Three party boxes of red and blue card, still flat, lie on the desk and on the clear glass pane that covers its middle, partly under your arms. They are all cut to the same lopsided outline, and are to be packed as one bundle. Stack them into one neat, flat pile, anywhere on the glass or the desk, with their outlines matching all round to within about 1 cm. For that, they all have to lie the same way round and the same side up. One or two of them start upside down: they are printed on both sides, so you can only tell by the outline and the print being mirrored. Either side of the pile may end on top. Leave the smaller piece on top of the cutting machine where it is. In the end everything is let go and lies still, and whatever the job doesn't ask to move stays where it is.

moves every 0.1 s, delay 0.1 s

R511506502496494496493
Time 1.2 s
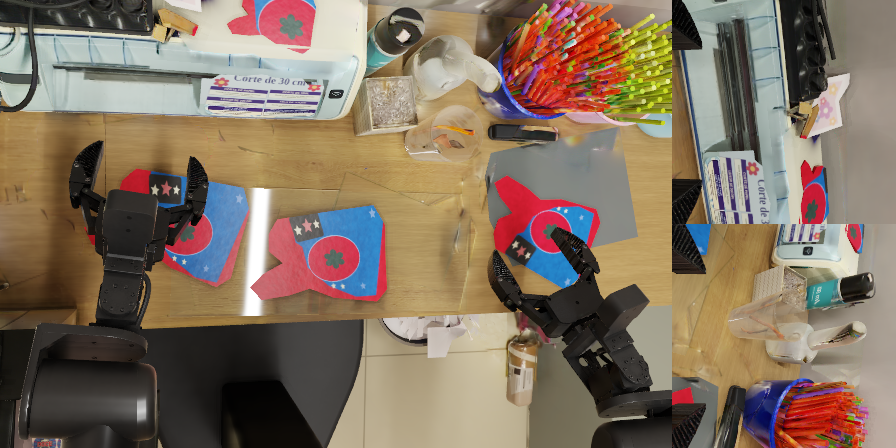C605 R627715240474558577596504529106e638638115 L493715270512557581599500485105e477667137

R522512504493489491493
R530512508492487488487
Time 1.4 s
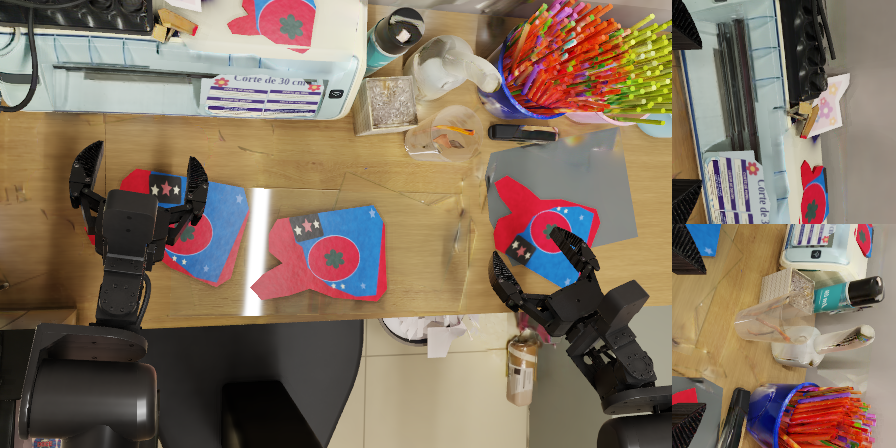C605 R631718240472564572593500536102e643637118 L493715270512557581599500485105e477667137

R529513508492487489490
R529512509492487489487
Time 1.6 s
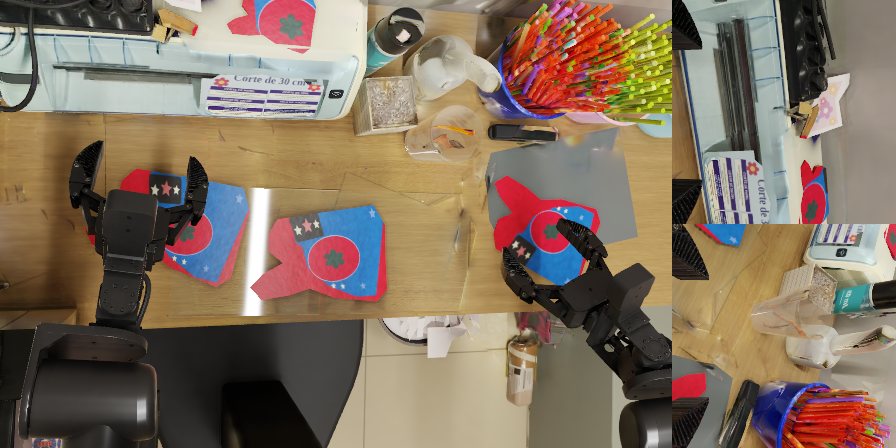C605 R636721241470570565589496546094e650636123 L493715270512557581599500485105e477667137

R530513507491487489491
R529513508492486489488
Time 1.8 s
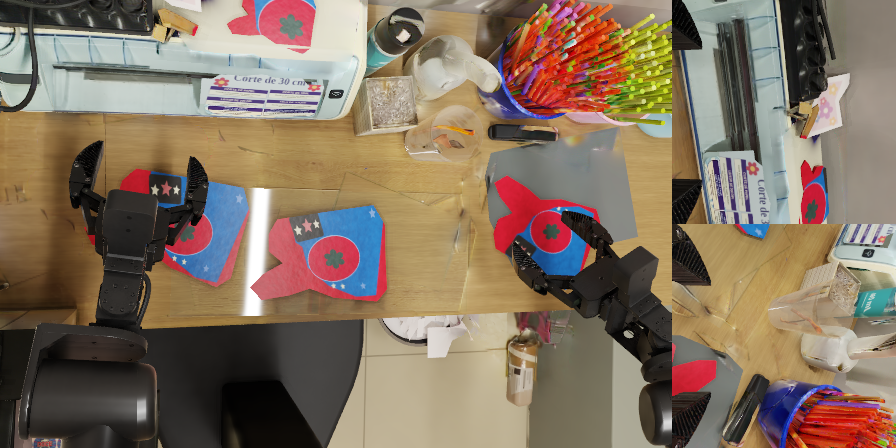C605 R641724242469577557584493554088e657635130 L493715270512557581599500485105e477667137

R530513508492486489491
R529514507491487489488
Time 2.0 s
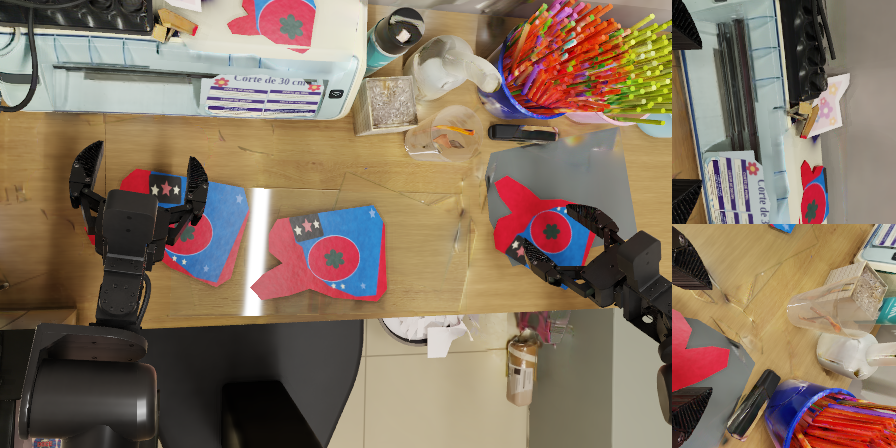C605 R647726243470582549577491563081e664633137 L493715270512557581599500485105e477667137

R528514506491487489491
R528514506491486489488
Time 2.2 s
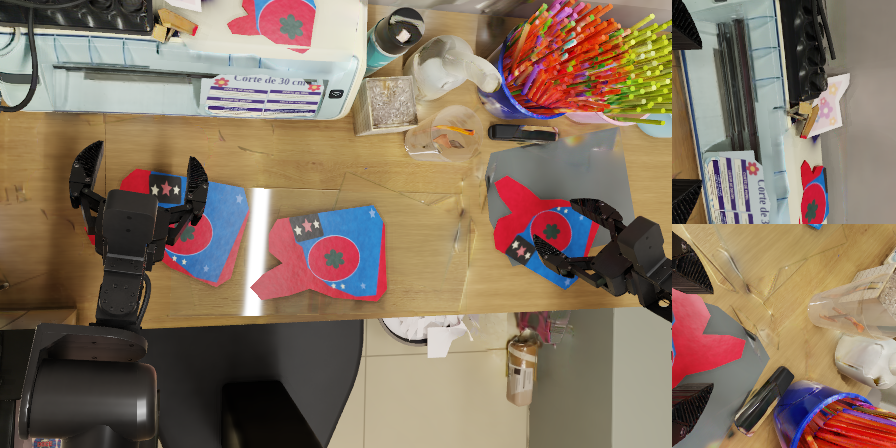C605 R653729244472587540570490571075e669630144 L493715270512557581599500485105e477667137

R528514506492486489491
R528514507492487489487
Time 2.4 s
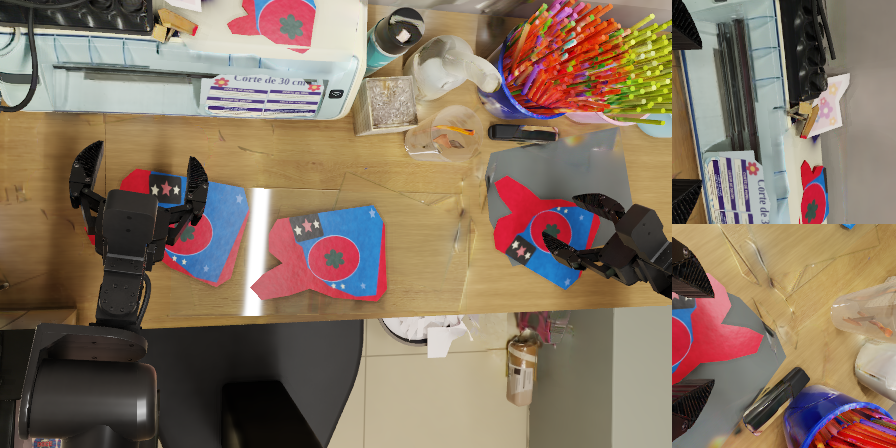C605 R659732245476591532562489578069e673627152 L493715270512557581599500485105e477667137

R528515506491487489491
R529514506491486489487
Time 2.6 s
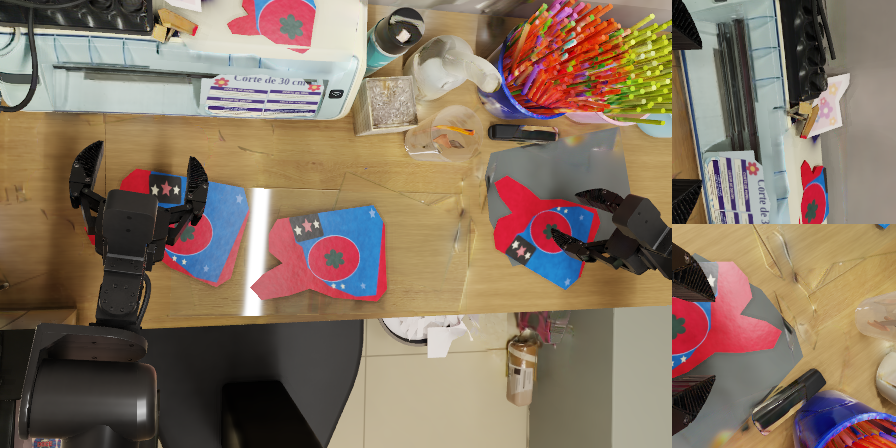C605 R664735246480595524553490584062e676624161 L493715270512557581599500485105e477667137

R529513506491486489491
R518508504495492493494
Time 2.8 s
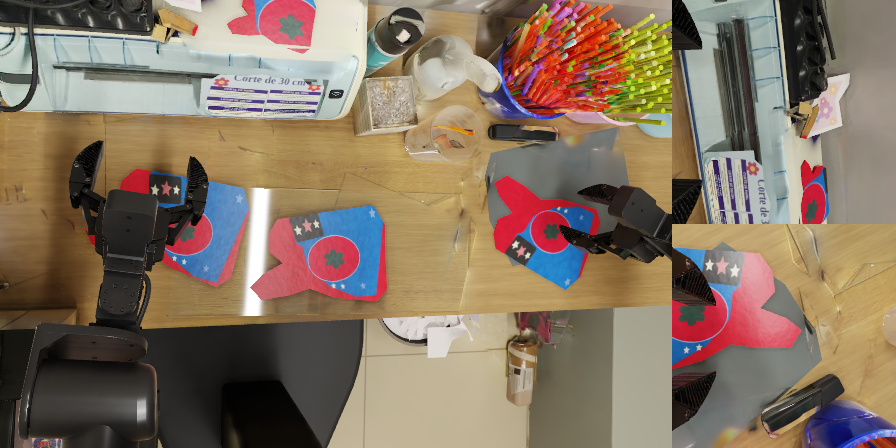C605 R670738247485598516544492590055e678622168 L493715270512557581599500485105e477667137

R515506506496494494491
R516508504495492494493
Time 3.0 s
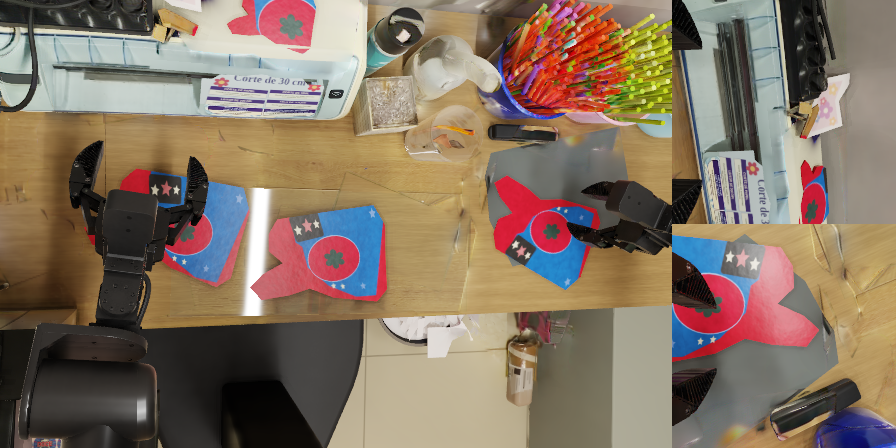C605 R673739247489599512539494592052e678623172 L493715270512557581599500485105e477667137

R516507507495492494494
R509504505498496497500
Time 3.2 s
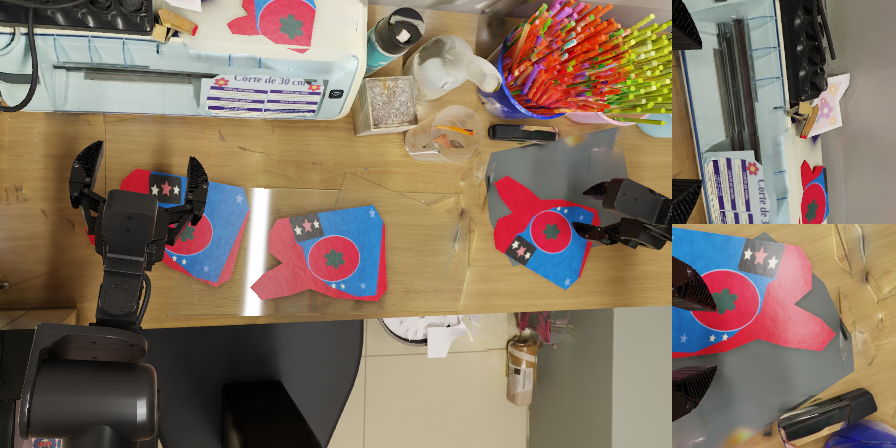C605 R676741248493600507533496594048e677625174 L493715270512557581599500485105e477667137

R506503505499497498492
R508504502497496497493
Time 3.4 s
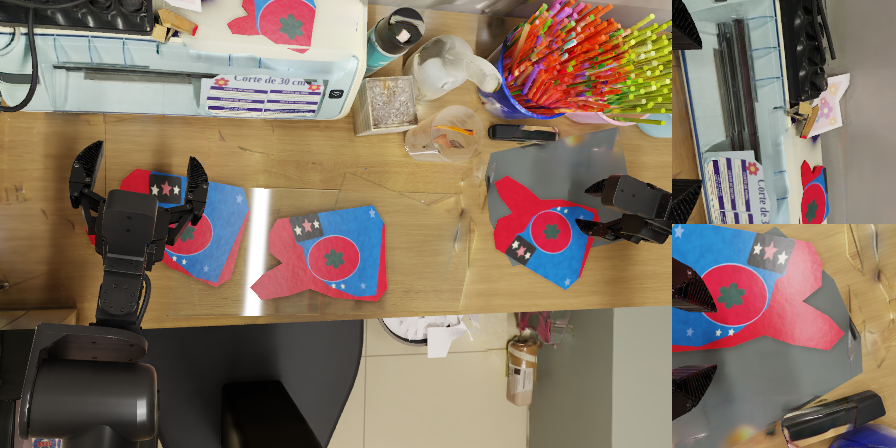C605 R678741248494600506531496595045e676627175 L493715270512557581599500485105e477667137

R507505503497496497495
R506504504498497498500
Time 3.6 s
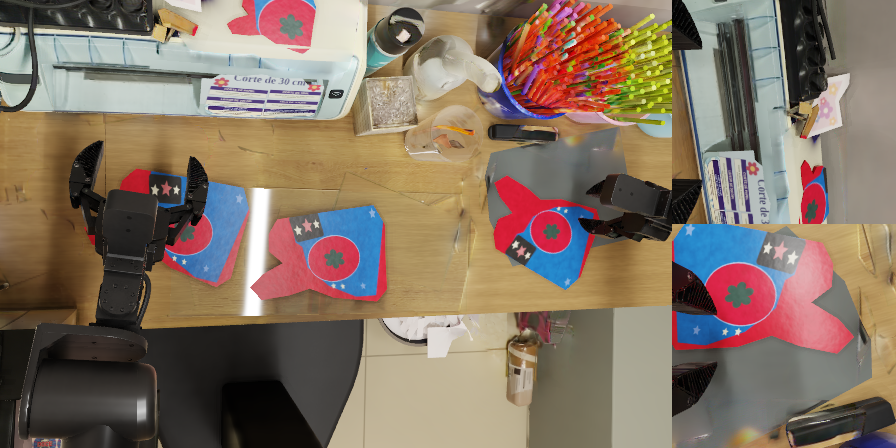C605 R679742249496600503528498596041e676629176 L493715270512557581599500485105e477667137

R505503503499498498500
R506502502499498498500
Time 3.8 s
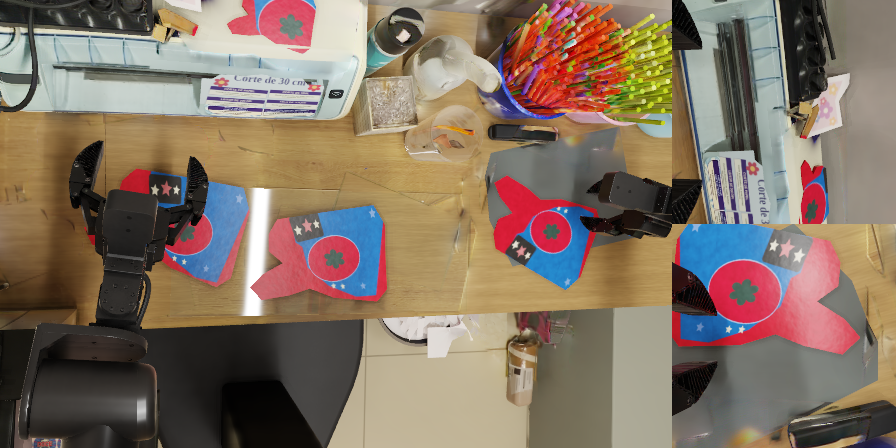C605 R681743249498600502526498596041e675630177 L493715270512557581599500485105e477667137

R505503501498497498500
R505503501498497498500
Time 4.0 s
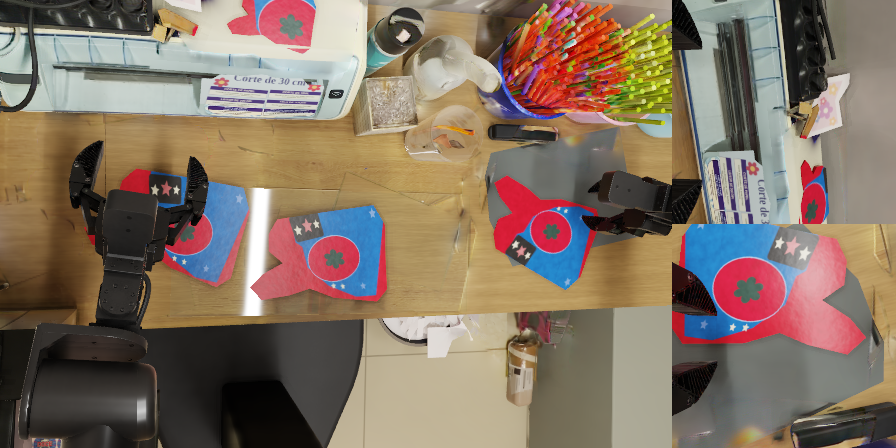C605 R682743249499600501524499597041e675631177 L493715270512557581599500485105e477667137

R502502501
hold
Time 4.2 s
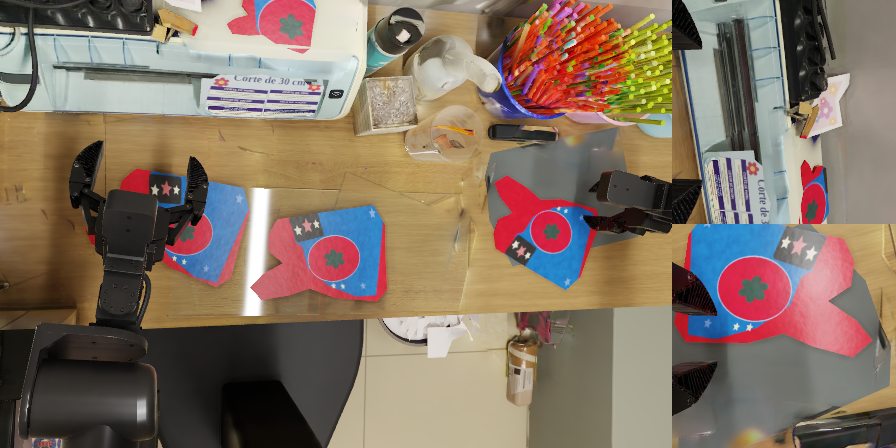C605 R682744250500600500523500597041e674632178 L493715270512557581599500485105e477667137

hold
hold
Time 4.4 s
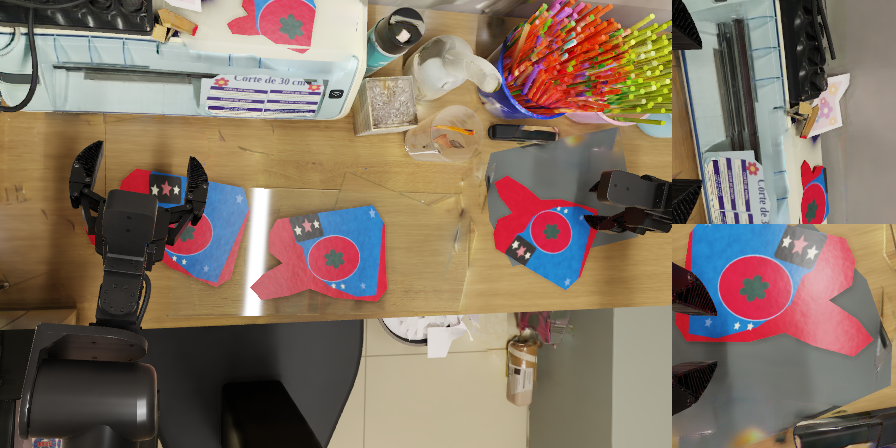C605 R682744250500600500523500597041e674633178 L493715270512557581599500485105e477667137

hold
R501510500
R502517500
R500514499
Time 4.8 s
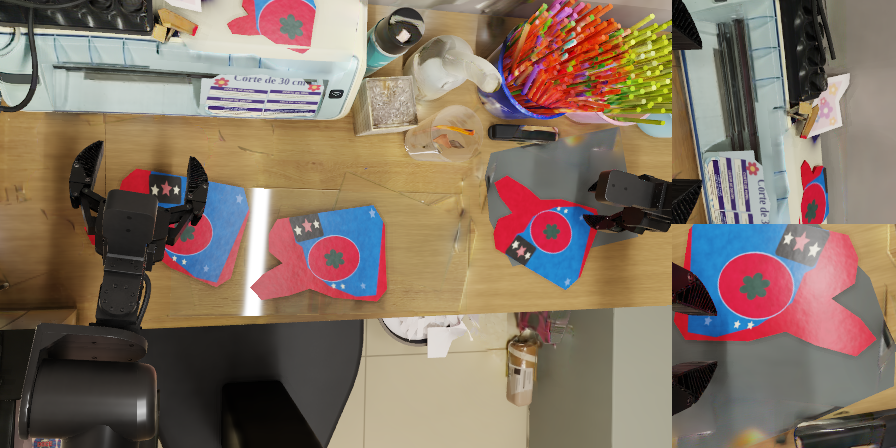C605 R683747249500600500522500597041e673635178 L493715270512557581599500485105e477667137

R501511501
R502511501
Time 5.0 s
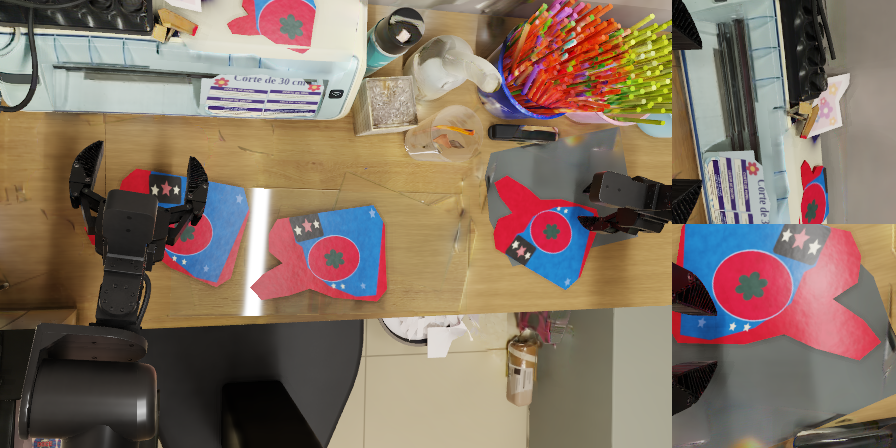C605 R683749250500600500523500597041e672637179 L493715270512557581599500485105e477667137

R501511500
R501508500
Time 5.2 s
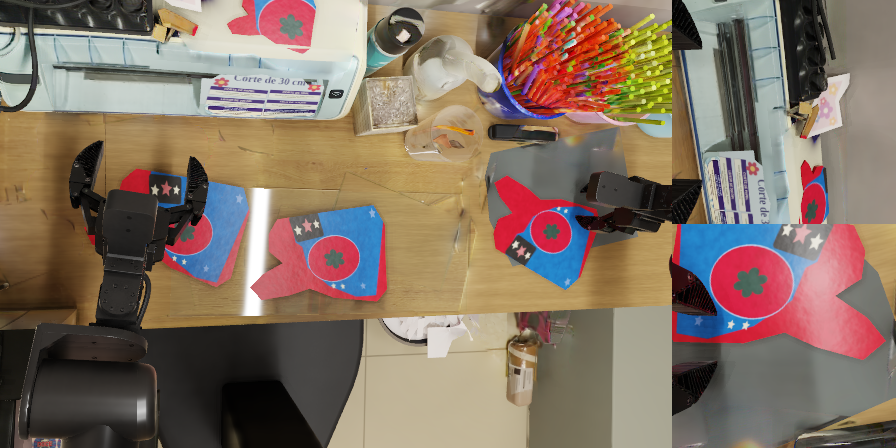C605 R683752249500600500523500597041e671638179 L493715270512557581599500485105e477667137

R501506501
R501506500
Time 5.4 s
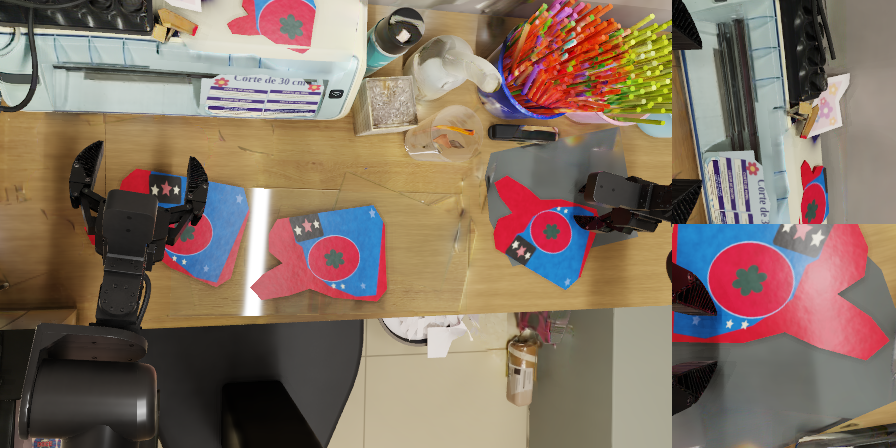C605 R683753249500600500523500597041e671639180 L493715270512557581599500485105e477667137

R500506501
R500506500
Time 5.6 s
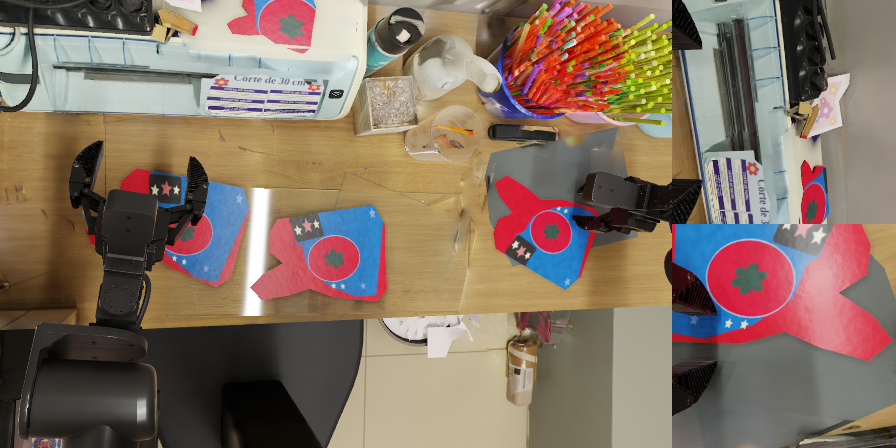C605 R684754249500600500523500597041e670640180 L493715270512557581599500485105e477667137

R500506501
R500504500500501500460
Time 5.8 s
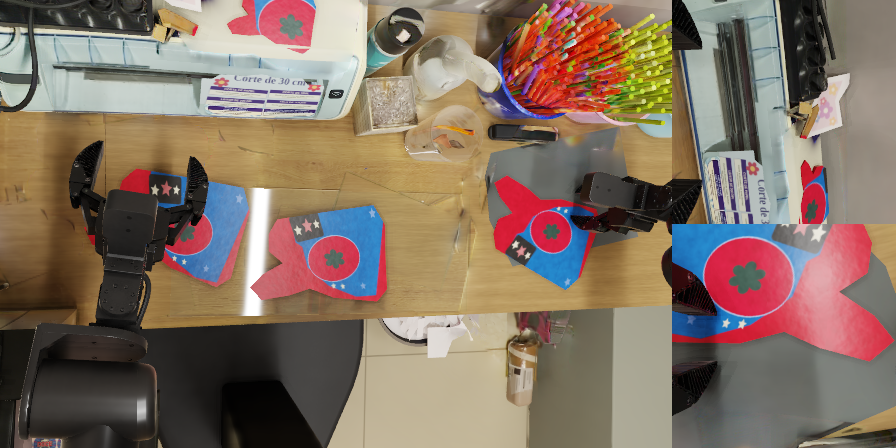C605 R684755249500600500523500597041e669641180 L493715270512557581599500485105e477667137

R500501501500501500460
R500500501500501500470
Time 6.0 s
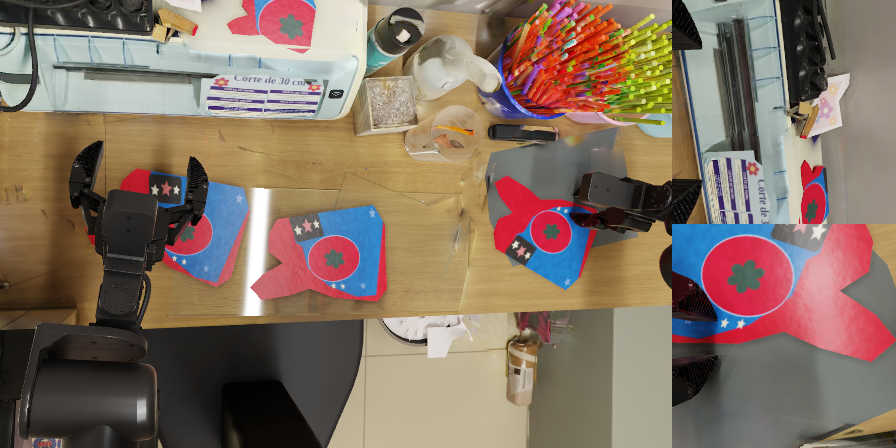C605 R683756249500600500523500597010e669641181 L493715270512557581599500485105e477667137

R500500500500500500490
R500500500500500500492
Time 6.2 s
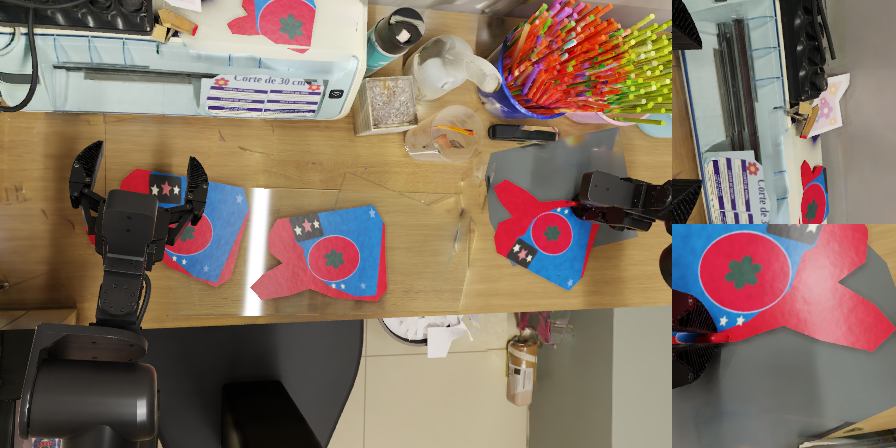C605 R683756250500600500523500597009e669642181 L493715270512557581599500485105e477667137

R501500500500500500492
R501500500500500500492
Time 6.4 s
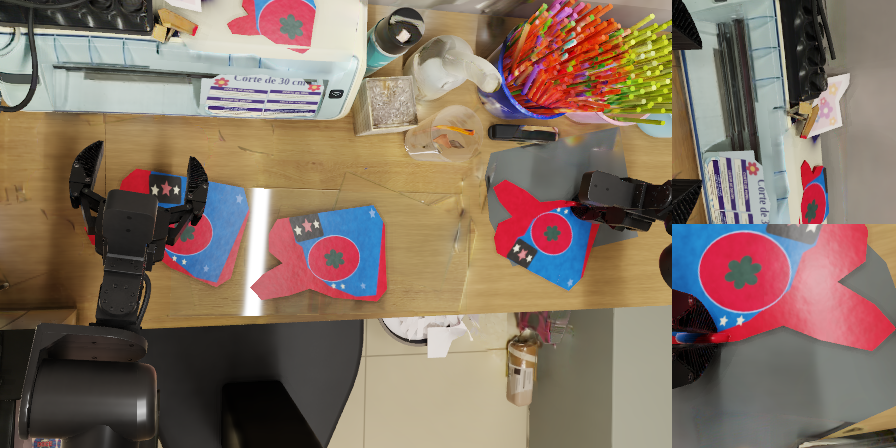C605 R683756249500600500523500597009e669642181 L493715270512557581599500485105e477667137

hold
hold
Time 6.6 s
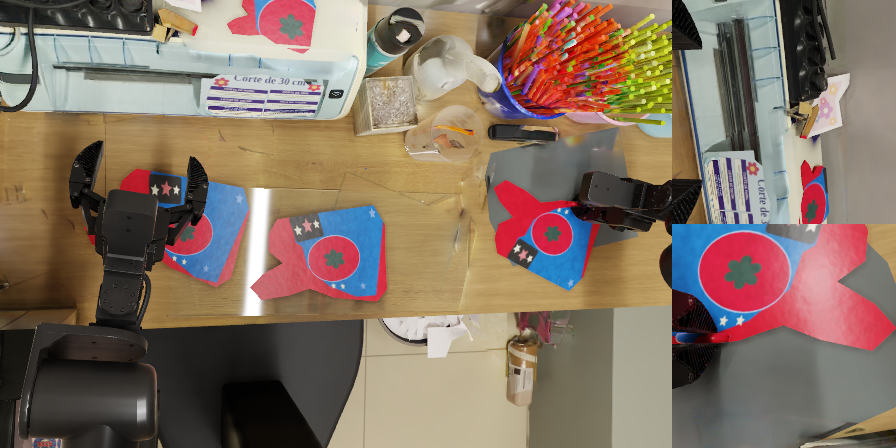C605 R683756249500600500523500597009e669642181 L493715270512557581599500485105e477667137

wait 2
R500487499500500500504
R500473499
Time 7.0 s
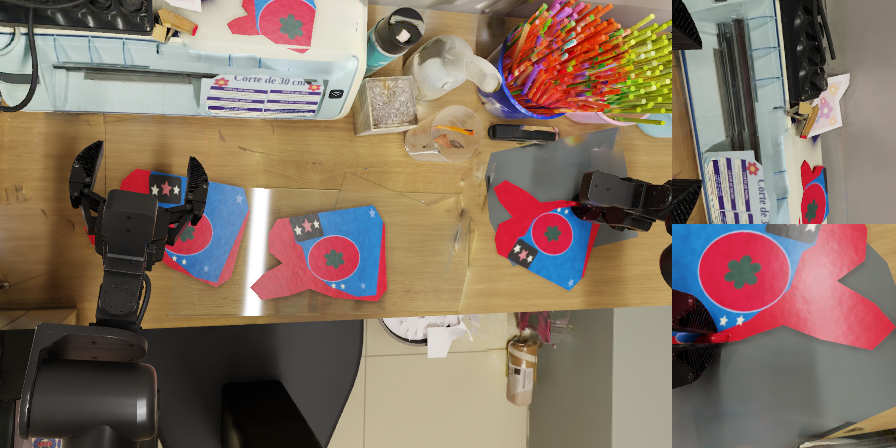C605 R683754249499600500524501597009e670640180 L493715270512557581599500485105e477667137

R505457499500502499500
R507450497500503500500
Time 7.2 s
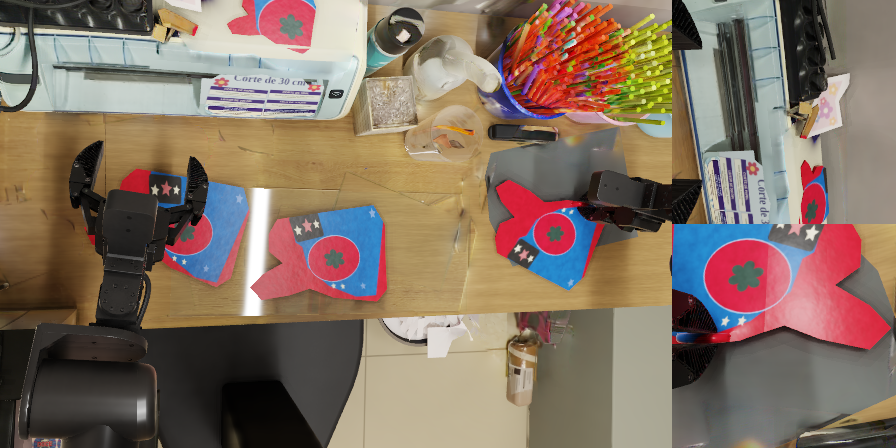C605 R684746249499600500525501597009e673634178 L493715270512557581599500485105e477667137

R513447496501507499500
R518448496500510499500
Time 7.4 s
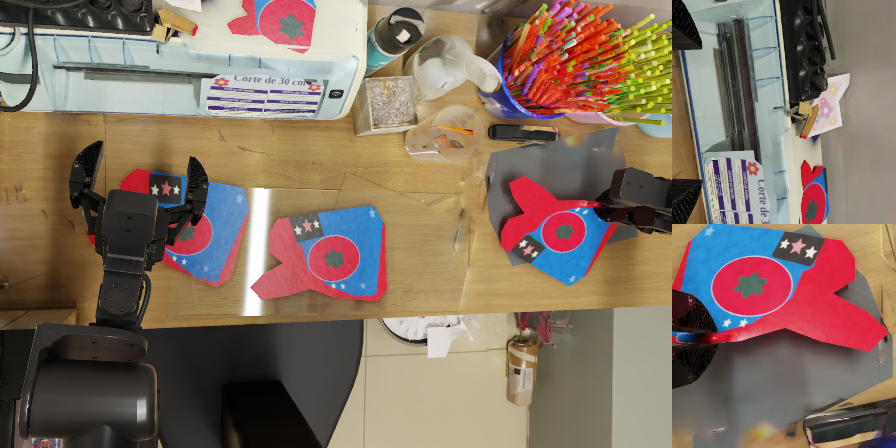C605 R686735249499600501531499595009e677624177 L493715270512557581599500485105e477667137

R509457492499509500500
R507471489499508498500
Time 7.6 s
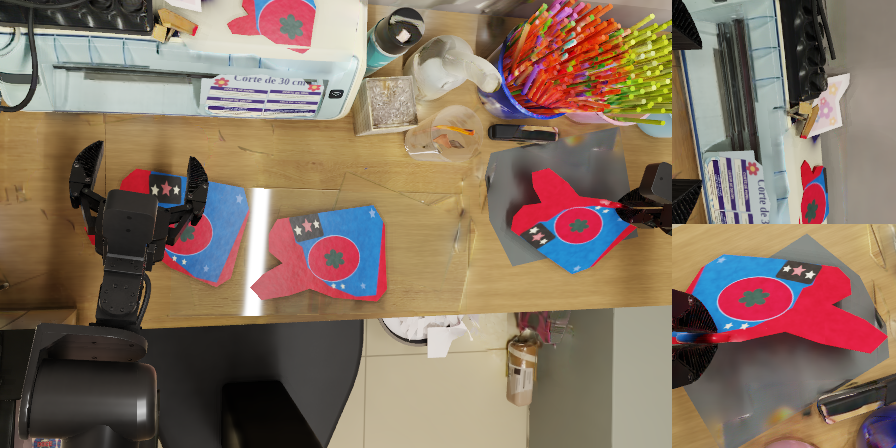C605 R687726249497600503538499592009e679609181 L493715270512557581599500485105e477667137

R509468475497510497500
R500474465497513498500e492444507
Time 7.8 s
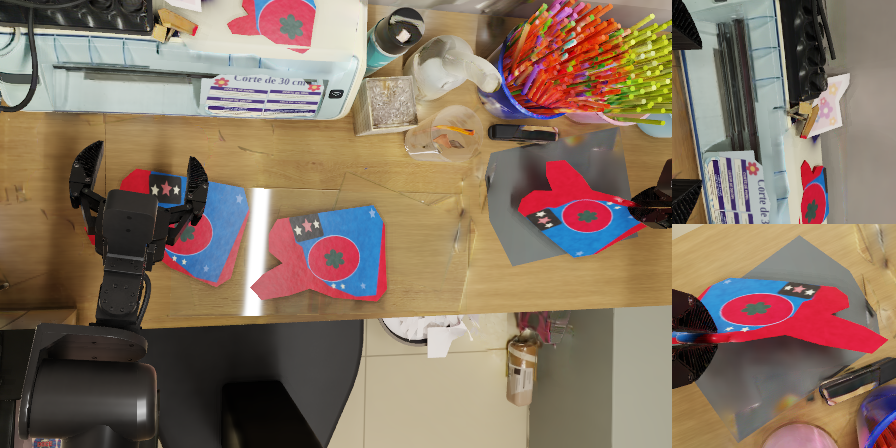C605 R688720245498600501545500589009e679594186 L493715270512557581599500485105e477667137

R492480468499513498500
R484490472499510500500
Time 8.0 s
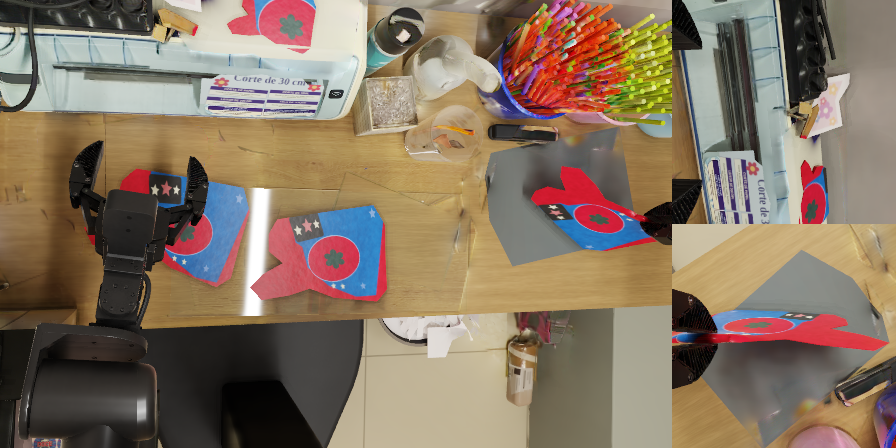C605 R686716239500600501554499584009e677585186 L493715270512557581599500485105e477667137

R483495475499510500500
R478500474499512500500
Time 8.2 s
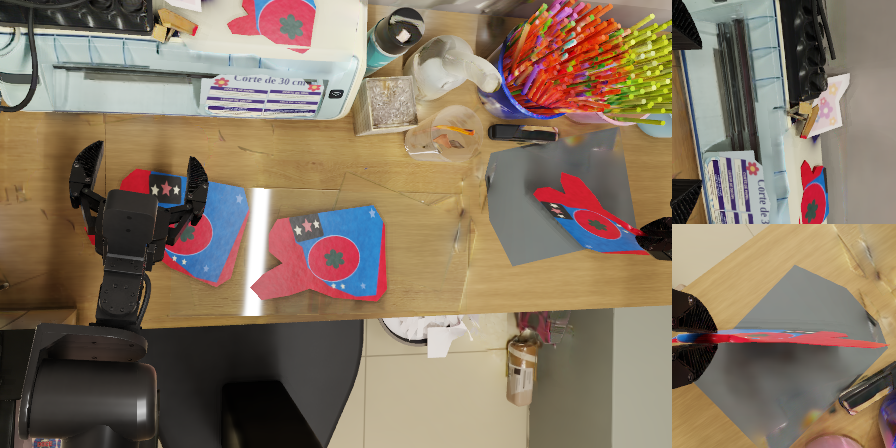C605 R683715234500600501561499580009e677581185 L493715270512557581599500485105e477667137

R480502479499509500500
R480503480500509500500
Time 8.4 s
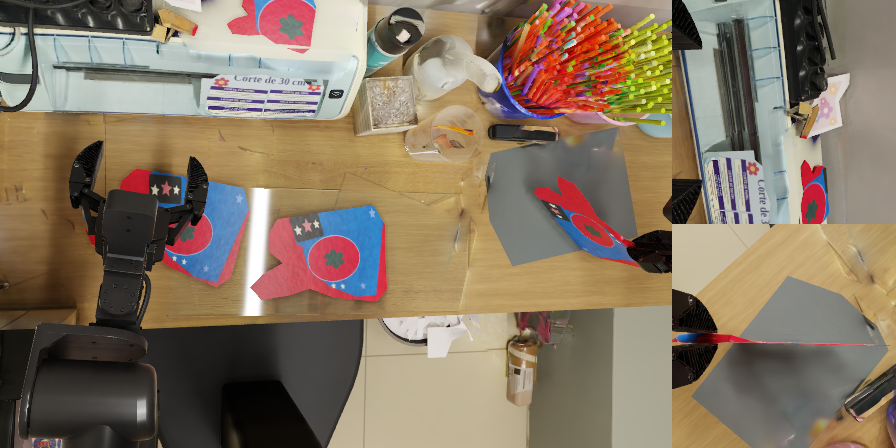C605 R679715230500600500566500575009e676579184 L493715270512557581599500485105e477667137

R477503476500512500500
R480503478499509500500
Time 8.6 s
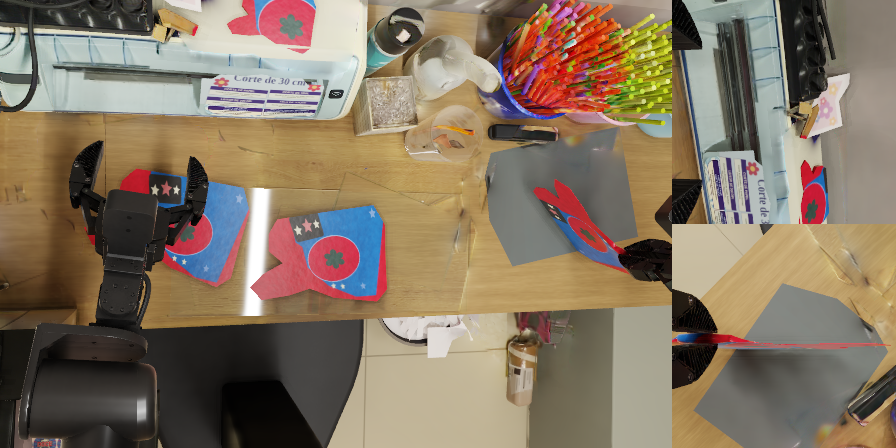C605 R674716225500600501573499568009e676579183 L493715270512557581599500485105e477667137

R480502480499509500500
R476503477500511500500
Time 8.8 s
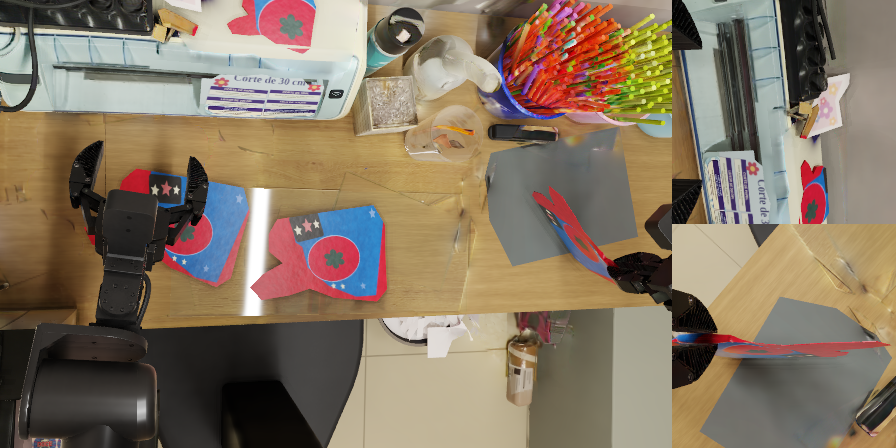C605 R671716222501600501577499563009e676578182 L493715270512557581599500485105e477667137

R479502479499508501500
R478502480499506501500
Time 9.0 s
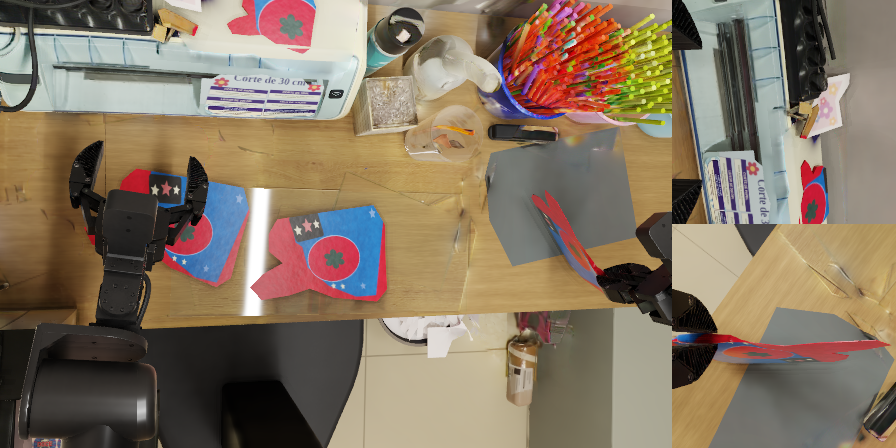C605 R666717217500600500581500558009e676578181 L493715270512557581599500485105e477667137

R475502481500507500500
R474503481499506500500
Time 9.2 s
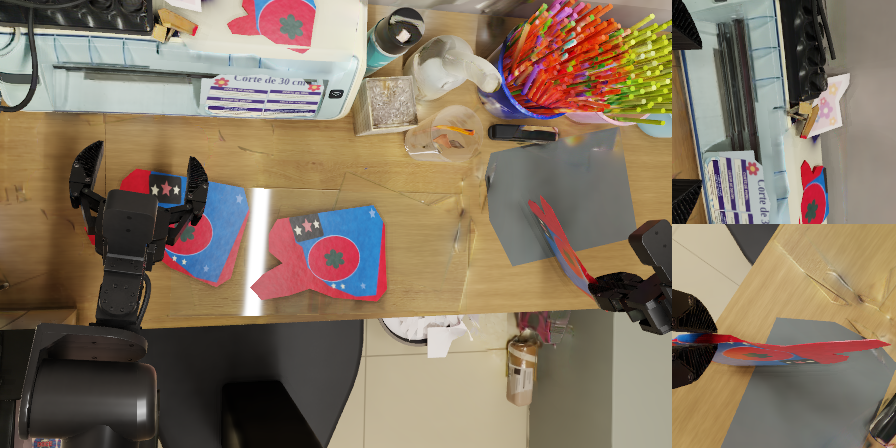C605 R662718214500600500585499553009e676578181 L493715270512557581599500485105e477667137

R472506485499505500500
R468509485500505501500
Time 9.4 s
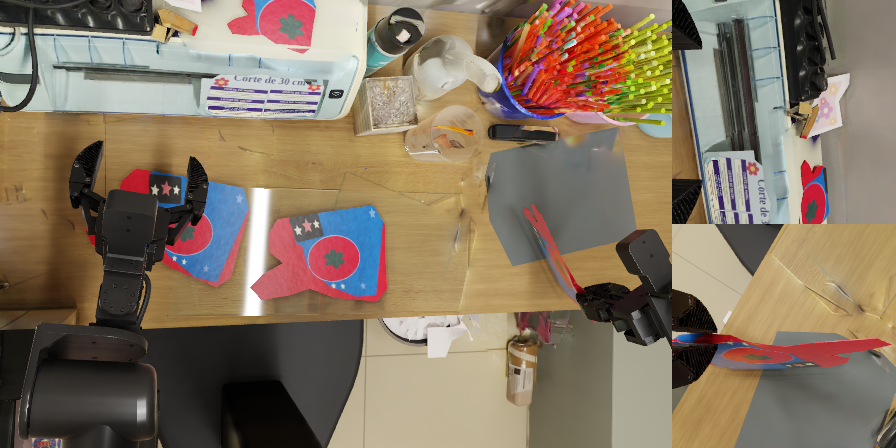C605 R657719211502600500587499550009e677580180 L493715270512557581599500485105e477667137

R466509485500505502500
R467512486499505501500
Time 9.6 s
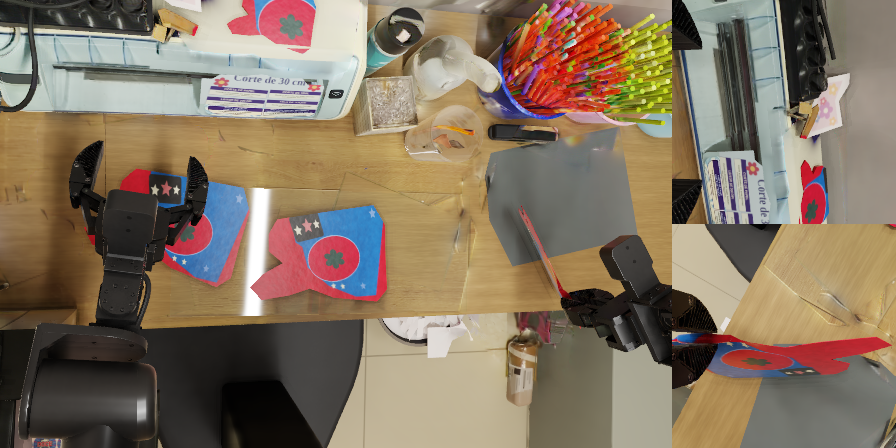C605 R651720209501600501589499546009e678583180 L493715270512557581599500485105e477667137

R466516489499505501500
R465517491499505501500
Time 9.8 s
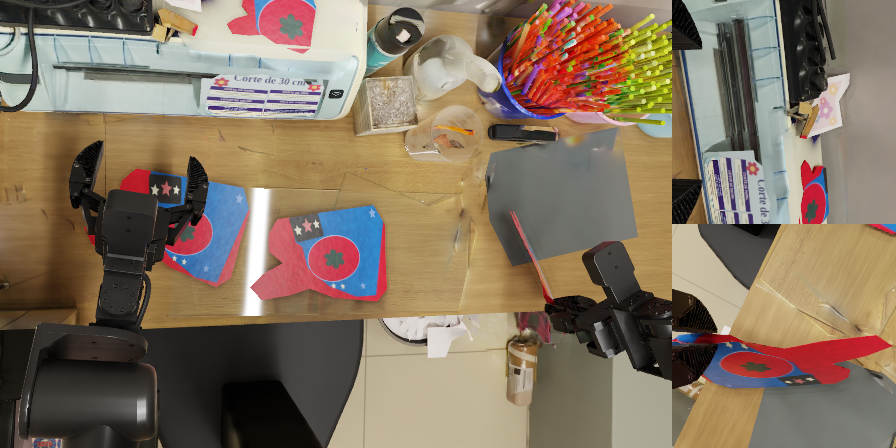C605 R644723207501600500591499543009e679589180 L493715270512557581599500485105e477667137

R465515495499502501500
R463513501
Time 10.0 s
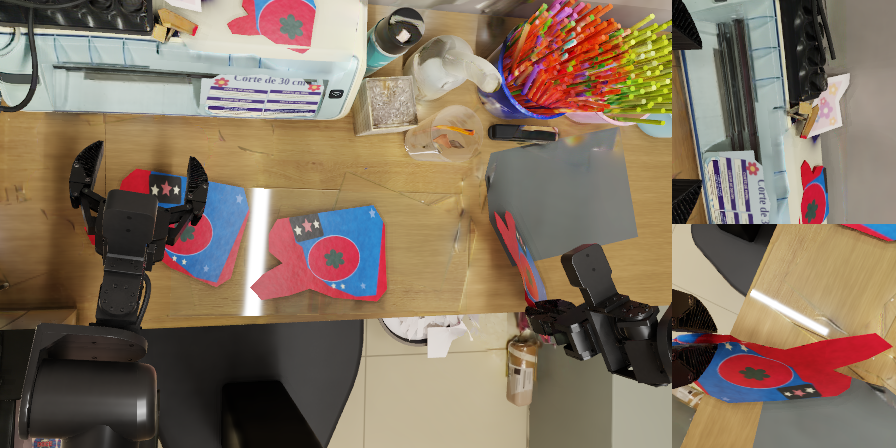C605 R638727206501600500591499541009e680597180 L493715270512557581599500485105e477667137

R464513504500498501500
R464510508501496501500
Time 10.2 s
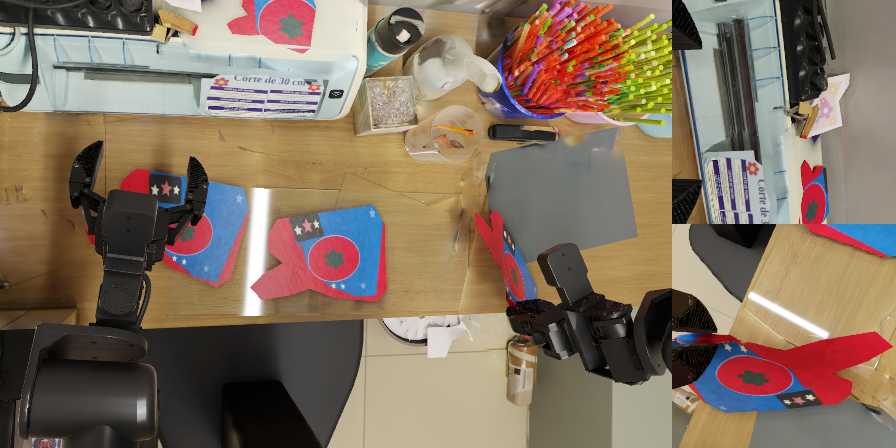C605 R631729207501600500591499542009e680607179 L493715270512557581599500485105e477667137

R463506511500495501500
R463503515501494501500
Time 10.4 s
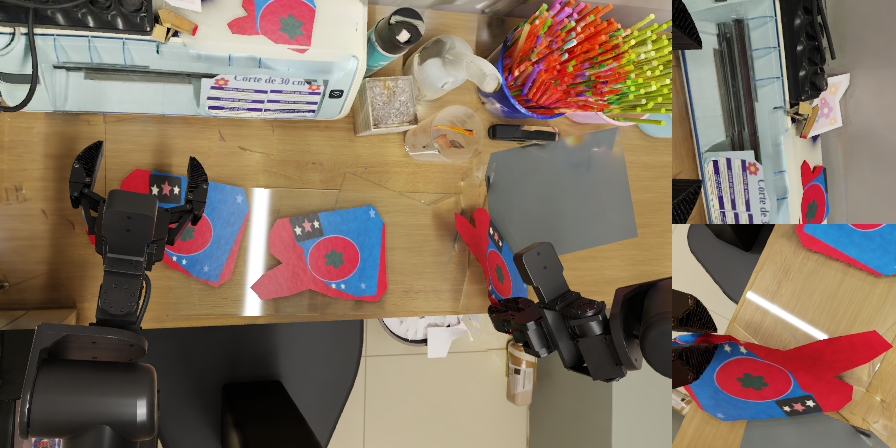C605 R624731208501600499589499545009e679617179 L493715270512557581599500485105e477667137

R463502518501494502500
R463500517500494502500
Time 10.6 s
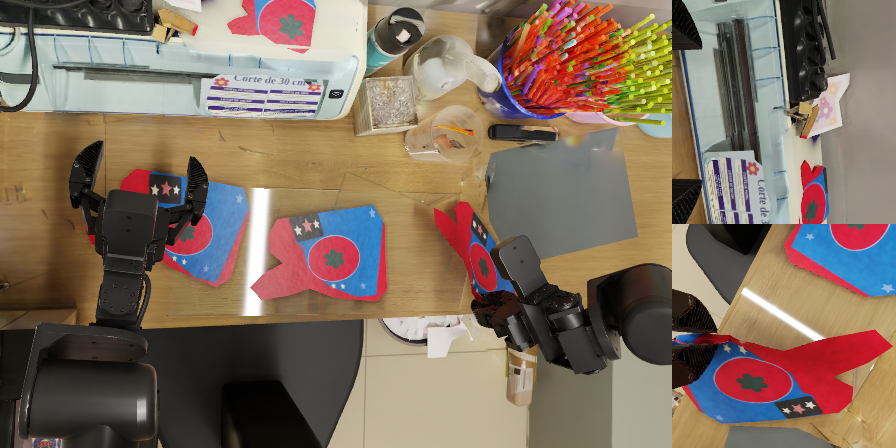C605 R617731211501600499587500549009e676628180 L493715270512557581599500485105e477667137

R464500518501493501500e476548511
R464500517501493501500e474543515
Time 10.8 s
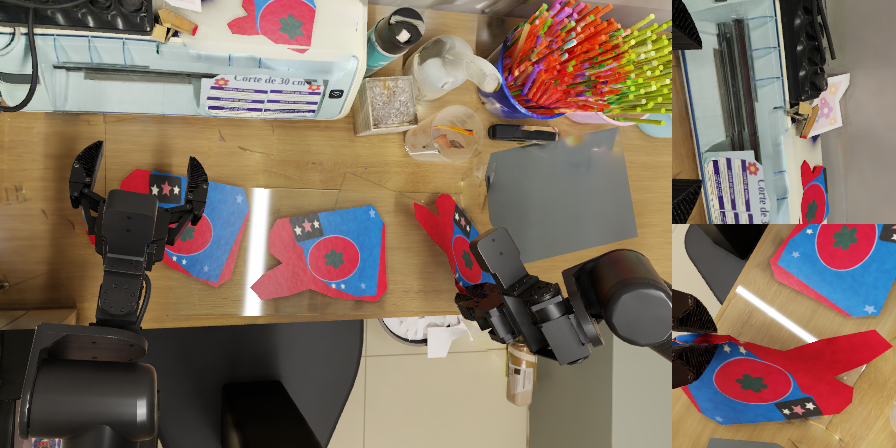C605 R610731214501600500584499554009e671637183 L493715270512557581599500485105e477667137

R463500517500494501500
R464500517500493500500
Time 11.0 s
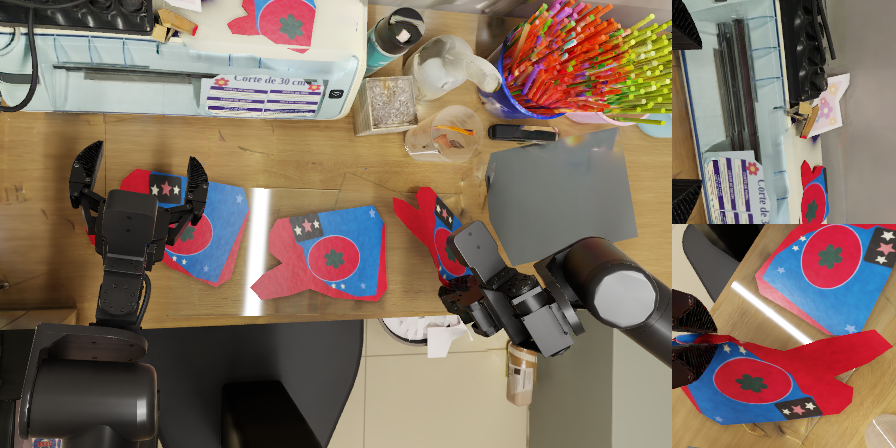C605 R603731217501600500582500557009e666645186 L493715270512557581599500485105e477667137

R464500515501492501500
R464500514501493501500e477512532
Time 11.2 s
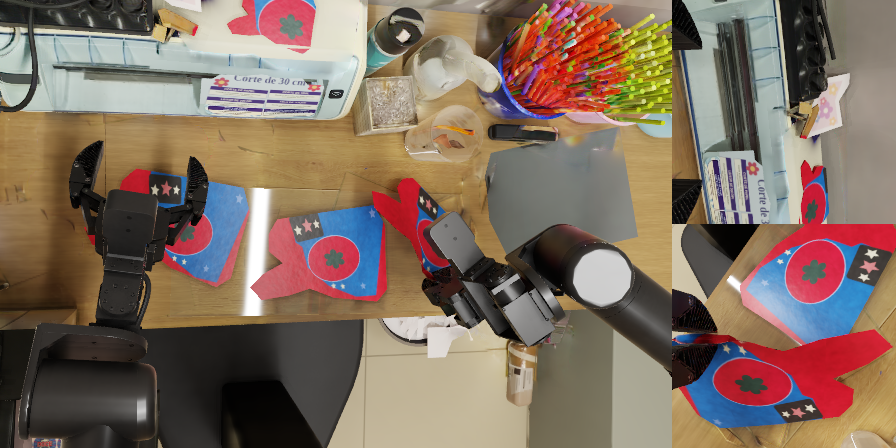C605 R596731221500600500579500561009e661649192 L493715270512557581599500485105e477667137

R464500513500493500500e477507536
R466500514500492500500
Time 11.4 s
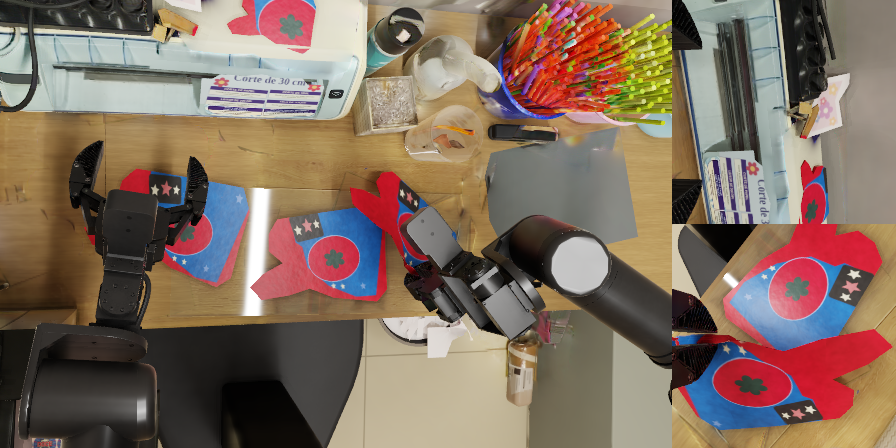C605 R589731223500600500576500565009e656652198 L493715270512557581599500485105e477667137

R465500514500492500500
R465500513500492500500
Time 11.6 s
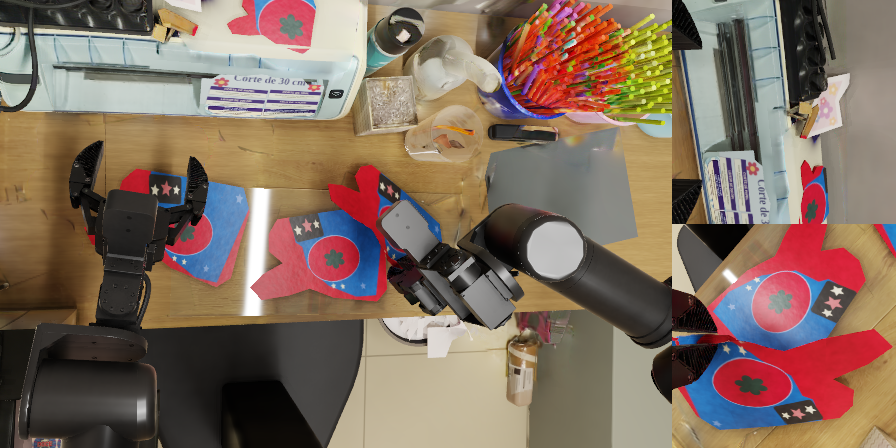C605 R582731226500600500573500569009e650654204 L493715270512557581599500485105e477667137

R464500512500491500500e471497536
R465500512500490500500e471492538
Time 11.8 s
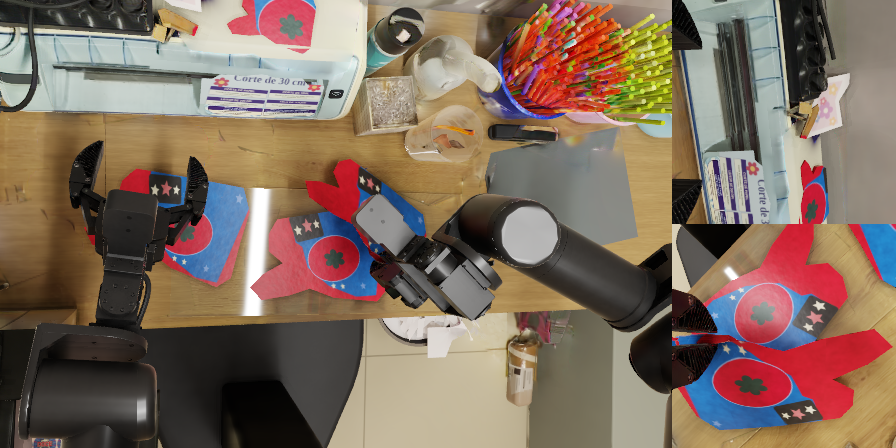C605 R574732227499600499568501573009e644654211 L493715270512557581599500485105e477667137

R468499514502490499500
R480499505501487500500
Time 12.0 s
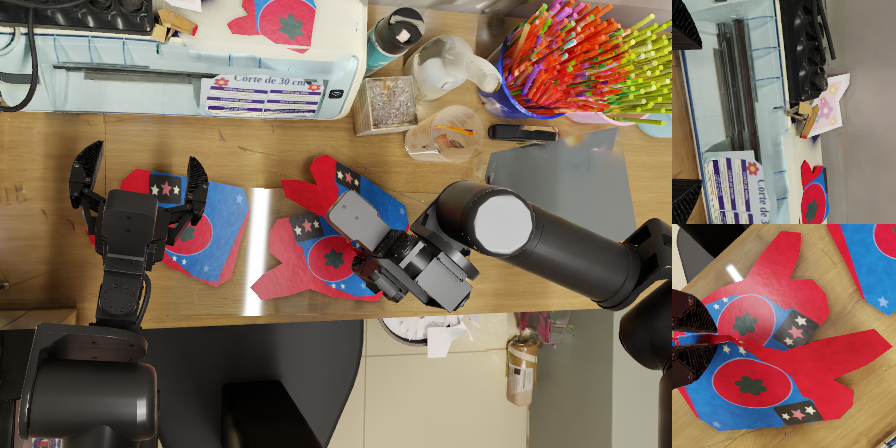C605 R568731231500600500563500578009e639653217 L493715270512557581599500485105e477667137

R492500497500483500500e488488520
R507500493500481500500e500484516
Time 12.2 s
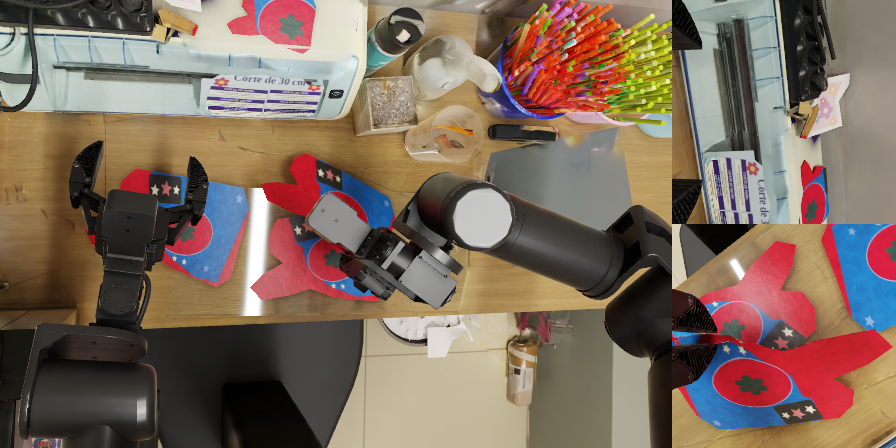C605 R566732229499600499554501584009e636652221 L493715270512557581599500485105e477667137

R515498492501480499500
R518500490501482499500
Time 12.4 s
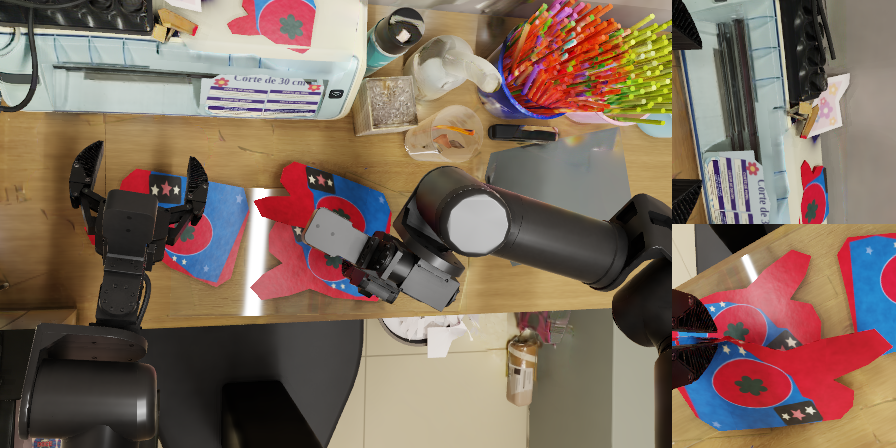C605 R569731228500600500541500591009e636650223 L493715270512557581599500485105e477667137

R514501490500485500500
R511501491499489501500e509489504
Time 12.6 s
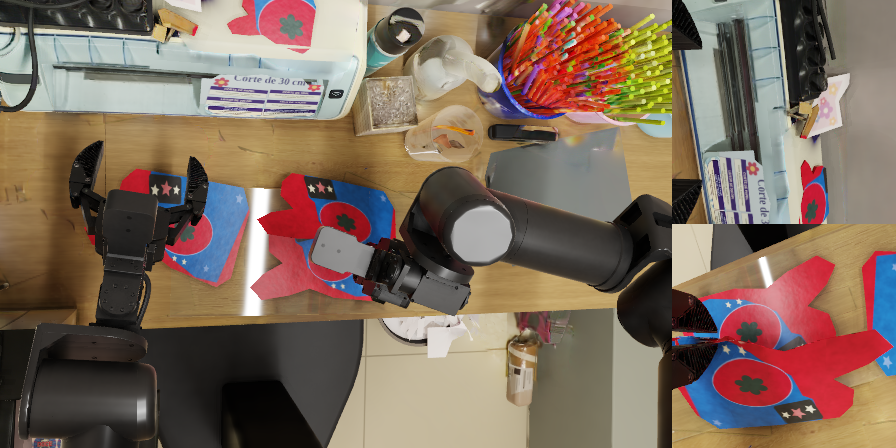C605 R572732226501600500530500595009e638649223 L493715270512557581599500485105e477667137

R505500495500494501500e507485510
R506499499501494500500
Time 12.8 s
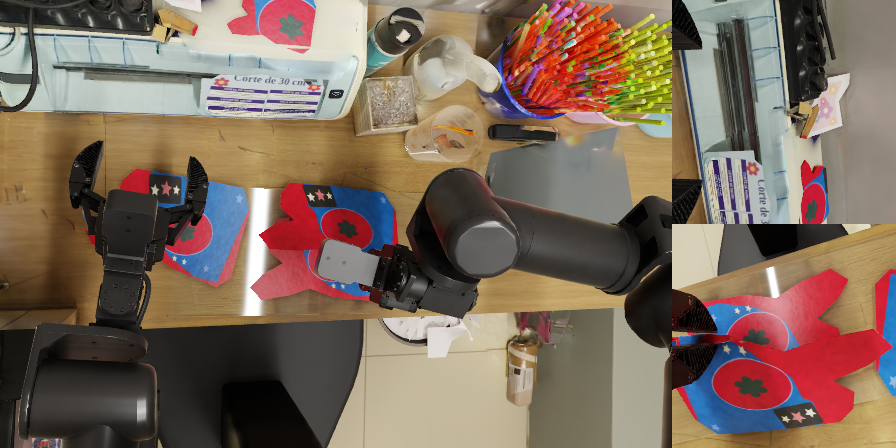C605 R573732225500600500526500597009e639647223 L493715270512557581599500485105e477667137

R507501497500494499500
R507501496500494499500
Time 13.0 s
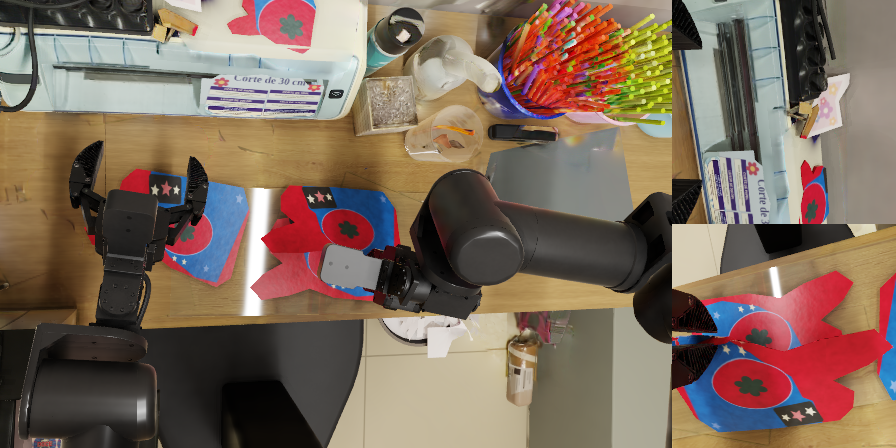C605 R574732225500600500522500598009e640646224 L493715270512557581599500485105e477667137

R506501496500495500500e505487508
R506501495500495501500e506483510
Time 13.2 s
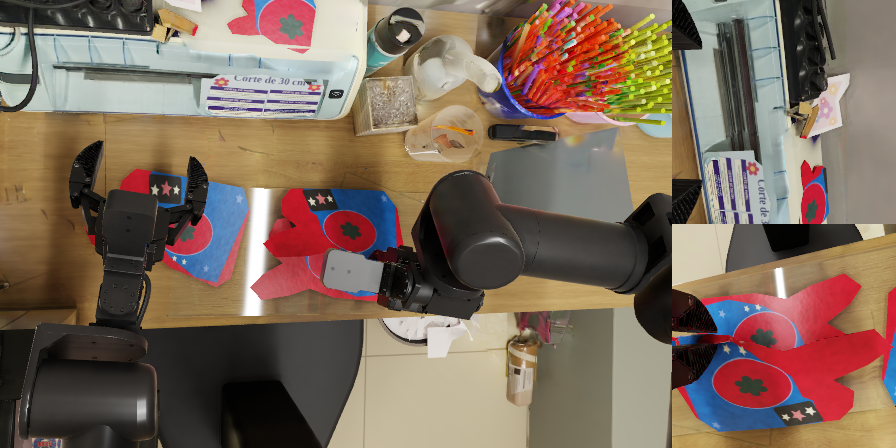C605 R575733223500600499519501598009e641644225 L493715270512557581599500485105e477667137

R508500499501494500500
R506500498500495499500
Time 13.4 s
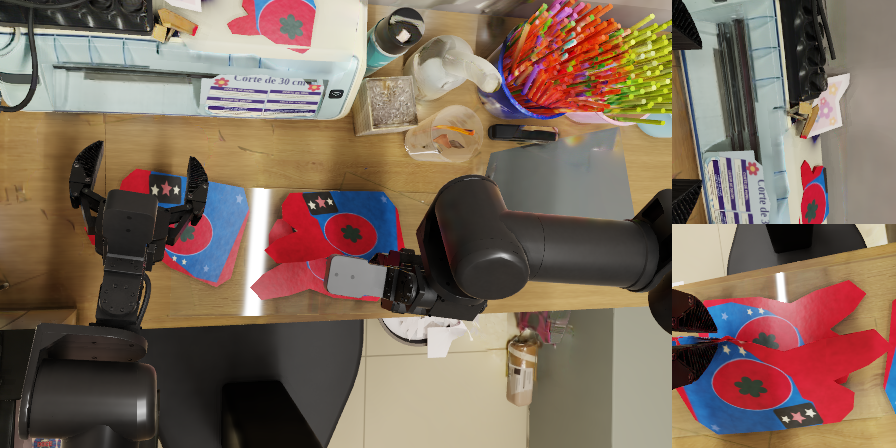C605 R577733223500600500515500599009e642642226 L493715270512557581599500485105e477667137

R503500498
Re500493505
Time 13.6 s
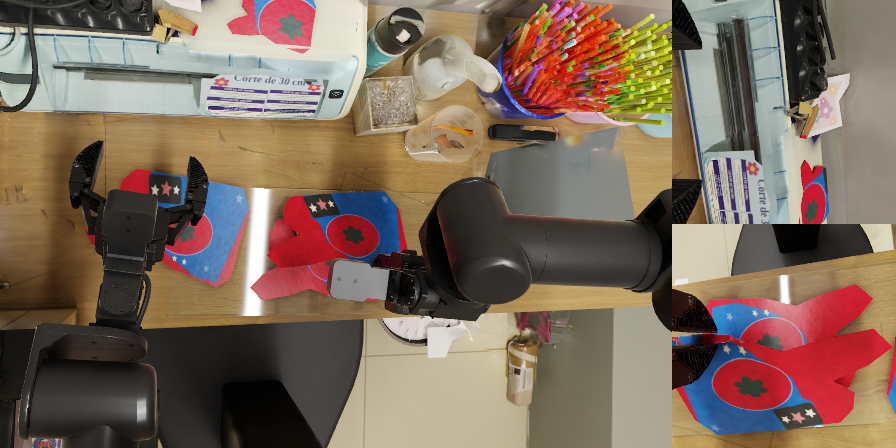C605 R577733223500600500513500599009e642641226 L493715270512557581599500485105e477667137

Re501493505
hold
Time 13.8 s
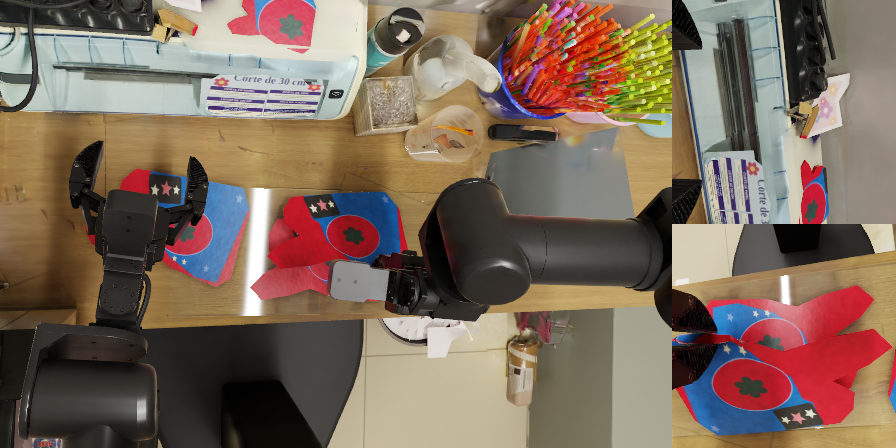C605 R578733223501600500513500599009e642640227 L493715270512557581599500485105e477667137

hold
hold
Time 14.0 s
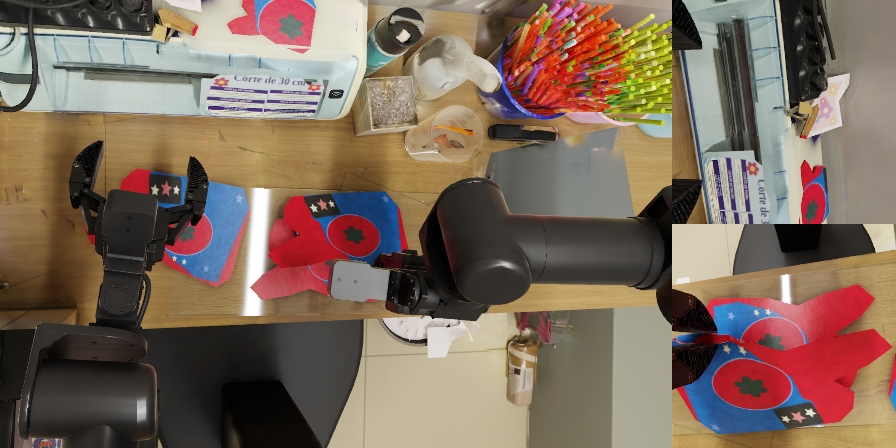C605 R577733223501600500513500599009e642640227 L493715270512557581599500485105e477667137

hold
hold
hold
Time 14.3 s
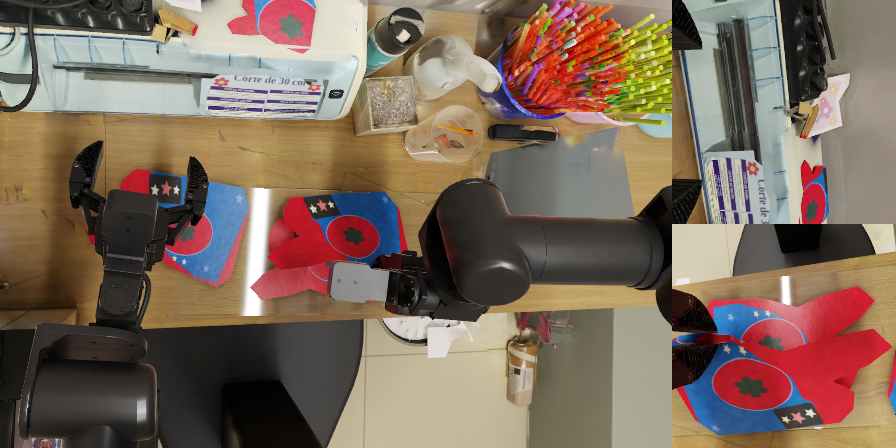C605 R577733223501600500513500599009e642640227 L493715270512557581599500485105e477667137

hold
hold
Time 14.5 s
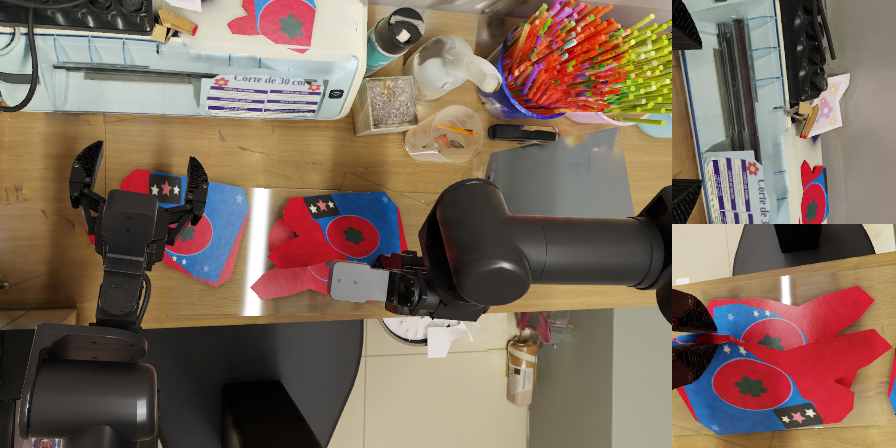C605 R577733223501600500513500599009e641640227 L493715270512557581599500485105e477667137

hold
R495507489500498500500
R489514477500496500500
R491525473499497500500
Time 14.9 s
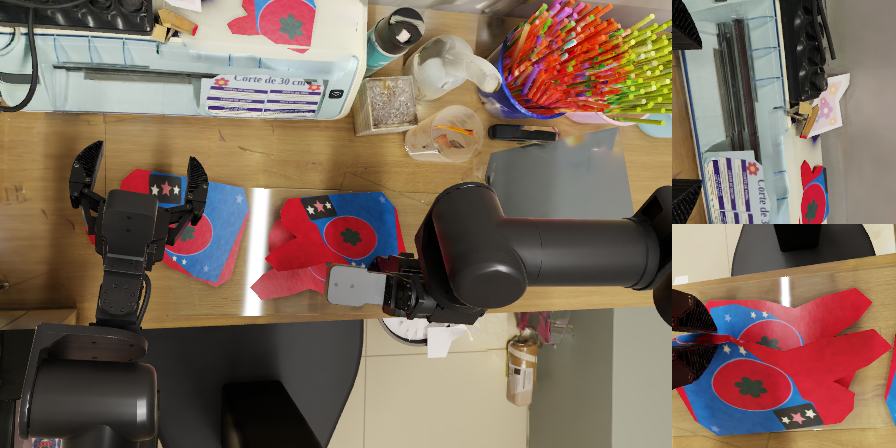C605 R575735219500600501510499600009e640642227 L493715270512557581599500485105e477667137

R496529479e492506500
R500522485e494498505
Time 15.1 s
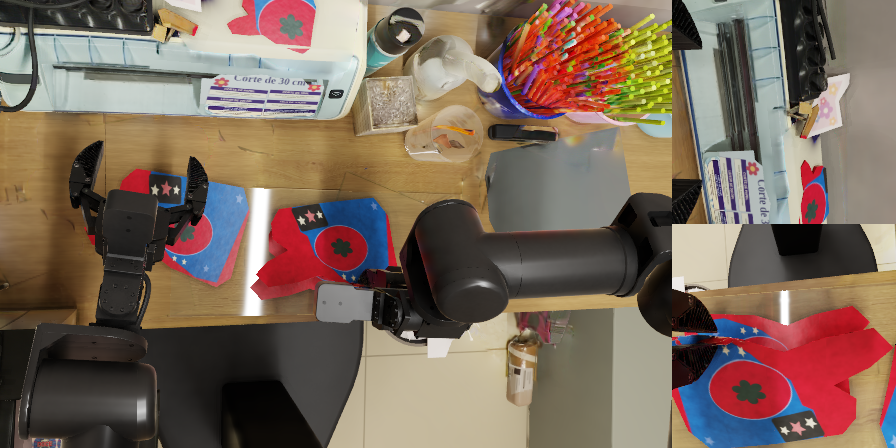C605 R573741215499600500510500600009e638644227 L493715270512557581599500485105e477667137

R503518493
R502518497
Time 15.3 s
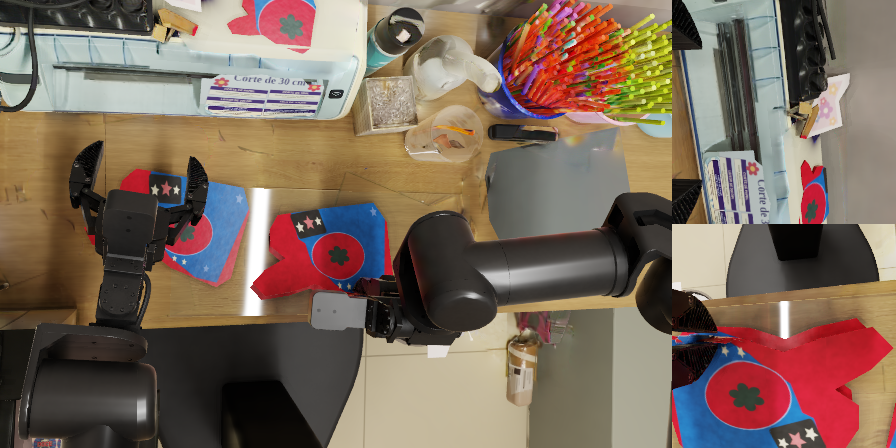C605 R573744214500600500509500600009e637644227 L493715270512557581599500485105e477667137

R501517495
R501514495
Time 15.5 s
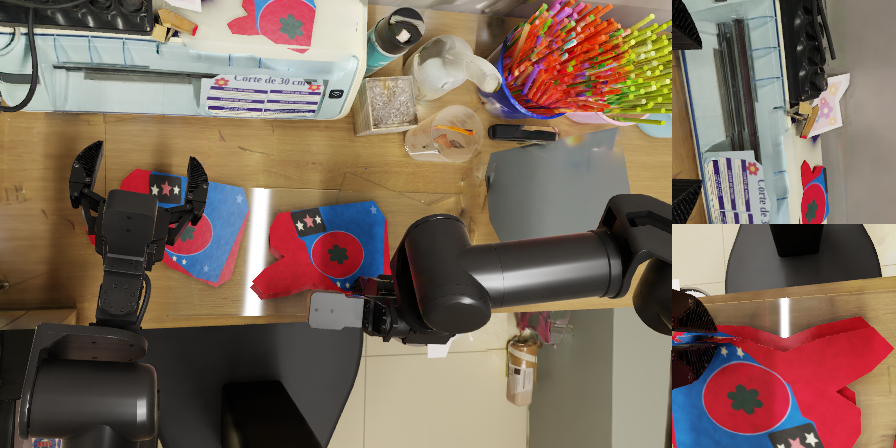C605 R573748213500600500509500600009e636645227 L493715270512557581599500485105e477667137

R501512496e496499503
R501509497e496498504
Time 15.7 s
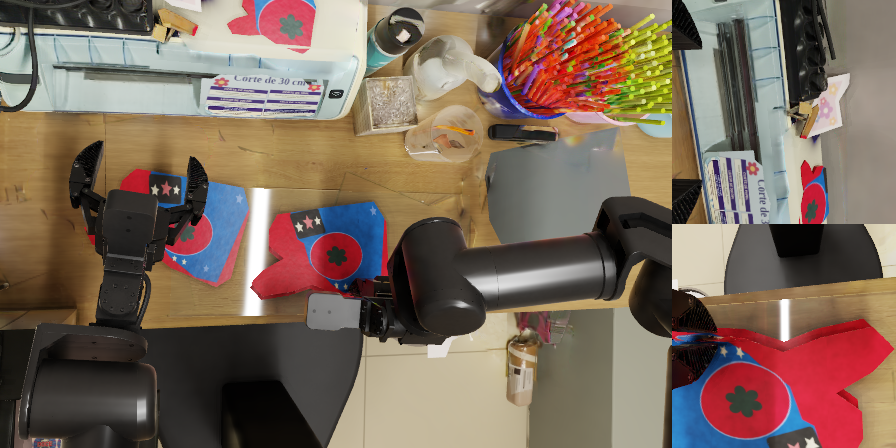C605 R573750212500600500509500600009e635646227 L493715270512557581599500485105e477667137

R502505500
R502505501
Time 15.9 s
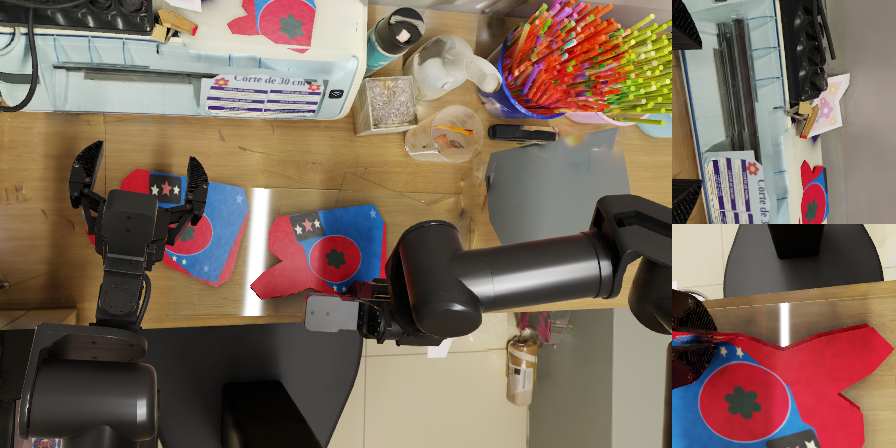C605 R573751211500600500509500600009e635645227 L493715270512557581599500485105e477667137

R501506500
R501507499
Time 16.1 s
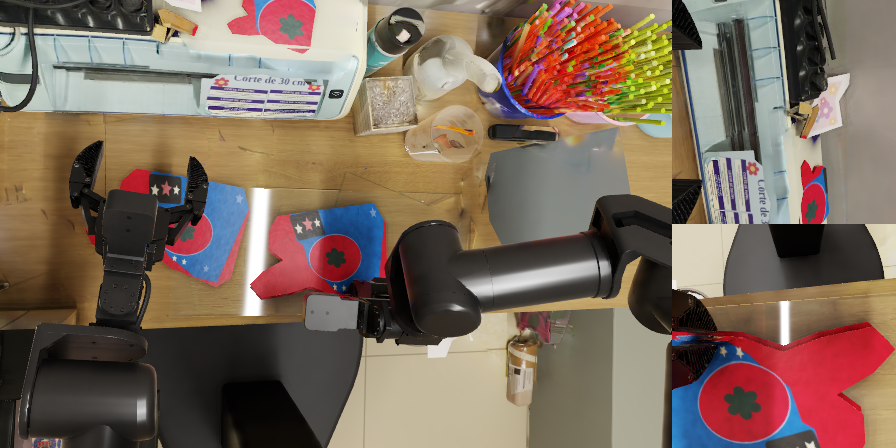C605 R573752212500600500509500600009e634646227 L493715270512557581599500485105e477667137

R501507498
R501506498
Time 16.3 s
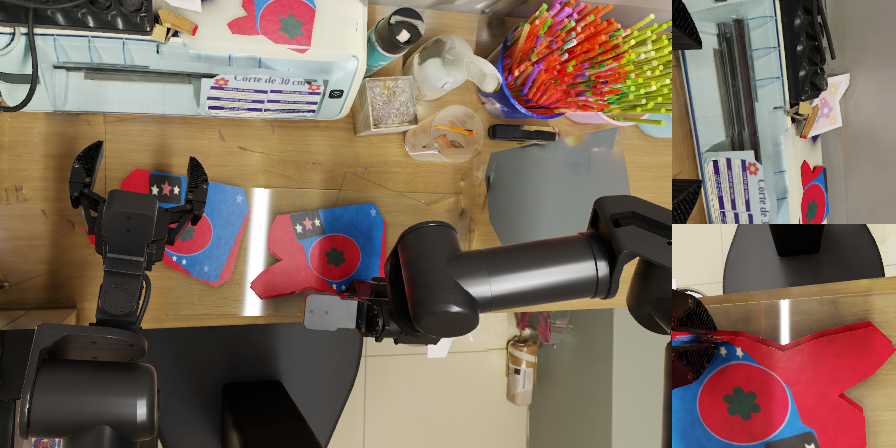C605 R573753212500600500509500600009e634646227 L493715270512557581599500485105e477667137

R501504498500500500517
R501502498500500500517
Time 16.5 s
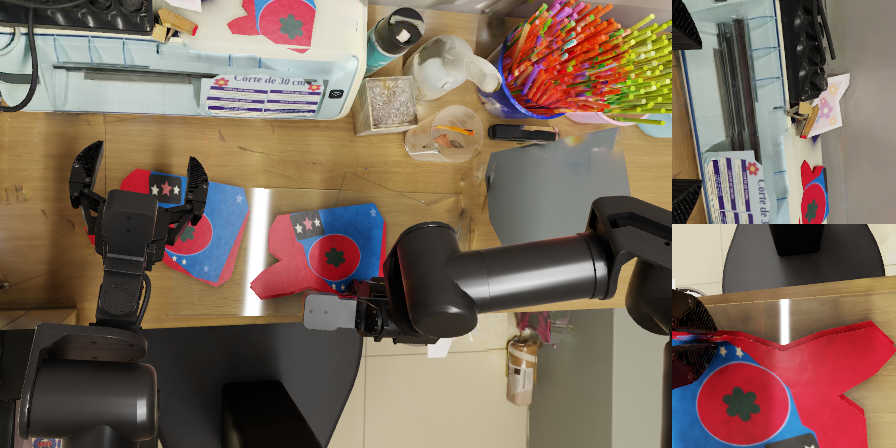C605 R573754212500600500509500600011e634646227 L493715270512557581599500485105e477667137

R501501499500500500513
R501501499500500500505
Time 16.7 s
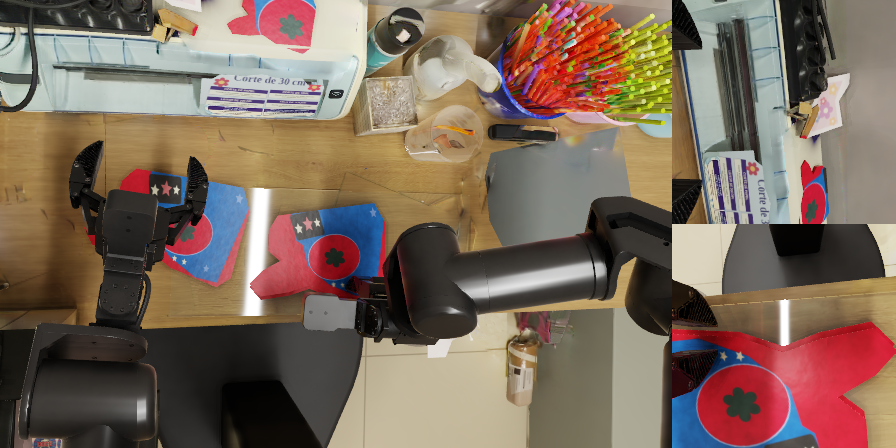C605 R573754211500600500509500600023e634646227 L493715270512557581599500485105e477667137

hold
hold
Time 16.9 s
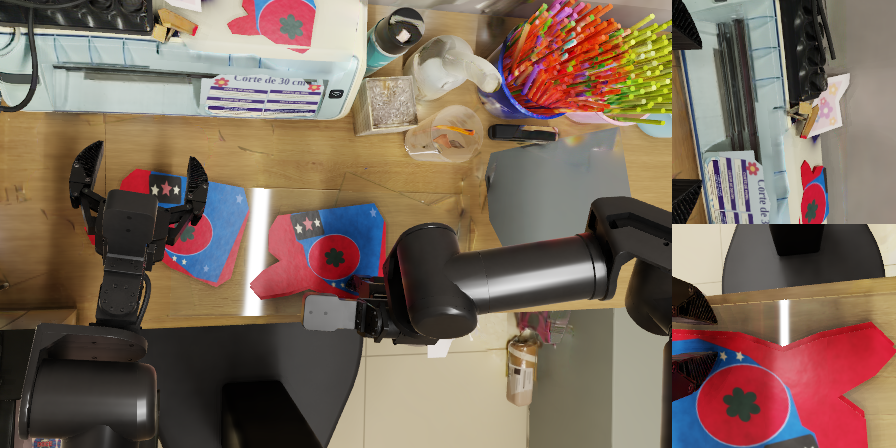C605 R573754211500600500509500600024e634646227 L493715270512557581599500485105e477667137

hold
hold
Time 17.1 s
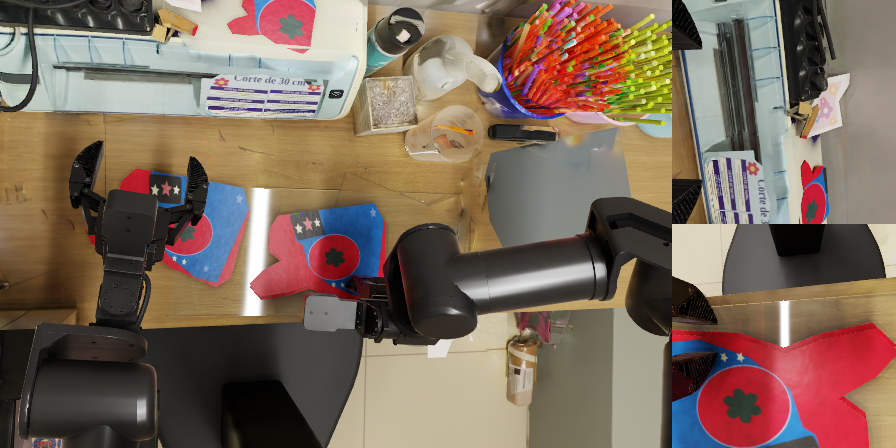C605 R573754211500600500509500600024e634646227 L493715270512557581599500485105e477667137

hold
hold
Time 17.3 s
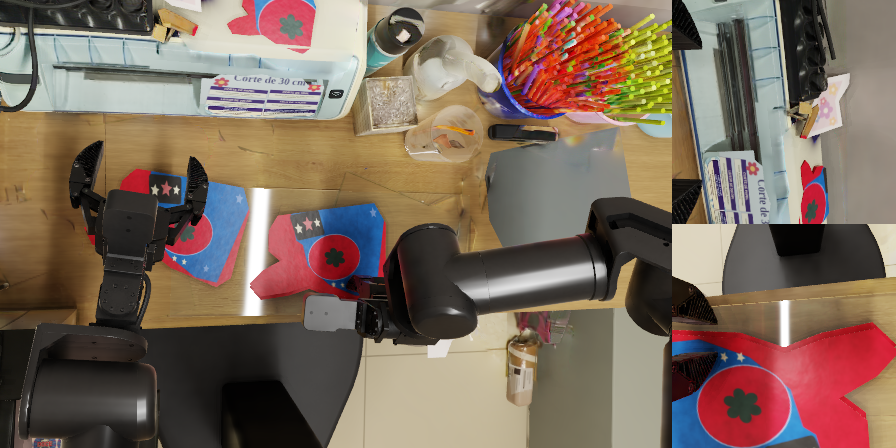C605 R573754211500600500509500600024e634647227 L493715270512557581599500485105e477667137

hold
hold
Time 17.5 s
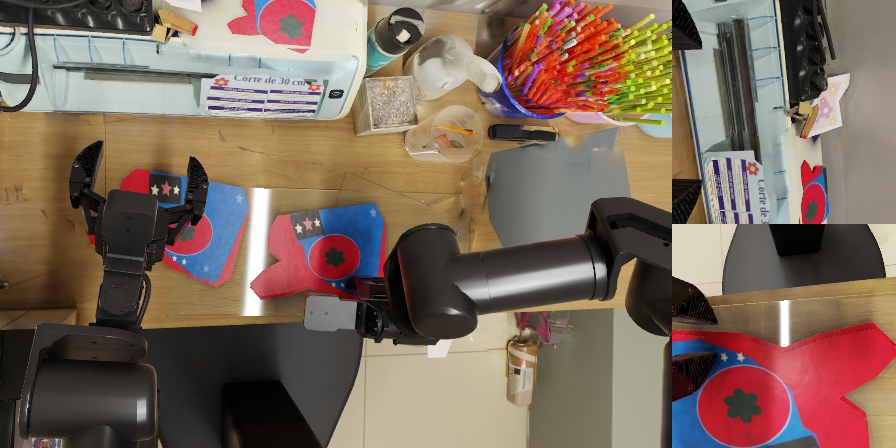C605 R573754211500600500509500600024e634647227 L493715270512557581599500485105e477667137

hold
hold
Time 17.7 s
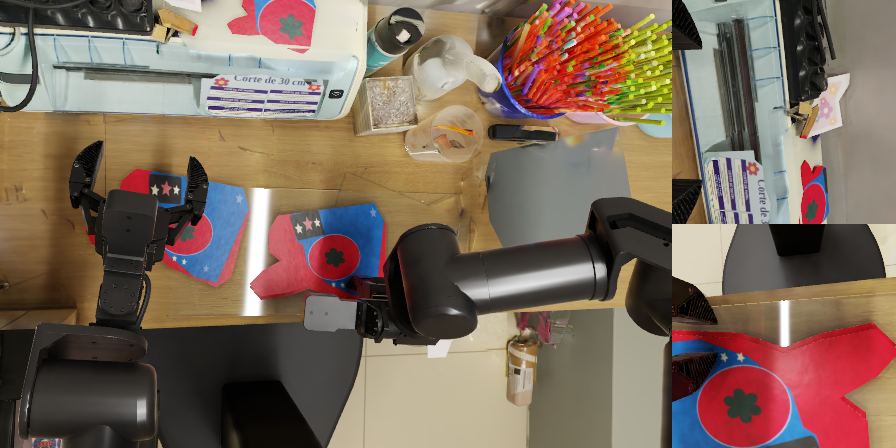C605 R573754211500600500509500600024e634647227 L493715270512557581599500485105e477667137

hold
hold
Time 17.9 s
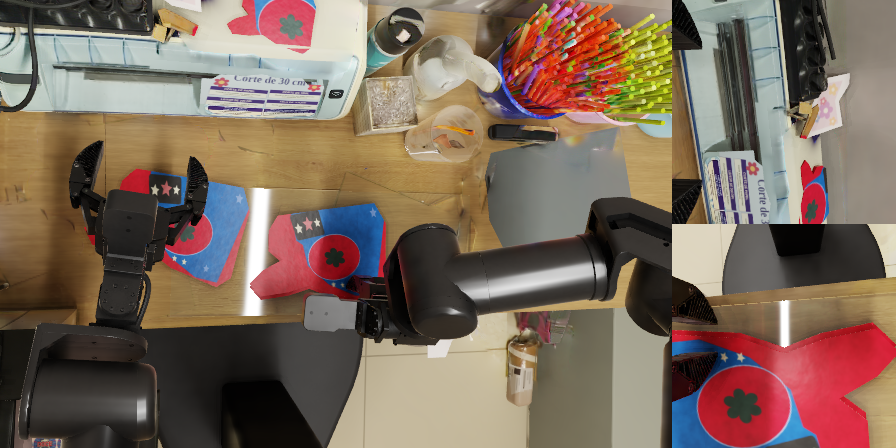C605 R573754211500600500509500600024e634647227 L493715270512557581599500485105e477667137

hold
hold
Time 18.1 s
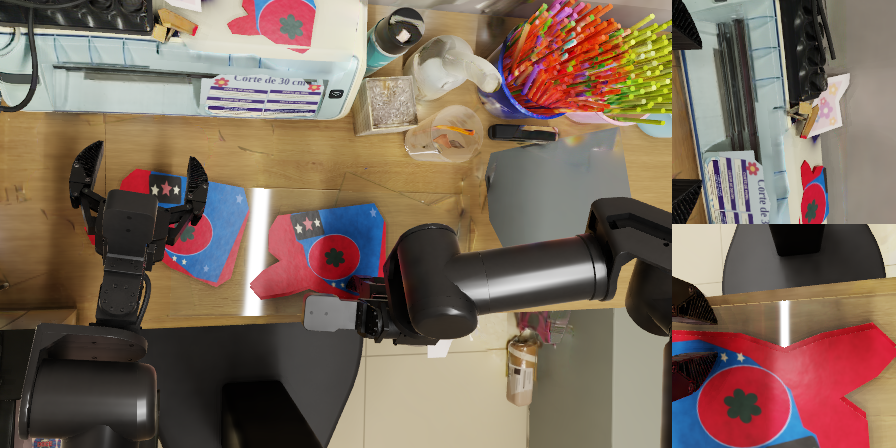C605 R573754211500600500509500600024e634647227 L493715270512557581599500485105e477667137

hold
hold
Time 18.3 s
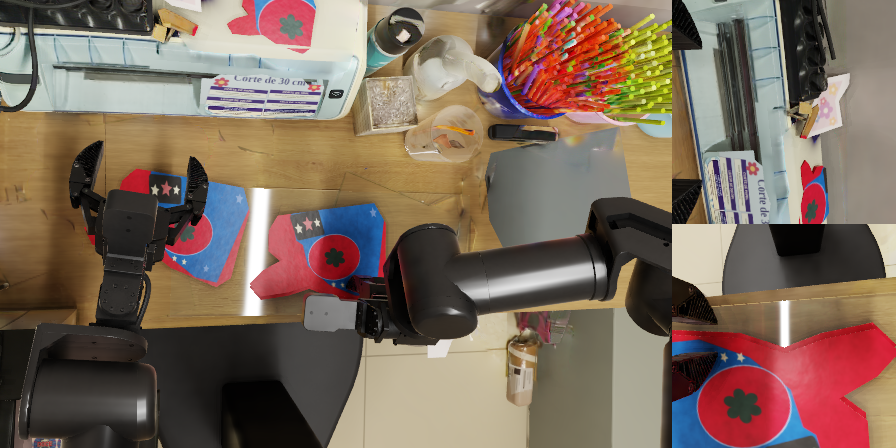C605 R573754211500600500509500600024e634647227 L493715270512557581599500485105e477667137

hold
hold
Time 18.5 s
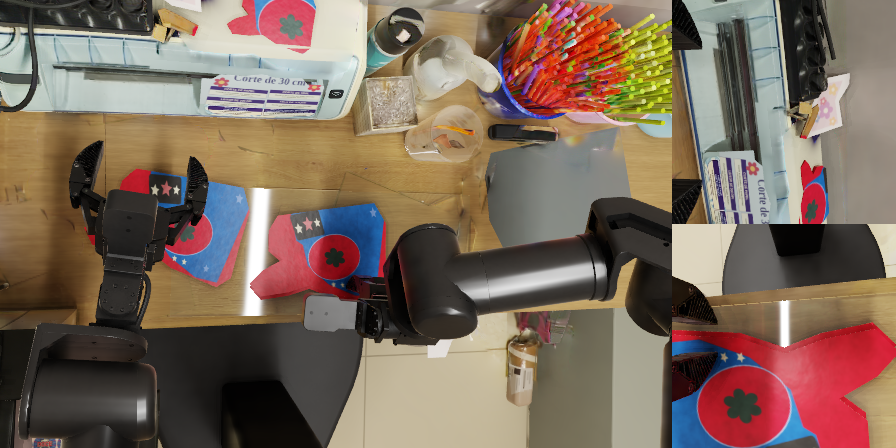C605 R573754211500600500509500600024e634646227 L493715270512557581599500485105e477667137

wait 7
R498486501500500500506 L490498499
R497471501500500500506 L480496497
R488475509501493501506 L473495496e477491496
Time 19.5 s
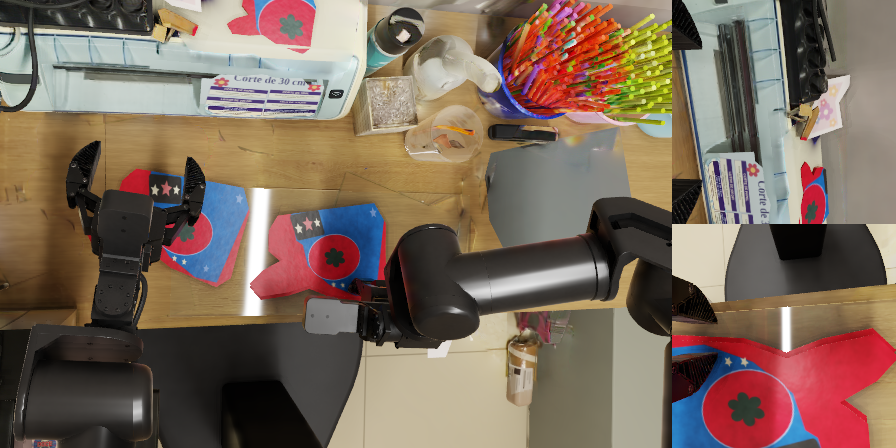C605 R573749210501600499509501600028e634645228 L489714270513558581599500484105e475666136

R482486513501486501500 L473495497e474490496
R477493513501482500500 L472495497
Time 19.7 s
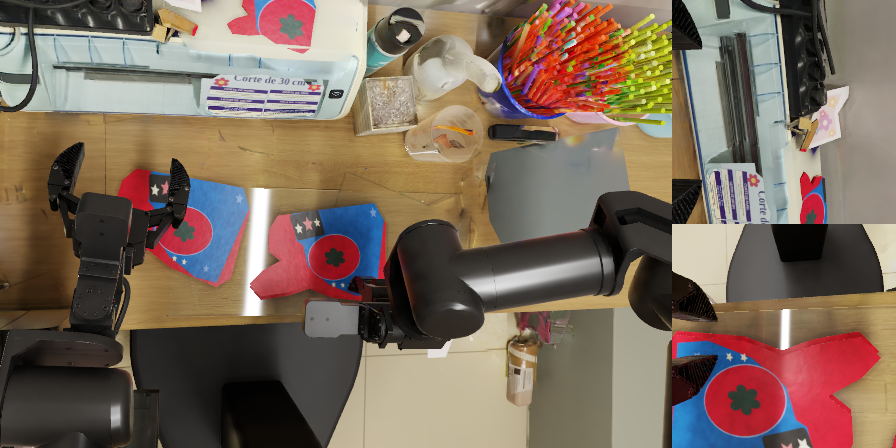C605 R570746212500600499500501600031e631644230 L484713269513557581599500485105e471665136

R477496513501481500500e463481525 L474496496
R476498514501481500500e461478524 L474496496
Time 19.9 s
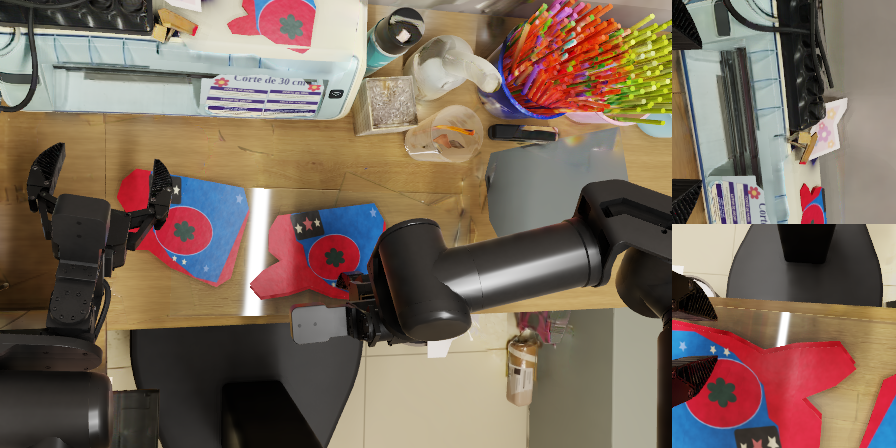C605 R565745213499600498486501599031e624641235 L480712269513557581599500484105e468663135

R478498517502480499500 L473496496e483490496
R477498516502480499500 L482498497e484492498
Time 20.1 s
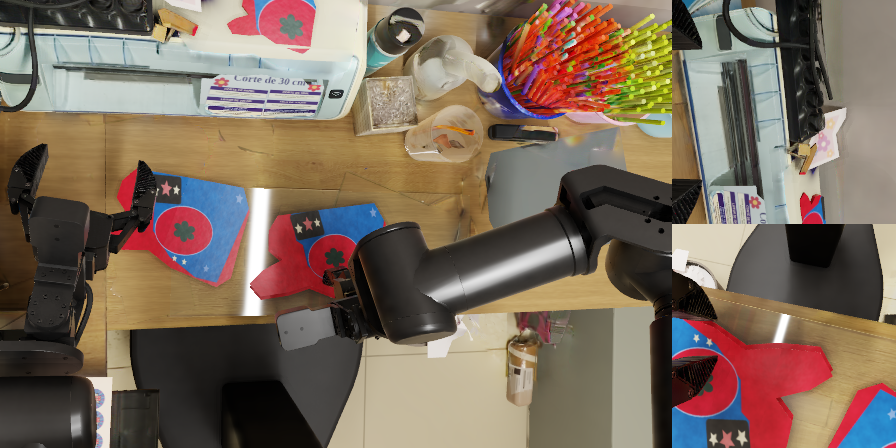C605 R560745216500600499472501596031e617636239 L475711268513557581599499484105e465662134

R477499515501481500500 L491500498
R477499516501481500500 L499501499
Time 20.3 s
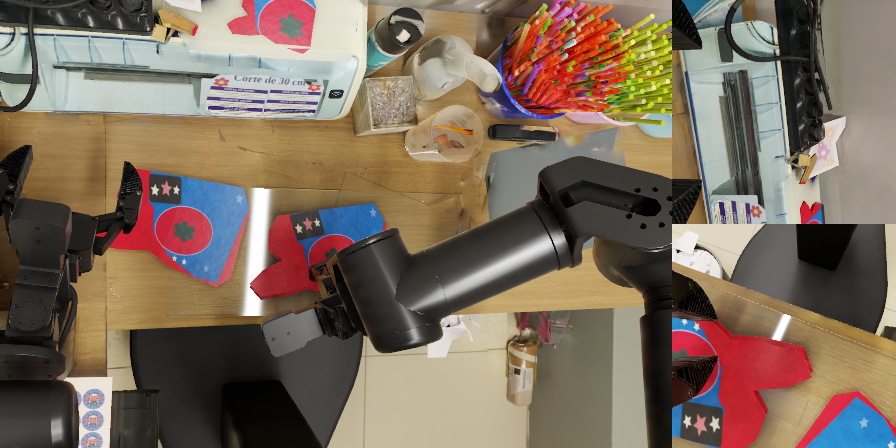C605 R555745218499600498459501591031e610632242 L473711268513557581599500484105e463661134

R478499516502481499500
R477499516502481499505e475488503
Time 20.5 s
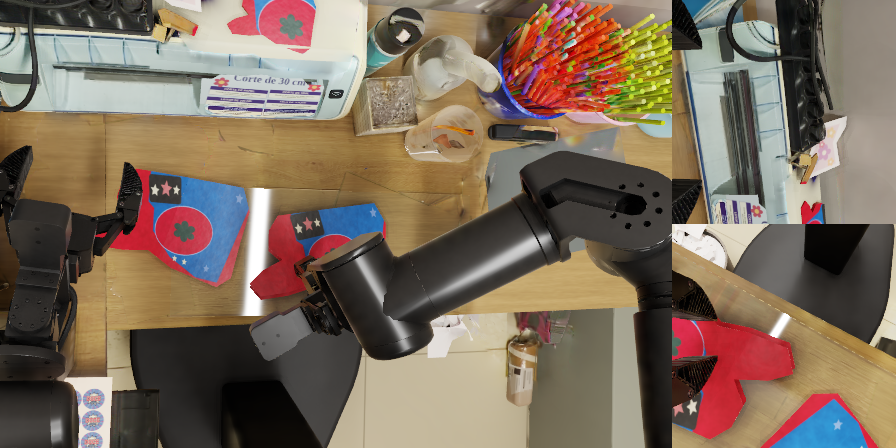C605 R550745220500600499447501585031e603628244 L473711268513557581599500485105e463661134

R477499516502481500505e485496500
R477499513501482500505
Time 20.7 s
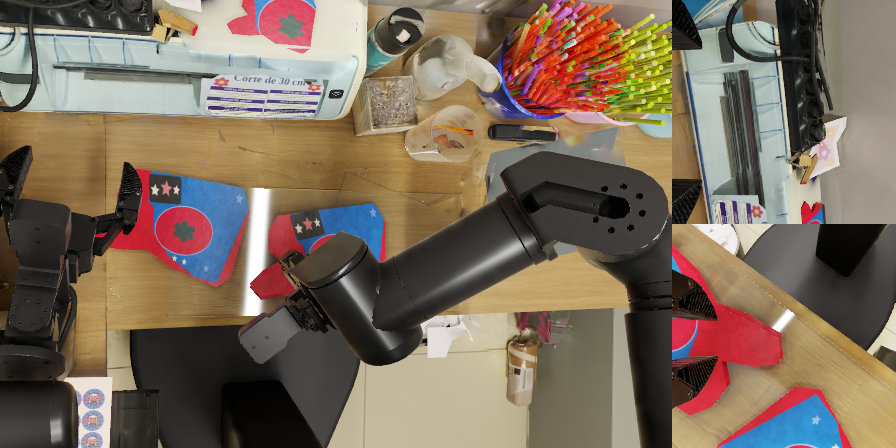C605 R545745224500600500436500576034e599627244 L473711268512557581599500485105e463661134

R477499511500481500500 Le493497501
R477500511500482500500 Le492497501
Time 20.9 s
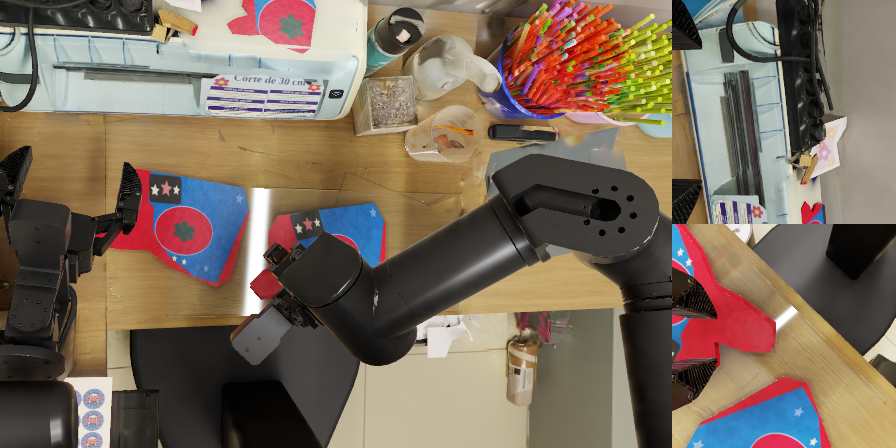C605 R540744227500600500425500566036e598628244 L473711268512557581599500485105e462660134

R478501510500482499500
R478501509500484500500
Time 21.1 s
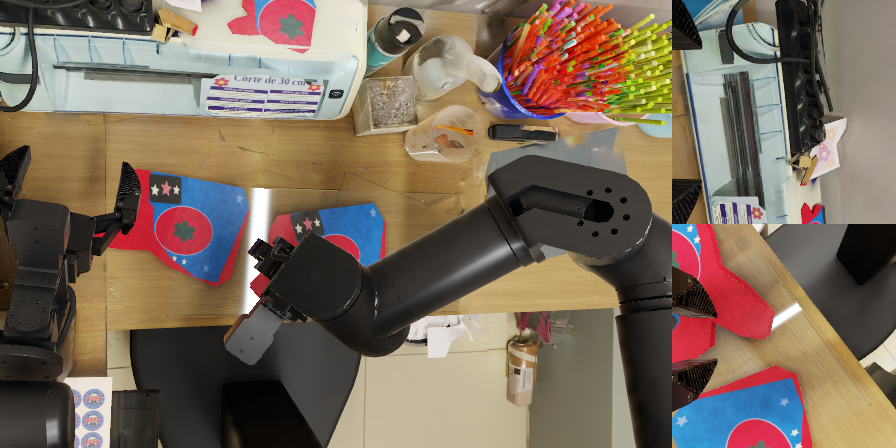C605 R536744229501600500416500555036e598630243 L472711268512557581599501485105e462660134

R480500507500487501500
R484500507500489500500
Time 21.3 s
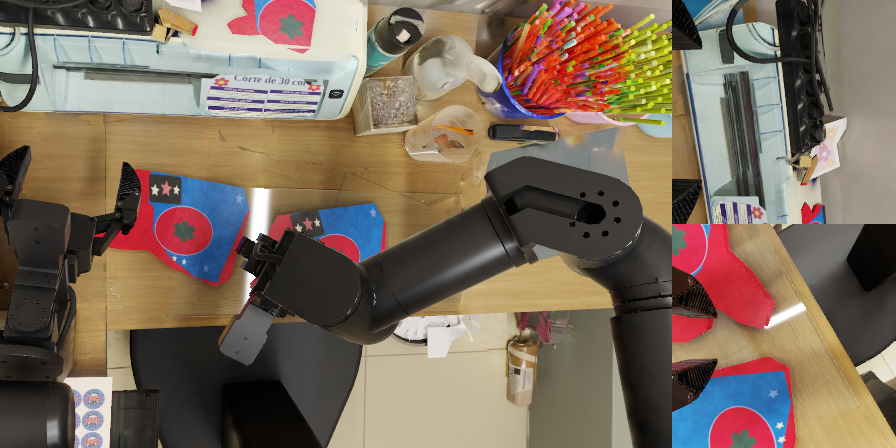C605 R532744230500600500411500546036e598632242 L473711268512557581599501485105e462660134

R490500504500494500500e504512495
R491500504500496501500
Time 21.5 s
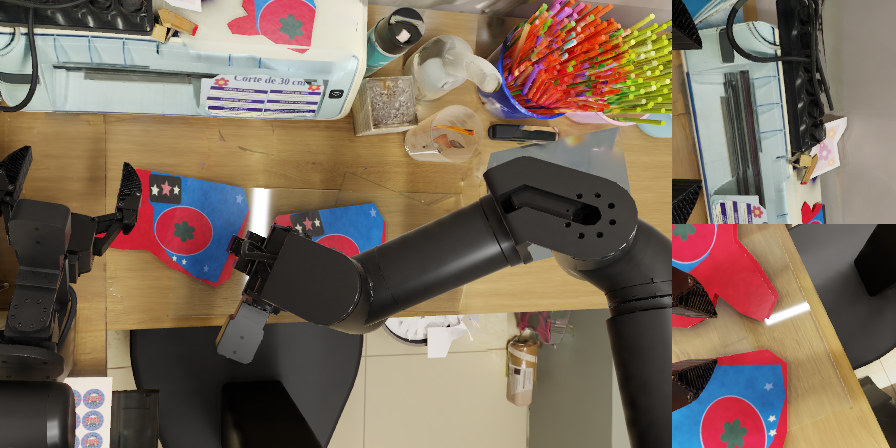C605 R530744231500600501409500541036e598634241 L473711268512557581599500485105e462660134

R492500503499495500500
R491499506500495500500
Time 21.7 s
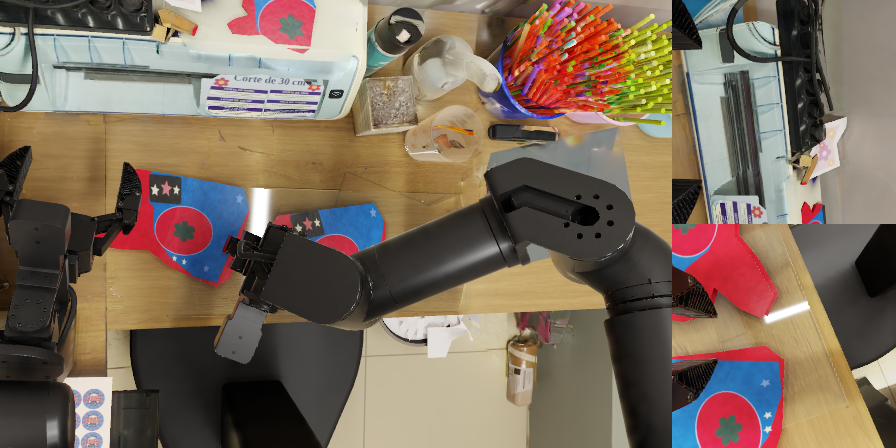C605 R529745231501600499407501537036e598634241 L473711268512557581599500485105e461660134

R491498506501496501500e502510495
R492499504500496500500e504512494
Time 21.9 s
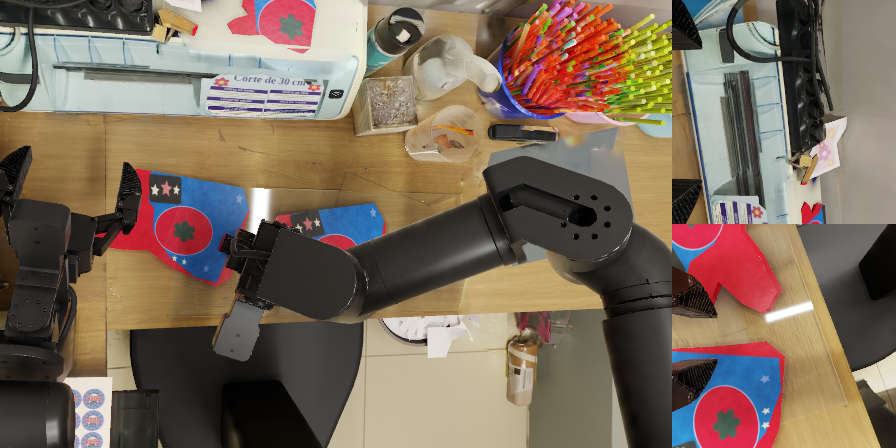C605 R527744233500600501406500533036e598636240 L473711268512557581599500485105e461660134

R493501501499497500500
R492500504500497501500
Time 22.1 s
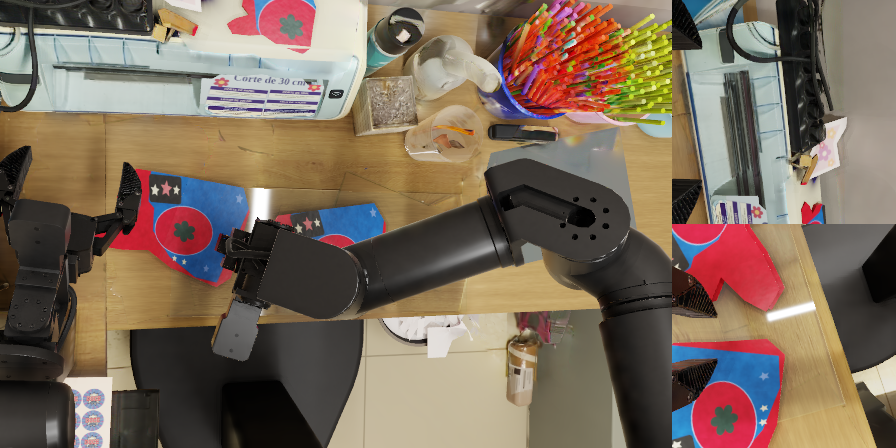C605 R526745233501600500405501531036e599637240 L473711268512557581599500485105e461660134

R494499503500497501500
R496498503e504508496
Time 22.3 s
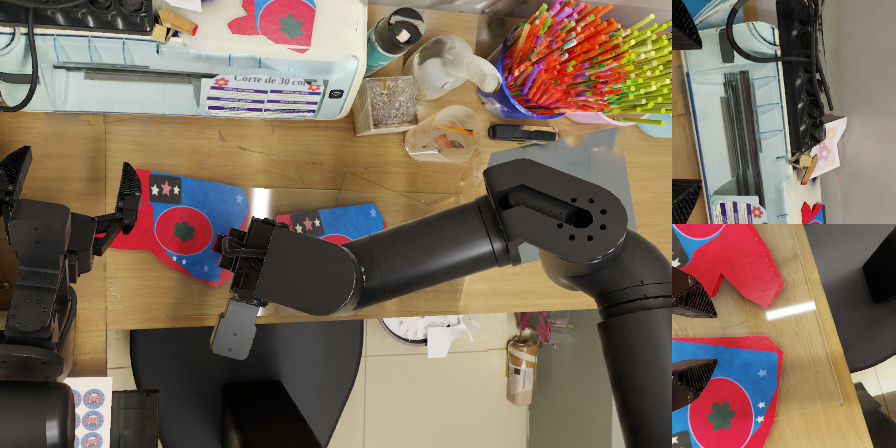C605 R525745233500600499404501529036e599638239 L473711268512557581599500485105e461660134

R497498504e504508496
hold
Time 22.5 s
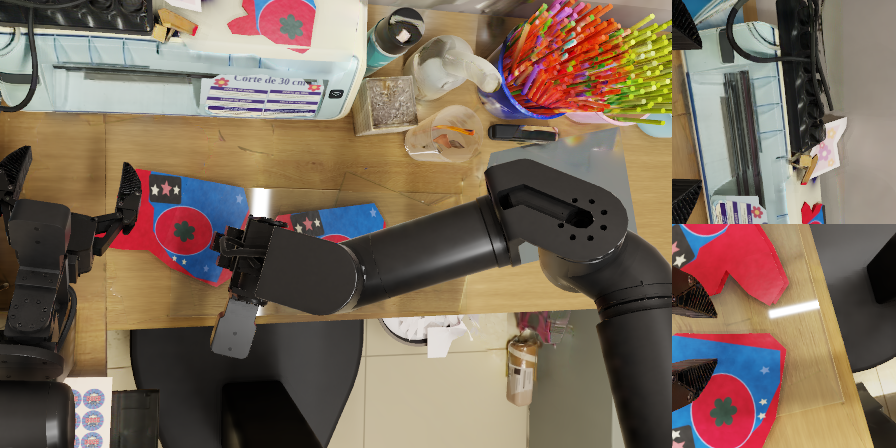C605 R525744233500600500404500528036e599639239 L473711268512557581599500485105e461660134

hold
hold
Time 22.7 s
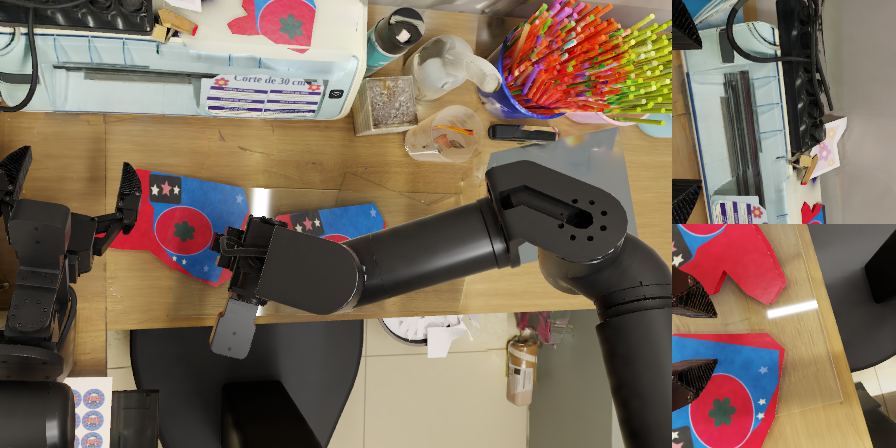C605 R525744233500600499404500529036e599639239 L473711268512557581599500485105e461660134

R499499502
hold
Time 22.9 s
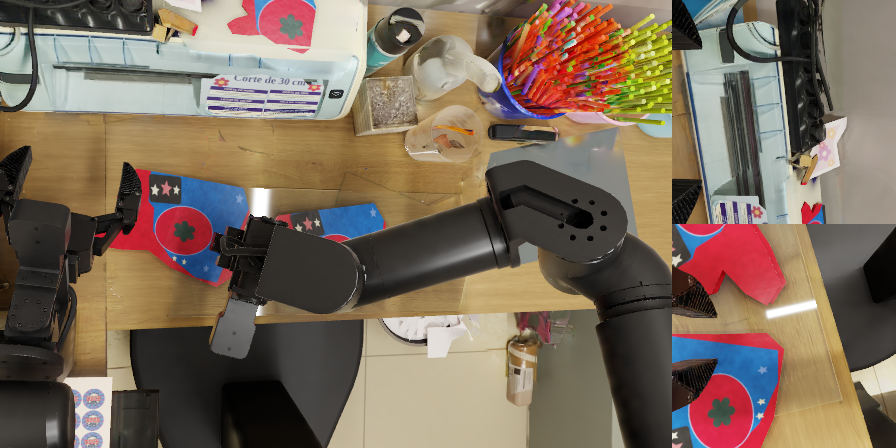C605 R525744234500600500404500529036e599639238 L473711268512557581599500485105e461660134

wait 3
R500508501
R501514501
R502517498
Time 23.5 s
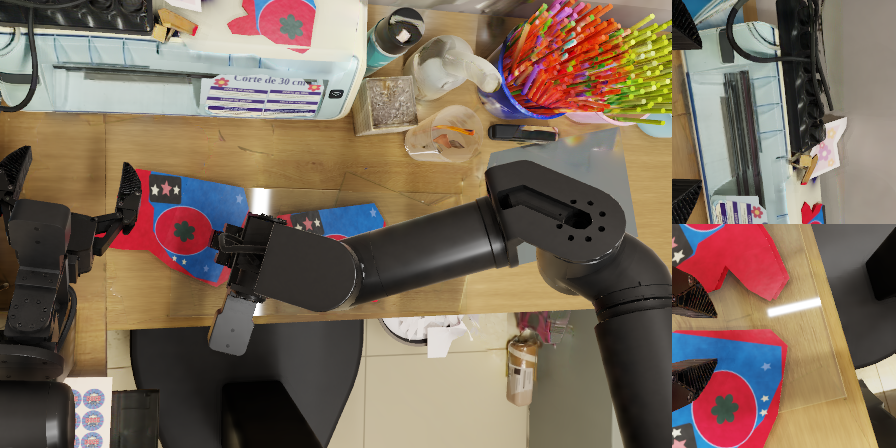C605 R524746235499600500404499529036e599640238 L473711268512557581599500485105e461660134

R502514497e504519488
R501511498e506520487
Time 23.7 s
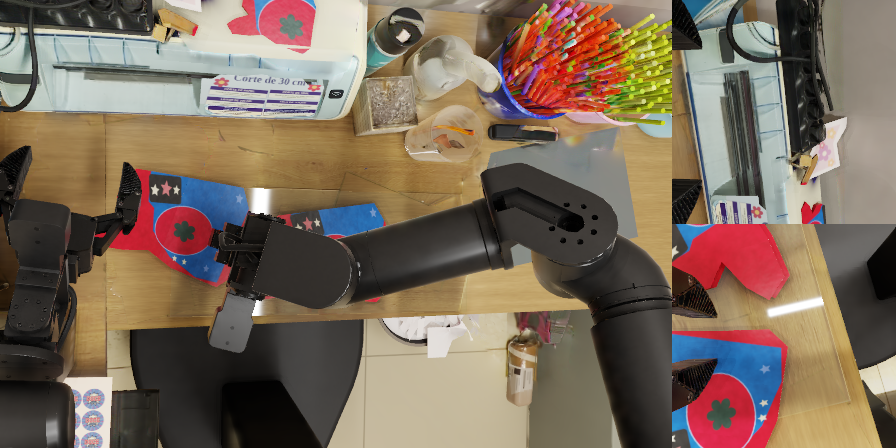C605 R524749235500600501404500528036e599643236 L473711268512557581599500485105e461660134

R502510496
R501506498
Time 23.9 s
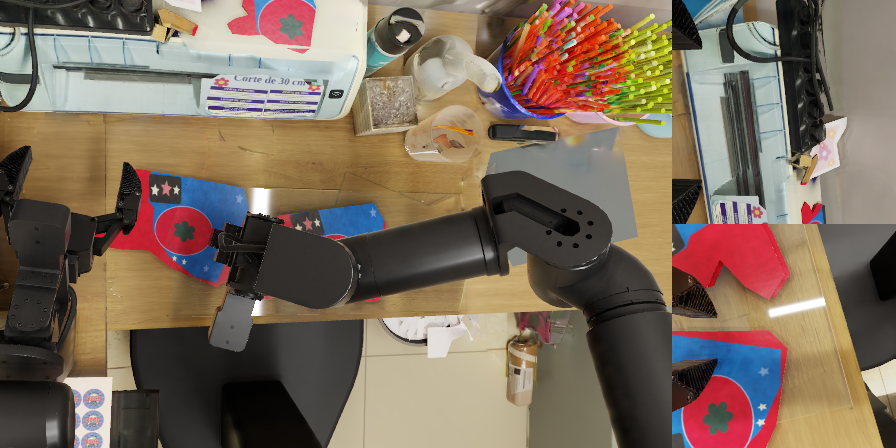C605 R525751234500600500404500529036e600646235 L473711268512557581599500485105e461660134

R501505499
R500506499e504513491
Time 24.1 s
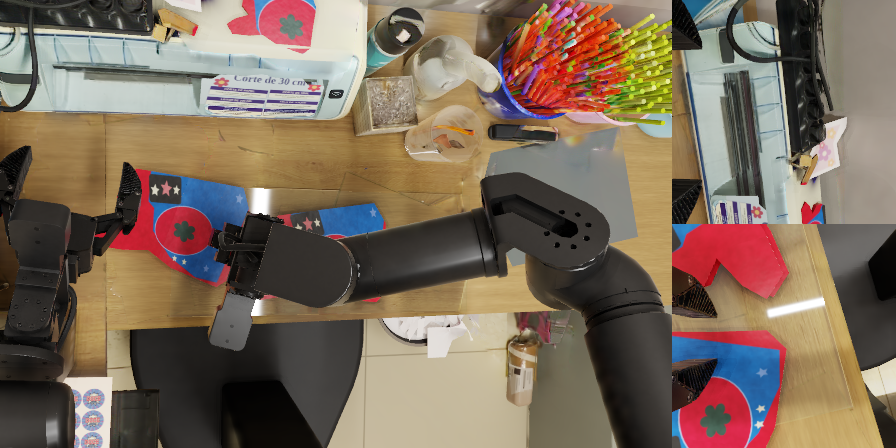C605 R525752235500600500404500529036e600647234 L473711268512557581599500485105e461660134

R500507498e504515489
R501509495
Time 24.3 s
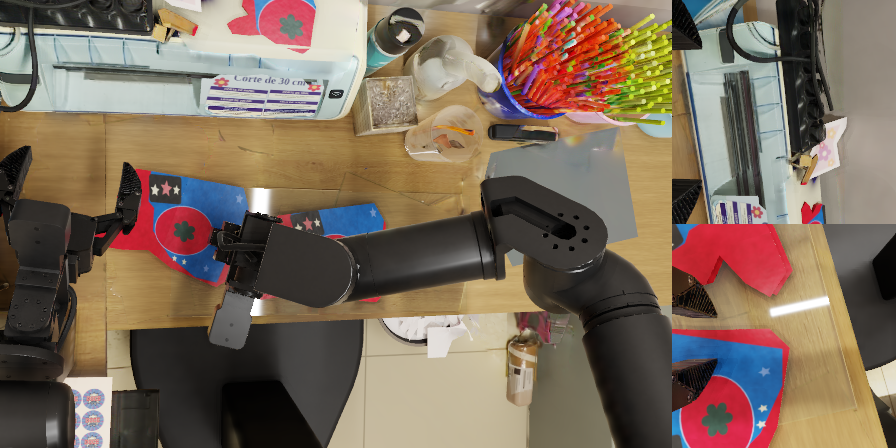C605 R525753235500600500404500528036e601649232 L473711268512557581599500485105e461660134

R501505497500500500463
R500502498500500500463
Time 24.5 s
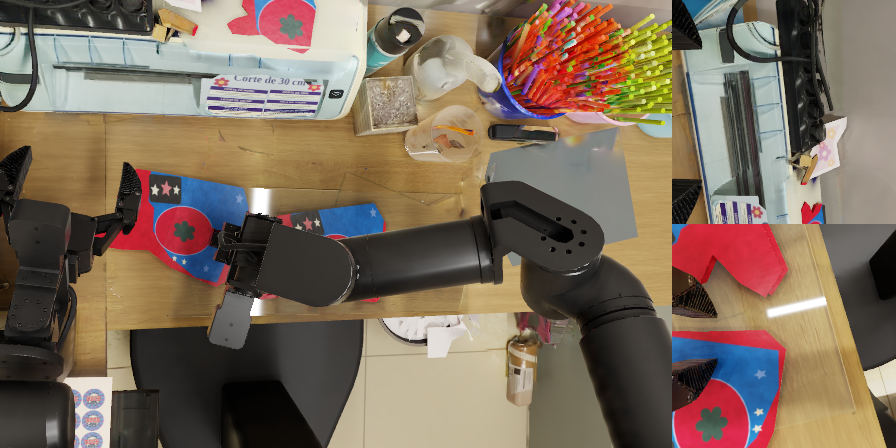C605 R525754235500600500404500529027e601650231 L473711268512557581599500485105e461660134

R500501497500500500473
R500501497499500500492
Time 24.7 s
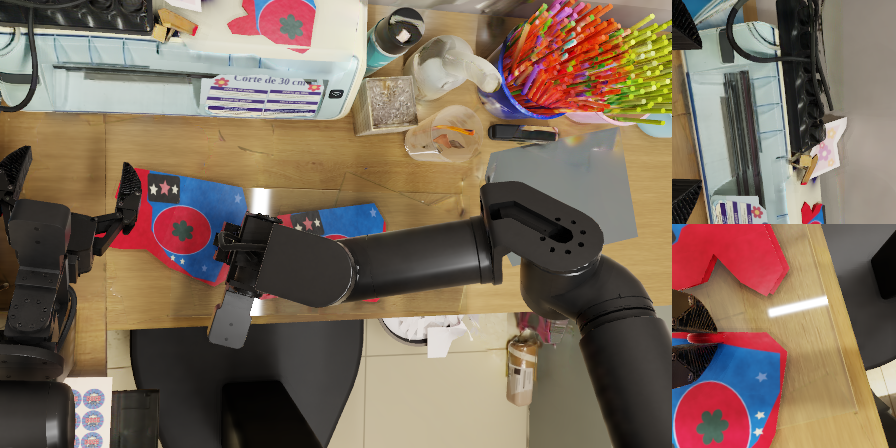C605 R525754235500600501404500529009e601650231 L473711268512557581599500485105e461660134

R501501498499500500492
R501501498500500500492
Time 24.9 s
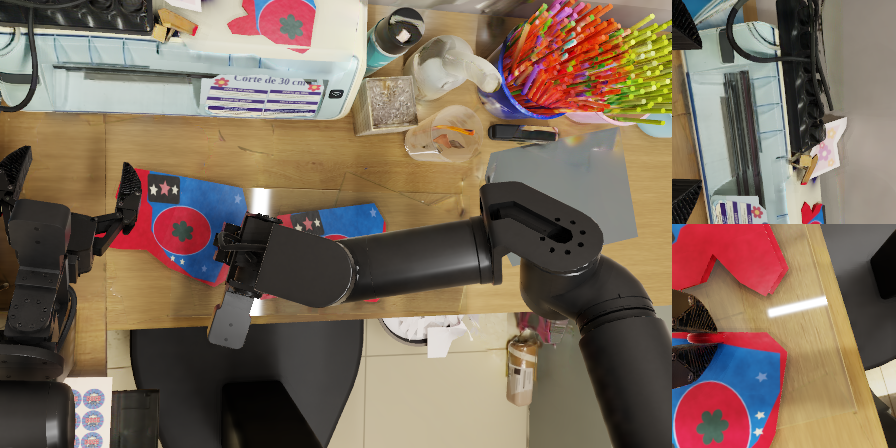C605 R525754234500600500404500529009e601650231 L473711268512557581599500485105e461660134

hold
hold
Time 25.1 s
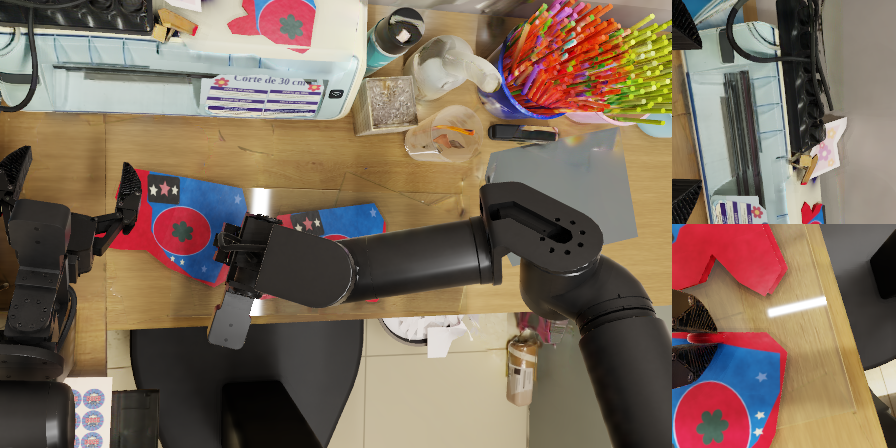C605 R525754234500600500404500529009e601650231 L473711268512557581599500485105e461660134

hold
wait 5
R500487500
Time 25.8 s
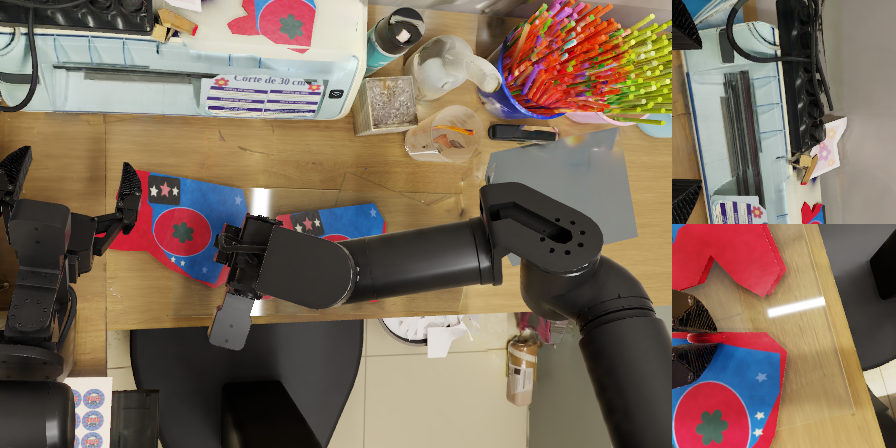C605 R525754234500600500404500529009e601650231 L473711268512557581599500485105e461660134

R500475500
R498459504
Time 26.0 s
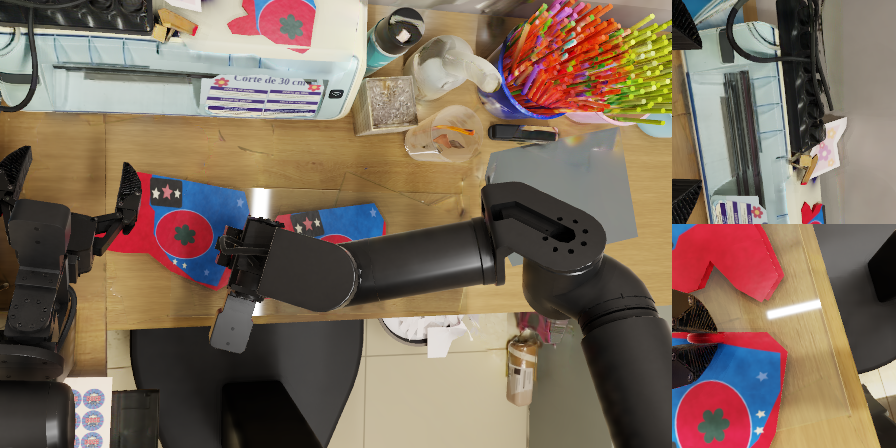C605 R526750233500600500404501529009e603649232 L473711268512557581599500485105e461660134

R498451505500499501492e514490508
R500446505500497501492e517490507
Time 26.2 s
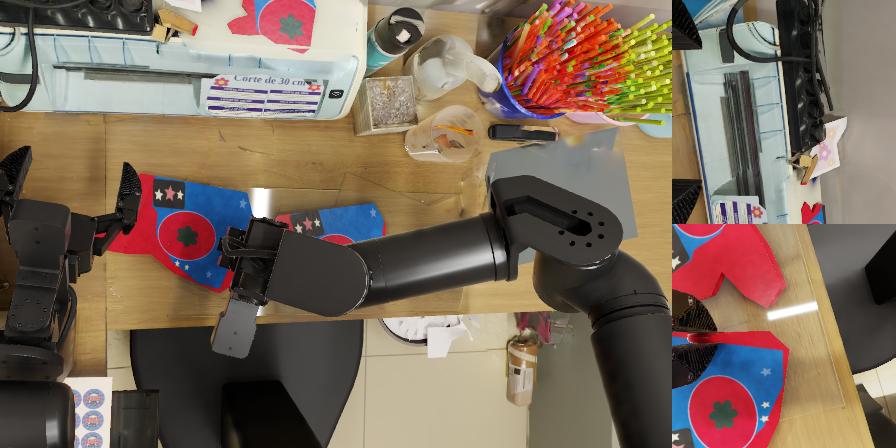C605 R526740234501600500404501528009e605647234 L473711268512557581599500485105e461660134

R502446504500496501492
R515454503501494501492
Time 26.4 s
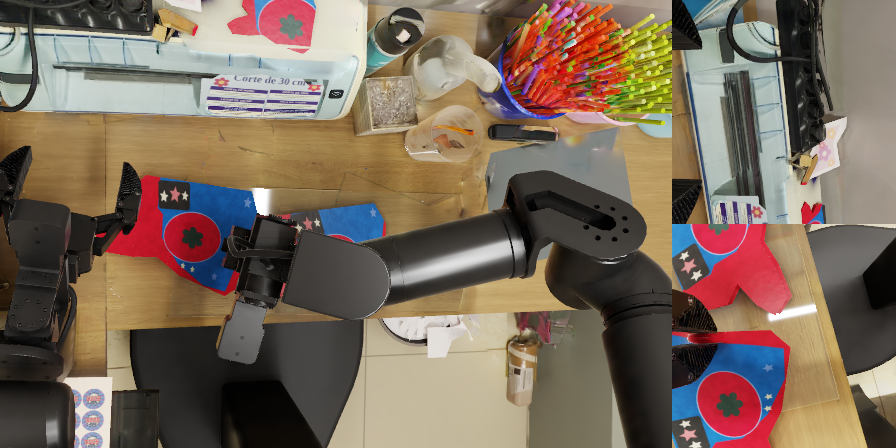C605 R527730234501600499403501526009e609644236 L473711268512557581599500485105e461660134

R527462501501493501492
R536479498500493500492
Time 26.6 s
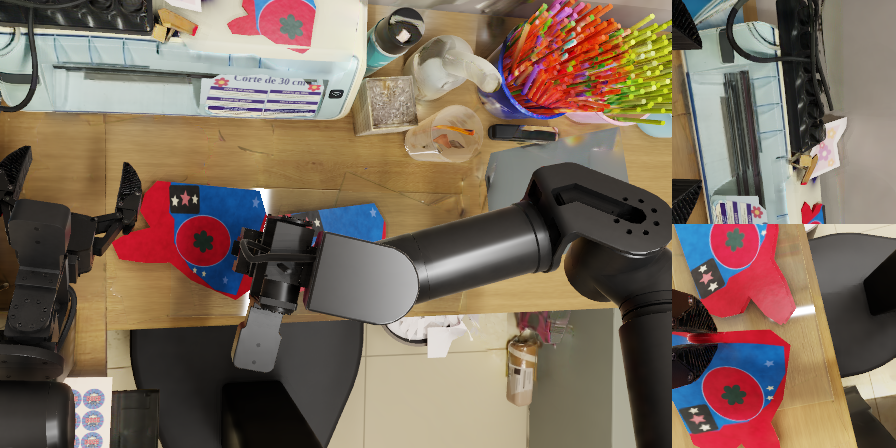C605 R533723233501600499402501521009e615640237 L473711268512557581599500485105e461660134

R535490498501493501492
R534497497501495500492e535496493
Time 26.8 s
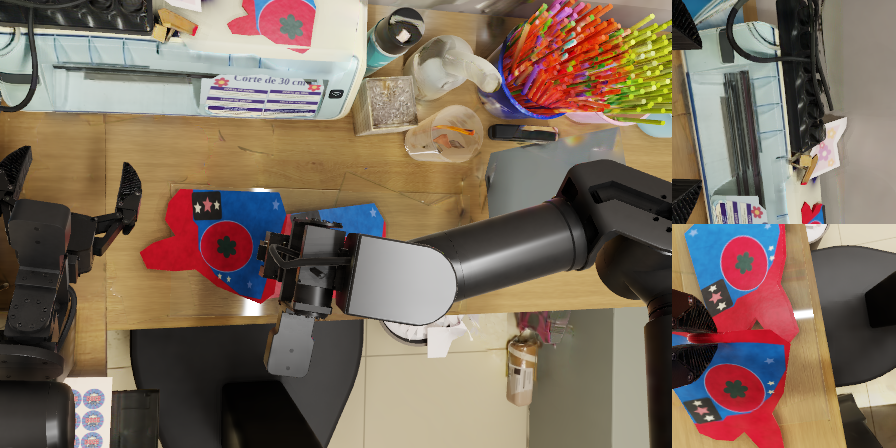C605 R539721233500600500401500516009e623638237 L473711268512557581599500485105e461660134

R534500495500495500492e534497490
R534502494499495500492
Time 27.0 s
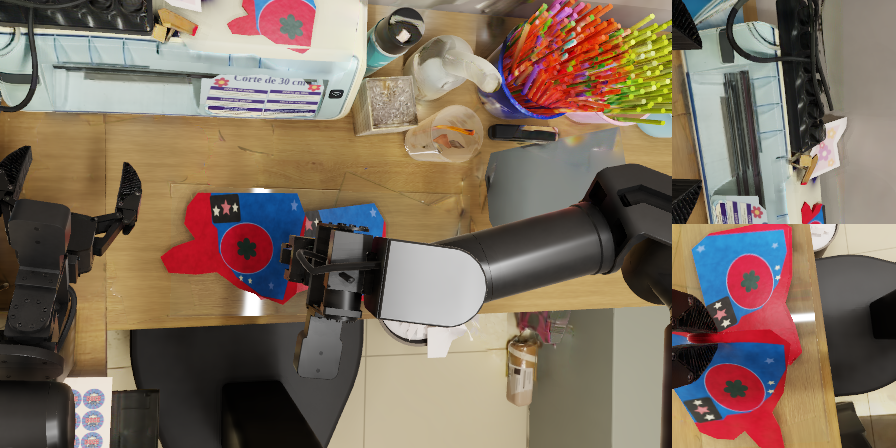C605 R546721232500600500401500513009e630637235 L473711268512557581599500485105e461660134

R534502495500495500492
R534504497501495500492
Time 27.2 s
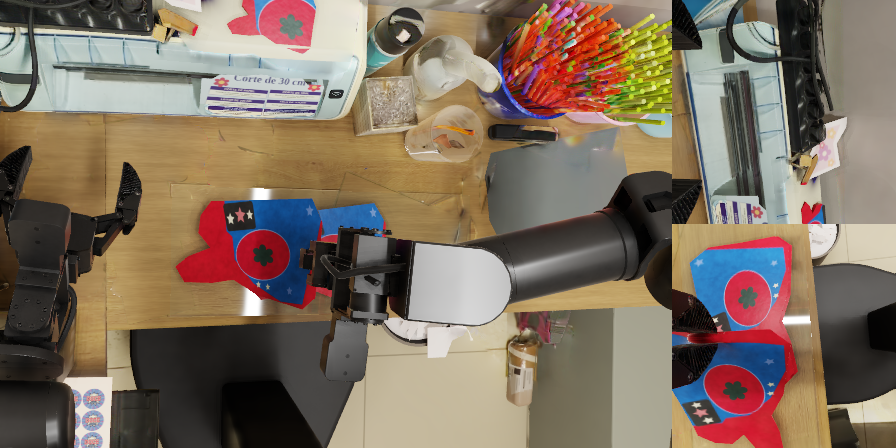C605 R553721230500600500400500509009e636635233 L473711268512557581599500485105e461660134

R534507497500495500492
R532507497500496499492
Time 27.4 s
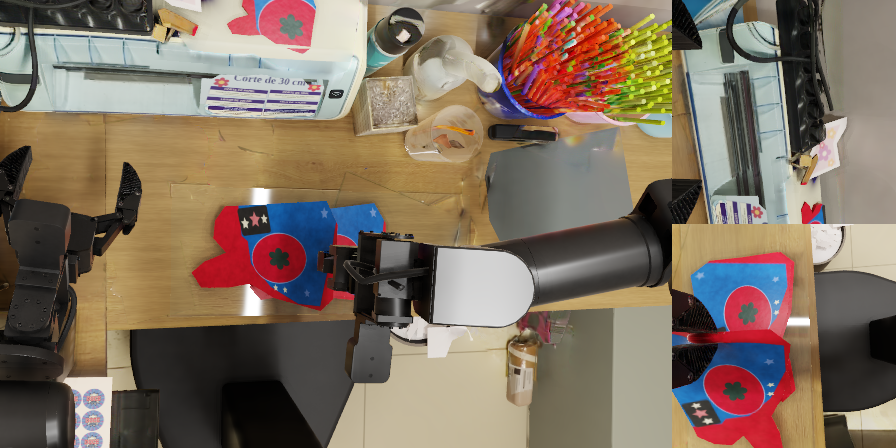C605 R560723229499600500400499505009e642633231 L473711268512557581599500485105e461660134

R520504499
R515504499500498500492e514499491
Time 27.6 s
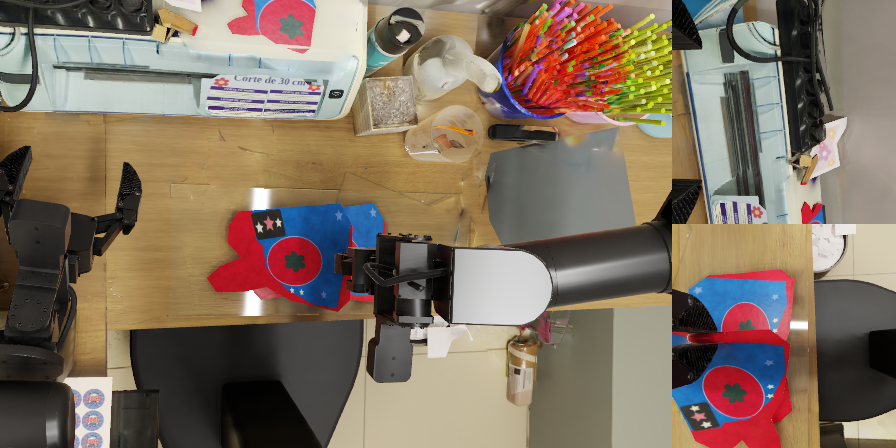C605 R565724228500600500400500504009e646632229 L473711268512557581599500485105e461660134

R515505500e514499490
R516505499500499500492
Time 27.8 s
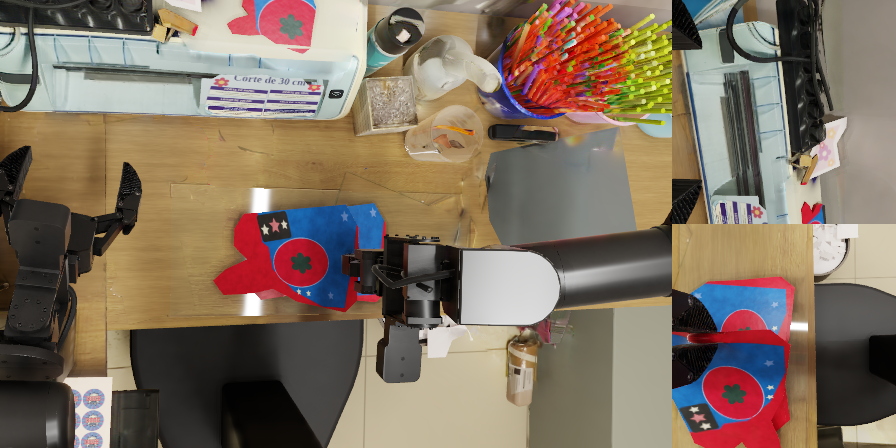C605 R568725228500600500400500503009e649632227 L473711268512557581599500485105e461660134

R512504499
R510503498500498500492
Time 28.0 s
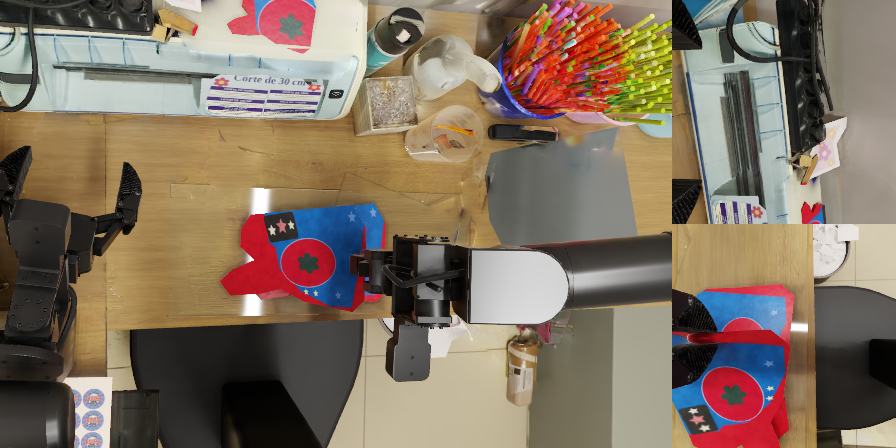C605 R570726228500600500400500502009e651631226 L473711268512557581599500485105e461660134

R508502500
R507502501
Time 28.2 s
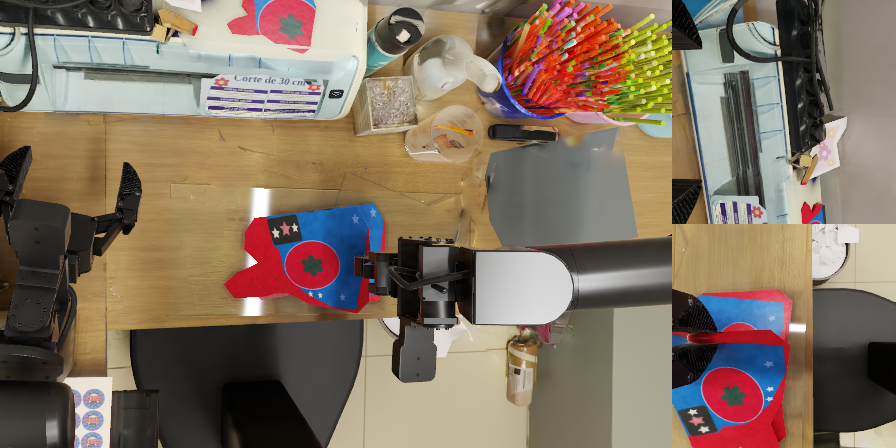C605 R572727227500600500400500501009e652631225 L473711268512557581599500485105e461660134

R506502501
R506502501500499500492
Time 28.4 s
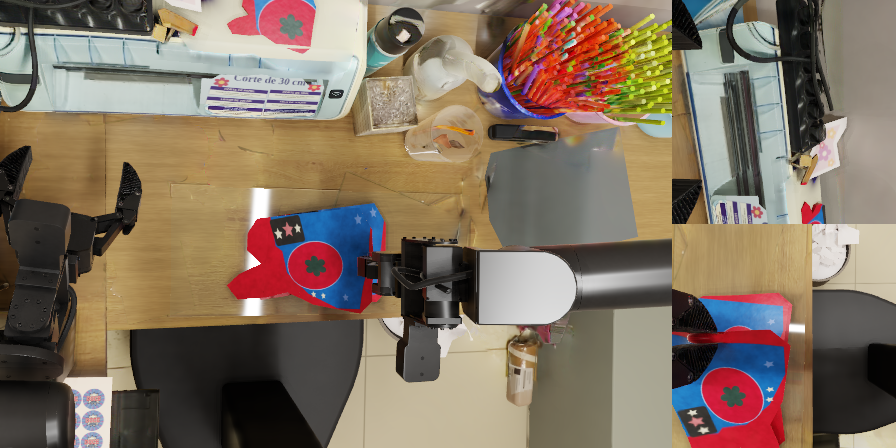C605 R573727227500600500400500501009e653631224 L473711268512557581599500485105e461660134

R506501501
R505501502
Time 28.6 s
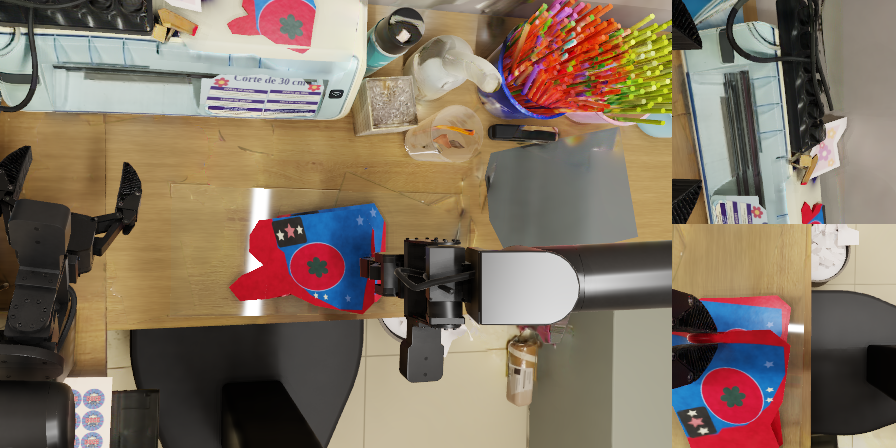C605 R574727227499600499400499500009e654630223 L473711268512557581599500485105e461660134

R503500502
hold
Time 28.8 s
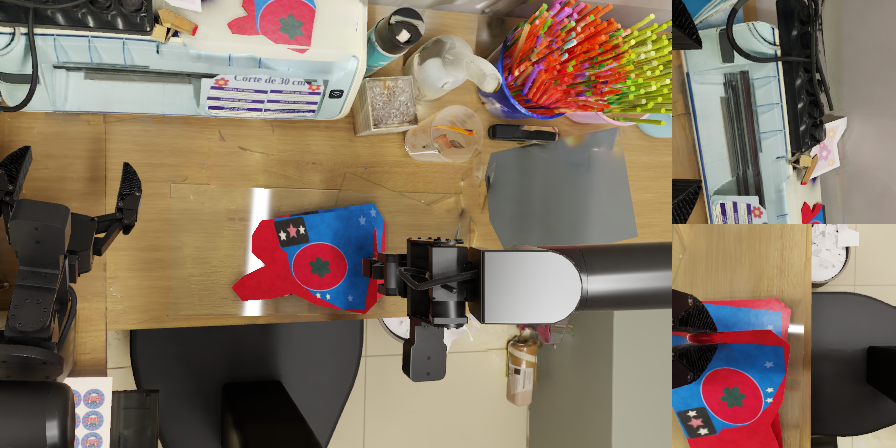C605 R575728227500600499400500500009e654630223 L473711268512557581599500485105e461660134

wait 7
R513508502
R525517503501499500492
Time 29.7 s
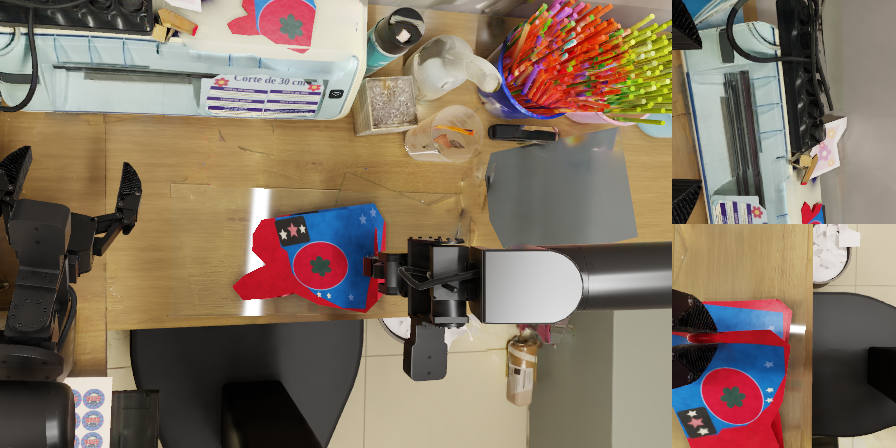C605 R576728228499600500400499499009e656629222 L473711268512557581599500485105e461660134

R524515502
R516520500
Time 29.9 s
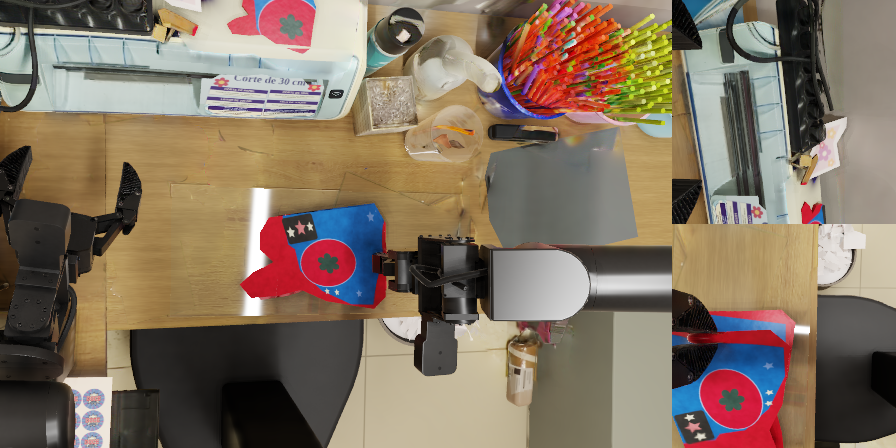C605 R581732228500600501400500499009e657629220 L473711268512557581599500485105e461660134

R512528500
R513529497
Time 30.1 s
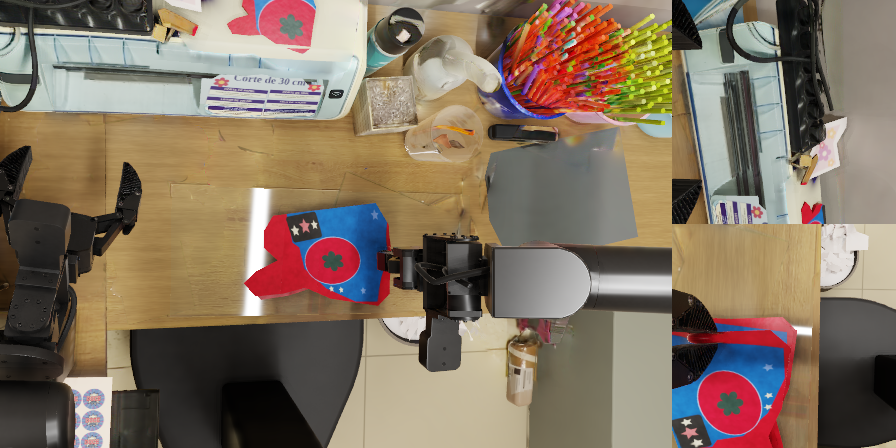C605 R584737229499600501400499499009e658630219 L473711268512557581599500485105e461660134

R508525496
R505522498
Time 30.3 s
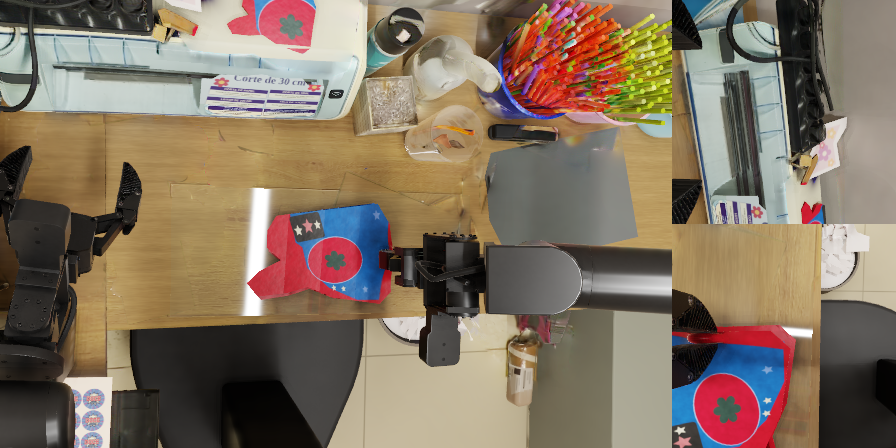C605 R585741229499600501400499499009e657631219 L473711268512557581599500485105e461660134

R504519498
R503516497e497510496
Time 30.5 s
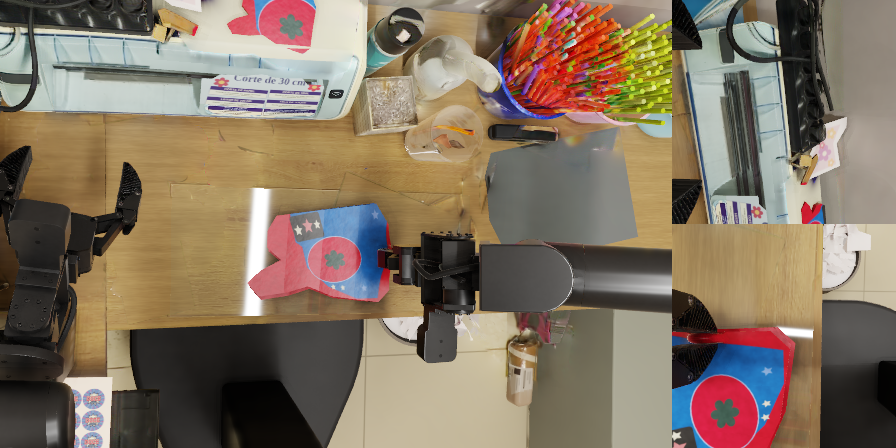C605 R586745229499600501400499499009e657633219 L473711268512557581599500485105e461660134

R502513497e498510496
R501510498
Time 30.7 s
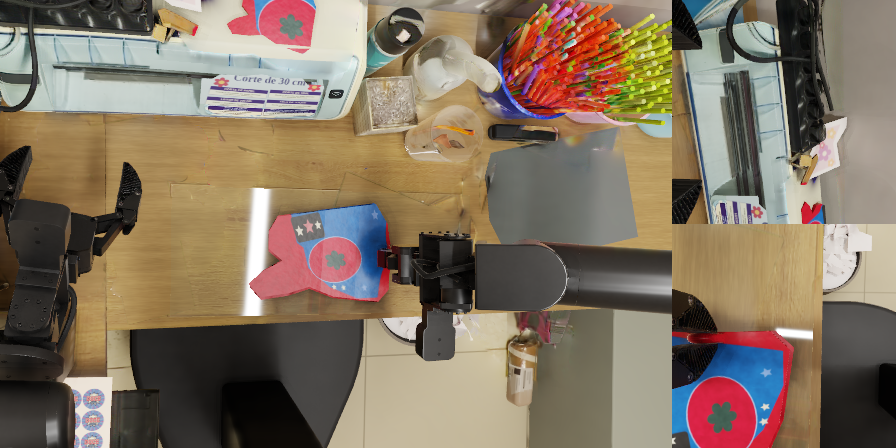C605 R587748228500600501400500499009e656634218 L473711268512557581599500485105e461660134

R500507500
R499506500
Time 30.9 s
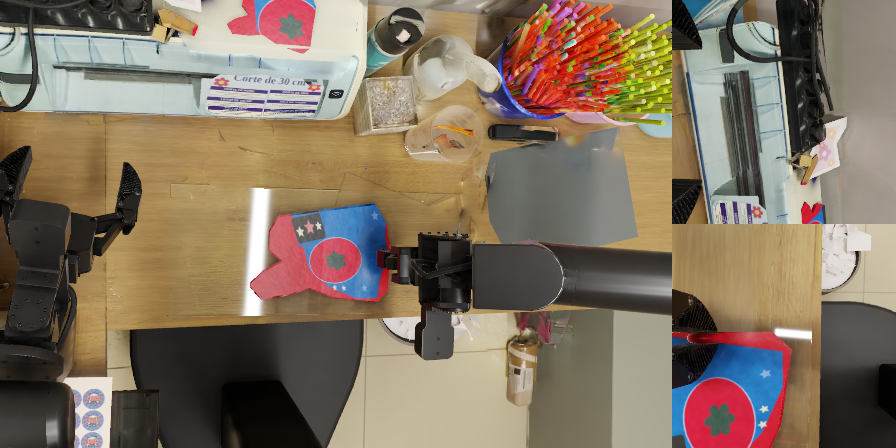C605 R587749228500600501400500499009e656635218 L473711268512557581599500485105e461660134

R500506499
R500507498
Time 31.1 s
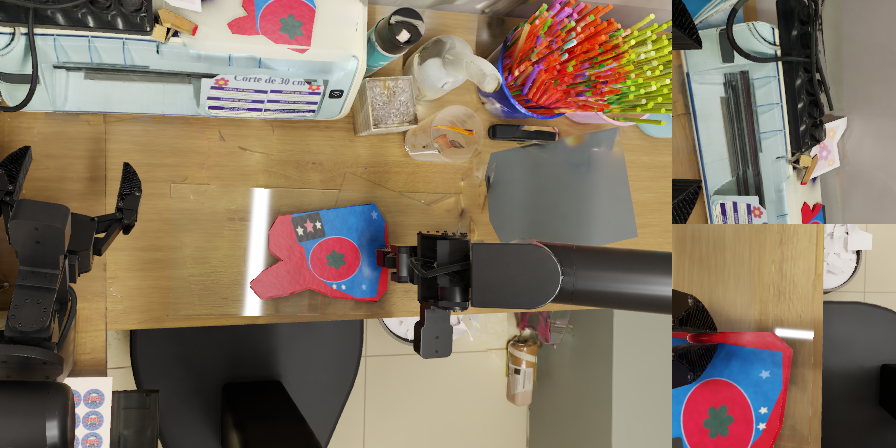C605 R587750229500600501400500499009e656635218 L473711268512557581599500485105e461660134

R501508498
R500506498
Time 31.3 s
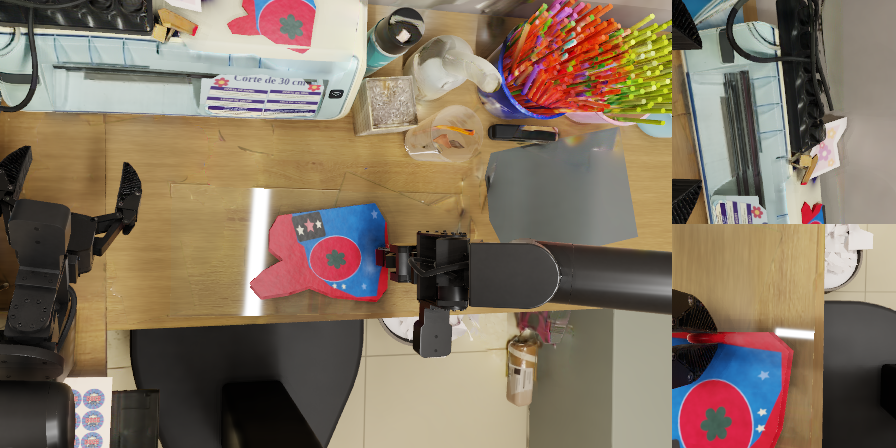C605 R587752229500600501400500499009e656636218 L473711268512557581599500485105e461660134

R500503498499500499517
R499501498499500500517
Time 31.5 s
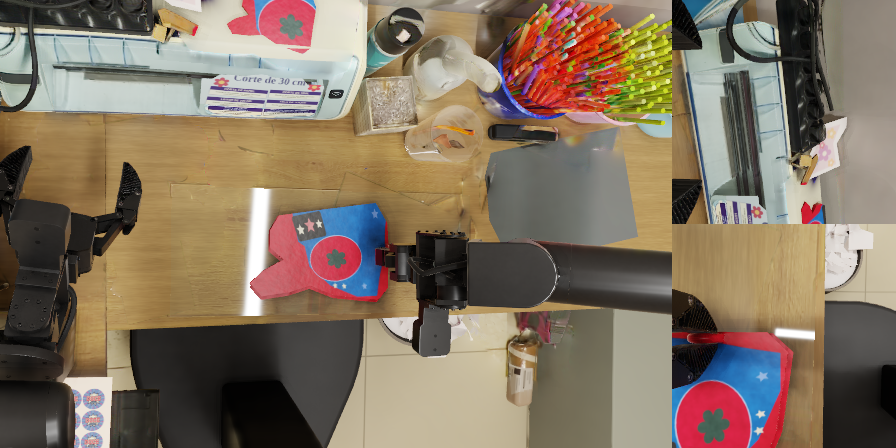C605 R588752229500600501400500499010e655636218 L473711268512557581599500485105e461660134

R499501498499500500514
R500501499500500500506
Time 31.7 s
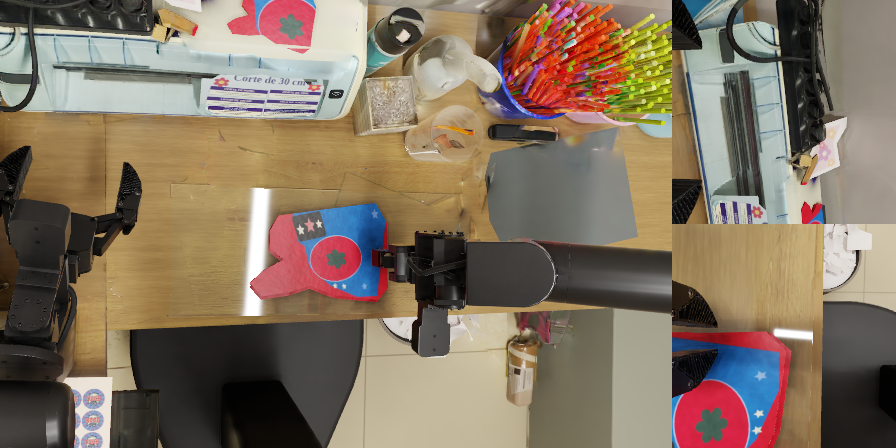C605 R587752228500600500400500499023e655636218 L473711268512557581599500485105e461660134

hold
hold
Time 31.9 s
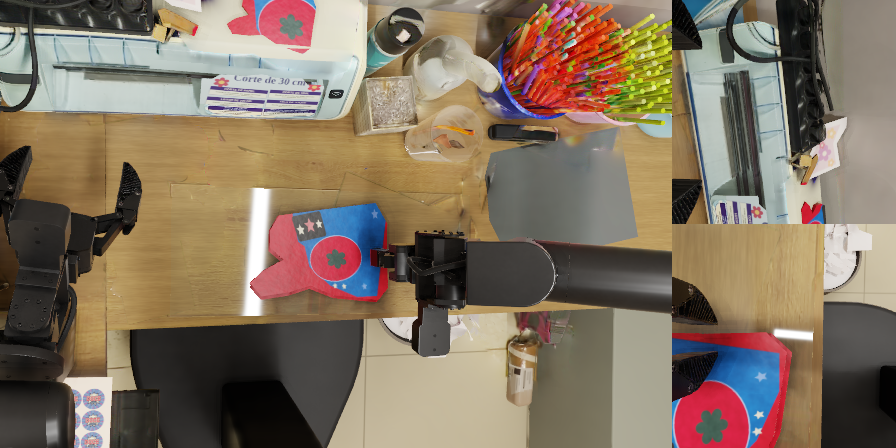C605 R588752229500600500400500499024e655636218 L473711268512557581599500485105e461660134

hold
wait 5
R501486500500500500512
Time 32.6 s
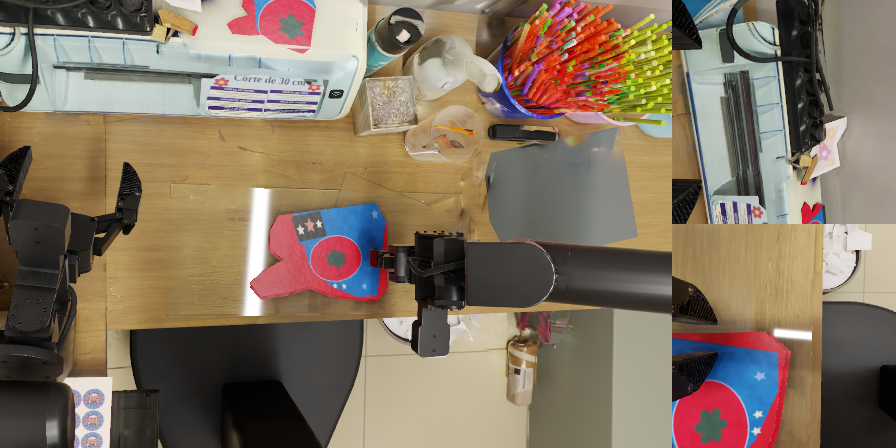C605 R587752228500600500400500499024e655636218 L473711268512557581599500485105e461660134

R501472500500500500512
R515467506501500500519
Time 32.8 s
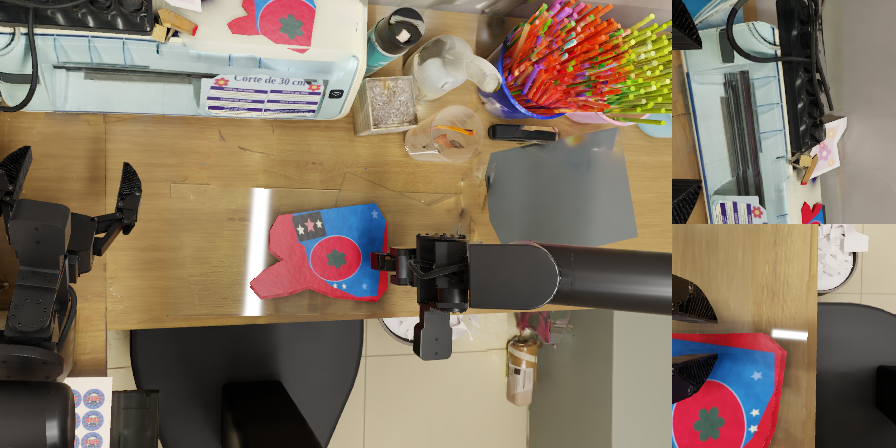C605 R588748227501600499400501499033e657634217 L473711268512557581599500485105e461660134

R529469509501500501514
R537476510501501500518
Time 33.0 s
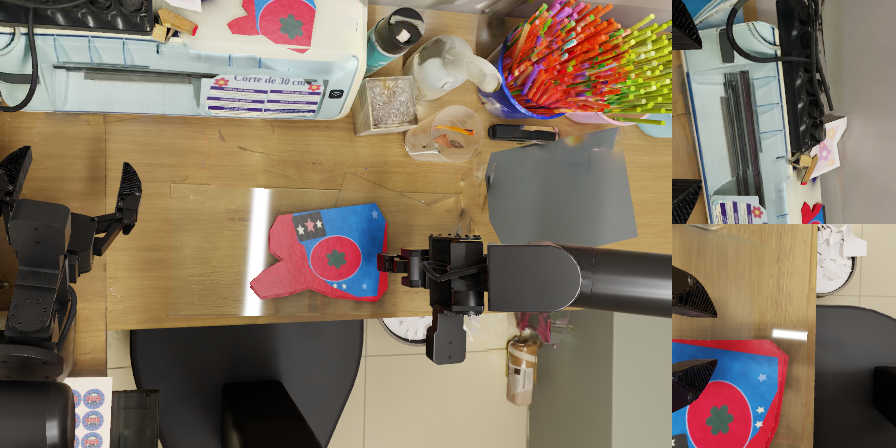C605 R593742228500600499400500499043e662629214 L473711268512557581599500485105e461660134

R535482509501501500512
R534485508500500500508
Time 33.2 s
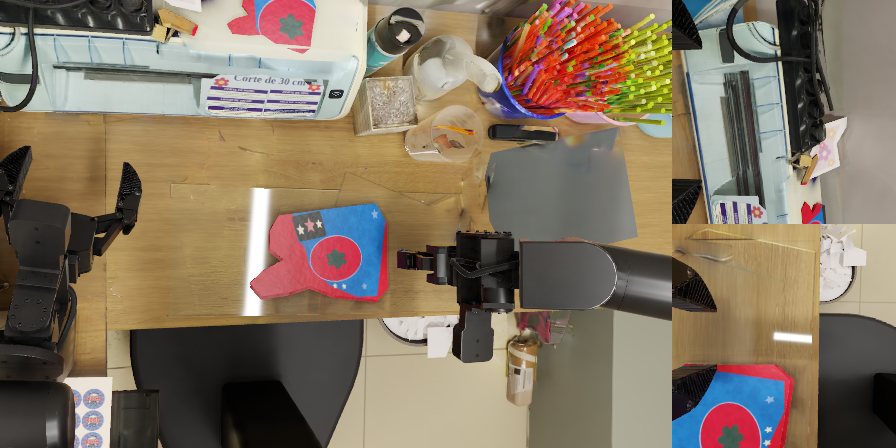C605 R600738229499600500400499499052e667624210 L473711268512557581599500485105e461660134

R535485508500500499512
R535485509501500499510e517486475
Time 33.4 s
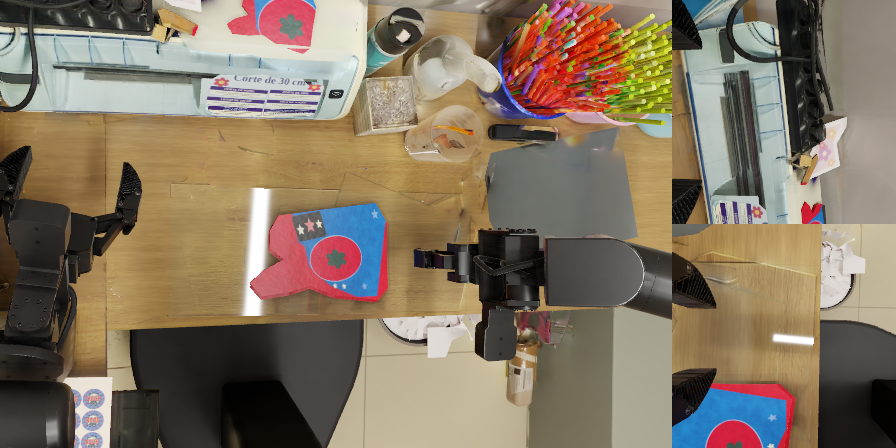C605 R607735230500600499400500499057e670621206 L473711268512557581599500485105e461660134

R532486508501501500508e515488475
R521491506
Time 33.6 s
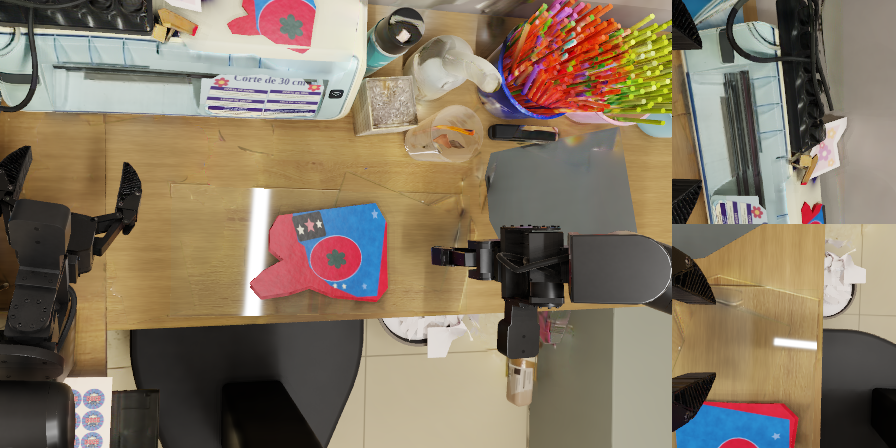C605 R613732231500600499400500499063e673618202 L473711268512557581599500485105e461660134

R518493505501500499510
R517492506501500500510
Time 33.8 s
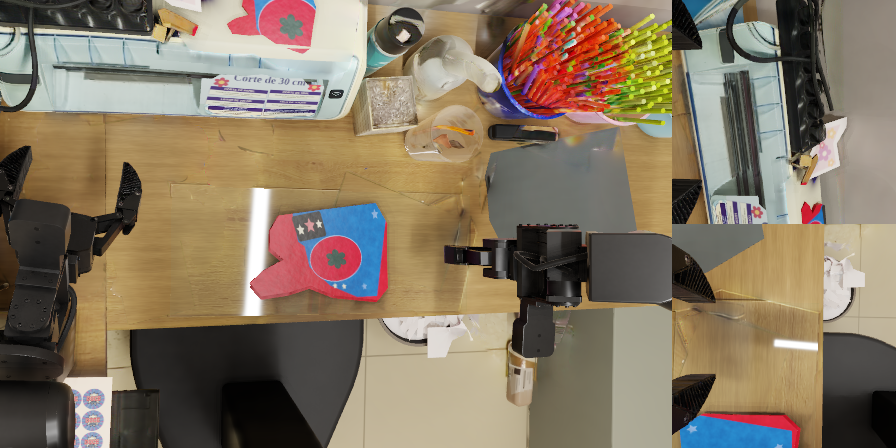C605 R616731231500600499400500499066e675617199 L473711268512557581599500485105e461660134

R517492506501501500507
R515494506
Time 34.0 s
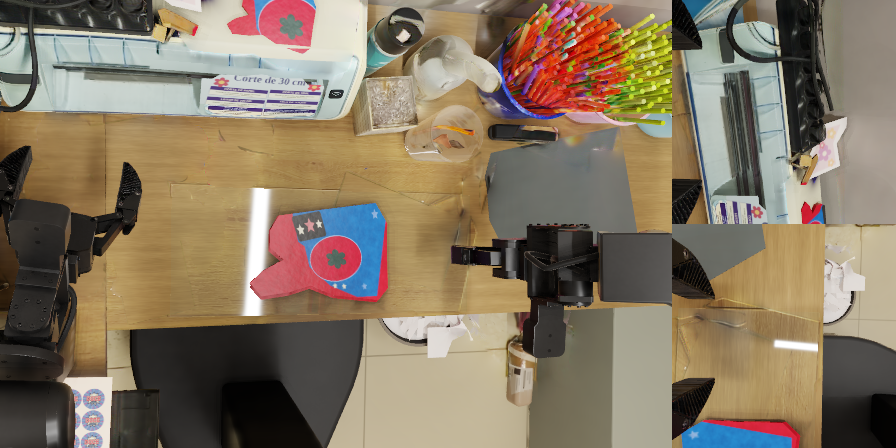C605 R620730231500600499400500499072e676615197 L473711268512557581599500485105e461660134

R512495505
R510495505
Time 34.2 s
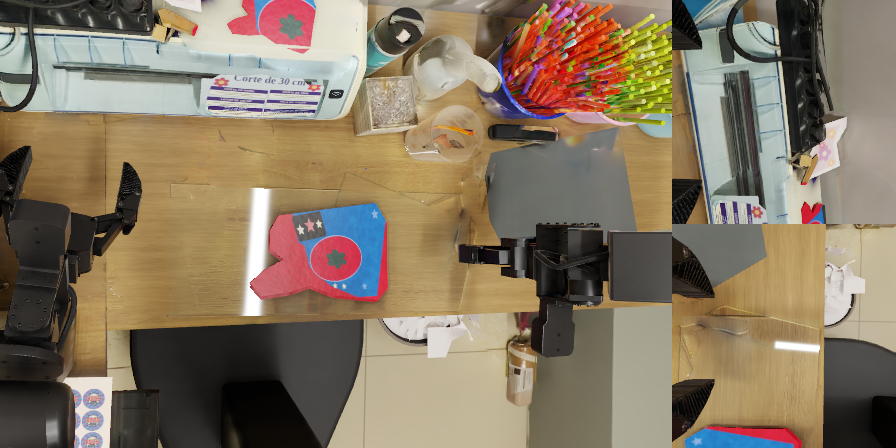C605 R622729231500600499400500499072e676614195 L473711268512557581599500485105e461660134

R508496505
R507497505
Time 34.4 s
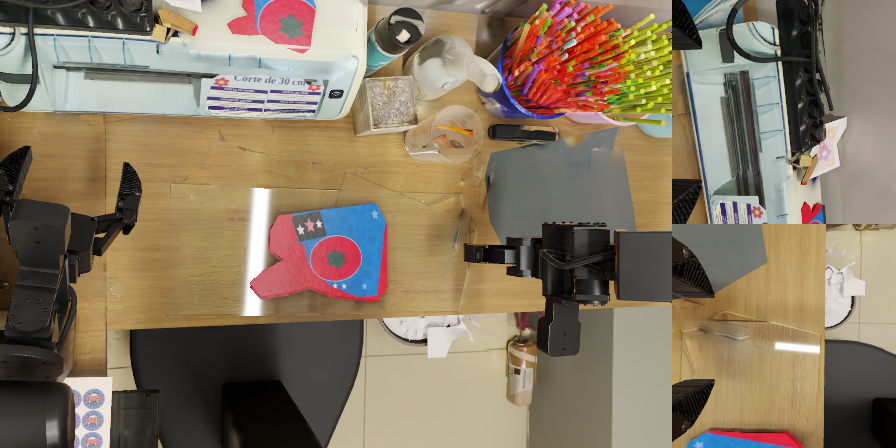C605 R623728232500600500400500499072e677614195 L473711268512557581599500485105e461660134

R508497504
R508496504
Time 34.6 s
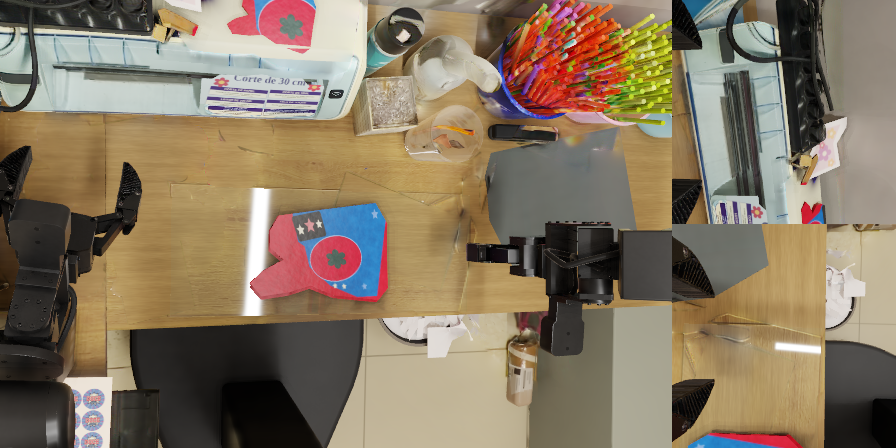C605 R624728232500600500400500499072e677613194 L473711268512557581599500485105e461660134

R507496504
R504498504
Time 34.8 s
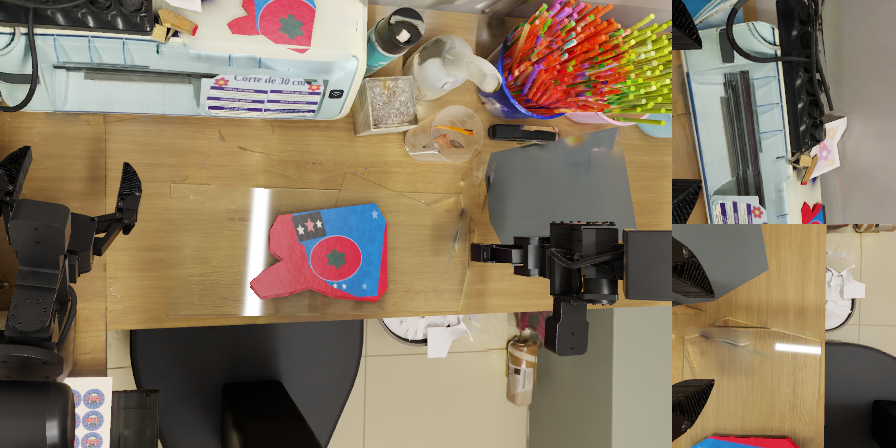C605 R625728232500600500400500499072e677613193 L473711268512557581599500485105e461660134

R503499504
R502499503
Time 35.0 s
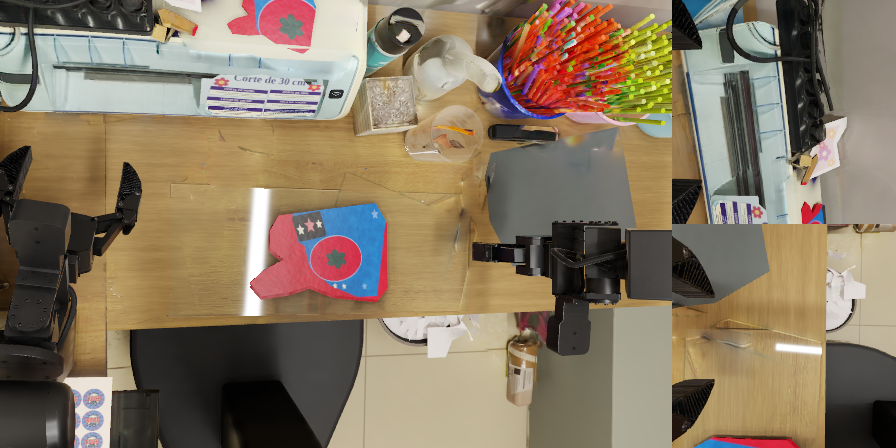C605 R626728232500600500400500499072e677613193 L473711268512557581599500485105e461660134

R501499503
R501499503
R501499503
R501499502
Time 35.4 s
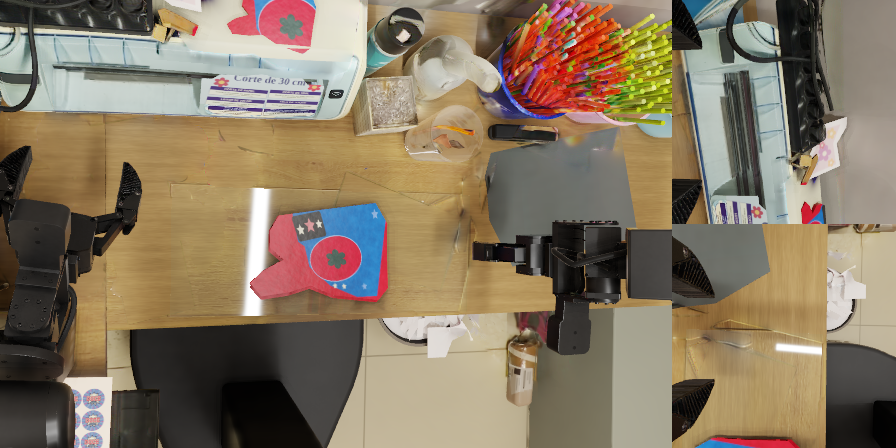C605 R626727232500600500400500499072e677613193 L473711268512557581599500485105e461660134

hold
hold
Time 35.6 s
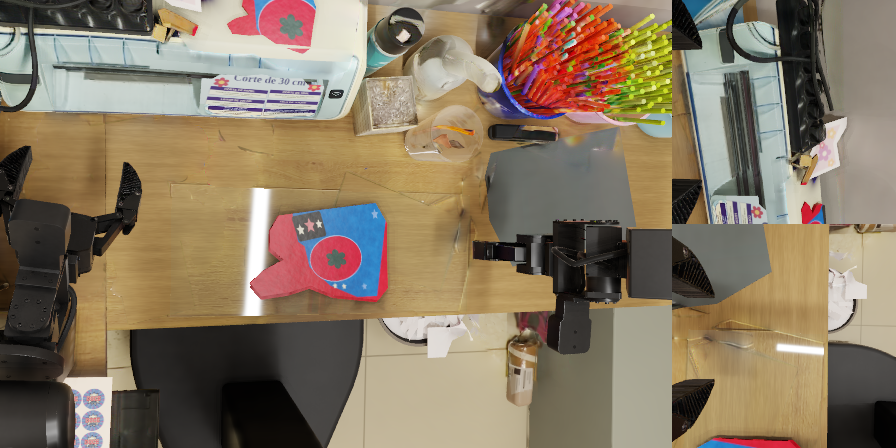C605 R626727233500600500400500499072e677613193 L473711268512557581599500485105e461660134

hold
hold
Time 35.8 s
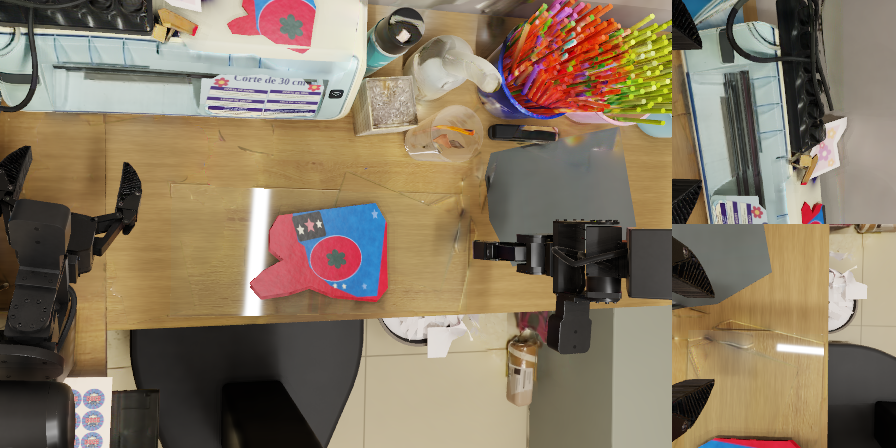C605 R626727233500600500400500499072e677613193 L473711268512557581599500485105e461660134

hold
hold
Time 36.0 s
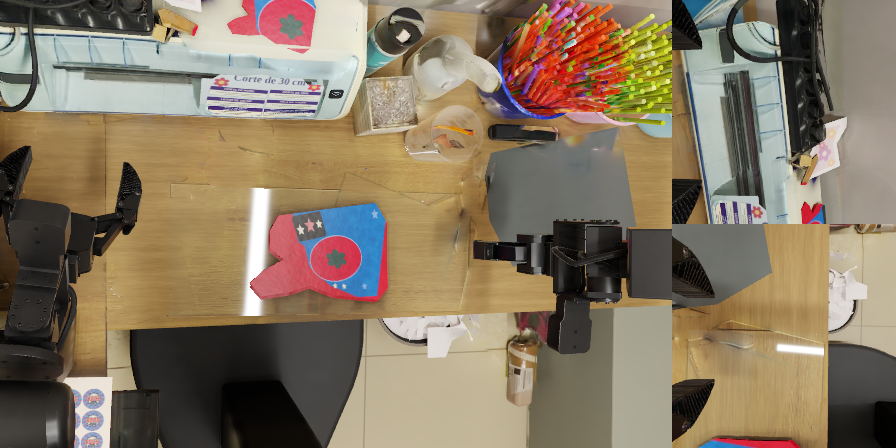C605 R626727233500600500400500499072e677613193 L473711268512557581599500485105e461660134

hold
hold
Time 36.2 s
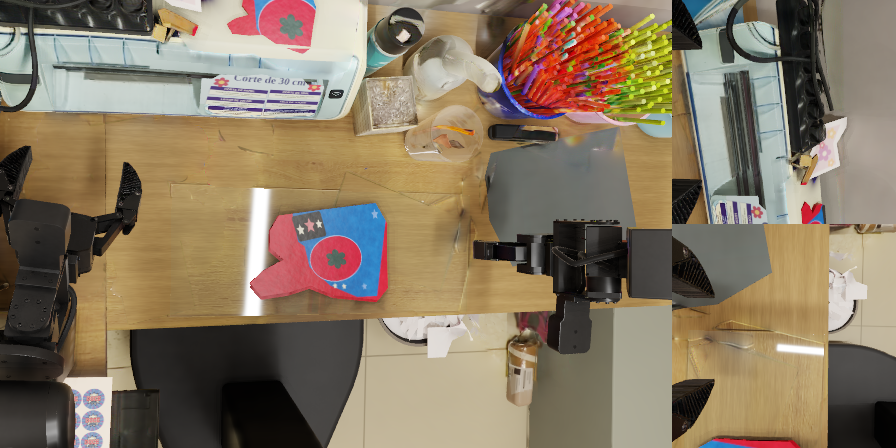C605 R626727233500600500400500499072e677613193 L473711268512557581599500485105e461660134

hold
hold
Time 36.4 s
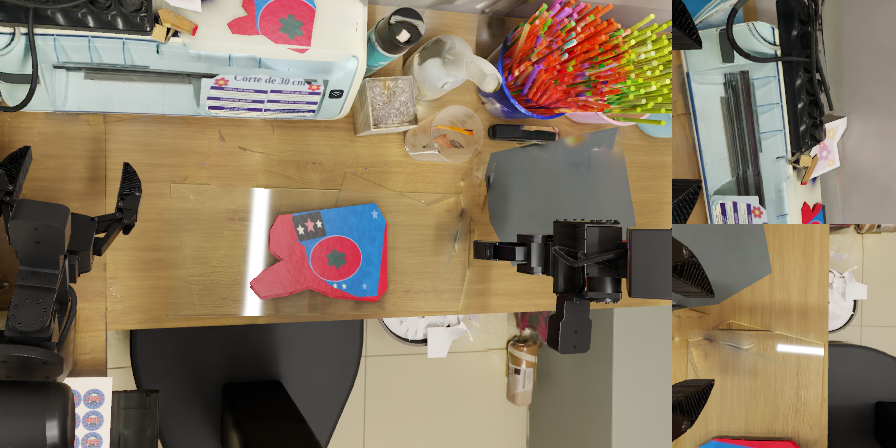C605 R626727233500600500400500499072e677613193 L473711268512557581599500485105e461660134

hold
hold
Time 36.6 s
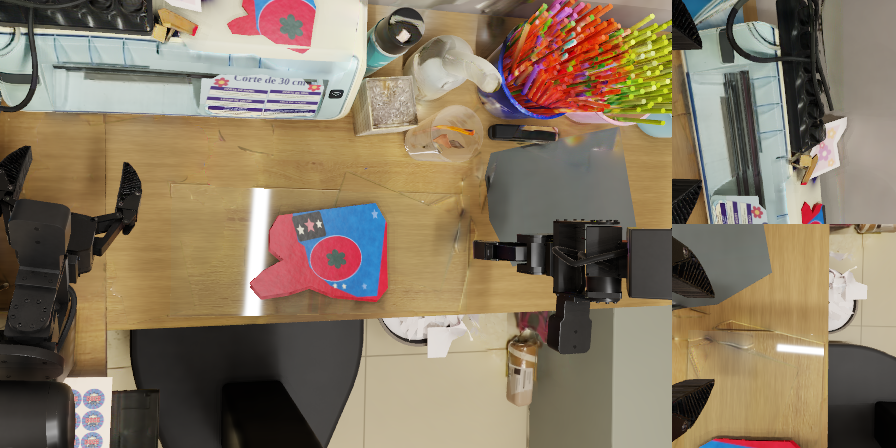C605 R626727233500600500400500499072e677613193 L473711268512557581599500485105e461660134

done
